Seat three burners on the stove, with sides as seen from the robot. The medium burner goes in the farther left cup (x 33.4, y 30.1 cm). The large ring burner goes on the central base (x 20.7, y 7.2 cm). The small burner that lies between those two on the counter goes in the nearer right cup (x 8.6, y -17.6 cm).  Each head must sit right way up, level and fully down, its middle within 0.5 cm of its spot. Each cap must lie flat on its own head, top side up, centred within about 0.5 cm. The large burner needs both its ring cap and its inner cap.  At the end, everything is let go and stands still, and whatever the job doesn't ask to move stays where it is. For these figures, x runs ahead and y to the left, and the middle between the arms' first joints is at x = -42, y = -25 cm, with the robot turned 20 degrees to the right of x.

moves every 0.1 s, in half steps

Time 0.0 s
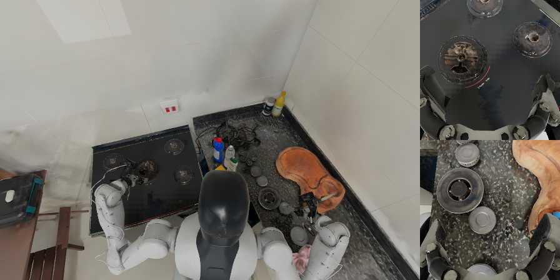C555 R624775333472559576594502533121e605771229 L402767376534559574590502457120e398771265

R493528505491494492500e514486496
R475590508470476476500e545454492
R453638501455460466500e566430494
R453620488460464476500e554438500
R472556487481480492500e526470500
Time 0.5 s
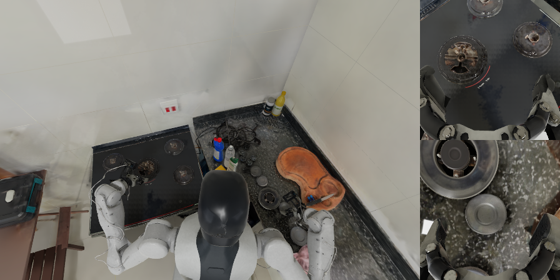C555 R619796333472581552585496552121e614762228 L402767376534559574590502457120e398771265

R491514495496494499500
hold
hold
hold
hold
R500512500500500500480
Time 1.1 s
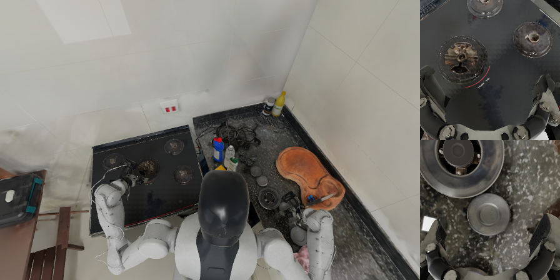C555 R618798333472581551584496553117e615761228 L402767376534559574590502457120e398771265

R501524498500500500480
R500528497500500500488e499486489
R498524499e504478488
R499528494
R500528497
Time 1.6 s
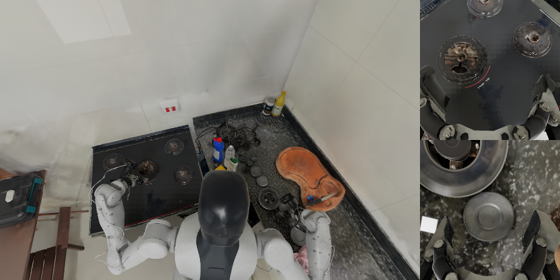C555 R618804333472581551584495554102e614759226 L402767376534559574590502457120e398771265

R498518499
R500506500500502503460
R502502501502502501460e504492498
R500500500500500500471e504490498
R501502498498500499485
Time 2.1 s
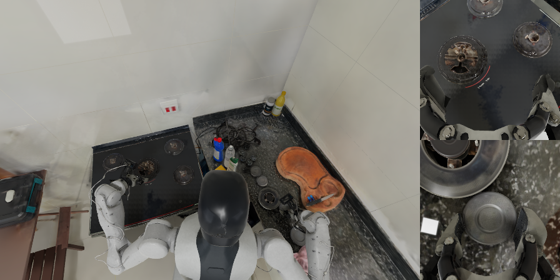C555 R618806333472581552585496553074e614759226 L402767376534559574590502457120e398771265

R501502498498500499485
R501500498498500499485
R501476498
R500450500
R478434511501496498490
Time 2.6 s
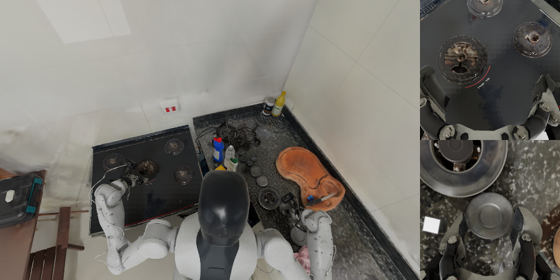C555 R617799332472581551585497553062e616757226 L402767376534559574590502457120e398771265

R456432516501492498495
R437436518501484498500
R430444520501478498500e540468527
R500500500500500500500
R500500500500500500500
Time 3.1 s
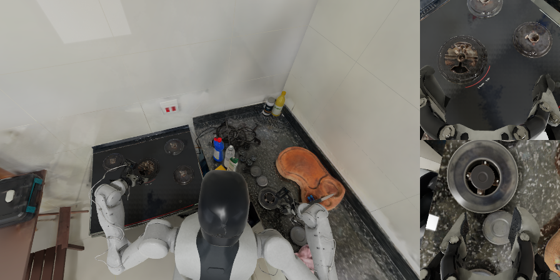C555 R608789335468581549580496559059e622752230 L402767376534559574590502457120e398771265

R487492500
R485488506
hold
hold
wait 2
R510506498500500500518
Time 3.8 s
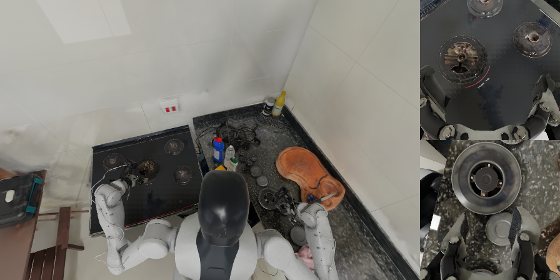C555 R607789336467581548579496561063e622751230 L402767376534559574590502457120e398771265

R518512497500500500518
R521516494500502500511
R518516494
R512510494
R511510496500500500522
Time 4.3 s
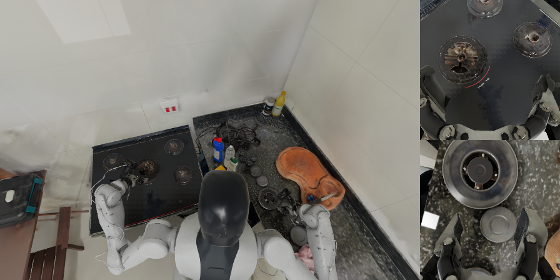C555 R611791335468581548579496561081e621752229 L402767376534559574590502457120e398771265

R514510496500500500522
R514510496502502501513
R513510497
R511510496e498494496
R510508498e501492498
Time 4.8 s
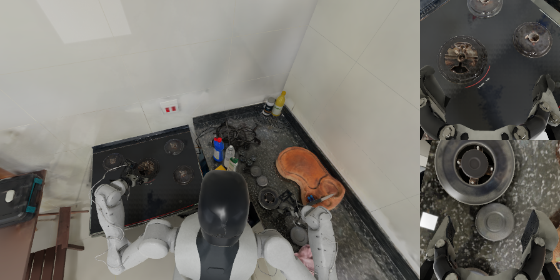C555 R613794334468581549580495560098e620752228 L402767376534559574590502457120e398771265

R509508495
R508506496
R508506496
R507506498
R507506498
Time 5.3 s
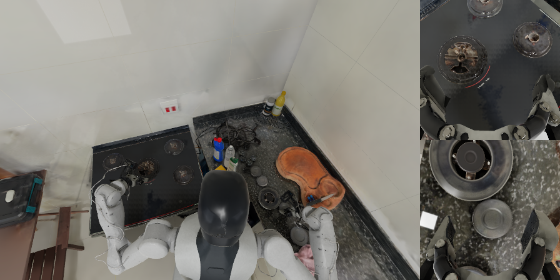C555 R615795333468581549580495560098e620752227 L402767376534559574590502457120e398771265

R507506498
R507506498
R507506498
R507506498
R507506498
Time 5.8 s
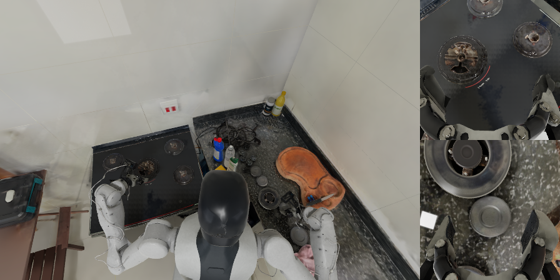C555 R617796333468581549580495560098e619752227 L402767376534559574590502457120e398771265

R507506495
R507506495
R504504498
hold
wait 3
R501508498
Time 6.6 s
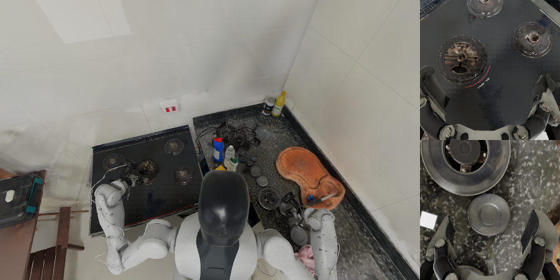C555 R618797332468581549580495560098e619752227 L402767376534559574590502457120e398771265

R501514498
R500516500
R500514500
R500512500
R500506500
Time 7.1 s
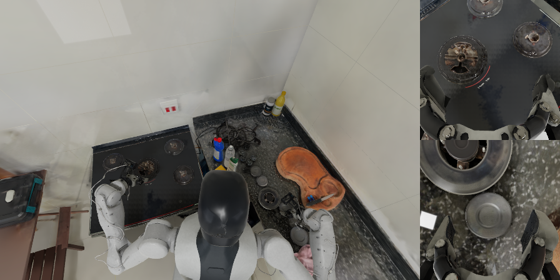C555 R618801332468581549580495560098e618754227 L402767376534559574590502457120e398771265

R500506500e506486499
R500508500e507484498
R500510497
R500510500
R500510500
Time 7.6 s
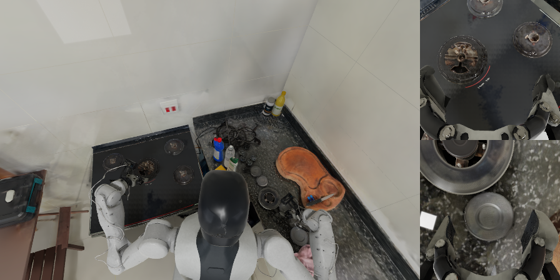C555 R618803332468581549580495560098e619752227 L402767376534559574590502457120e398771265

R500508500
R500506500e506484499
R500508500e508480499
R501510498
R501508498
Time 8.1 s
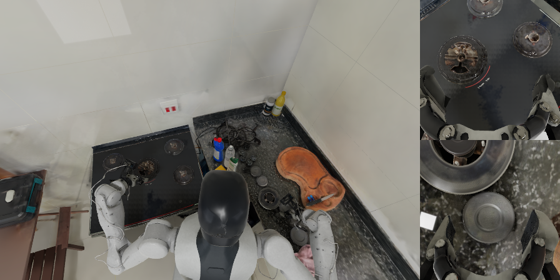C555 R618805332468581549580495560098e619750226 L402767376534559574590502457120e398771265

R498508499
R500508500
R500506500e509484502
R500504500500500500460e507482501
R500502497498498499460
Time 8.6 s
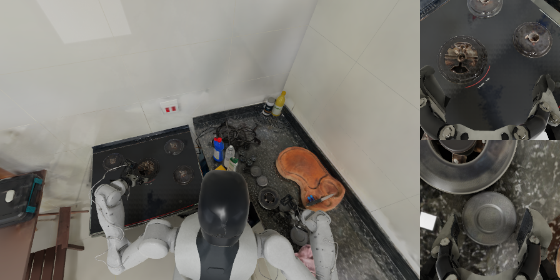C555 R618806332467581549580496560080e620749226 L402767376534559574590502457120e398771265

R500500500498500499473
R502500501498500499484
R500498500500500500484
R500498500500500500484
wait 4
R507482495
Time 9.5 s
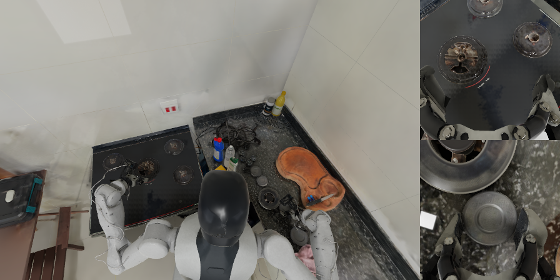C555 R618805332468581549580496560076e620748226 L402767376534559574590502457120e398771265

R513464490
R497450497
R477442507
R445436517501492498490
R423436522501484498490
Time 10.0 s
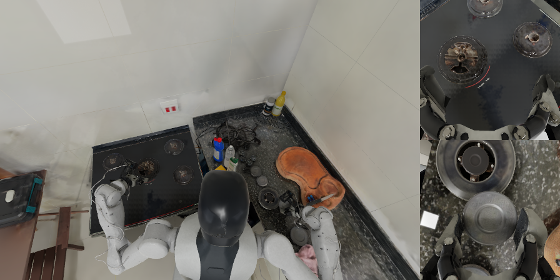C555 R611791334466581548578496562076e623743228 L402767376534559574590502457120e398771265

R413438525501476498490e532510544
R413438525501472498490e539516560
R419438530503476500490
R427444526501482498490
R460468514501490498490
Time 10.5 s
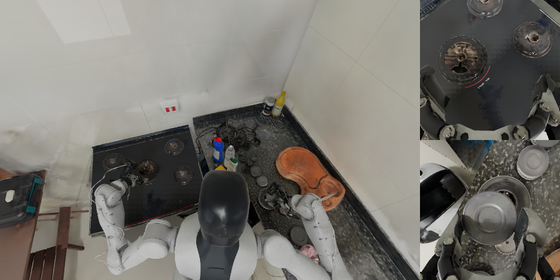C555 R592777339458581540566497575076e631743240 L402767376534559574590502457120e398771265

R489490504e503514513
Re497516503
hold
hold
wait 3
R497500503e502498504
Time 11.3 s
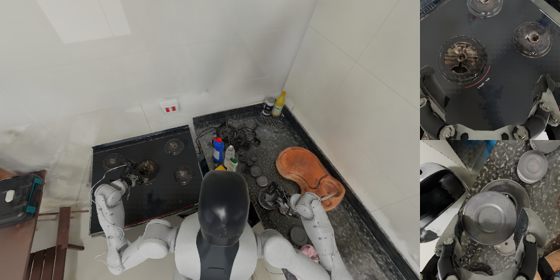C555 R591777340458581540565496576076e632744242 L402767376534559574590502457120e398771265

R488498511500496500490e510492516
R475498521500490500490e519484533
R463498530500486500490e527476550
R453498536500484500490e530468565
R442500540500480500490e531462579
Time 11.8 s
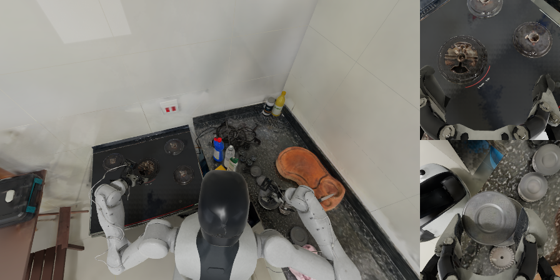C555 R582775347453580536556496582076e637738254 L402767376534559574590502457120e398771265

R430504542498478499490e529456595
R418506542498476499490e521452607
R407510538498472499490e512450615
R400516532497472497490e500450624
R393522527497472497490e488452626
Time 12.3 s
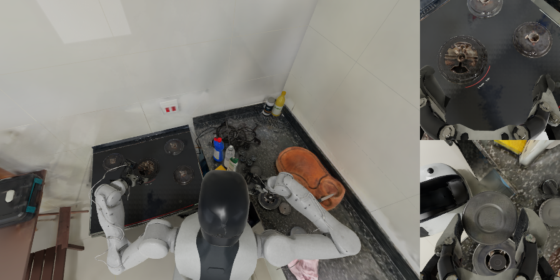C555 R559778357446581524536497593076e640727281 L402767376534559574590502457120e398771265

R391524520500472497490e475452624
R389526513500472497490e463456619
R391530502498474496490e452460613
R396534496498474496490e444466604
R404534489500476497490e442472592
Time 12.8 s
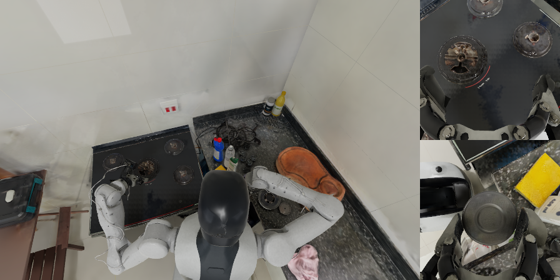C555 R531784359443581511514497599076e630716310 L402767376534559574590502457120e398771265

R413534484498480499490e442476579
R425530481498480499490e444482566
R441526484500484497490e451486551
R456520488501490498490e463492537
R473514491501494498490e477496522
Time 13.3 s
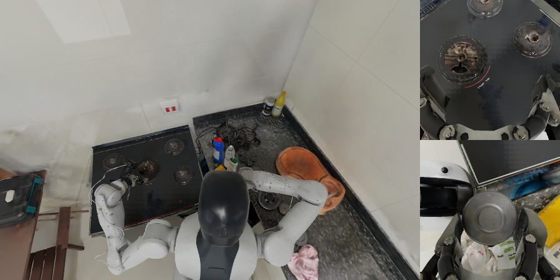C555 R515790355442582503500497600076e619712323 L402767376534559574590502457120e398771265

R490506497e490498510
hold
hold
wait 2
R495504503e492500507
R478512508e475498521
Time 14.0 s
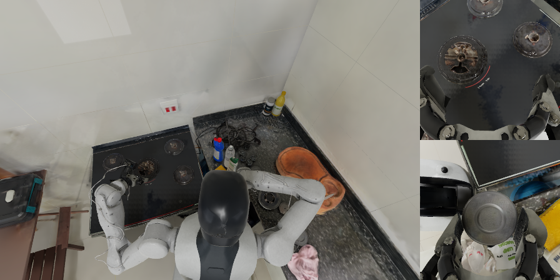C555 R514791356442582503500496600076e615712326 L402767376534559574590502457120e398771265

R456522513497500497490e451498538
R434532518e426498553
R412538519497498497490e405502560
R396544514e388506559
R383546508e376510552
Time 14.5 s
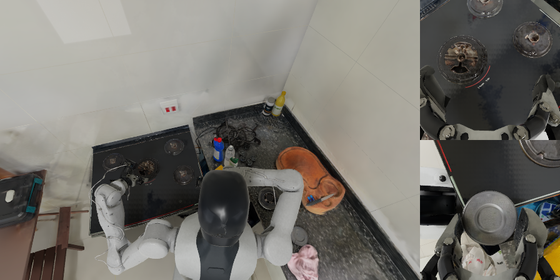C555 R493799361444583501500499600075e594712338 L402767376534559574590502457120e398771265

R376544498501496498490e372514541
R374540488503494500490e374518529
R378534479503496503490e382518515
R395528474502496504490e401518505
R419520476502496504490e426514499
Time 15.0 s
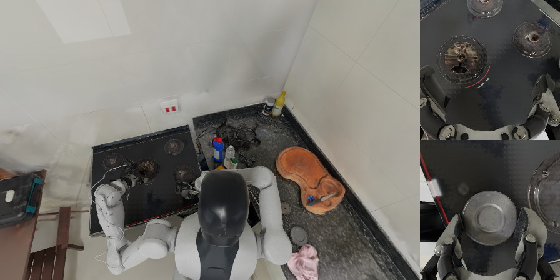C555 R463807357442581501497497600075e566716344 L402767376534559574590502457120e398771265

R453512485e456508498
R482506493e483504499
hold
hold
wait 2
R499512502
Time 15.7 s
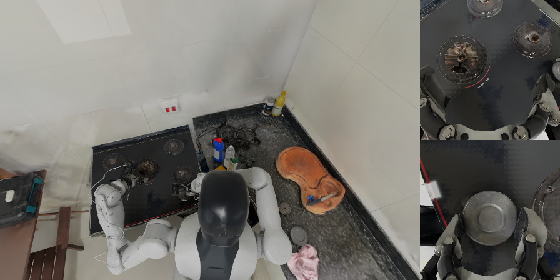C555 R459809356442581501496496600075e561717344 L402767376534559574590502457120e398771265

R499524502
R500526500
R498524499e480494496
R497522500e478490495
R502514501501498498526
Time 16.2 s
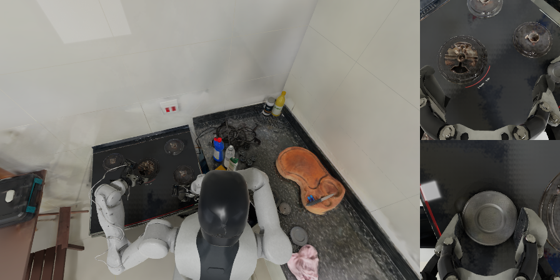C555 R458815356441581501496496600078e558718343 L402767376534559574590502457120e398771265

R502504501501500498526
R500500500500500500519
hold
hold
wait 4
R516474500
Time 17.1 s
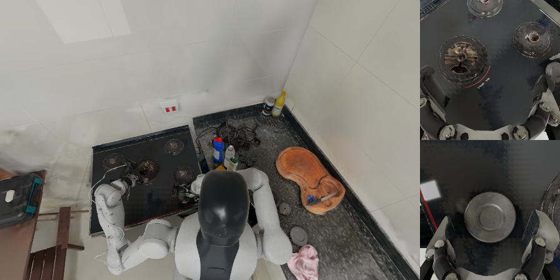C555 R459814356442581501496496600100e559717343 L402767376534559574590502457120e398771265

R528448500
R556434501
R577434497
R581440498e576438482
R574444498
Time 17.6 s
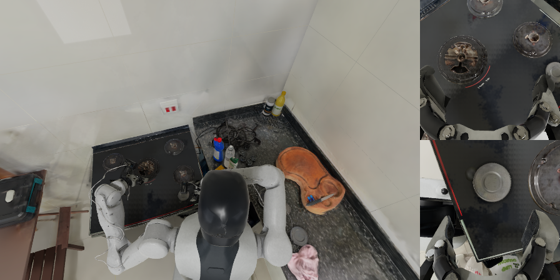C555 R475800355441581501496497600100e573705341 L402767376534559574590502457120e398771265

R543468501
R513490503
hold
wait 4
R518502507504496498500e507490495
R563504520512488494500e524468483
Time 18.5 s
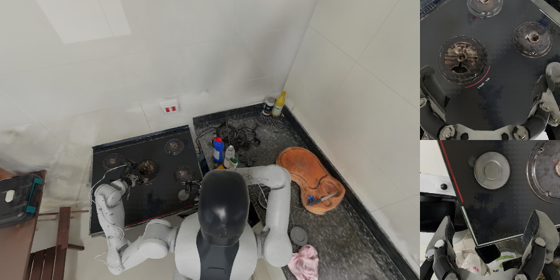C555 R481797356442582501493494600100e580699338 L402767376534559574590502457120e398771265

R619504534520480488500e549444465
R670502532519476482500e564428446
R696494512514476480500e572420430
R700488484505478481500e574426418
R678482461495484483500e567440417
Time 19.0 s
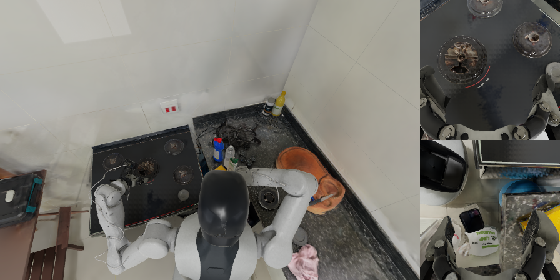C555 R525797356455589497468488594100e595684324 L402767376534559574590502457120e398771265

R637482454492490488500e554458430
R580488467494496495500e533476452
R531494487e514490480
R506498499
hold
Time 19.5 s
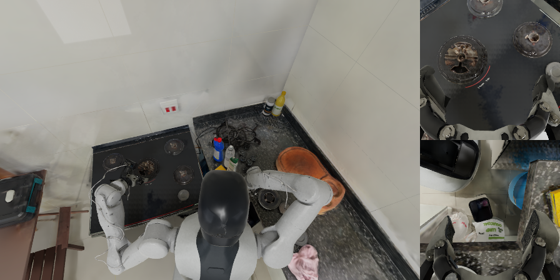C555 R540795350459591492465492593100e601678315 L402767376534559574590502457120e398771265

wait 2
R505500504e503500497
R521500512502504501500e508498493
R544502525503512503500e515498484
R568502537503518505500e522496479
R589500539503522505500e527496473
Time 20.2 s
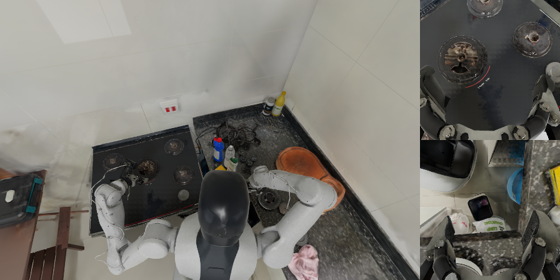C555 R550795355456590496473490596100e605678312 L402767376534559574590502457120e398771265

R610502535503526505500e532498467
R625502526504526508500e536500462
R636504512502528510500e538502459
R641504498501528508500e538504456
R638506478500528510500e536506455
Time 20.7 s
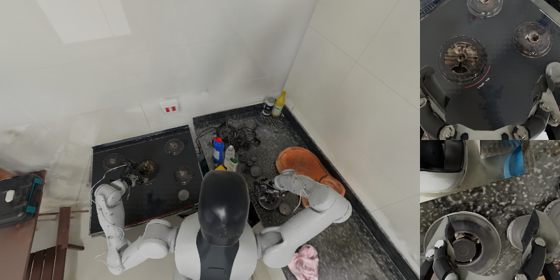C555 R583796357449586508496488599100e614679302 L402767376534559574590502457120e398771265

R631506462498528512500e535508456
R621508446494526511500e532510457
R607508437494522511500e531512458
R589510431494520511500e527512463
R571510434494518511500e524512468
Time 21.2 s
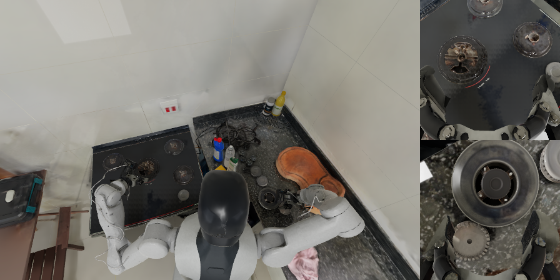C555 R609798341442580514516494599100e621681293 L402767376534559574590502457120e398771265

R553508440495514509500e519510474
R538506456497510507500e514508480
R521502474499506504500e507506488
R509500492e502502494
hold
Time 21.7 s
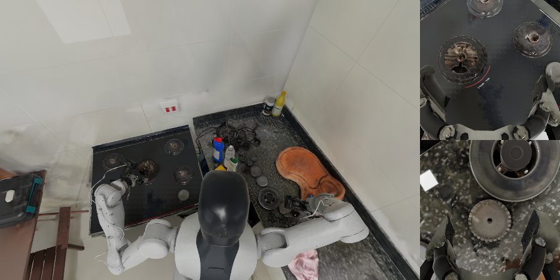C555 R616799333440578516522497597100e624683289 L402767376534559574590502457120e398771265

hold
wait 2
R500512500
R500524500
R498530499
R498524499
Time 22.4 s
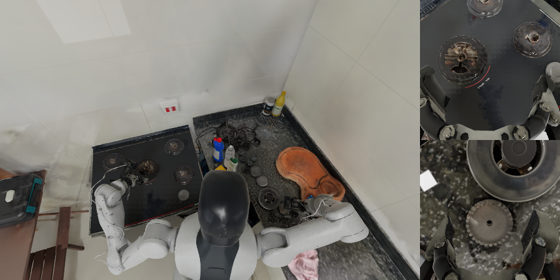C555 R616804333440578517522497597100e626685289 L402767376534559574590502457120e398771265

R500524500
R500528500
R500520500
R500508500498500499463
R500502500498500499463
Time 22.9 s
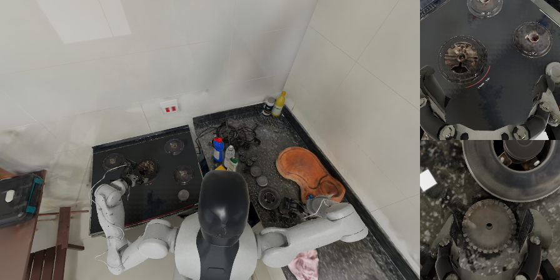C555 R616808333440578517522497597082e628688290 L402767376534559574590502457120e398771265

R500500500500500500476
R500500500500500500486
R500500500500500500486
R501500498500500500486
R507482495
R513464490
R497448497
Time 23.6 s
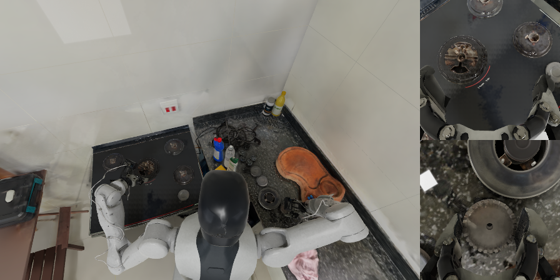C555 R616803332440578516522497597077e625685289 L402767376534559574590502457120e398771265

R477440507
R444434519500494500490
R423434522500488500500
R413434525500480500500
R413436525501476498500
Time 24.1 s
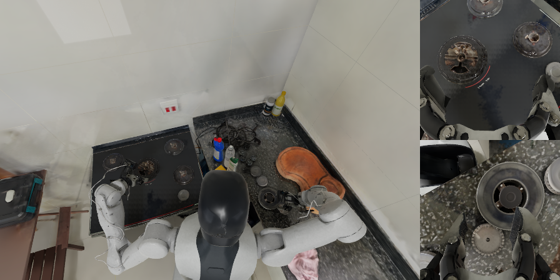C555 R600787337438578510513498599063e615674288 L402767376534559574590502457120e398771265

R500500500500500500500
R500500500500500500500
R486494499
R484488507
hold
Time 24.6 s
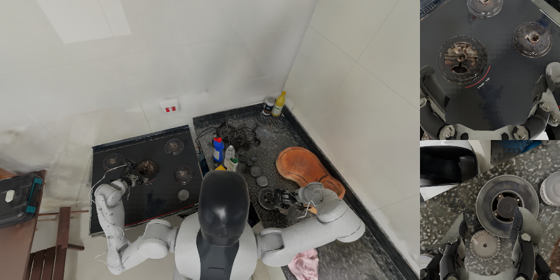C555 R598785338438578509511498599063e613672288 L402767376534559574590502457120e398771265

hold
hold
R510504498500502500512
R521512496500504500512
R527516496500504500508
R519514495
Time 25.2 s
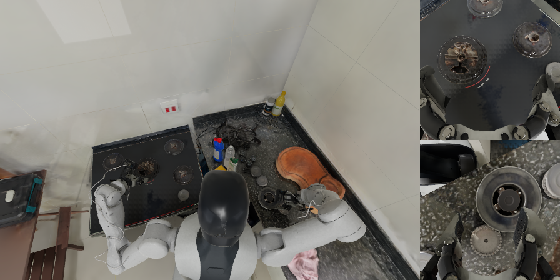C555 R601787337438578510513498599074e615673288 L402767376534559574590502457120e398771265

R519512495500506500520
R522514495502510501520
R525516494502510501512
R524516496500508500500
R521514496500508500500
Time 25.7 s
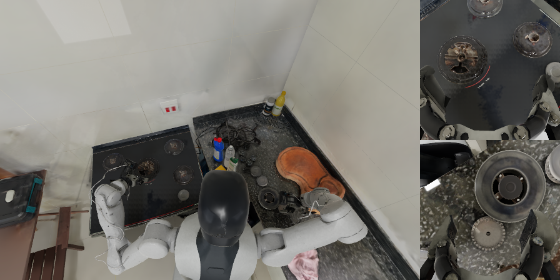C555 R607791335439578514519497598094e617675288 L402767376534559574590502457120e398771265

R519514495500508500500
R513510497
R511510499500504500506
R511512499500506500506
R513514497
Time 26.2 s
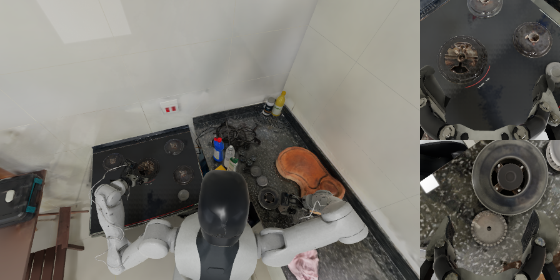C555 R610793335440578517524497597099e619677288 L402767376534559574590502457120e398771265

R511512496502504501500
R510510498
R508508496500504500500
R508508499
R507508498500504500500
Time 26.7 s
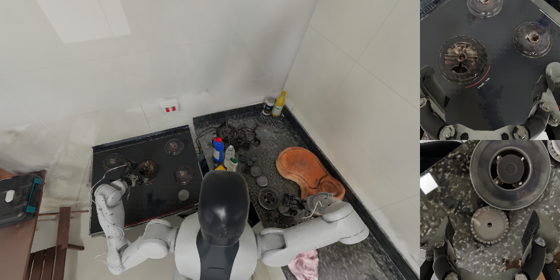C555 R612795334441578519526497596100e620678288 L402767376534559574590502457120e398771265

R507508498
R506508499
R506508499
R504508498
R504508498500502500500
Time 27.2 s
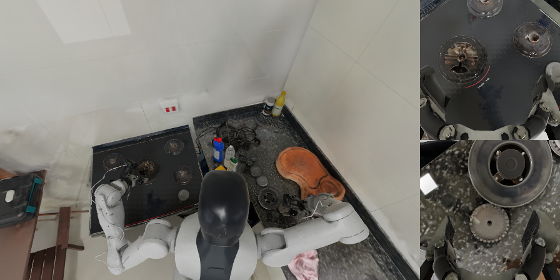C555 R613797334441578519527497596100e621679288 L402767376534559574590502457120e398771265

R507508498
R507508498
R507508498
R504510498
R504508498
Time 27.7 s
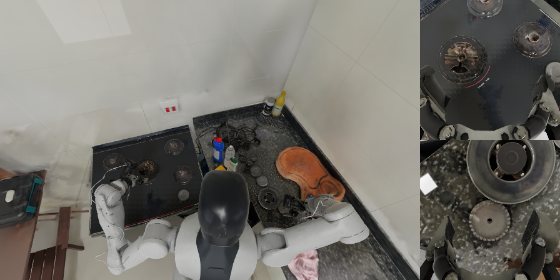C555 R614798333441578520528497596100e622680288 L402767376534559574590502457120e398771265

R503506500
hold
hold
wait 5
R500506500
R500512500
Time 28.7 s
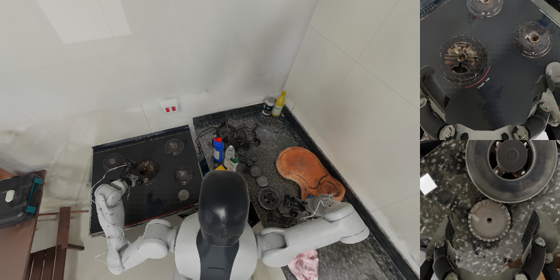C555 R615800333441578520528497596100e623681288 L402767376534559574590502457120e398771265

R498516499
R498514499
R500512500
R500508500
R500508500
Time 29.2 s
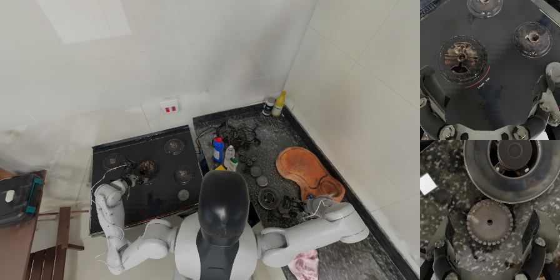C555 R615803333441578520528497596100e625684289 L402767376534559574590502457120e398771265

R500508500
R500508500
R500508500
R500508500
R500508500
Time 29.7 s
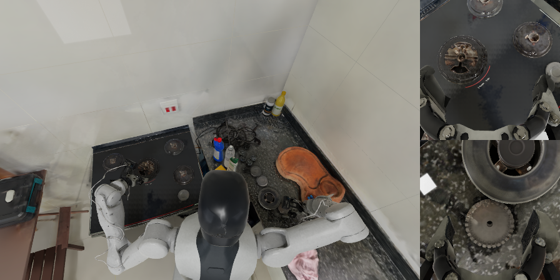C555 R614805333441578520528497596100e626685289 L402767376534559574590502457120e398771265

R500510500
R500508500
R498508499
R500508500
R500508500
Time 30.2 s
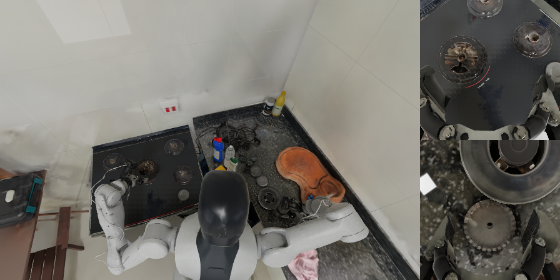C555 R614807333441578520528497596100e627686290 L402767376534559574590502457120e398771265

R501508498
R501506498
R500504500
hold
hold
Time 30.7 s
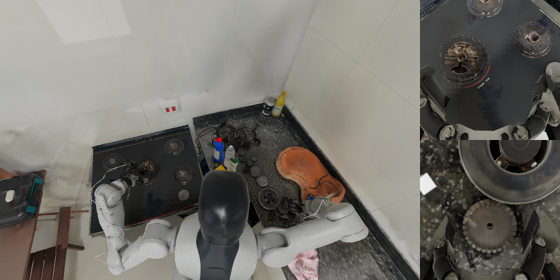C555 R614808333441578520528497596100e627687290 L402767376534559574590502457120e398771265

hold
R500500500500502500463
R500500500500502500463
R500500497500500500476
R498500499500500500486
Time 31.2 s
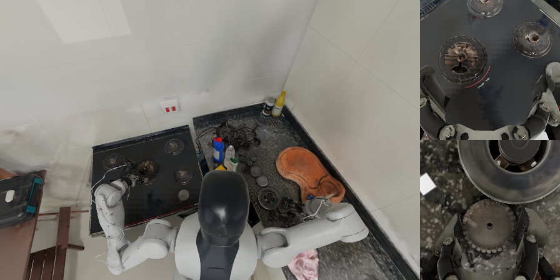C555 R614808333441578520528497596077e627687290 L402767376534559574590502457120e398771265

R500500500500500500486
R500500500500500500486
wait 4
R507494495
R513488490
R513470493
R511456496
R492444504
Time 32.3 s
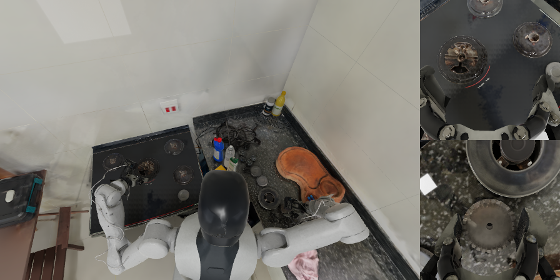C555 R616801332441578520529497596077e624682288 L402767376534559574590502457120e398771265

R474438507
R443434513500494500490
R422434517500486500490
R411434521502478501490
R413434522502472501490
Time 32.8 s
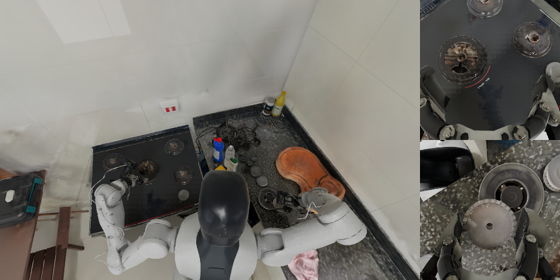C555 R599785335439578513518498598077e612671286 L402767376534559574590502457120e398771265

R418438522501476498490
R425444519501482498490
R457468509501490498490
R486490504
hold
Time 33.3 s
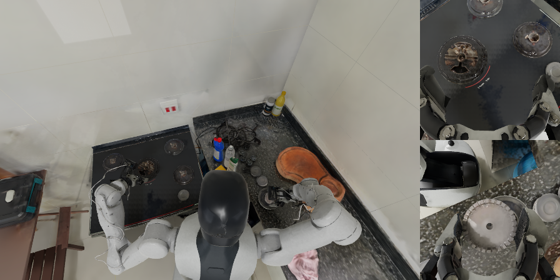C555 R588776338438578507508497600077e604666286 L402767376534559574590502457120e398771265

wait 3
R498500506e496500505
R489502520501496496490e489498517
R477504538503490490490e477496535
R459508554504484488490e463496552
R436514564504480488490e454500566
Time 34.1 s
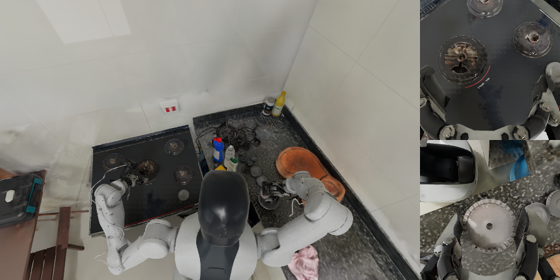C555 R581777348443582505500494600077e599665294 L402767376534559574590502457120e398771265

R412524565504476488490e446506577
R384534558503472493490e439514582
R357542544501470496490e437522585
R336550525497470500490e433530583
R324552502495472506490e433536577
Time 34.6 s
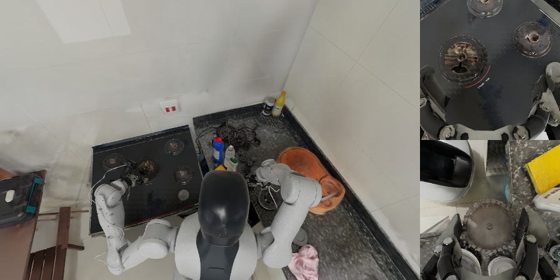C555 R547787360446584494477492597077e583670314 L402767376534559574590502457120e398771265

R327550479494474508490e438540568
R338542462492476509490e445540556
R359532455491480511490e454538545
R392524459491486511490e465532534
R437514473495492506490e479520519
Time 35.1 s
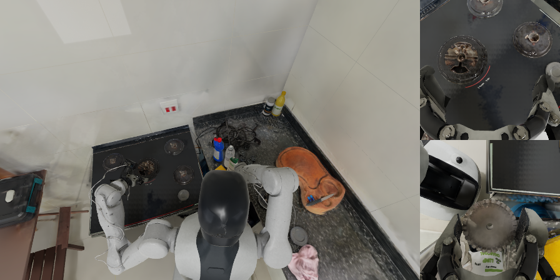C555 R512795352442579479462496592077e572678326 L402767376534559574590502457120e398771265

R476506488e492508507
R494500501
hold
hold
hold
R494502508502502501490e499504504
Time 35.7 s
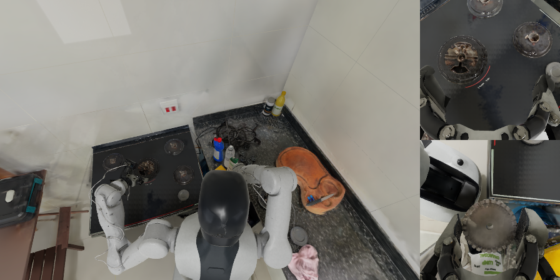C555 R510796352441578479462496592077e570680327 L402767376534559574590502457120e398771265

R475510531507504501490e493514512
R448520561516508500490e481528523
R421524585520512501490e474542533
R398524598519516502490e466556539
R380520604518524507490e460568540
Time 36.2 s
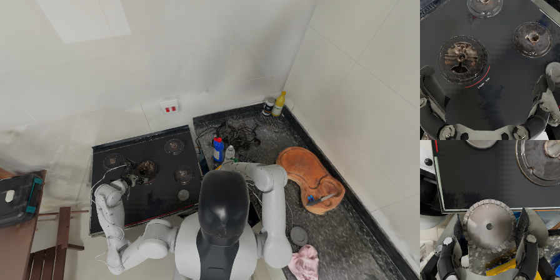C555 R493801372440580499474481595077e564689334 L402767376534559574590502457120e398771265

R371516599515532507490e457576537
R373514588507538508490e455582533
R377510573498542512490e455586528
R394512558491544511490e455584520
R410514538482542509490e459580513
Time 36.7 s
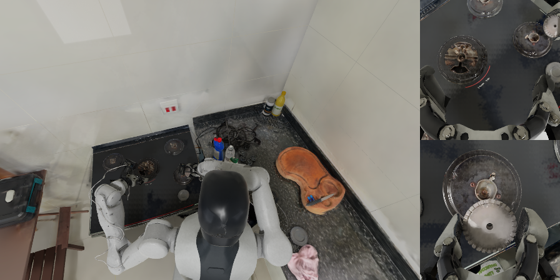C555 R464804392440577523512480597077e554709340 L402767376534559574590502457120e398771265

R430516520478540508490e464570507
R447516509477534507490e470558502
R464514500478526505490e477544500
R477508500486516504490e486526499
R490504500496506502490e496510499
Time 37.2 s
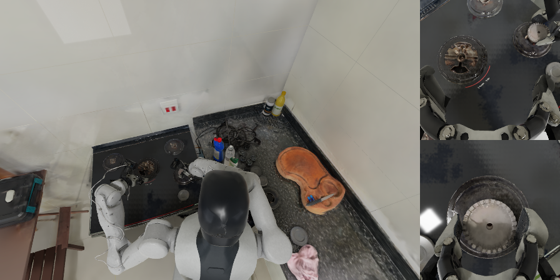C555 R454807394443578524535497593077e547721341 L402767376534559574590502457120e398771265

hold
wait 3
R500502500
R498506499
R498508499
R498508499
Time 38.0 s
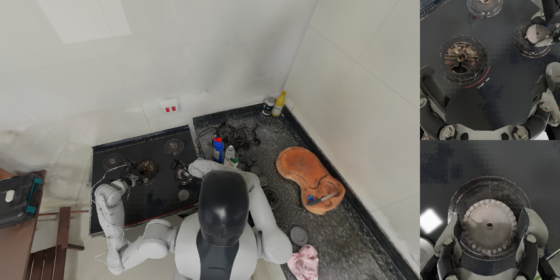C555 R453809393443578524536497593077e547722341 L402767376534559574590502457120e398771265

R500506500
R500506503
R500508503
R500508500
R500506500
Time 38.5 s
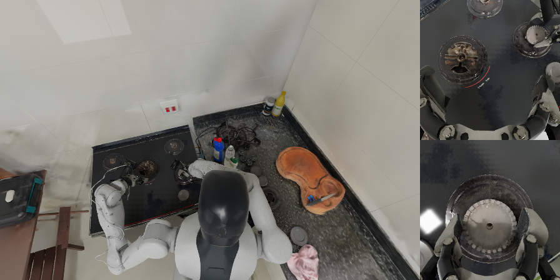C555 R453810393443578525536497593077e547723341 L402767376534559574590502457120e398771265

R500508500
R499506502
R500508500
R500508500
R500508500
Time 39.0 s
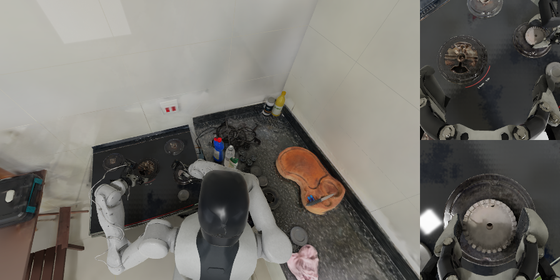C555 R453812393443578525536497593077e546724341 L402767376534559574590502457120e398771265

R502504501
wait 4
R500500500
hold
hold
hold
R500500500500500500524
R500500500500500500524
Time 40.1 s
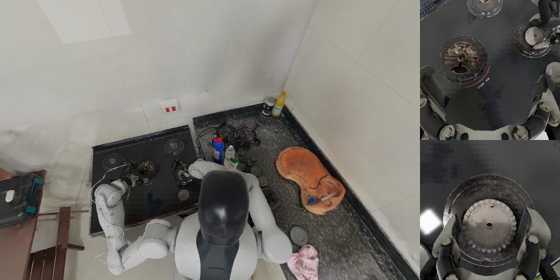C555 R453812394443578525536497593090e546724341 L402767376534559574590502457120e398771265

R500500500500500500517
hold
hold
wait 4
R512472492
R525446484
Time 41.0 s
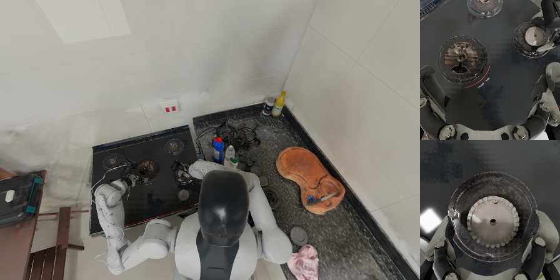C555 R455809392443578524535497593099e549720341 L402767376534559574590502457120e398771265

R553430479502494501508
R573432467502488501508
R583432461500480500513
R579430459500474500509
R573434467502480501510
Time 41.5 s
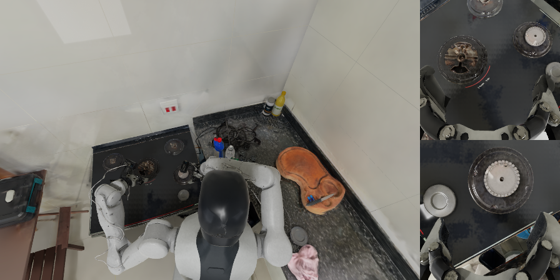C555 R473793382439578514520498598115e568703341 L402767376534559574590502457120e398771265

R569440468502486501506
R539466483502492501500
R513486500
R503498500
hold
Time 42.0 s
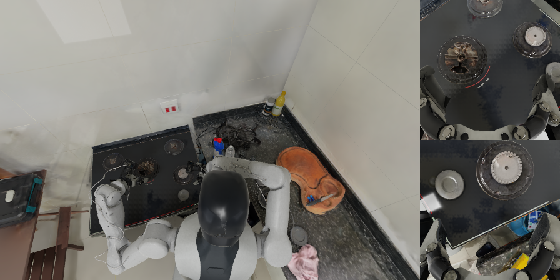C555 R479787379438578511515497599120e576697338 L402767376534559574590502457120e398771265

hold
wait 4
R508504499501500498500e500494497
R532512492505496494500e504478488
R568522483509494489500e512458476
R602528472510492488500e519440464
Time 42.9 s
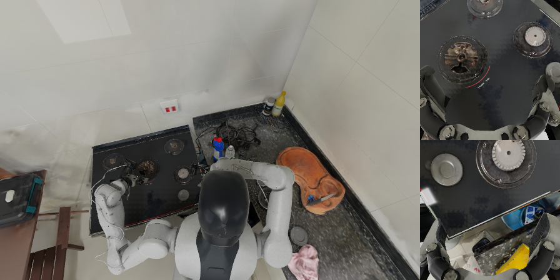C555 R489790376441580513511492599120e578691334 L402767376534559574590502457120e398771265

R631528462508492486500e523430452
R648522450503496487500e525426440
R653510438498500490500e525426430
R643498428495504496500e526432426
R623488424494510501500e523440426
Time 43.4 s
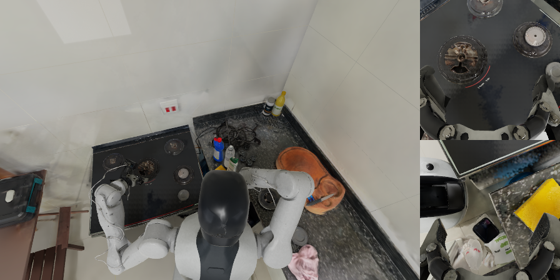C555 R524793361445583512509491599120e584674319 L402767376534559574590502457120e398771265

R593484426492512504500e518452433
R562482439493510505500e514466447
R535488464496506505500e509482466
R514494486e504494488
R504500498
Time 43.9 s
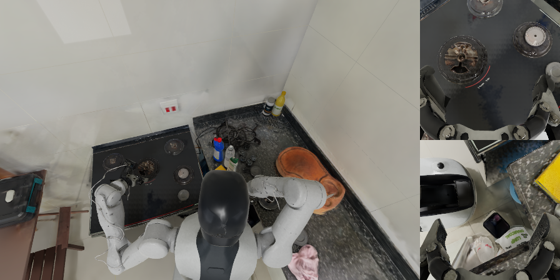C555 R535790350443581512515496599120e587667309 L402767376534559574590502457120e398771265

hold
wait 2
R504500501e503500500
R518500507502506501500e505500497
R534502515502512501500e509500495
R553504520503518500500e515500491
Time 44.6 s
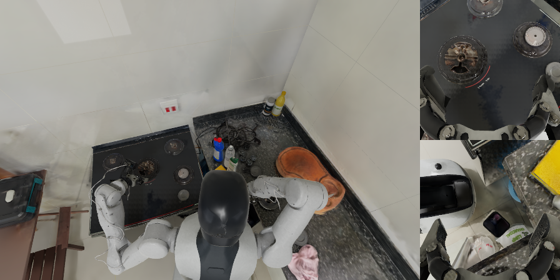C555 R540790352443581516520495598120e588667308 L402767376534559574590502457120e398771265

R571504524503522500500e517498488
R586506521502526501500e523500485
R600506519502532501500e527500483
R612506514504536501500e528500479
R621506505504538501500e530500475
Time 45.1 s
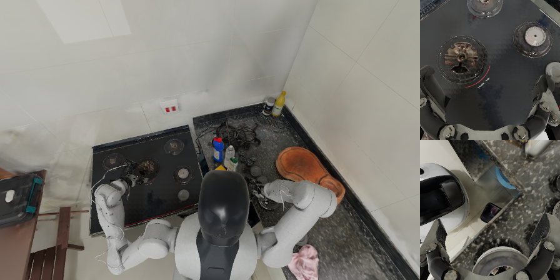C555 R564792356449579533545493589120e595667304 L402767376534559574590502457120e398771265

R629508493502540501500e533502475
R633508481502540501500e533502472
R632510467503542503500e534504471
R630512453503544503500e535504469
R623512440500544503500e534506468
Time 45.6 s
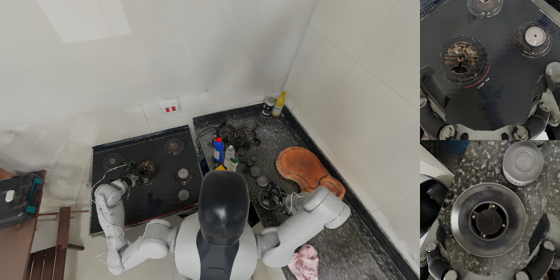C555 R597794348463577551575492566120e603668297 L402767376534559574590502457120e398771265

R615512428500544503500e532506467
R604512419502542501500e531508468
R593514410499540502500e528508469
R581514406497540503500e528510469
R568514406499538502500e527510470
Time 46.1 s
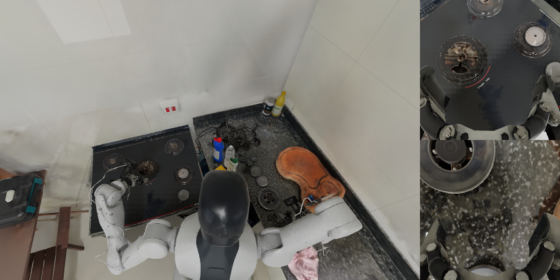C555 R621797326482577562593494535120e611670289 L402767376534559574590502457120e398771265

R554512405499534502500e525510472
R541510407497530503500e521510474
R532510415497528503500e519510477
R525508425499524502500e516510480
R514506434499520502500e514508483
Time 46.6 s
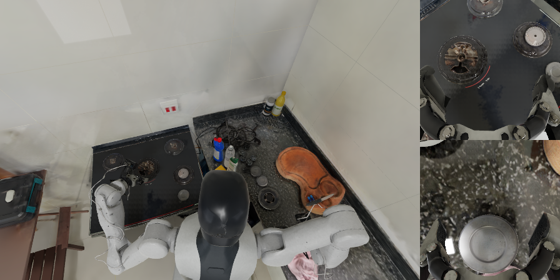C555 R629800305496577563599496511120e616673283 L402767376534559574590502457120e398771265

R510506446496516502500e508506486
R506504461497512500500e506504489
R504500480500508500500e503502493
R501500493e503500497
hold
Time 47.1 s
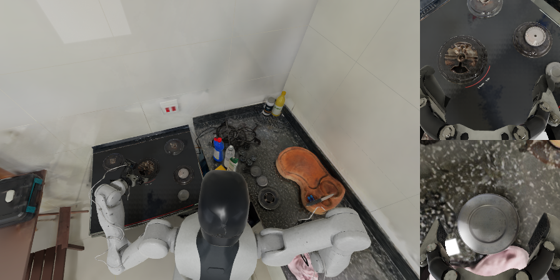C555 R630800298500578563600497504120e617674281 L402767376534559574590502457120e398771265

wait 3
R498512499
R498524499
R498522499
R500522500
R503526500
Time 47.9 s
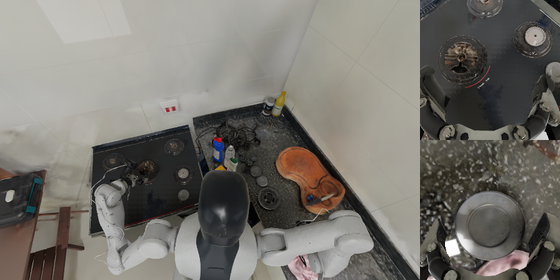C555 R630805297500578563600497503120e621678280 L402767376534559574590502457120e398771265

R502518501
R502514501
R502516501
R502510501500498500471
R502502501500498500471
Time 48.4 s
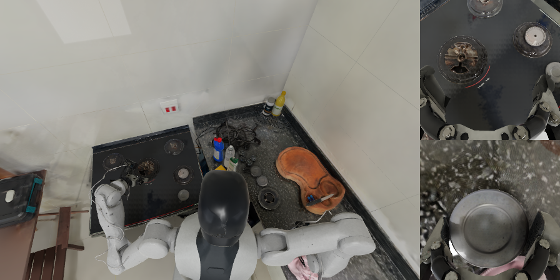C555 R630809297500578563600497504109e623680279 L402767376534559574590502457120e398771265

R502500501500500500482
R502500501500500500483
R502500501500500500483
R500500500500500500483
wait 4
R496472517
R491444534
R484430564500490497490
R476430584500480497490
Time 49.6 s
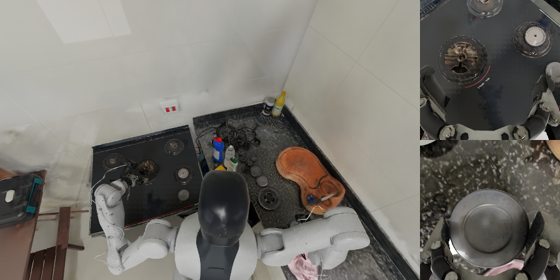C555 R627798307497578562600498507109e613671282 L402767376534559574590502457120e398771265

R474434587501478498490
R476440581501480498490
R485466547501488498490
R497488516
hold
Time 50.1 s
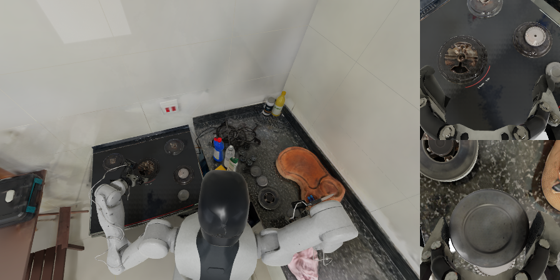C555 R623789319491578562598498518109e601664285 L402767376534559574590502457120e398771265

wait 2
R500498503500498497490e496498502
R496498512500492497490e495498506
R491498524497486497490e494500513
R487498536495478496490e491500521
R480498548497470495490e487500528
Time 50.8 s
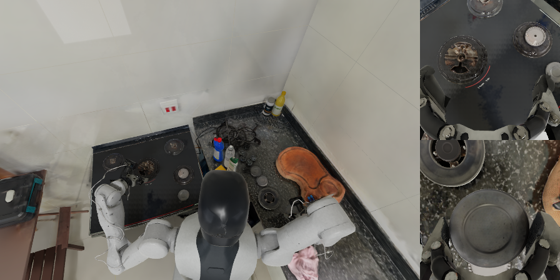C555 R621788325485579559595496530109e599663288 L402767376534559574590502457120e398771265

R469498557494464495490e484502533
R460500565492460494490e480502538
R447500573493454492490e477504541
R433504574492450494490e475506544
R418506576492448494490e472508547
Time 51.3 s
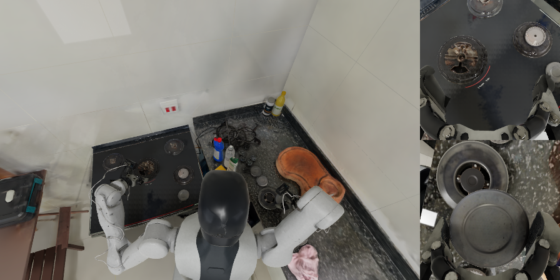C555 R608789342469584544576495564109e594664298 L402767376534559574590502457120e398771265

R403508573493446497490e471510549
R386510568493444497490e470512547
R377512560493442497490e467514548
R363512549493442499490e467516548
R355512540494444501490e466518545
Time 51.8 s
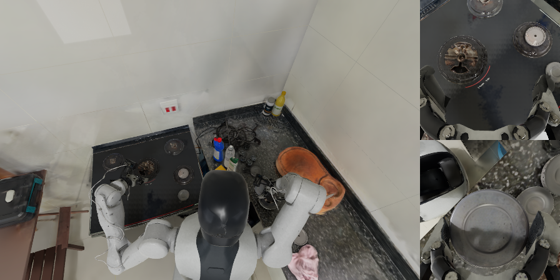C555 R578791358454587518536499593109e586667309 L402767376534559574590502457120e398771265

R348512526494446501490e466518542
R348510513495448503490e467520540
R349506499495450506490e468520536
R357504490498454506490e471520533
R367500483498460506490e473518527
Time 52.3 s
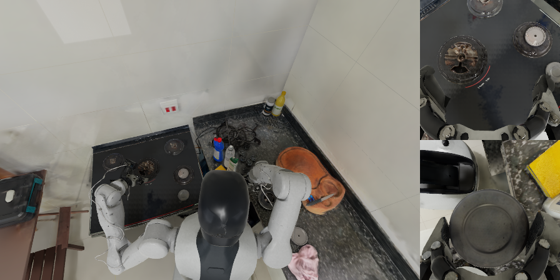C555 R541792360449586494493503600109e578672318 L402767376534559574590502457120e398771265

R381496479497466507490e476518524
R398494477499470507490e479516519
R418494478499476504490e485512516
R438494481499482504490e488510511
R465496490499490504490e492506507
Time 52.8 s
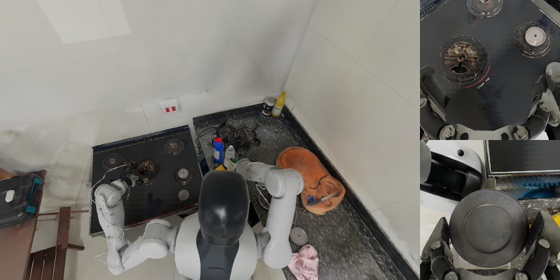C555 R520791355448583481471504596109e574675322 L402767376534559574590502457120e398771265

R487500494e497504503
hold
hold
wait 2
R494504508503500500490e497504503
R478512531508500499490e490514515
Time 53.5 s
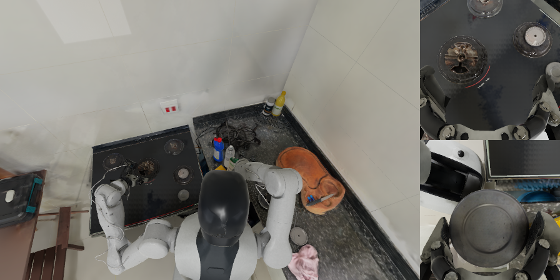C555 R518792357448583482471502596109e573677324 L402767376534559574590502457120e398771265

R451522558514502498490e479530529
R423530579516504500490e469546542
R397532589519506502490e460562550
R375532594519510505490e456574552
R358530586515516507490e450586549
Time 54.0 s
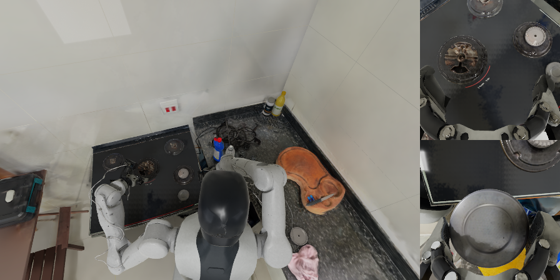C555 R494799379447585500478486597109e564691334 L402767376534559574590502457120e398771265

R350526577510524510490e448594543
R353522561503528515490e447596534
R366518546496532515490e450596524
R387518532489534514490e452590515
R405516519484532513490e457580506
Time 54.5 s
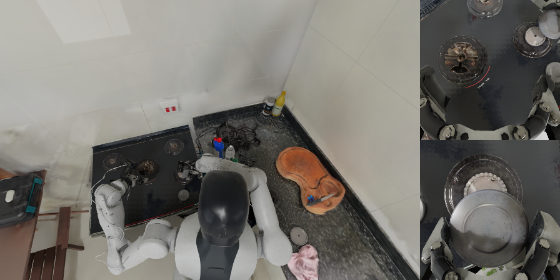C555 R462804393441579515508487599109e552713341 L402767376534559574590502457120e398771265

R431516509482528509490e463568501
R450512501484522507490e473550499
R472508500491514505490e484530497
R487504500497504503490e493512499
R496502499
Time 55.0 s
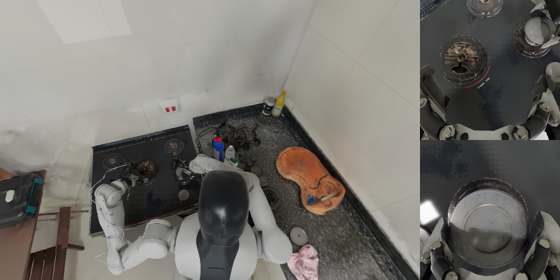C555 R453806394440578516522496597109e547722341 L402767376534559574590502457120e398771265

hold
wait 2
R498512499
R498524499
R498528499
R498524499
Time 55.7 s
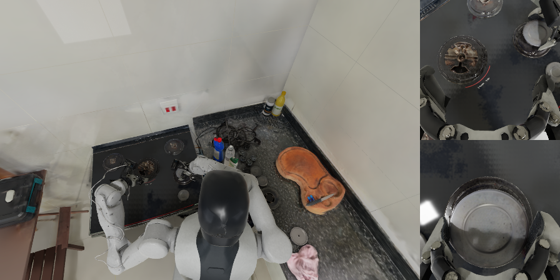C555 R453810394440578516522496598109e546725341 L402767376534559574590502457120e398771265

R498522499
R498514499498500499514
R500506500498500499513
R500500500500500500510
hold
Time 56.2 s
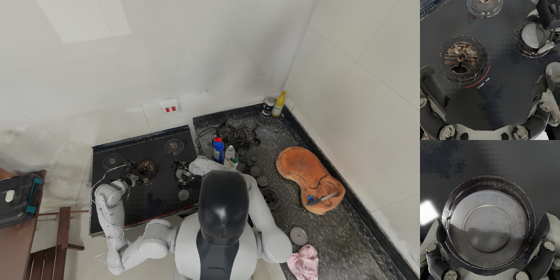C555 R452812394440578516522497598120e545726340 L402767376534559574590502457120e398771265

hold
hold
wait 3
R515474494
R527448486
R551432475500496500500
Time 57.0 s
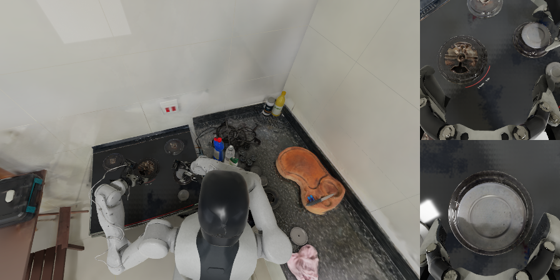C555 R457806391440578516521497598120e551719341 L402767376534559574590502457120e398771265

R570432461500490497500
R579432459499482494500
R576432456499478494500
R573438461501484496500
R567442464500488497500
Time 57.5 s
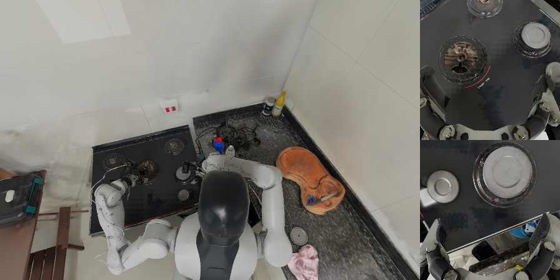C555 R476790381442581506507497600120e568701340 L402767376534559574590502457120e398771265

R536466478498492499500
R511488496
hold
hold
hold
R507504495e500494497
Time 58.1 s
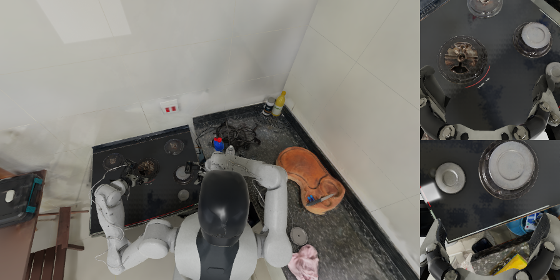C555 R479788379442581505505497600120e573697338 L402767376534559574590502457120e398771265

R524514486503498497500e502482491
R553526476503496490500e504466483
R585536468503496487500e504450473
R613538462501498486500e507438462
R643536453498502483500e509430451
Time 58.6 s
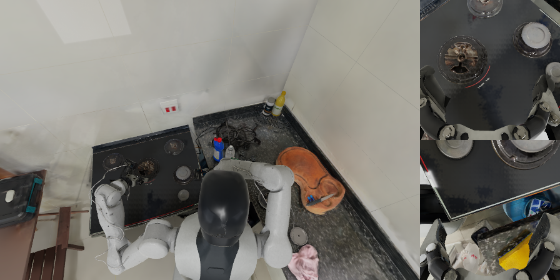C555 R498795371448586504502496600120e574686331 L402767376534559574590502457120e398771265

R658526448496508486500e511426442
R667512442493516489500e511426432
R662496436491524495500e511430426
R643482431493530502500e510436421
R621472430495534506500e509444422
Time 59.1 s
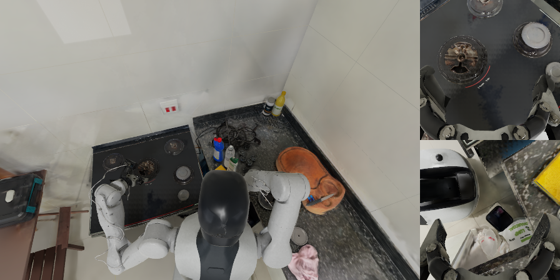C555 R536795353451587508520503598120e576669315 L402767376534559574590502457120e398771265

R593468436495534509500e508454427
R564468446498530512500e507464437
R541472459500522510500e505474450
R522482476501514506500e502486468
R509492492500506503500e500494487
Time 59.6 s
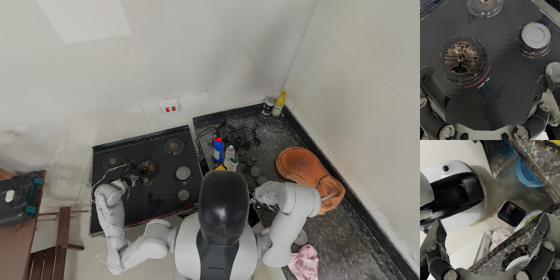C555 R548789342447583516538506592120e578662302 L402767376534559574590502457120e398771265

hold
hold
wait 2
R505500504502502501500e500500500
R518498512503506500500e507500498
R541496523506512499500e517500495
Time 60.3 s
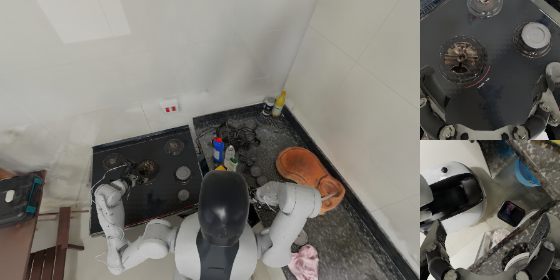C555 R550789344447583519541505591120e579662302 L402767376534559574590502457120e398771265

R562494532510518500500e526500493
R583494534512524502500e533502491
R601494530512528502500e541504487
R618496523513532500500e547504484
R628498510511534499500e548506482
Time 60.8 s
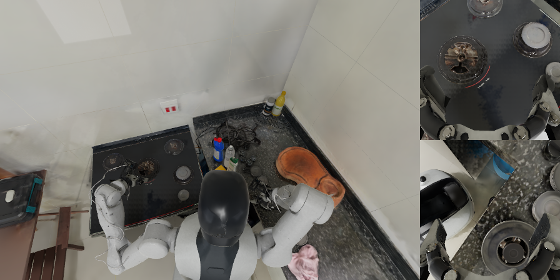C555 R574788350453579539561497580120e588663299 L402767376534559574590502457120e398771265

R634502493508534499500e550508479
R640508476508536499500e553512479
R639516455507536498500e554514477
R631520433504536498500e553516476
R619524419500534500500e551518475
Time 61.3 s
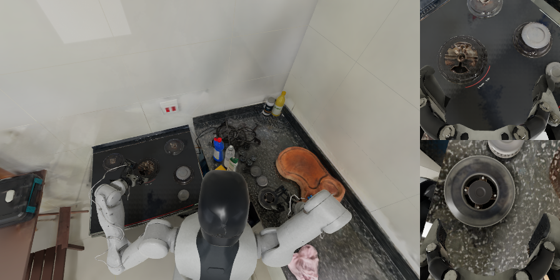C555 R608791339468577555581492558120e601666293 L402767376534559574590502457120e398771265

R605528405497532500500e549520475
R588530397497530500500e546520475
R571528390494526501500e542520477
R554526392493524502500e536520478
R538524399494522501500e532518480
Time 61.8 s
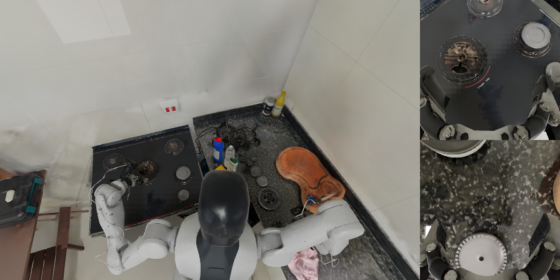C555 R626797313481579558592494538120e612671287 L402767376534559574590502457120e398771265

R524522409493516502500e527516483
R515516424493512502500e521514486
R511510445494510501500e513510490
R505506468497506500500e508506493
R503502490e505502497
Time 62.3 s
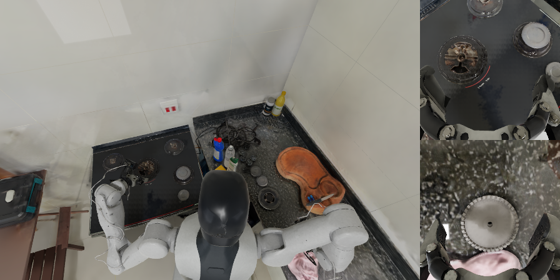C555 R629800298485581556595497530120e616674285 L402767376534559574590502457120e398771265

hold
hold
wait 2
R500512500
R500524500
R499522502
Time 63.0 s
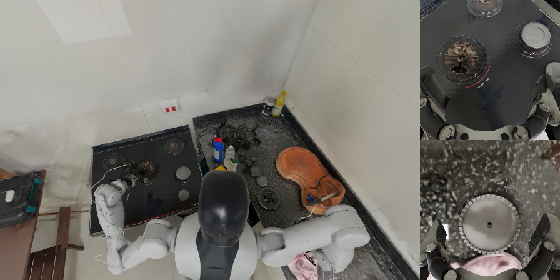C555 R629803298485581556595497530120e619676284 L402767376534559574590502457120e398771265

R499522502
R500526503
R499520502
R499516502
R500516500
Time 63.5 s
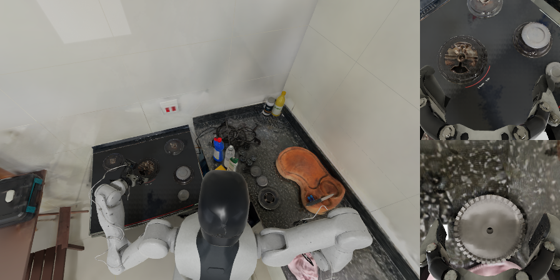C555 R629808298485581556595497530120e622679283 L402767376534559574590502457120e398771265

R500510500500500500464
R500504500500500500464
R502500501500500500477
R500500500500500500481
R500500500500500500481
R500502500500500500481
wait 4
R495472516
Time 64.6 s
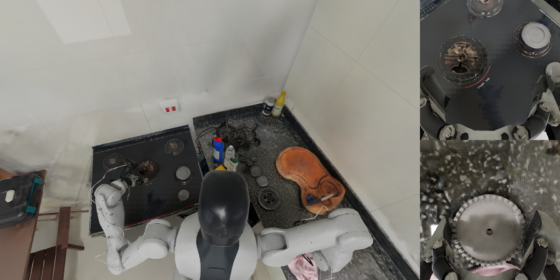C555 R628808299485581556595497530104e621679283 L402767376534559574590502457120e398771265

R489444532
R484430564
R478432585
R472434588
R473438581
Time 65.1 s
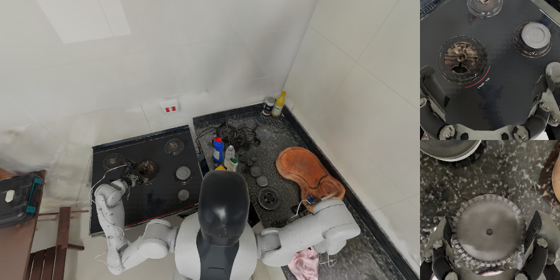C555 R624792316485581556596498529104e605666287 L402767376534559574590502457120e398771265

R485464547
R495488516
R498500499
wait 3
R499498504e497500503
R496498512498494499490e495500506
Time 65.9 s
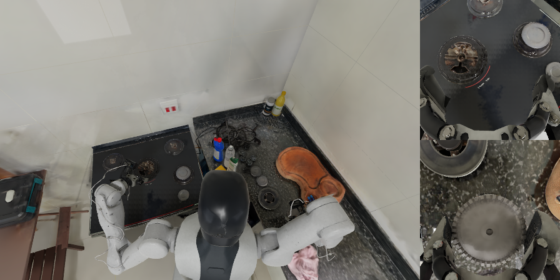C555 R622789320485581556595497530104e599663288 L402767376534559574590502457120e398771265

R488500524498486499490e494500511
R483500537498480496490e492500517
R474502548497476495490e487500523
R464502558497470495490e485502529
R453502565497464495490e482502532
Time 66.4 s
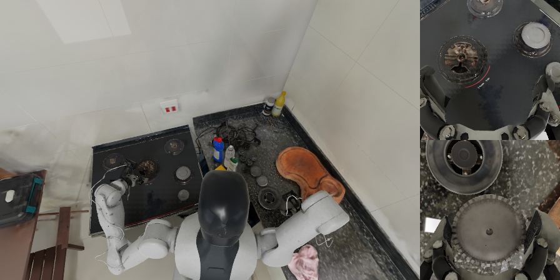C555 R615790332476583550587494550104e596664293 L402767376534559574590502457120e398771265

R441504570497462495490e480504535
R425506573497460495490e477504538
R411508572498456496490e476506540
R398508569498452496490e473508540
R384510564498452496490e473510540
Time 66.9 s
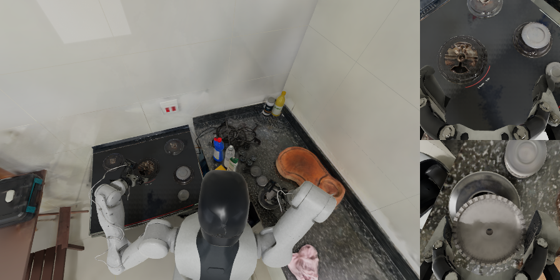C555 R594791350464586537561492579104e590665303 L402767376534559574590502457120e398771265

R370510557498452499490e471510539
R358512545499452502490e470512540
R351510534500454503490e470514540
R347508521499454504490e471514536
R346506507498456506490e471516533
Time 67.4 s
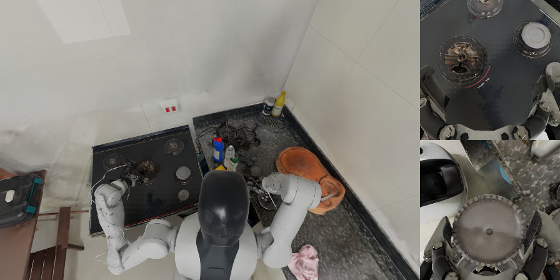C555 R558793360451585518524494597104e583668312 L402767376534559574590502457120e398771265

R349502496499460507490e472514531
R358500485499462507490e473514527
R368496479499466507490e476514524
R380494473499470507490e479512519
R397492471499474507490e483512517
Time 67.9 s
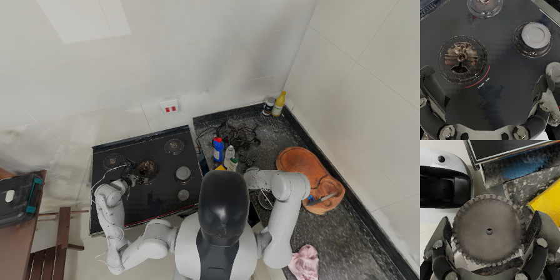C555 R525793356443582501494494600104e577671318 L402767376534559574590502457120e398771265

R419492473499480507490e486510514
R441492481499486504490e490506510
R466496488500492503490e493504505
R485498496e497502503
R496500499
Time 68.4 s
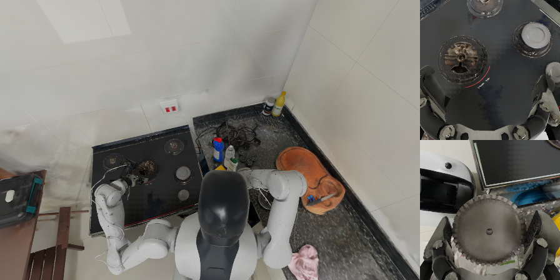C555 R515792352440580496486494599104e574673320 L402767376534559574590502457120e398771265

hold
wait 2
R483510512e492512514
R437536539504502495490e469540545
R378560556505508494490e445574571
R331568538497510500490e432598578
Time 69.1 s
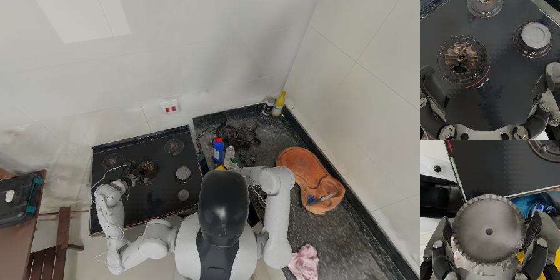C555 R498800361443582501491492599104e568682328 L402767376534559574590502457120e398771265

R330558507489512504490e434600565
R378536492489510504490e456572539
R445514492495504503490e480532515
R490502500
R500500503
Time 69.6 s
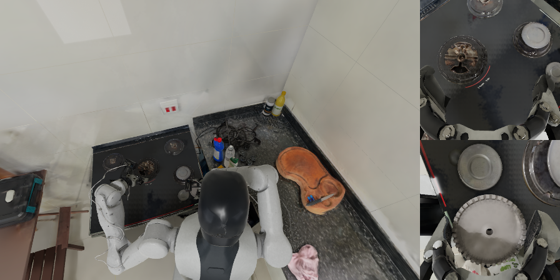C555 R478807361442581500496497600104e559695336 L402767376534559574590502457120e398771265

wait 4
R502512501
R500524500
R500530497
R498524499e510528513
R500524500e515532517
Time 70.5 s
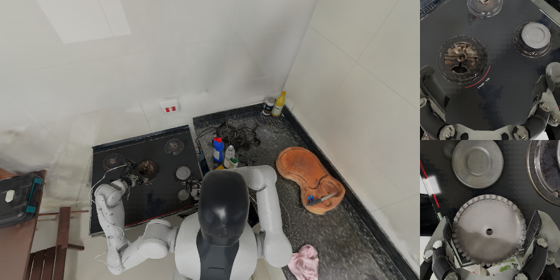C555 R478812361442581500496497600104e559699338 L402767376534559574590502457120e398771265

R497524500
R498516499500500500517
R500506500500500500517
R498502499500500500513
hold
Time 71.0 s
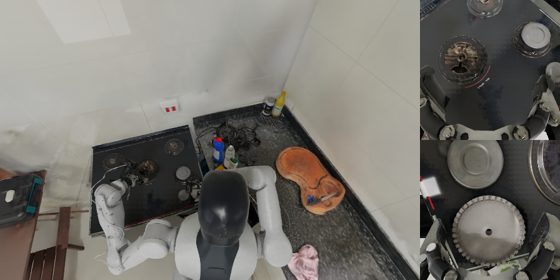C555 R478815361442581501497497600119e561701339 L402767376534559574590502457120e398771265

hold
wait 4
R515472497
R532446495
R561430495502500501474
R583432490500500500474
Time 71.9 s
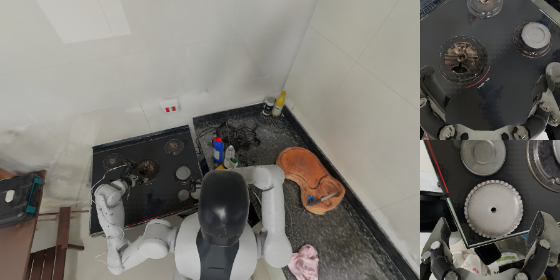C555 R486805359442581500496497600103e568693336 L402767376534559574590502457120e398771265

R591432489500500500460
R590432490502502501471
R591432489502502501467
R593432487500500500480
R584436491502502501490
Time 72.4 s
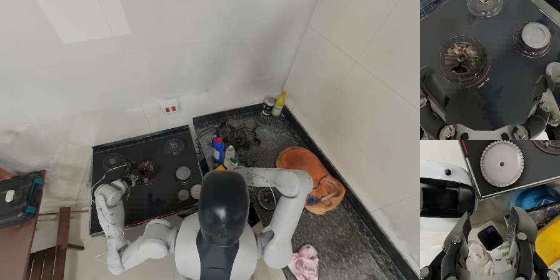C555 R510789355442581499495498600052e587679323 L402767376534559574590502457120e398771265

R577440493
R545464495
R513486503
hold
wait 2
R525506504499502494500e505498494
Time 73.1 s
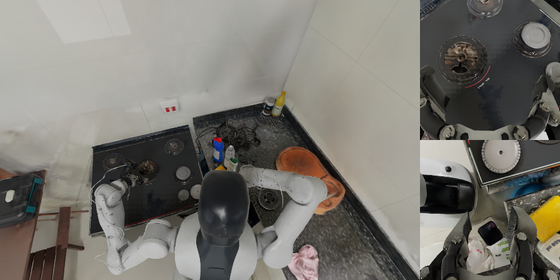C555 R518783354442582501496497600052e596675315 L402767376534559574590502457120e398771265

R586522518501510480500e518494481
R663536531500522464500e535490464
R722538525498530452500e544488448
R750534502493534448500e550490438
R746526472488534452500e551494436
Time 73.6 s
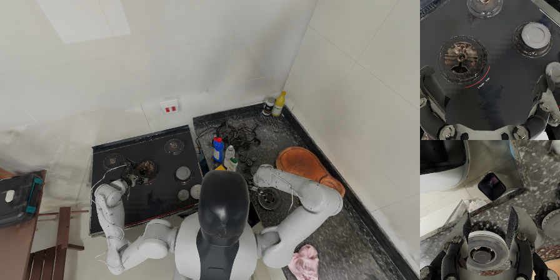C555 R568791357479598506517498599052e604673305 L402767376534559574590502457120e398771265

R716518448487530459500e546498440
R665512443488524470500e536502449
R596506457491516482500e524502468
R537502483497506495500e510502488
R505500497
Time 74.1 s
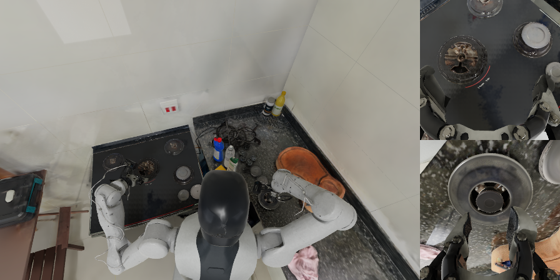C555 R598793347499600500531501595052e611673296 L402767376534559574590502457120e398771265

hold
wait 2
L505504504e500500500
L521516512500504503500e500502503
L546534522500512503500e501504506
L573550528500518503500e502506510
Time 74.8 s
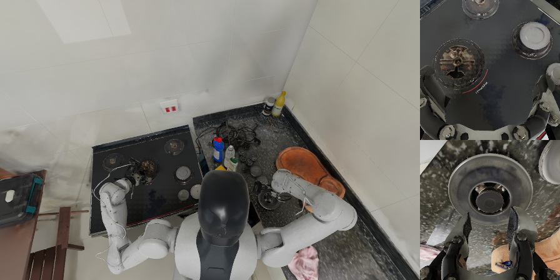C555 R597793347498600500531501595052e611673296 L407772379536559572588504453120e398772265

L594562530501522506500e504506511
L619570524501528506500e504508511
L640576515502534504500e504508514
L655576502503538503500e506508512
L665574484504542501500e506508512
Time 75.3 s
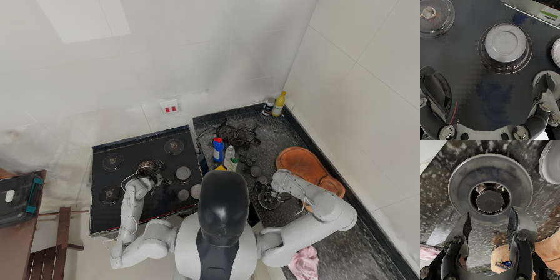C555 R597793347498600500531501595052e611673296 L440790383552559562572510431120e399774268

L668566466504544501500e506508512
L664560450504542498500e505508509
L655548438504540495500e505506507
L636540430504538495500e505506507
L612528434504532495500e503504505
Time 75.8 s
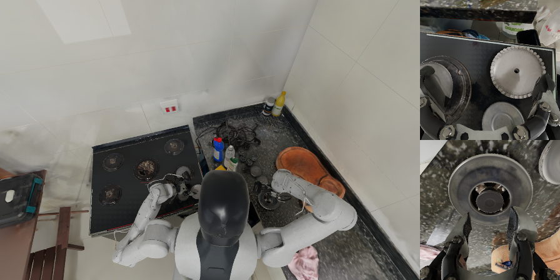C555 R597793347498600500531501595052e611673296 L478803370571555543544512411120e401775270

L582518446502524494500e503504505
L548508466501516496500e502502504
L518504487500506500500e499500504
L504500498
hold
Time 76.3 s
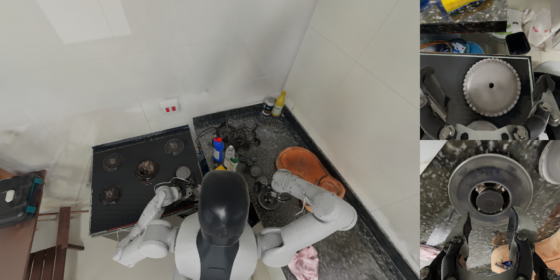C555 R597793347498600500531501595052e611673296 L487805364576553537537512408120e401776270

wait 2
L504514501
L506528502
L507534501
L506534499e492494507
L503528500e485490509
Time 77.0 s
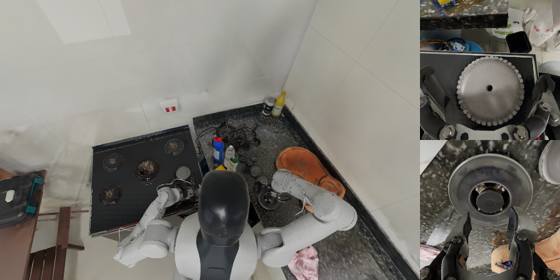C555 R597793347498600500531501595052e611673296 L488812365576553537537513408120e402776271

L498524499
L498512499498500499464
L500504500498500499464
L500502500500500500476
L500502500500500500481
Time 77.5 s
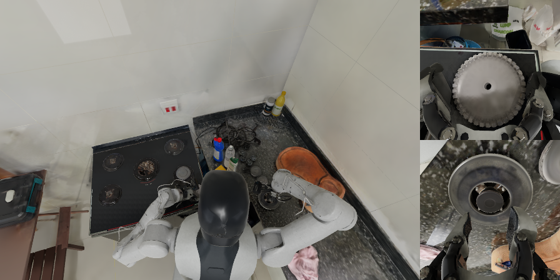C555 R597793347498600500531501595052e611673296 L488814365576553537536512408104e401775271

L500502500500500500481
L501502498500500500481
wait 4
L483474505
L467446509
L435426527e444444519
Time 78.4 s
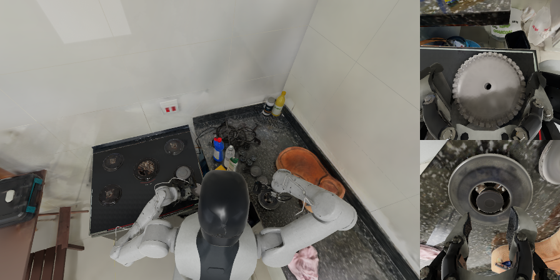C555 R597793347498600500531501595052e611673296 L484807366577553536537510407104e397772272

L414426533e435428520
L410434535
L417440533
L451464519
L481486511e485476506
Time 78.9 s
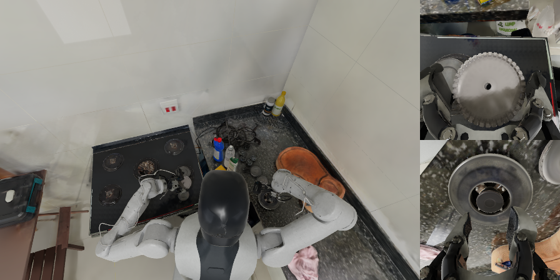C555 R597793347498600500531501595052e611673296 L467795372576553537537512408104e387759275

L500496500e491486505
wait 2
L500496503
L500496503
L500496503
hold
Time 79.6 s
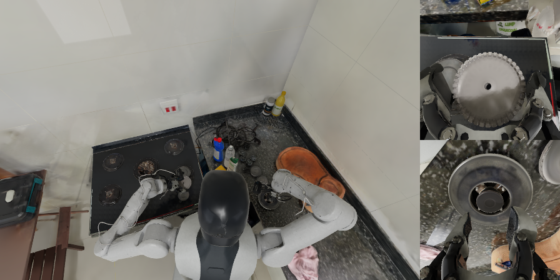C555 R597793347498600500531501595052e611673296 L467794372576554537536512408104e386758275

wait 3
L492500509500496500490e500500503
L471504539502486501490e502504507
L437508578503474503490e504508514
L402512611503460503490e506512521
L369510633506446502490e507514526
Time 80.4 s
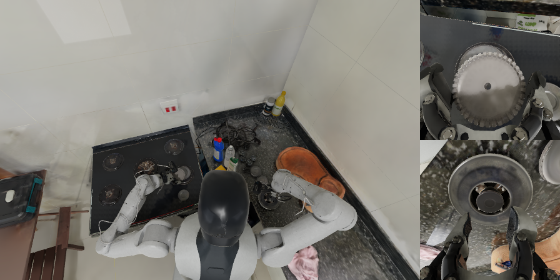C555 R597793347498600500531501595052e611673296 L451796390564553555557515419104e387759279

L338510644506438502490e510516532
L310508643506432499490e511516540
L284506634506426499490e513514544
L269504614506424499490e514512550
L262506588504424498490e514510553
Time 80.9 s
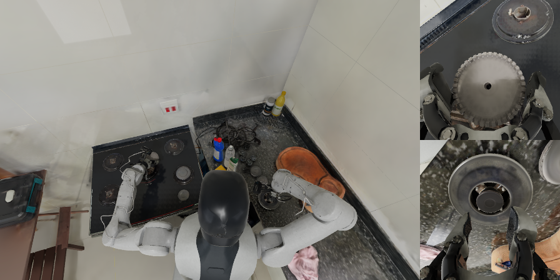C555 R597793347498600500531501595052e611673296 L395798423516550585594518472104e389762289

L265510559503424497490e516506554
L274514531501424496490e516504554
L294520506499430494490e514500553
L321524486498436493490e514496550
L348526472498442493490e512494546
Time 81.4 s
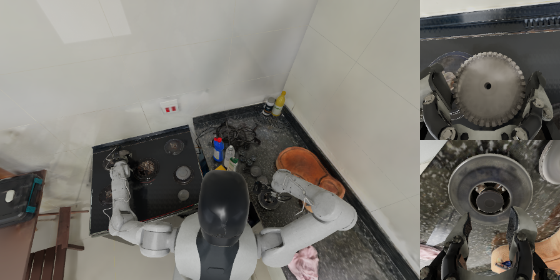C555 R597793347498600500531501595052e611673296 L340802426462550578592514536104e393763302

L378526466498452493490e511494540
L410524466497462495490e510494532
L437520473497472495490e508494525
L469514485497484497490e505496517
L491506495498494499490e502500507
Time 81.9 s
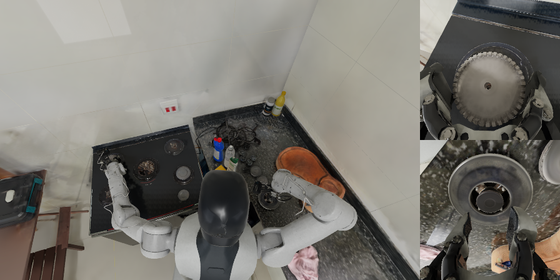C555 R597793347498600500531501595052e611673296 L322806419445553564580512559104e395761308

L503504500
L503504500
hold
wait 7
L497502503
L497504507
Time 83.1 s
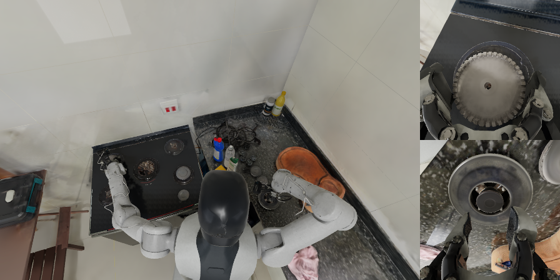C555 R597793347498600500531501595052e611673296 L322807419445554564580512559104e395761309

L495502509
L498500509
L497502507
L498502509
L495504509
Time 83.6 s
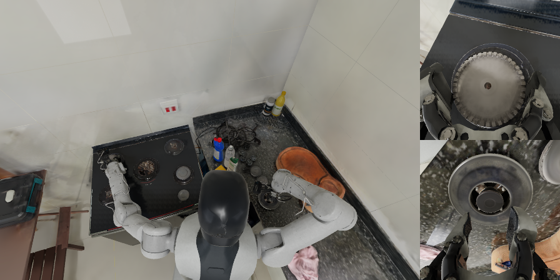C555 R597793347498600500531501595052e611673296 L321808420445554564580512559104e396760312

L497500507
L497500507
L497502510
L497504510
L499500507
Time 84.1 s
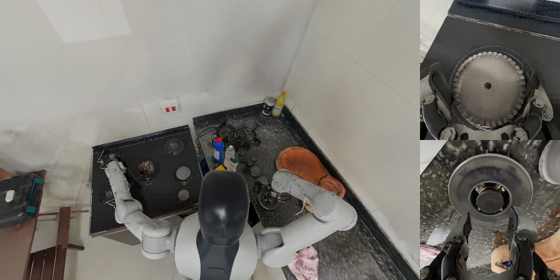C555 R597793347498600500531501595052e611673296 L320809422445554564580512559104e397759315

L499502504
L500506503
L502508501
L500508503
L500508503
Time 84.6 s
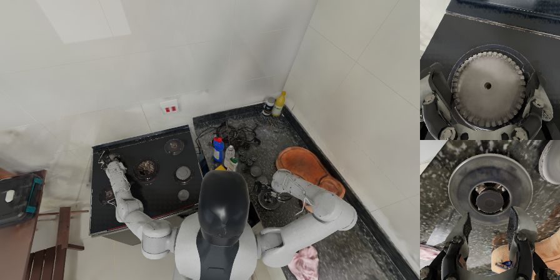C555 R597793347498600500531501595052e611673296 L320811422445554564580512559104e398759317

L502508501
hold
hold
hold
hold
L500500503500500500518
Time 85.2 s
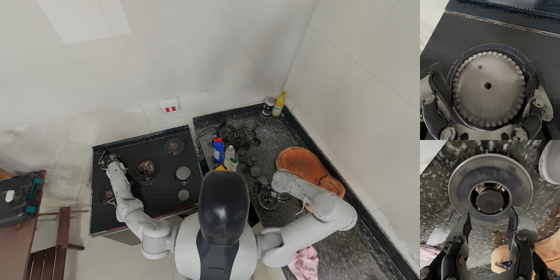C555 R597793347498600500531501595052e611673296 L320812422445554564580512559105e399759317

L499500502500500500518
L500498500500500500513
hold
hold
hold
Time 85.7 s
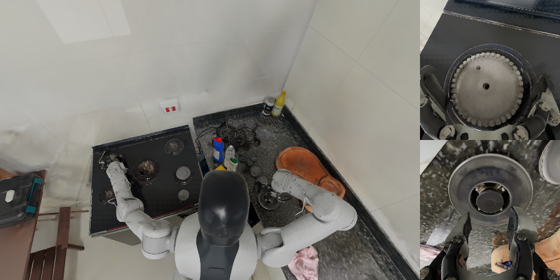C555 R597793347498600500531501595052e611673296 L320812423445553564580512559119e398759316

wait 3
L515472497
L533444494
L565426493503512503500
L588430486503520503500
L591438483500522503500
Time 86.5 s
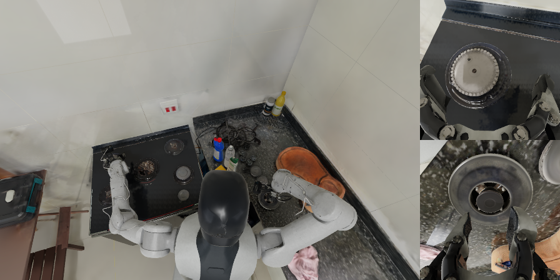C555 R597793347498600500531501595052e611673296 L334798420450554568584511553119e392762302

L584442485500522503500
L548466492500512503500
L514490496
hold
hold
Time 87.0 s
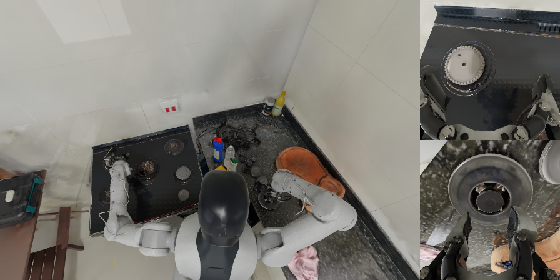C555 R597793347498600500531501595052e611673296 L342793418454553571587512547119e389761295

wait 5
L515494510502506501500e499498502
L560484531502520507500e494492501
L628478552504540514500e490484500
L695480557505558517500e487478497
L748498540502572517500e483474496
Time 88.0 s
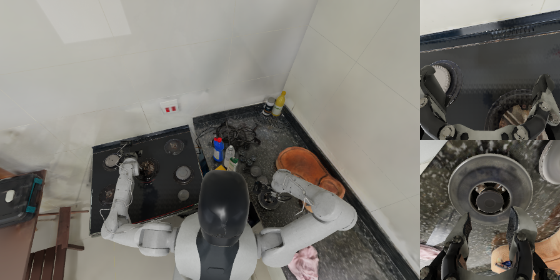C555 R597793347498600500531501595052e611673296 L372788429475547585596520517119e387757295

L783524502498580512500e482470493
L797546457493582505500e482468493
L786560412490578500500e482468493
L756564380486570492500e485470493
L712556368484558487500e488474493
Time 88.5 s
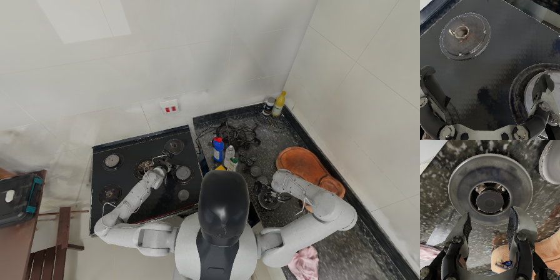C555 R597793347498600500531501595052e611673296 L443799412533551579586519452119e383750293

L652540381486544489500e489480494
L590524421491526492500e494486495
L534510468497510497500e498494499
L508504493
hold
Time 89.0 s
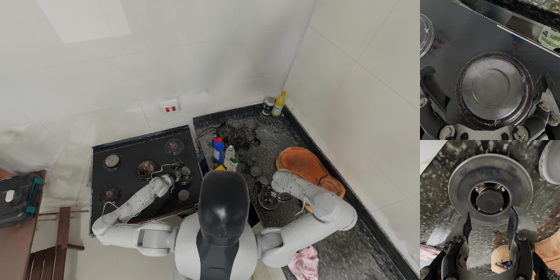C555 R597793347498600500531501595052e611673296 L459803399547553570578512438119e382748292

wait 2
L502514501
L503528503
L504536501
L504536501
L503530500
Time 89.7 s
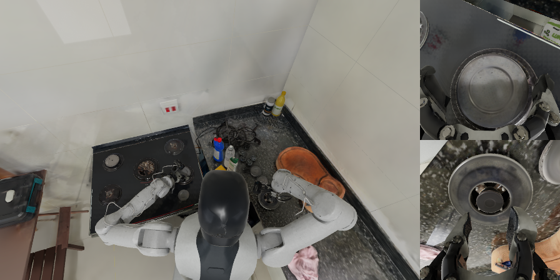C555 R597793347498600500531501595052e611673296 L459809400547553570578513438119e384751293

L503524497
L503514497498500499471
L503508497498500499471
L501504498498500499482
L503504497498500499482
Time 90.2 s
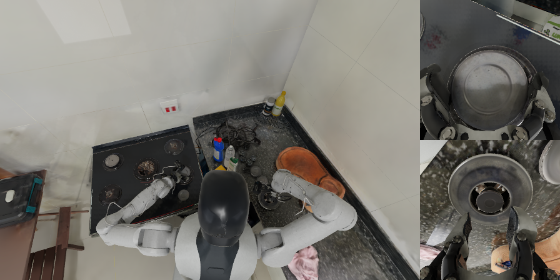C555 R597793347498600500531501595052e611673296 L459811399548553570578513438109e384751293

L503504497500500500482
L501504498
L501504498
L501504498
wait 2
L490480500
L480458502
L460444509
L445444514
L462464513
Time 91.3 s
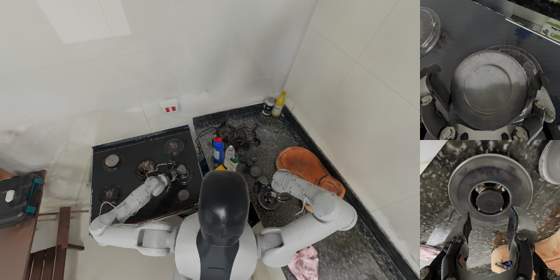C555 R597793347498600500531501595052e611673296 L452803400548554570578512438109e381744291

L485484509
L499494502
L500492503
L500492503
L500492503
L500492503
L500494503
L500496503
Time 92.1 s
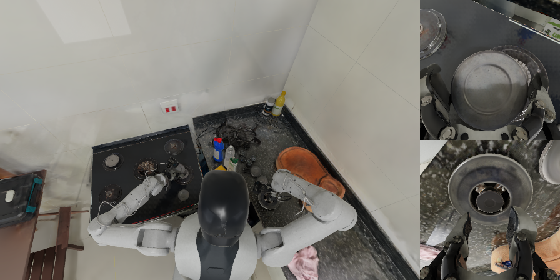C555 R597793347498600500531501595052e611673296 L451802400547553570578512438109e380742291

hold
hold
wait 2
L491500508500498500490e500500500
L465498528502490501490e502504504
L426496556505478504490e503510505
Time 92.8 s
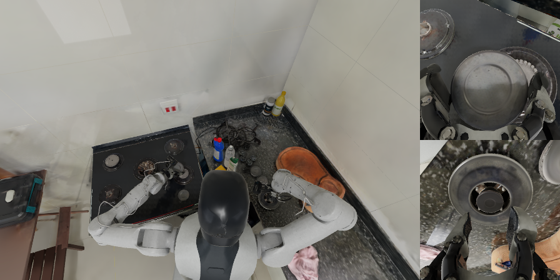C555 R597793347498600500531501595052e611673296 L446801404544553573580514442109e380743292

L389492583508468506490e507516511
L357488595508460509490e509518515
L326484598509454508490e510520516
L302480592509448505490e512522520
L284480577507442503490e514524521
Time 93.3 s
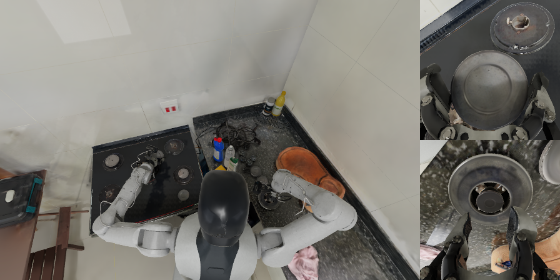C555 R597793347498600500531501595052e611673296 L403797427508548587595522479109e383747295

L277482557504440501490e516524525
L277490534504440498490e517522527
L285498509504440495490e517520527
L299512485499442492490e517518527
L323522468498446490490e517516527
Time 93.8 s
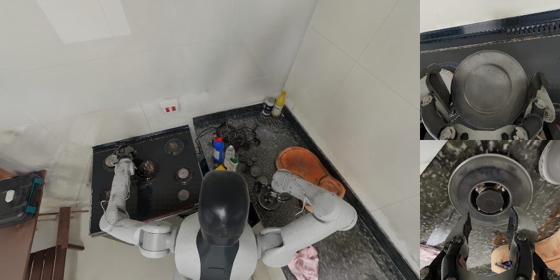C555 R597793347498600500531501595052e611673296 L348797430464547580593519531109e387752302

L350530456499450489490e517514524
L380536452497458487490e514512521
L408536454496466489490e512508517
L436528461496474492490e509506515
L466520475497486495490e507504508
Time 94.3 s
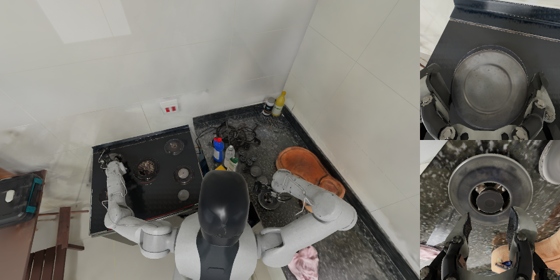C555 R597793347498600500531501595052e611673296 L323804419445553565581512558109e390755306

L488510490e503502503
L498504499
hold
L501504498
L501506498
L501506498
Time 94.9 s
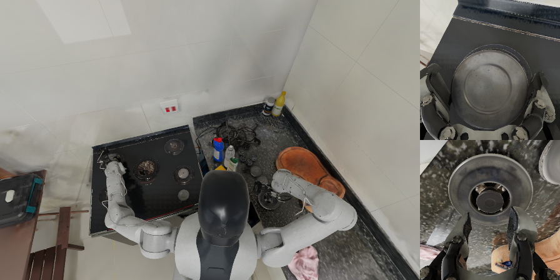C555 R597793347498600500531501595052e611673296 L322805419445553564580512559109e390755307

L501504498
hold
hold
L494512508
L489522517
L489526517
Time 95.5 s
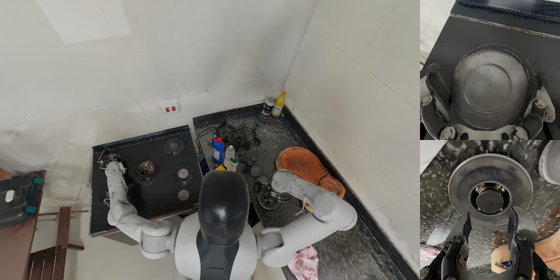C555 R597793347498600500531501595052e611673296 L321808421445554564580513558109e392755311

L490522515
L492518509
L498516506
L499508502502500501514
L500502500502500501513
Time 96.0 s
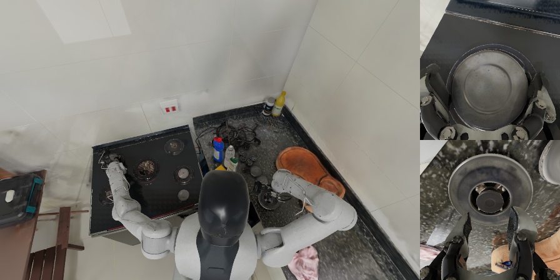C555 R597793347498600500531501595052e611673296 L320812422445553564580512559114e396755316

L500500500500500500509
hold
hold
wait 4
L500472500
L503442500
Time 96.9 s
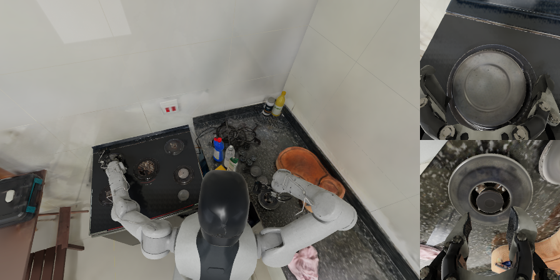C555 R597793347498600500531501595052e611673296 L320811422445554564580512559119e395755315

L527424489502500501490
L556426476502500501490
L569440471500504503484
L567448472500504503489
L541472484499504502494
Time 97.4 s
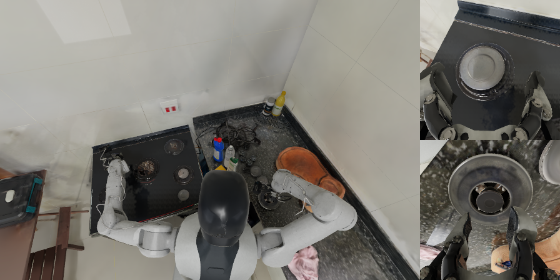C555 R597793347498600500531501595052e611673296 L332793416444553564579512559101e385751299

L515492497
hold
hold
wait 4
L507498503e500500500
L531502515500506497500e501498506
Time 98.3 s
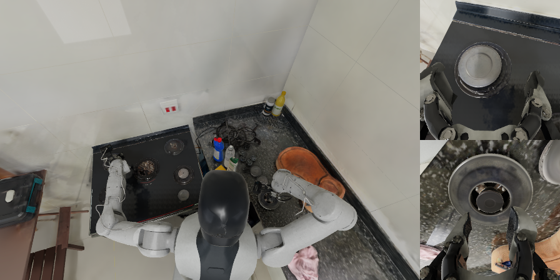C555 R597793347498600500531501595052e611673296 L335793417445554564580512558101e385750298

L567506531496512492500e503498513
L603506542495520491500e505496519
L635506550494526488500e506494525
L664510548490530487500e506492531
L688508541487536487500e508488535
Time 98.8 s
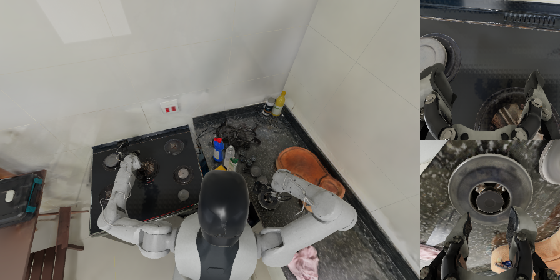C555 R597793347498600500531501595052e611673296 L361795426462562569590507543101e385749302

L705508529484540487500e508486538
L713508510482542488500e510482539
L718508488478544490500e510476539
L711510462475546493500e510472539
L700514437474546497500e508468538
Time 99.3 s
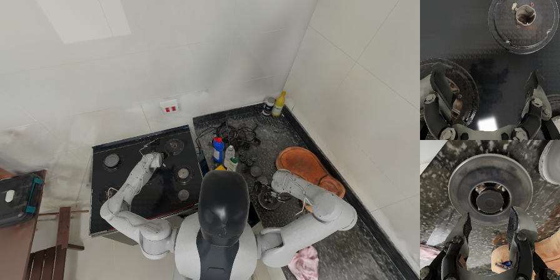C555 R597793347498600500531501595052e611673296 L420799422498579561600501501101e388743312

L680518414470546502500e510466536
L658522393468544505500e509464533
L628522380468540508500e509460530
L600524370467538512500e507458526
L571522367466536514500e507460523
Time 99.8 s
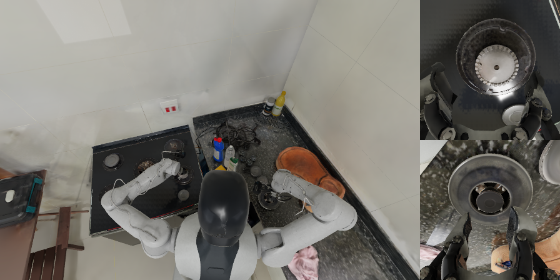C555 R597793347498600500531501595052e611673296 L454806391511595531594501465101e389733320

L546520370469532513500e506460518
L525516376472526516500e504462514
L509512387473522517500e504466511
L501508403476518514500e505470509
L495506424481514511500e503476505
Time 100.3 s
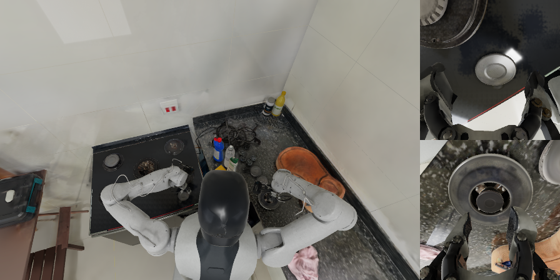C555 R597793347498600500531501595052e611673296 L458809362502600504585500447101e390725323

L493502445488510508500e502482504
L495500468492506507500e502488501
L497500487e502494501
hold
hold
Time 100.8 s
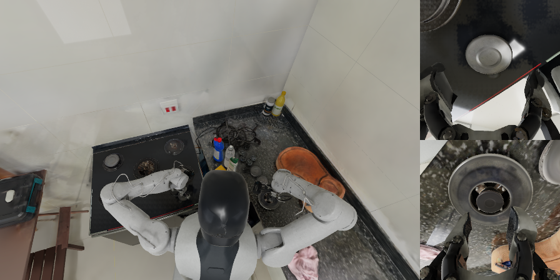C555 R597793347498600500531501595052e611673296 L457810356499600499583501444101e391723323

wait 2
L502514501
L502526501
L499534502
L499534502
L499528502
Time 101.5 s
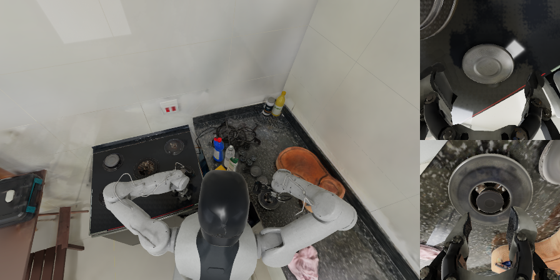C555 R597793347498600500531501595052e611673296 L458816356499600500583501444101e392725325

L498522499
L500512500500500500460e502494504
L499506502500500500460e502490504
L496500505502500501467
L500502500500500500485
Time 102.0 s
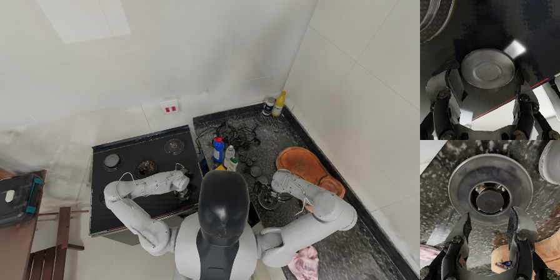C555 R597793347498600500531501595052e611673296 L458818356499600500583501444069e393724325

L498502499500500500486
L498502499500500500486
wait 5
L497474516
L496446533
L497428574
L493426597
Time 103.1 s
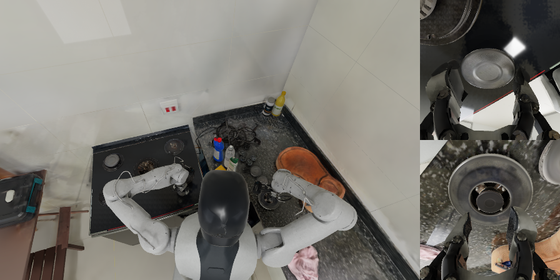C555 R597793347498600500531501595052e611673296 L457808364499600498582500443069e394721327

L494430600
L494436593e528456525
L499462556e520466516
L496484525
L497498503
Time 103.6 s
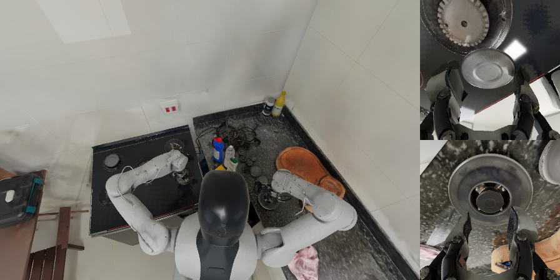C555 R597793347498600500531501595052e611673296 L456798378499600499583501444069e398715331

hold
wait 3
L500504523500486500490e507508508
L497518564503452500490e524530524
L495532586501426498490e534550535
L496532566498438499490e531546528
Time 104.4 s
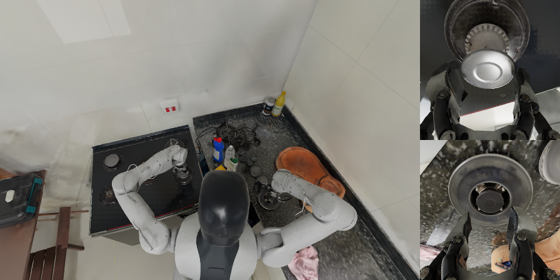C555 R597793347498600500531501595052e611673296 L455802390499600500597501477069e402720335

L500518526497472497490e516524513
L502506504
hold
hold
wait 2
L502518501
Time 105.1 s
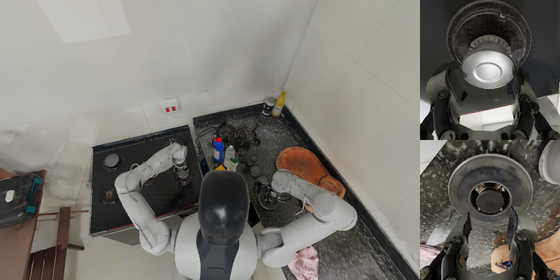C555 R597793347498600500531501595052e611673296 L455804392500600499599500484069e404723336

L499534502
L498536499
L498530499e508496506
L500516500499500502532e508490506
L495502503500500503532
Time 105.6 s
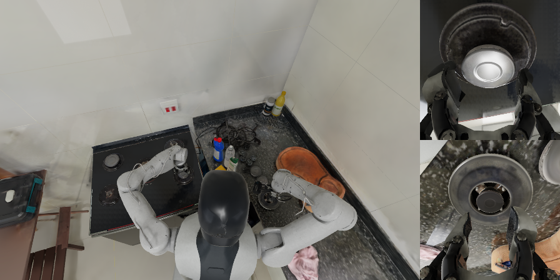C555 R597793347498600500531501595052e611673296 L455810392500600499599500484085e405724337

L497498503502500501523
L497500500502500501506
hold
hold
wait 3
L490478502
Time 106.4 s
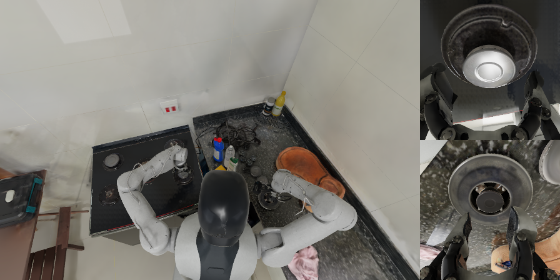C555 R597793347498600500531501595052e611673296 L455809393499600499599501484100e405723337

L481456505
L463448511500500500460
L447452514500502500460
L463472511500500500460e490472490
L488492506500498500476e500482497
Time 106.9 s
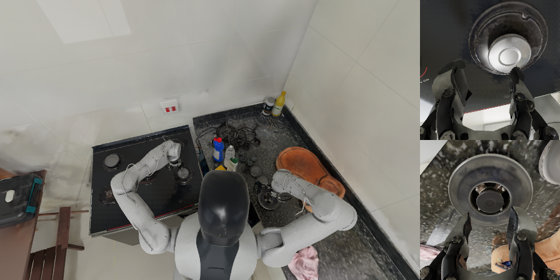C555 R597793347498600500531501595052e611673296 L446800395499600499599500484051e401718334

L499500502502500501488
hold
hold
hold
hold
L493502502e502500501
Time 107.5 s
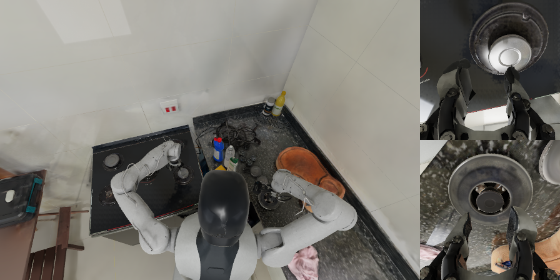C555 R597793347498600500531501595052e611673296 L446800395499600500599501483044e401717334

L470506512496498499500e502498501
L437512524493496499500e502496501
L407514536494494501500e502496501
L386510539494492501500e502494501
L366504539496490499500e502492501
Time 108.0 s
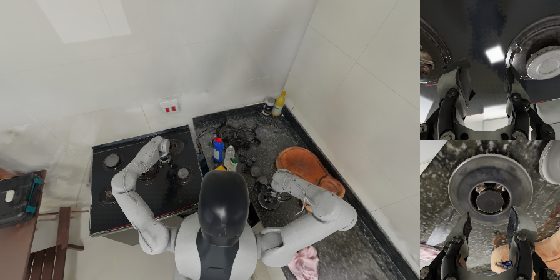C555 R597793347498600500531501595052e611673296 L426802402501600495599498486044e402716334

L356494535500490500500e502492501
L352482530503490503500e500492500
L362474525505492504500e502492501
L378470517507494503500e502494501
L409472511506496502500e502494501
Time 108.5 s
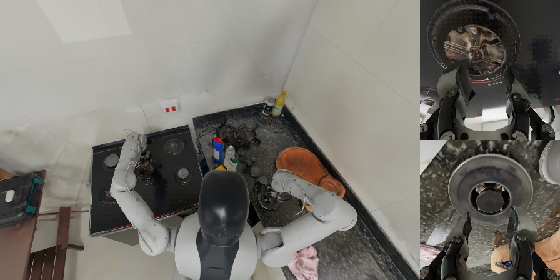C555 R597793347498600500531501595052e611673296 L392797408500600498600500491044e402714334

L442480508e502498501
L478492502e502500501
hold
L506502499
L504502501
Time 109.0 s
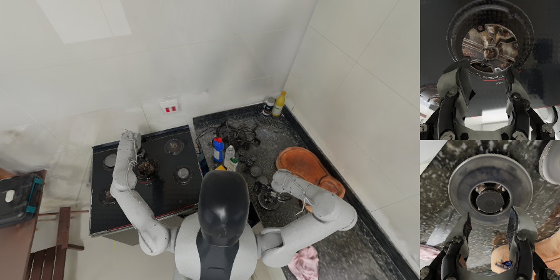C555 R597793347498600500531501595052e611673296 L387795409500600499600500493044e402714334

L504502501
hold
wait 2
R500512500
R501524498
R500520497
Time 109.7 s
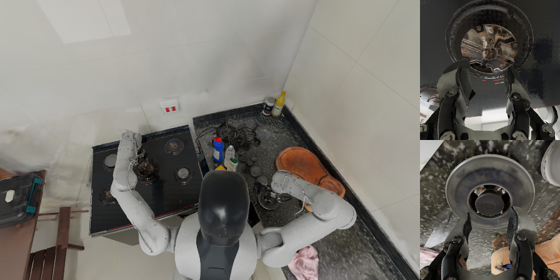C555 R598796347499600500531501595052e612674297 L387796409500600499600500492044e402714335

R498520499
R500526500
R500518500
R500512500
R499514502
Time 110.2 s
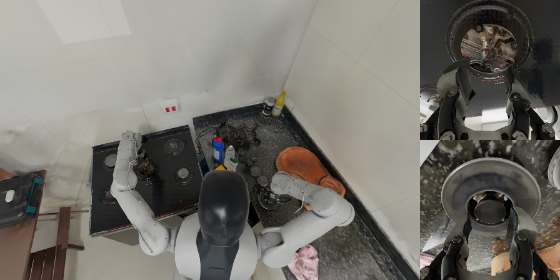C555 R598800347499600500531501595052e613676300 L387796409500600499600500492044e402714335

R499510502500502500475
R499504502500502500475
R500500503500500500485
R500500500500500500486
R500500500500500500486
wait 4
R486474502
R472448503
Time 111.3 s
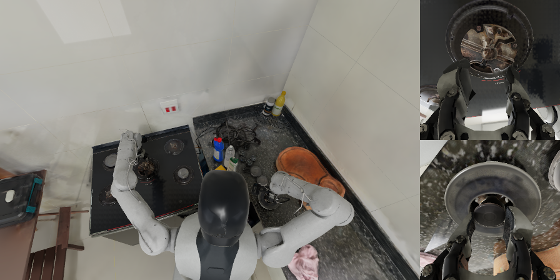C555 R596798346498600499532502595041e611675300 L387796409500600499600500492044e402714335

R444436509
R424436511
R421442508
R428446509
R459468506
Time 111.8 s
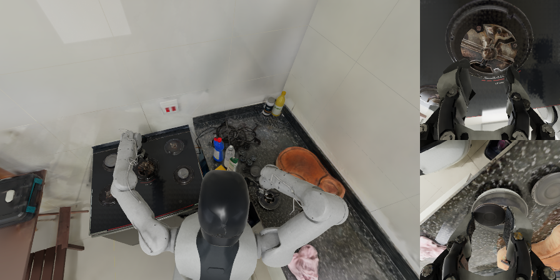C555 R578784348498600499532501595041e600667297 L387796409500600499600500492044e402714335

R489490504
hold
hold
R492500509500498497490e488500511
R466504532502490494490e469502539
R424516557505482494490e444510570
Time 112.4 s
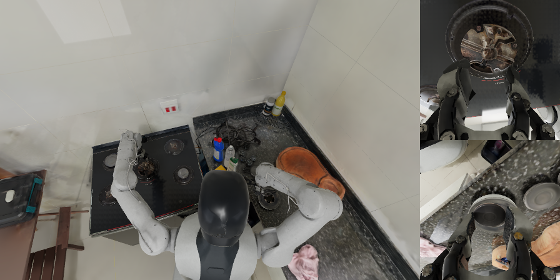C555 R573784353501600501527499596041e595667302 L387796409500600499600500492044e402714335

R372530564504474495490e422522594
R321546546502466501490e407540605
R287558516497464510490e403554601
R282558481492468517490e410562586
R312548462492476517490e427558565
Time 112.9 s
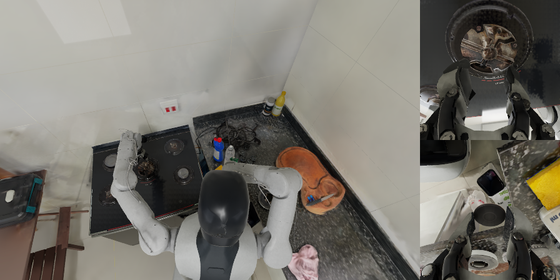C555 R526795360494600500501500600041e574677324 L387796409500600499600500492044e402714335

R380530465493484512490e454540538
R451512481495492506490e480518515
R490502497
hold
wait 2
R487506503501498498490e492508507
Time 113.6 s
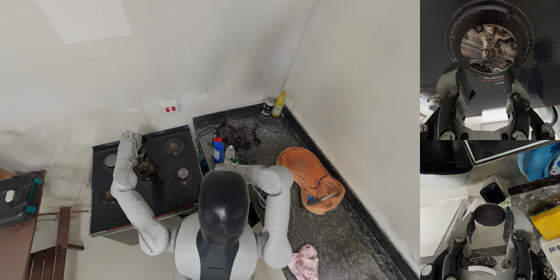C555 R515798356490599497496502600041e568683329 L387796409500600499600500492044e402714335

R456516510505494497490e474530523
R408528516508488496490e455560540
R363534508509486502490e437590549
R330536491507490508490e427612546
R321530471500496510490e421624534
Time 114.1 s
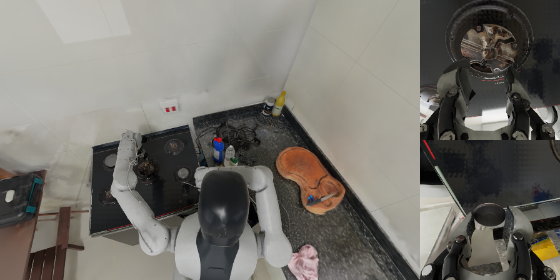C555 R486805359491599505488494599041e555701338 L387796409500600499600500492044e402714335

R330520453493504512490e421622518
R355510447489512514490e432608504
R394506450487514510490e448586494
R438504465489510507490e467554494
R473502483495504503490e487522497
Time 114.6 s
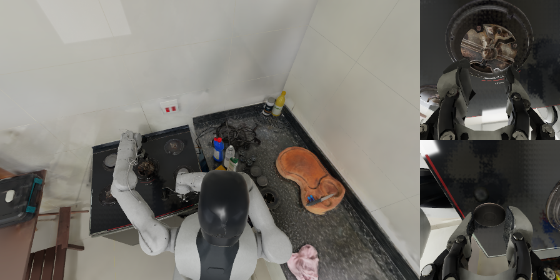C555 R459807349483599499496501600041e542722339 L387796409500600499600500492044e402714335

R494500498
hold
hold
hold
R500510500
R500524500
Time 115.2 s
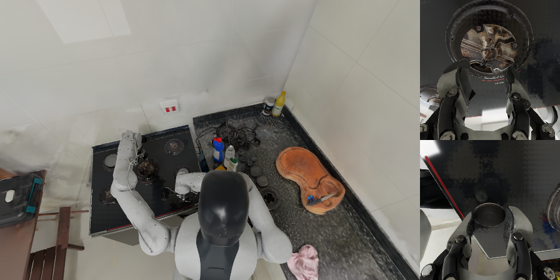C555 R459808349483599499497501600041e541723339 L387796409500600499600500492044e402714335

R501530498
R501520498e486482492
R500520500e483478492
R505522509
R503516505501500498520
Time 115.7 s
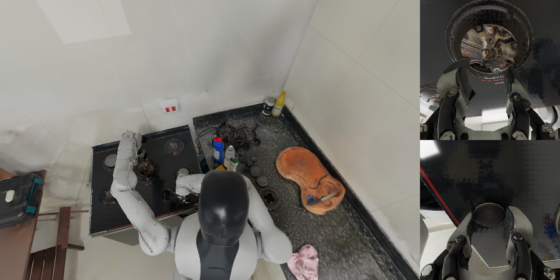C555 R459814349483599499497501600043e539722338 L387796409500600499600500492044e402714335

R500506500500500500520
R500500500500500500514
hold
hold
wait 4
R514476501
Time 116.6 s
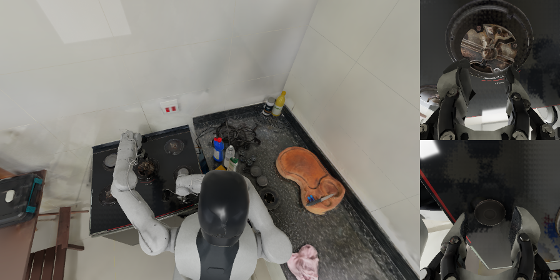C555 R459814349483599499496501600059e540721338 L387796409500600499600500492044e402714335

R528450500
R555434506502500501492
R577434506502500501492
R582440507500500500487e581432508
R573444505500500500491e572436499
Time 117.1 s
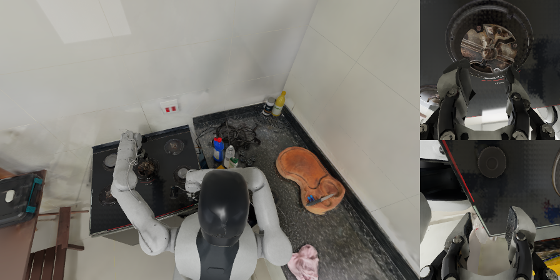C555 R475799349484599498496501600047e554709341 L387796409500600499600500492044e402714335

R543468507502500501495
R513488503
hold
hold
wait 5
R512504504501500498500e504490498
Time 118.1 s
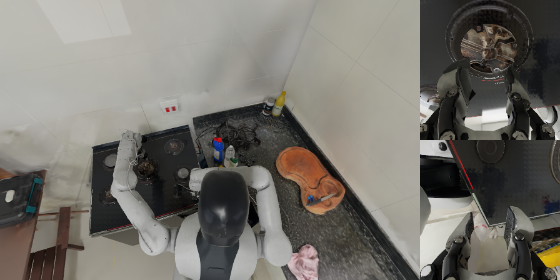C555 R479796350483599499496501600045e560704340 L387796409500600499600500492044e402714335

R547510515505498497500e518466491
R598516528508500493500e539434477
R644516534508506491500e554410461
R675508528506514492500e564396443
R685494513501522498500e569394427
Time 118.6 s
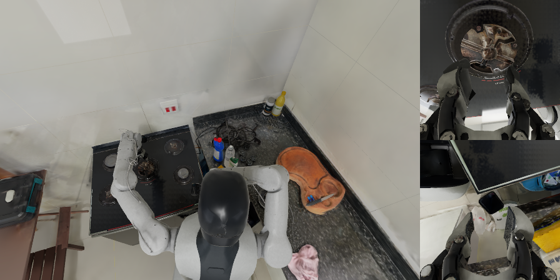C555 R508799354485599503502497600045e571687332 L387796409500600499600500492044e402714335

R672480494497528503500e568404416
R642474481495532509500e559422417
R600474475496528512500e546444427
R558482482498518509500e529466451
R523492493500508503500e512486479
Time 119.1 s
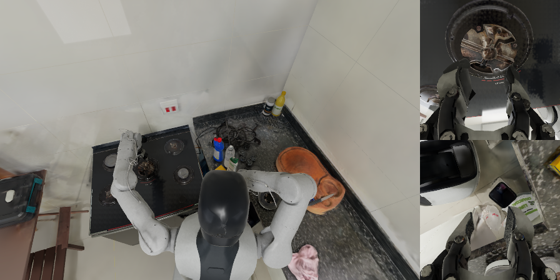C555 R534794350477597504522502597045e583671316 L387796409500600499600500492044e402714335

R507498498
hold
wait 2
R521498506e509500495
R569494522502502494500e531496484
R630490536504508485500e558496467
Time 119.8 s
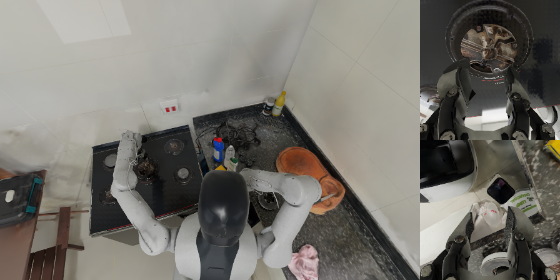C555 R544793352481598505523500597045e588670312 L387796409500600499600500492044e402714335

R678490531504510483500e577498452
R699494511499512482500e588502442
R700502481494514482500e586510438
R674510460491510485500e578516442
R633514453490508490500e562518452
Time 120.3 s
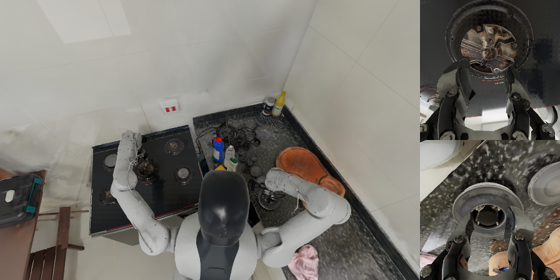C555 R591794349497600502529499596045e607672299 L387796409500600499600500492044e402714335

R577512465491506495500e537514470
R530506485e514506488
R508500499
hold
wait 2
R502512501
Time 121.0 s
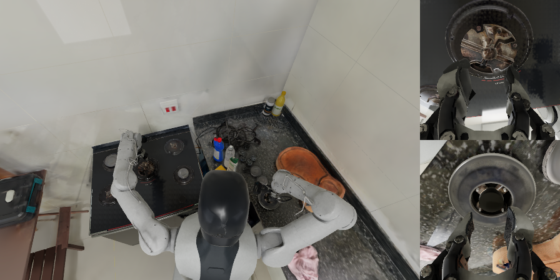C555 R598795346499600499531501595045e612674297 L387796409500600499600500492044e402714335

R500524500
R496520499
R496520499
R499524502
R498524499
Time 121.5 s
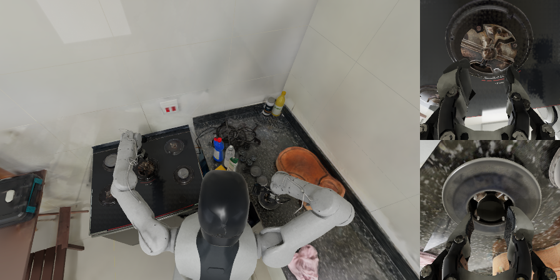C555 R598800346499600499531501595045e613676300 L387796409500600499600500492044e402714335

R497518500
R497510500502500501481
R499504502502500501481
R498502499500500500487
R498502499500500500487
R498502499500500500487
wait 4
R484476500
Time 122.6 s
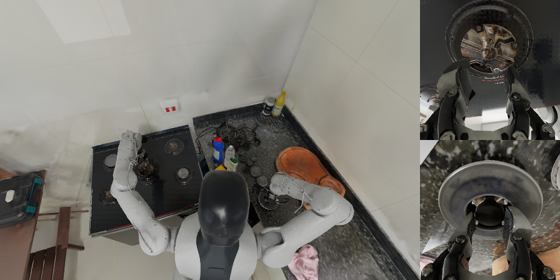C555 R597802346498600499532501595040e612677301 L387796409500600499600500492044e402714335

R469448501
R440432511
R420432513
R412434511
R412436511
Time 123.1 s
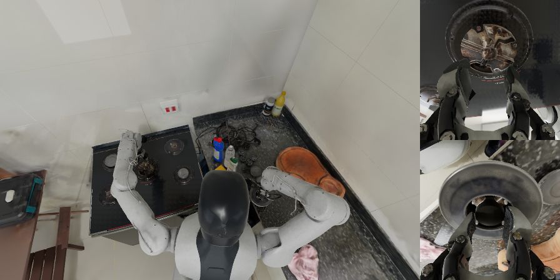C555 R579786347498600499533502594040e602668298 L387796409500600499600500492044e402714335

R419440512
R424444511
R458466510
R488488508
hold
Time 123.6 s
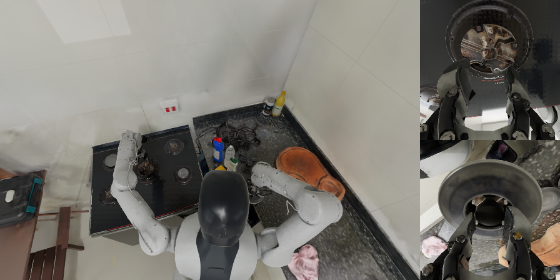C555 R567778348498600499532501595040e593664297 L387796409500600499600500492044e402714335

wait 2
R491498511501498498490e490500510
R465500534503494493490e467502535
R421508557506488489490e437508565
R369522564506480492490e411522588
R320536545504474498490e398538595
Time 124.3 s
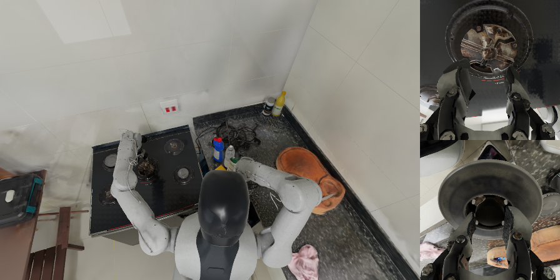C555 R548780360504600504522495597040e580667309 L387796409500600499600500492044e402714335

R288548511498474506490e394552590
R286550476491476511490e400558576
R319542454490482512490e419554556
R383526460492488509490e451536532
R453510482496494505490e480516512
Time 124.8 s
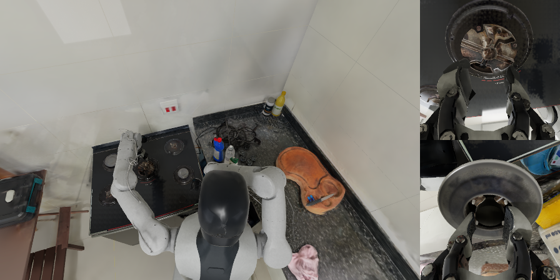C555 R507789355497600499507501600040e560678324 L387796409500600499600500492044e402714335

R491502498
hold
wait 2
R489504504501498498490e494510508
R463518511501492496490e483538530
R429534515500486497490e471572551
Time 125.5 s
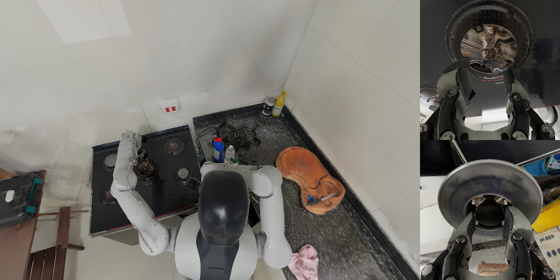C555 R502791357499600500502500600040e558683328 L387796409500600499600500492044e402714335

R407544513500486500490e464598561
R403544509499490502490e462606554
R416540502495496503490e464598538
R446526497e477566522
R475512496e491530508
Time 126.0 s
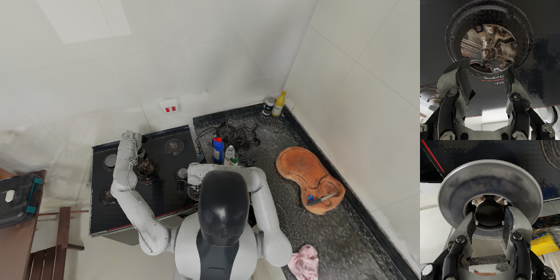C555 R485800360499600499497501600040e551703338 L387796409500600499600500492044e402714335

R491502495
hold
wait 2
R497512500
R497524500
R498524499
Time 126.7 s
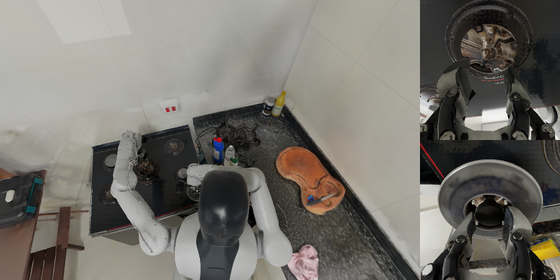C555 R484803359499600499496501600040e550706339 L387796409500600499600500492044e402714335

R498522499e504530511
R497526500e504536511
R497520497
R498514499
R499514502
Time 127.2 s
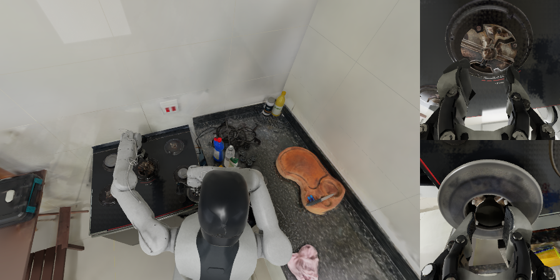C555 R484808359499600499496501600040e550711340 L387796409500600499600500492044e402714335

R500510500500500500514
R500504500
hold
R500502500500500500492
R501502498500500500492
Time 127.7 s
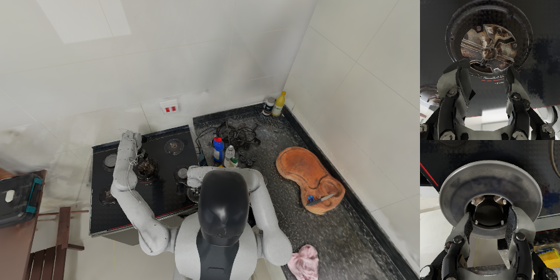C555 R484808360498600499497501600046e550711340 L387796409500600499600500492044e402714335

R501502498500500500495
hold
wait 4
R513470500
R525440497
R555426498e568454501
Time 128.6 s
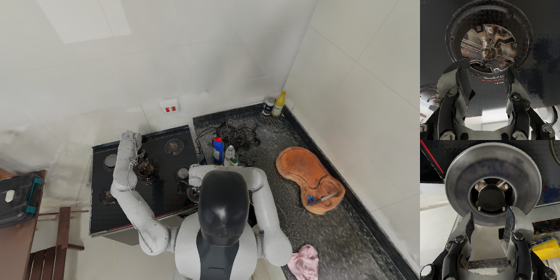C555 R488801359499600499496501600044e556706340 L387796409500600499600500492044e402714335

R580428493e588448496
R592430492500500500507
R592428492500500500507
R590428493500500500515
R589428492502500501512e585440455
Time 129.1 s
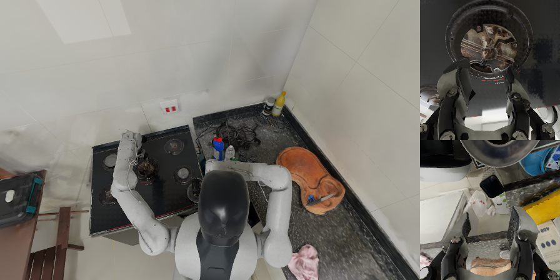C555 R511784356499600498496502600057e579693335 L387796409500600499600500492044e402714335

R590428490502500501518e581440447
R593428493501500498513
R592430494501502498518
R590430493502502501512
R592430492502500501518e573464423
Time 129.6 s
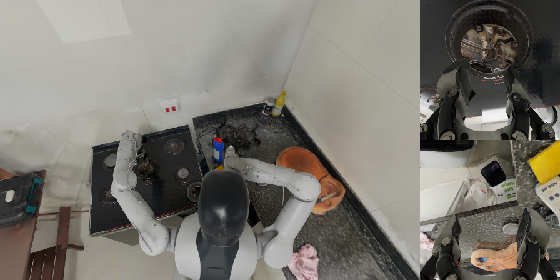C555 R535766353499600498496502600084e600684321 L387796409500600499600500492044e402714335

R592430492502500501512e561462415
R586434495503502500513
R578440496503502500508
R563450495e530482437
R552458496e516474439
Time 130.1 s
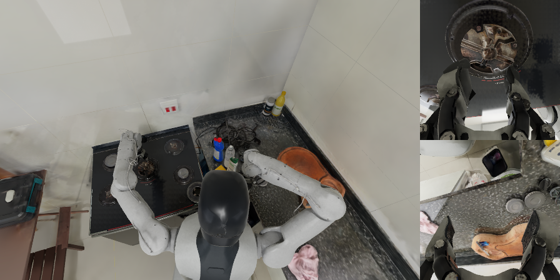C555 R554752351499600498496502600100e612678304 L387796409500600499600500492044e402714335

R531474499
R510490500
hold
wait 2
L507502501502504501500e497496497
L529504503502510501500e498494499
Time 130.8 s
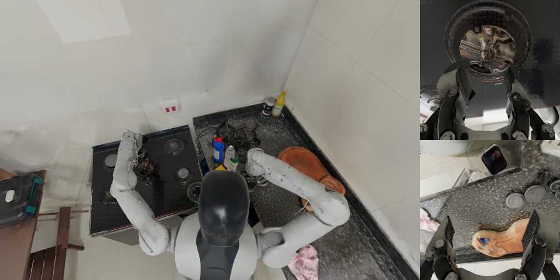C555 R557750351499600499496501600100e613676300 L389796409499600499600501490044e403714335

L557506505499520502500e505492504
L587508506499530502500e512488507
L620510507500540500500e515484510
L637510495499548502500e518482509
L652512484499554502500e520478511
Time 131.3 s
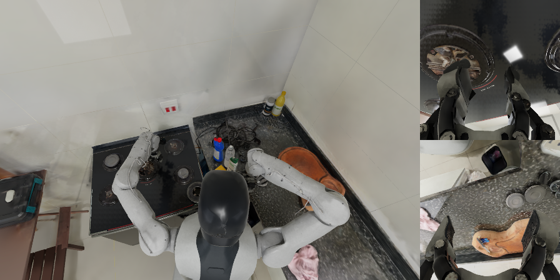C555 R557750351499600499496501600100e613676300 L415799409497600499591502459044e406710336

L666508469500560500500e522474510
L667508449500562500500e521472509
L662508430500564500500e522472508
L652508414500566500500e522472508
L637508400500564500500e523472506
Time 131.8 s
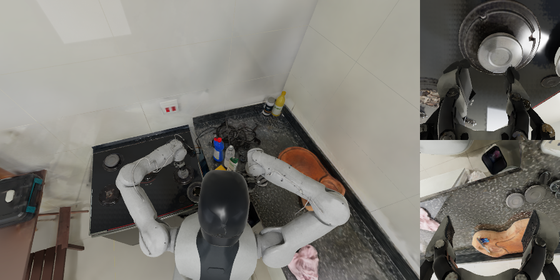C555 R557750351499600499496501600100e613676300 L456801394497600501554503416044e412704339

L620506389500562500500e522472505
L601506384498558499500e520474504
L580506388498552499500e519476502
L560504397498544499500e517480501
L542504410498536499500e514484501
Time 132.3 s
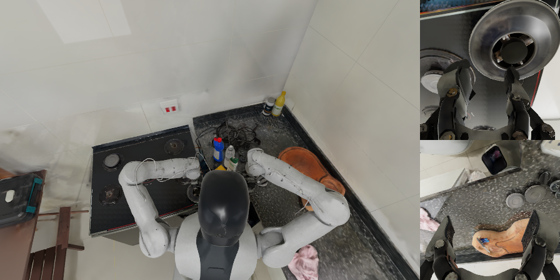C555 R557750351499600499496501600100e613676300 L478803367499600501511501401044e416699340

L527502432497526500500e510488500
L513502459499516502500e507492501
L507500485500506500500e503496500
L503498497
hold
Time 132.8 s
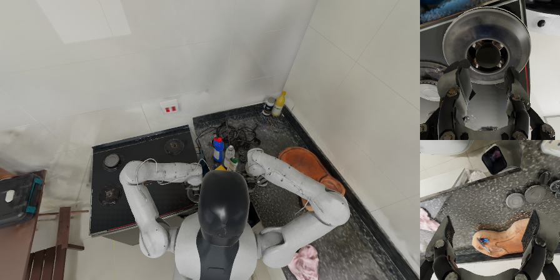C555 R557750351499600499496501600100e613676300 L481803360499600500501500400044e418697340

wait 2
L503512500
L504526501
L501534498
L498534499
L498528499
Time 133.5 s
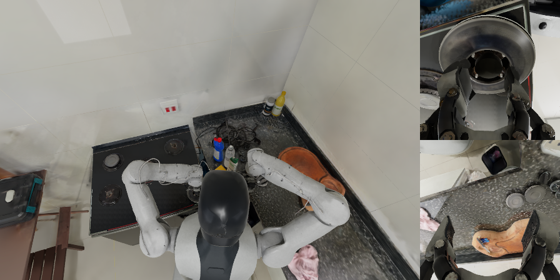C555 R557750351499600499496501600100e613676300 L482809360500600501501501400044e420700342

L498522499
L499512502500500500481
L497506500500500500481
L497502500500500500487
L497502500500500500487
L497502500500500500487
L497502500
L497502500
L498502499
hold
L484474507
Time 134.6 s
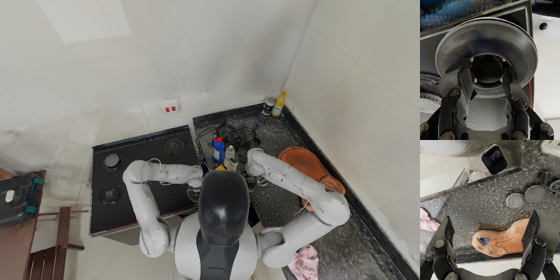C555 R557750351499600499496501600100e613676300 L481810360500600500501500400039e419700341

L467446515
L442428533503490500490
L425426542503480500490
L422432542503478500490
L429436543503482500490
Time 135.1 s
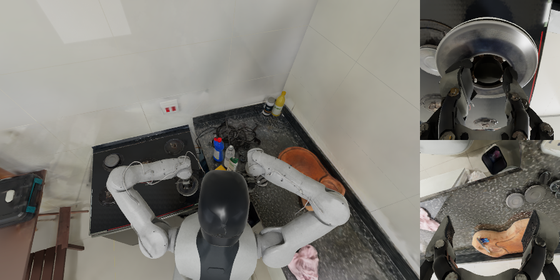C555 R557750351499600499496501600100e613676300 L464795367499600500512500401039e406695332

L460462527501490498490
L490484512
L502494501
L503494503
L503496503
L503496503
L502496501
L502496501
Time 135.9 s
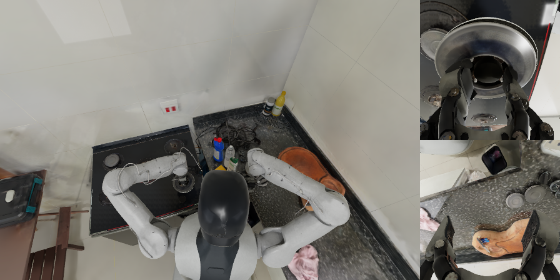C555 R557750351499600499496501600100e613676300 L461792370499600500516500401039e403694328

hold
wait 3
L497500507500496500490e502502501
L487502523500490500490e500506503
L471506549500478500490e496514505
L453512568500468497490e494522508
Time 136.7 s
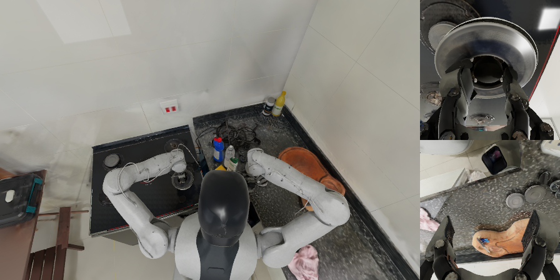C555 R557750351499600499496501600100e613676300 L457792376500600500526500403039e403696329

L432516581500460497490e491528505
L413520586497452497490e489534507
L393524585497448497490e489536507
L375528582498446499490e489538504
L358530571499444502490e489538504
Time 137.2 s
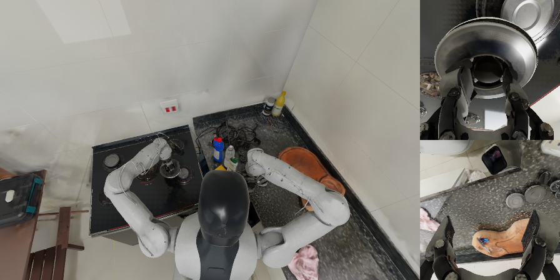C555 R557750351499600499496501600100e613676300 L432797397502600500565498424039e400704330

L351530554499444502490e490538502
L348528539497448503490e489536501
L352526524499452504490e490536500
L366522510499456504490e491530498
L388516499499464504490e494524498
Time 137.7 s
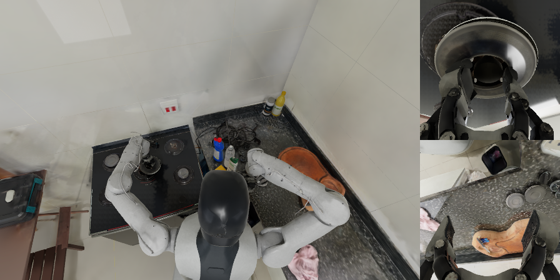C555 R557750351499600499496501600100e613676300 L396802404500600500591500458039e398712330

L414512498500474503490e494518498
L450508495499484502490e497512500
L480504496499494502490e500504500
L496502499
hold
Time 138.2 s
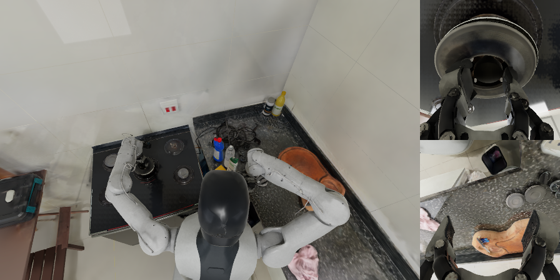C555 R557750351499600499496501600100e613676300 L387803404499600499594500467039e397715330

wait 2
L500506500
L500510500
L500508500
L500510500
L500512500
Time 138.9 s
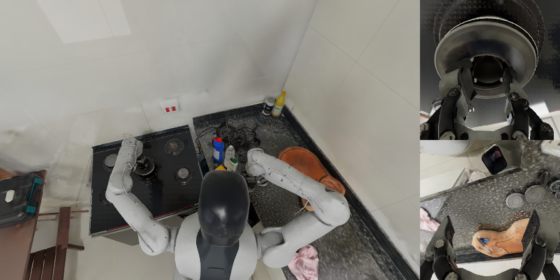C555 R557750351499600499496501600100e613676300 L387805404499600500594501467039e398715330

L501510498
L501508498
L501510498
L500512497
L498514499
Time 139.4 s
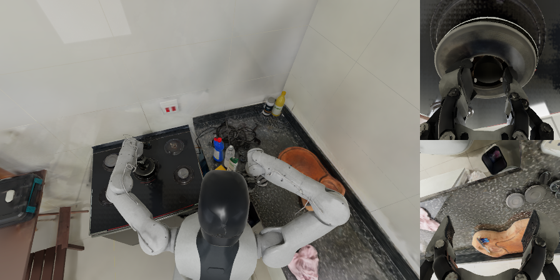C555 R557750351499600499496501600100e613676300 L387807404499600500594500467039e398716331

L500514500
L500512500
L500508497e506494505
L500504497e505492504
hold
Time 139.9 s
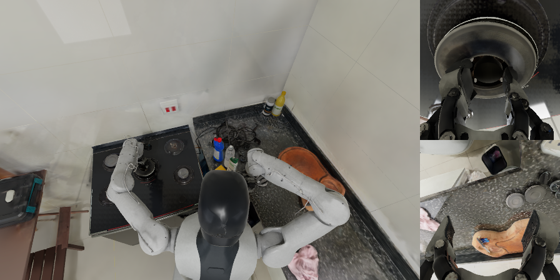C555 R557750351499600499496501600100e613676300 L387808404499600499594500467039e399716332

hold
hold
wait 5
L500500500500500500514
hold
hold
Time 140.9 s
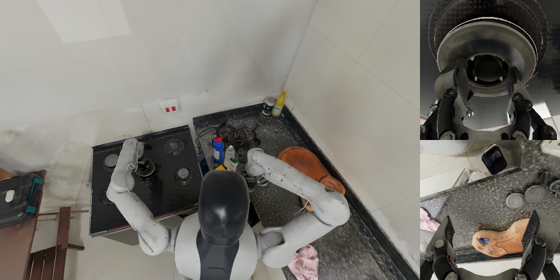C555 R557750351499600499496501600100e613676300 L387808404499600500594501467051e399716332

L498502499500500500492
L498502499500500500491
L500502500500500500494
hold
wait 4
L512472489
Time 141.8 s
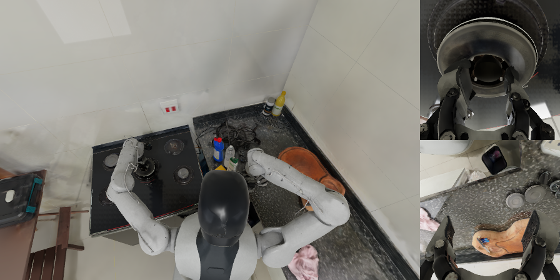C555 R557750351499600499496501600100e613676300 L387808403499600499594501466043e398715331

L526444477
L551428462501508498524
L570428448501518498524
L574434447501522498534
L569438450501520498522
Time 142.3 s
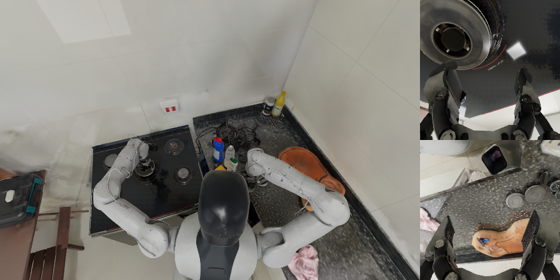C555 R557750351499600499496501600100e613676300 L401792392499600499590501456079e390706319

L538462472501510498512e490476474
L512486494e501484493
hold
hold
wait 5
L511506496e500502503
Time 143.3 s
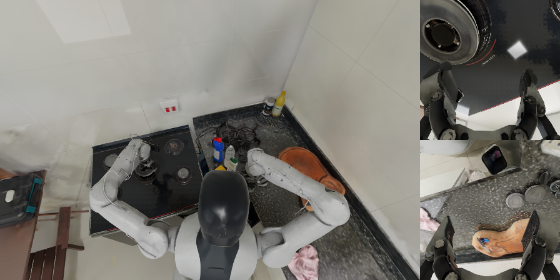C555 R557750351499600499496501600100e613676300 L405789390499600500589501454086e389704317

L538526482496502502500e501510506
L570548461492506504500e500522510
L600566439492510504500e498534512
L618570420493512502500e498540512
L628566405494512501500e497546510
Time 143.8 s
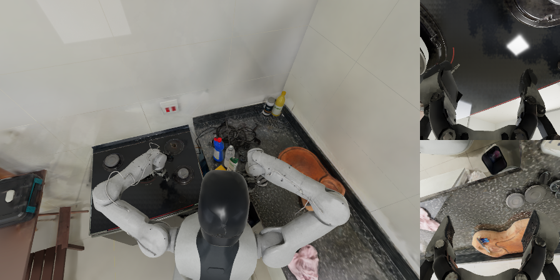C555 R557750351499600499496501600100e613676300 L427802377495600496586502449086e389710319

L628554395497510500500e497550507
L621538392501510496500e496548505
L607522396503510493500e496544499
L586510410505506494500e497538497
L564504431505504494500e497530497
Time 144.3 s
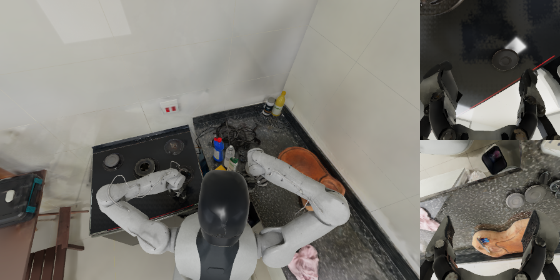C555 R557750351499600499496501600100e613676300 L453809353497600499583502444086e389720320

L537500458502504494500e497520497
L514500483e498508496
hold
hold
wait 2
L500512503
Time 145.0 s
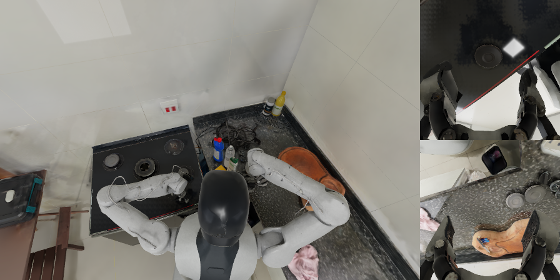C555 R557750351499600499496501600100e613676300 L456810349500600500582500443086e388722320

L502526504
L500532503
L498532499
L498526499
L500522497
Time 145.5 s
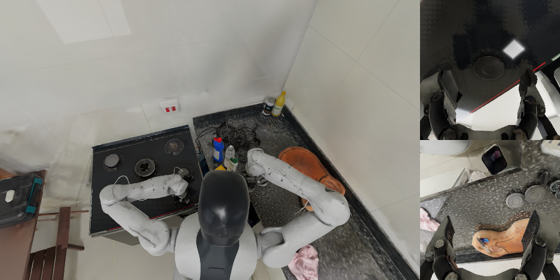C555 R557750351499600499496501600100e613676300 L457816350500600500582500443086e389724321

L500512497499500502460e505496509
L500506497499500502460e505492507
L499500502500500500460
L499500502500500500472
L499500502500500500485
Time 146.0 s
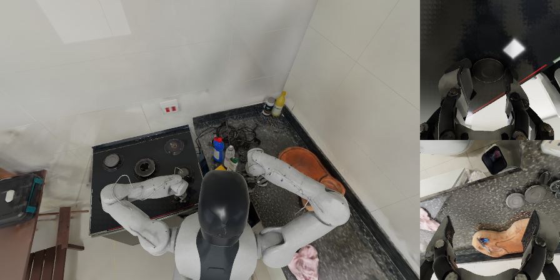C555 R557750351499600499496501600100e613676300 L457817350499600500582500443041e390724322

L499500502500500500487
L499500502500500500487
L500500500500500500487
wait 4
L500472500
L499444502
L478430524
L457428540
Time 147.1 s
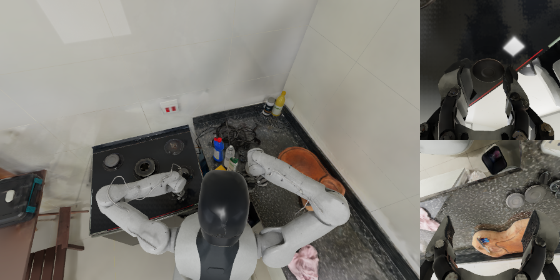C555 R557750351499600499496501600100e613676300 L453807351499600499582500442041e388720318

L443432552
L438438555
L440444552e489472473
L445448549e492472481
L466470529
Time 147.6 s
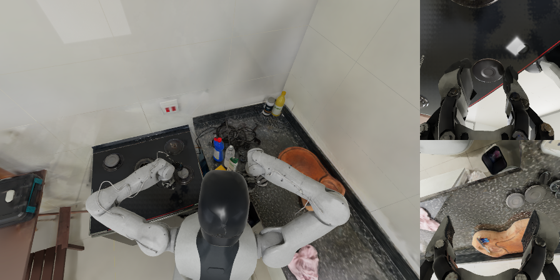C555 R557750351499600499496501600100e613676300 L440793363500600500582500443041e384714311

L488490511
hold
hold
L496500502e500500503
L490506512497498500490e502498507
L479512526494494501490e507498513
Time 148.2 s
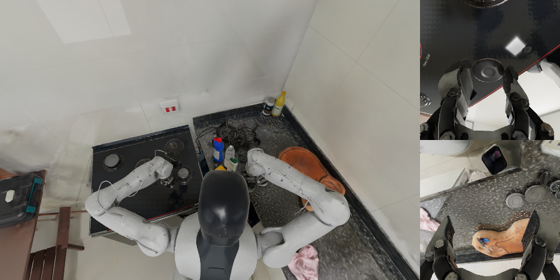C555 R557750351499600499496501600100e613676300 L437793365499600498583500444041e384714312

L467518540494492501490e511498519
L458526549493492499490e511498522
L448530555493490499490e516498525
L435530561494488498490e516498528
L426528563496486499490e517498529
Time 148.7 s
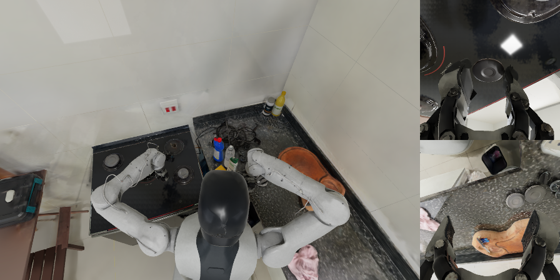C555 R557750351499600499496501600100e613676300 L424799379502600493587495451041e388713317

L417526564496484502490e520498532
L414522565499486502490e522498533
L410516564502486501490e522498530
L410508558503488503490e523498529
L412500555506488505490e521500528
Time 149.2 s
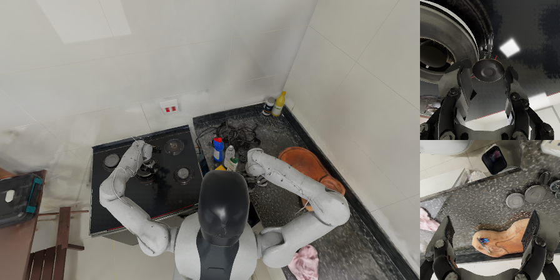C555 R557750351499600499496501600100e613676300 L402802394502600494592496461041e393713325

L420496548506490505490e520500524
L429492540506492505490e518500522
L441490532506494505490e515500517
L457490525506496502490e511500512
L477494515e508500509
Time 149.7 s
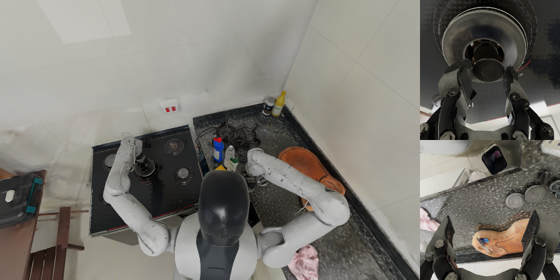C555 R557750351499600499496501600100e613676300 L387800403500600499594500466041e396713329

L492500507e505500504
hold
hold
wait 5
L500516500
L499534502
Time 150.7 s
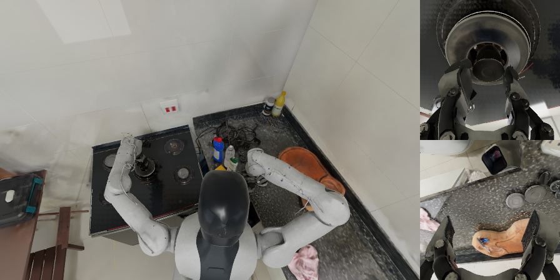C555 R557750351499600499496501600100e613676300 L387802404500600500594500466041e397713330

L497536497
L498528496
L498514499499498502529
L498504499499500502529
L500500500500500500520
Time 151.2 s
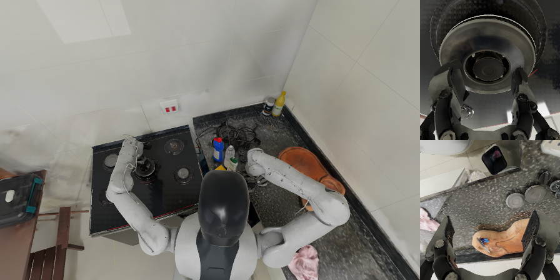C555 R557750351499600499496501600100e613676300 L387807404499600499594500467066e398715331

hold
hold
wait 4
L499472502500500500507
L500444503500500500507
L505424517503500500529
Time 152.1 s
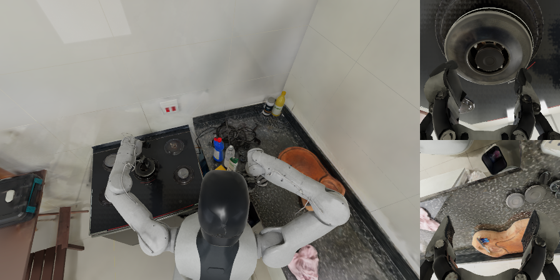C555 R557750351499600499496501600100e613676300 L386800403499600498594500467078e398713330

L510422523503500500526
L508430525503500500526
L508438522503500500514e521468512
L504464514503500500507e517476508
L495486506
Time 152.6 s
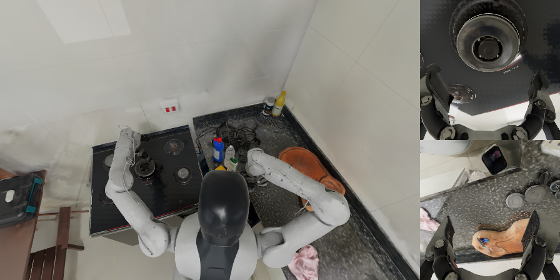C555 R557750351499600499496501600100e613676300 L388787407499600500594500467110e401707332

hold
hold
hold
hold
hold
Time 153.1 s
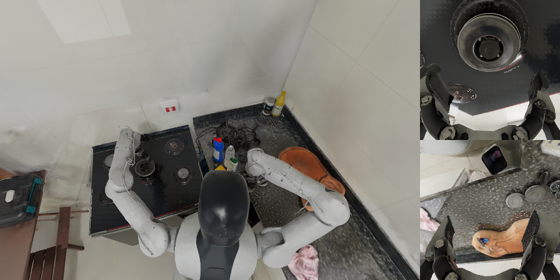C555 R557750351499600499496501600100e613676300 L388787407499600500594501467110e401707332

hold
hold
hold
hold
hold
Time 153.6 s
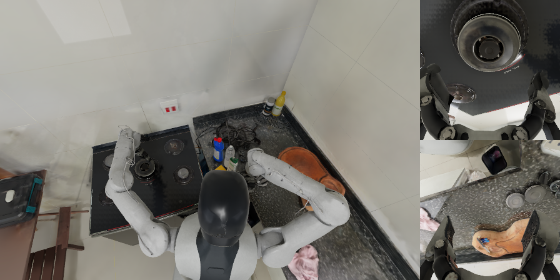C555 R557750351499600499496501600100e613676300 L388787407499600500594501467110e401707332

hold
hold
hold
hold
hold
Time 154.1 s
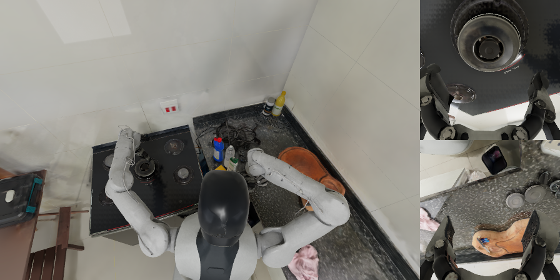C555 R557750351499600499496501600100e613676300 L388787407499600500594501467110e401707332

done
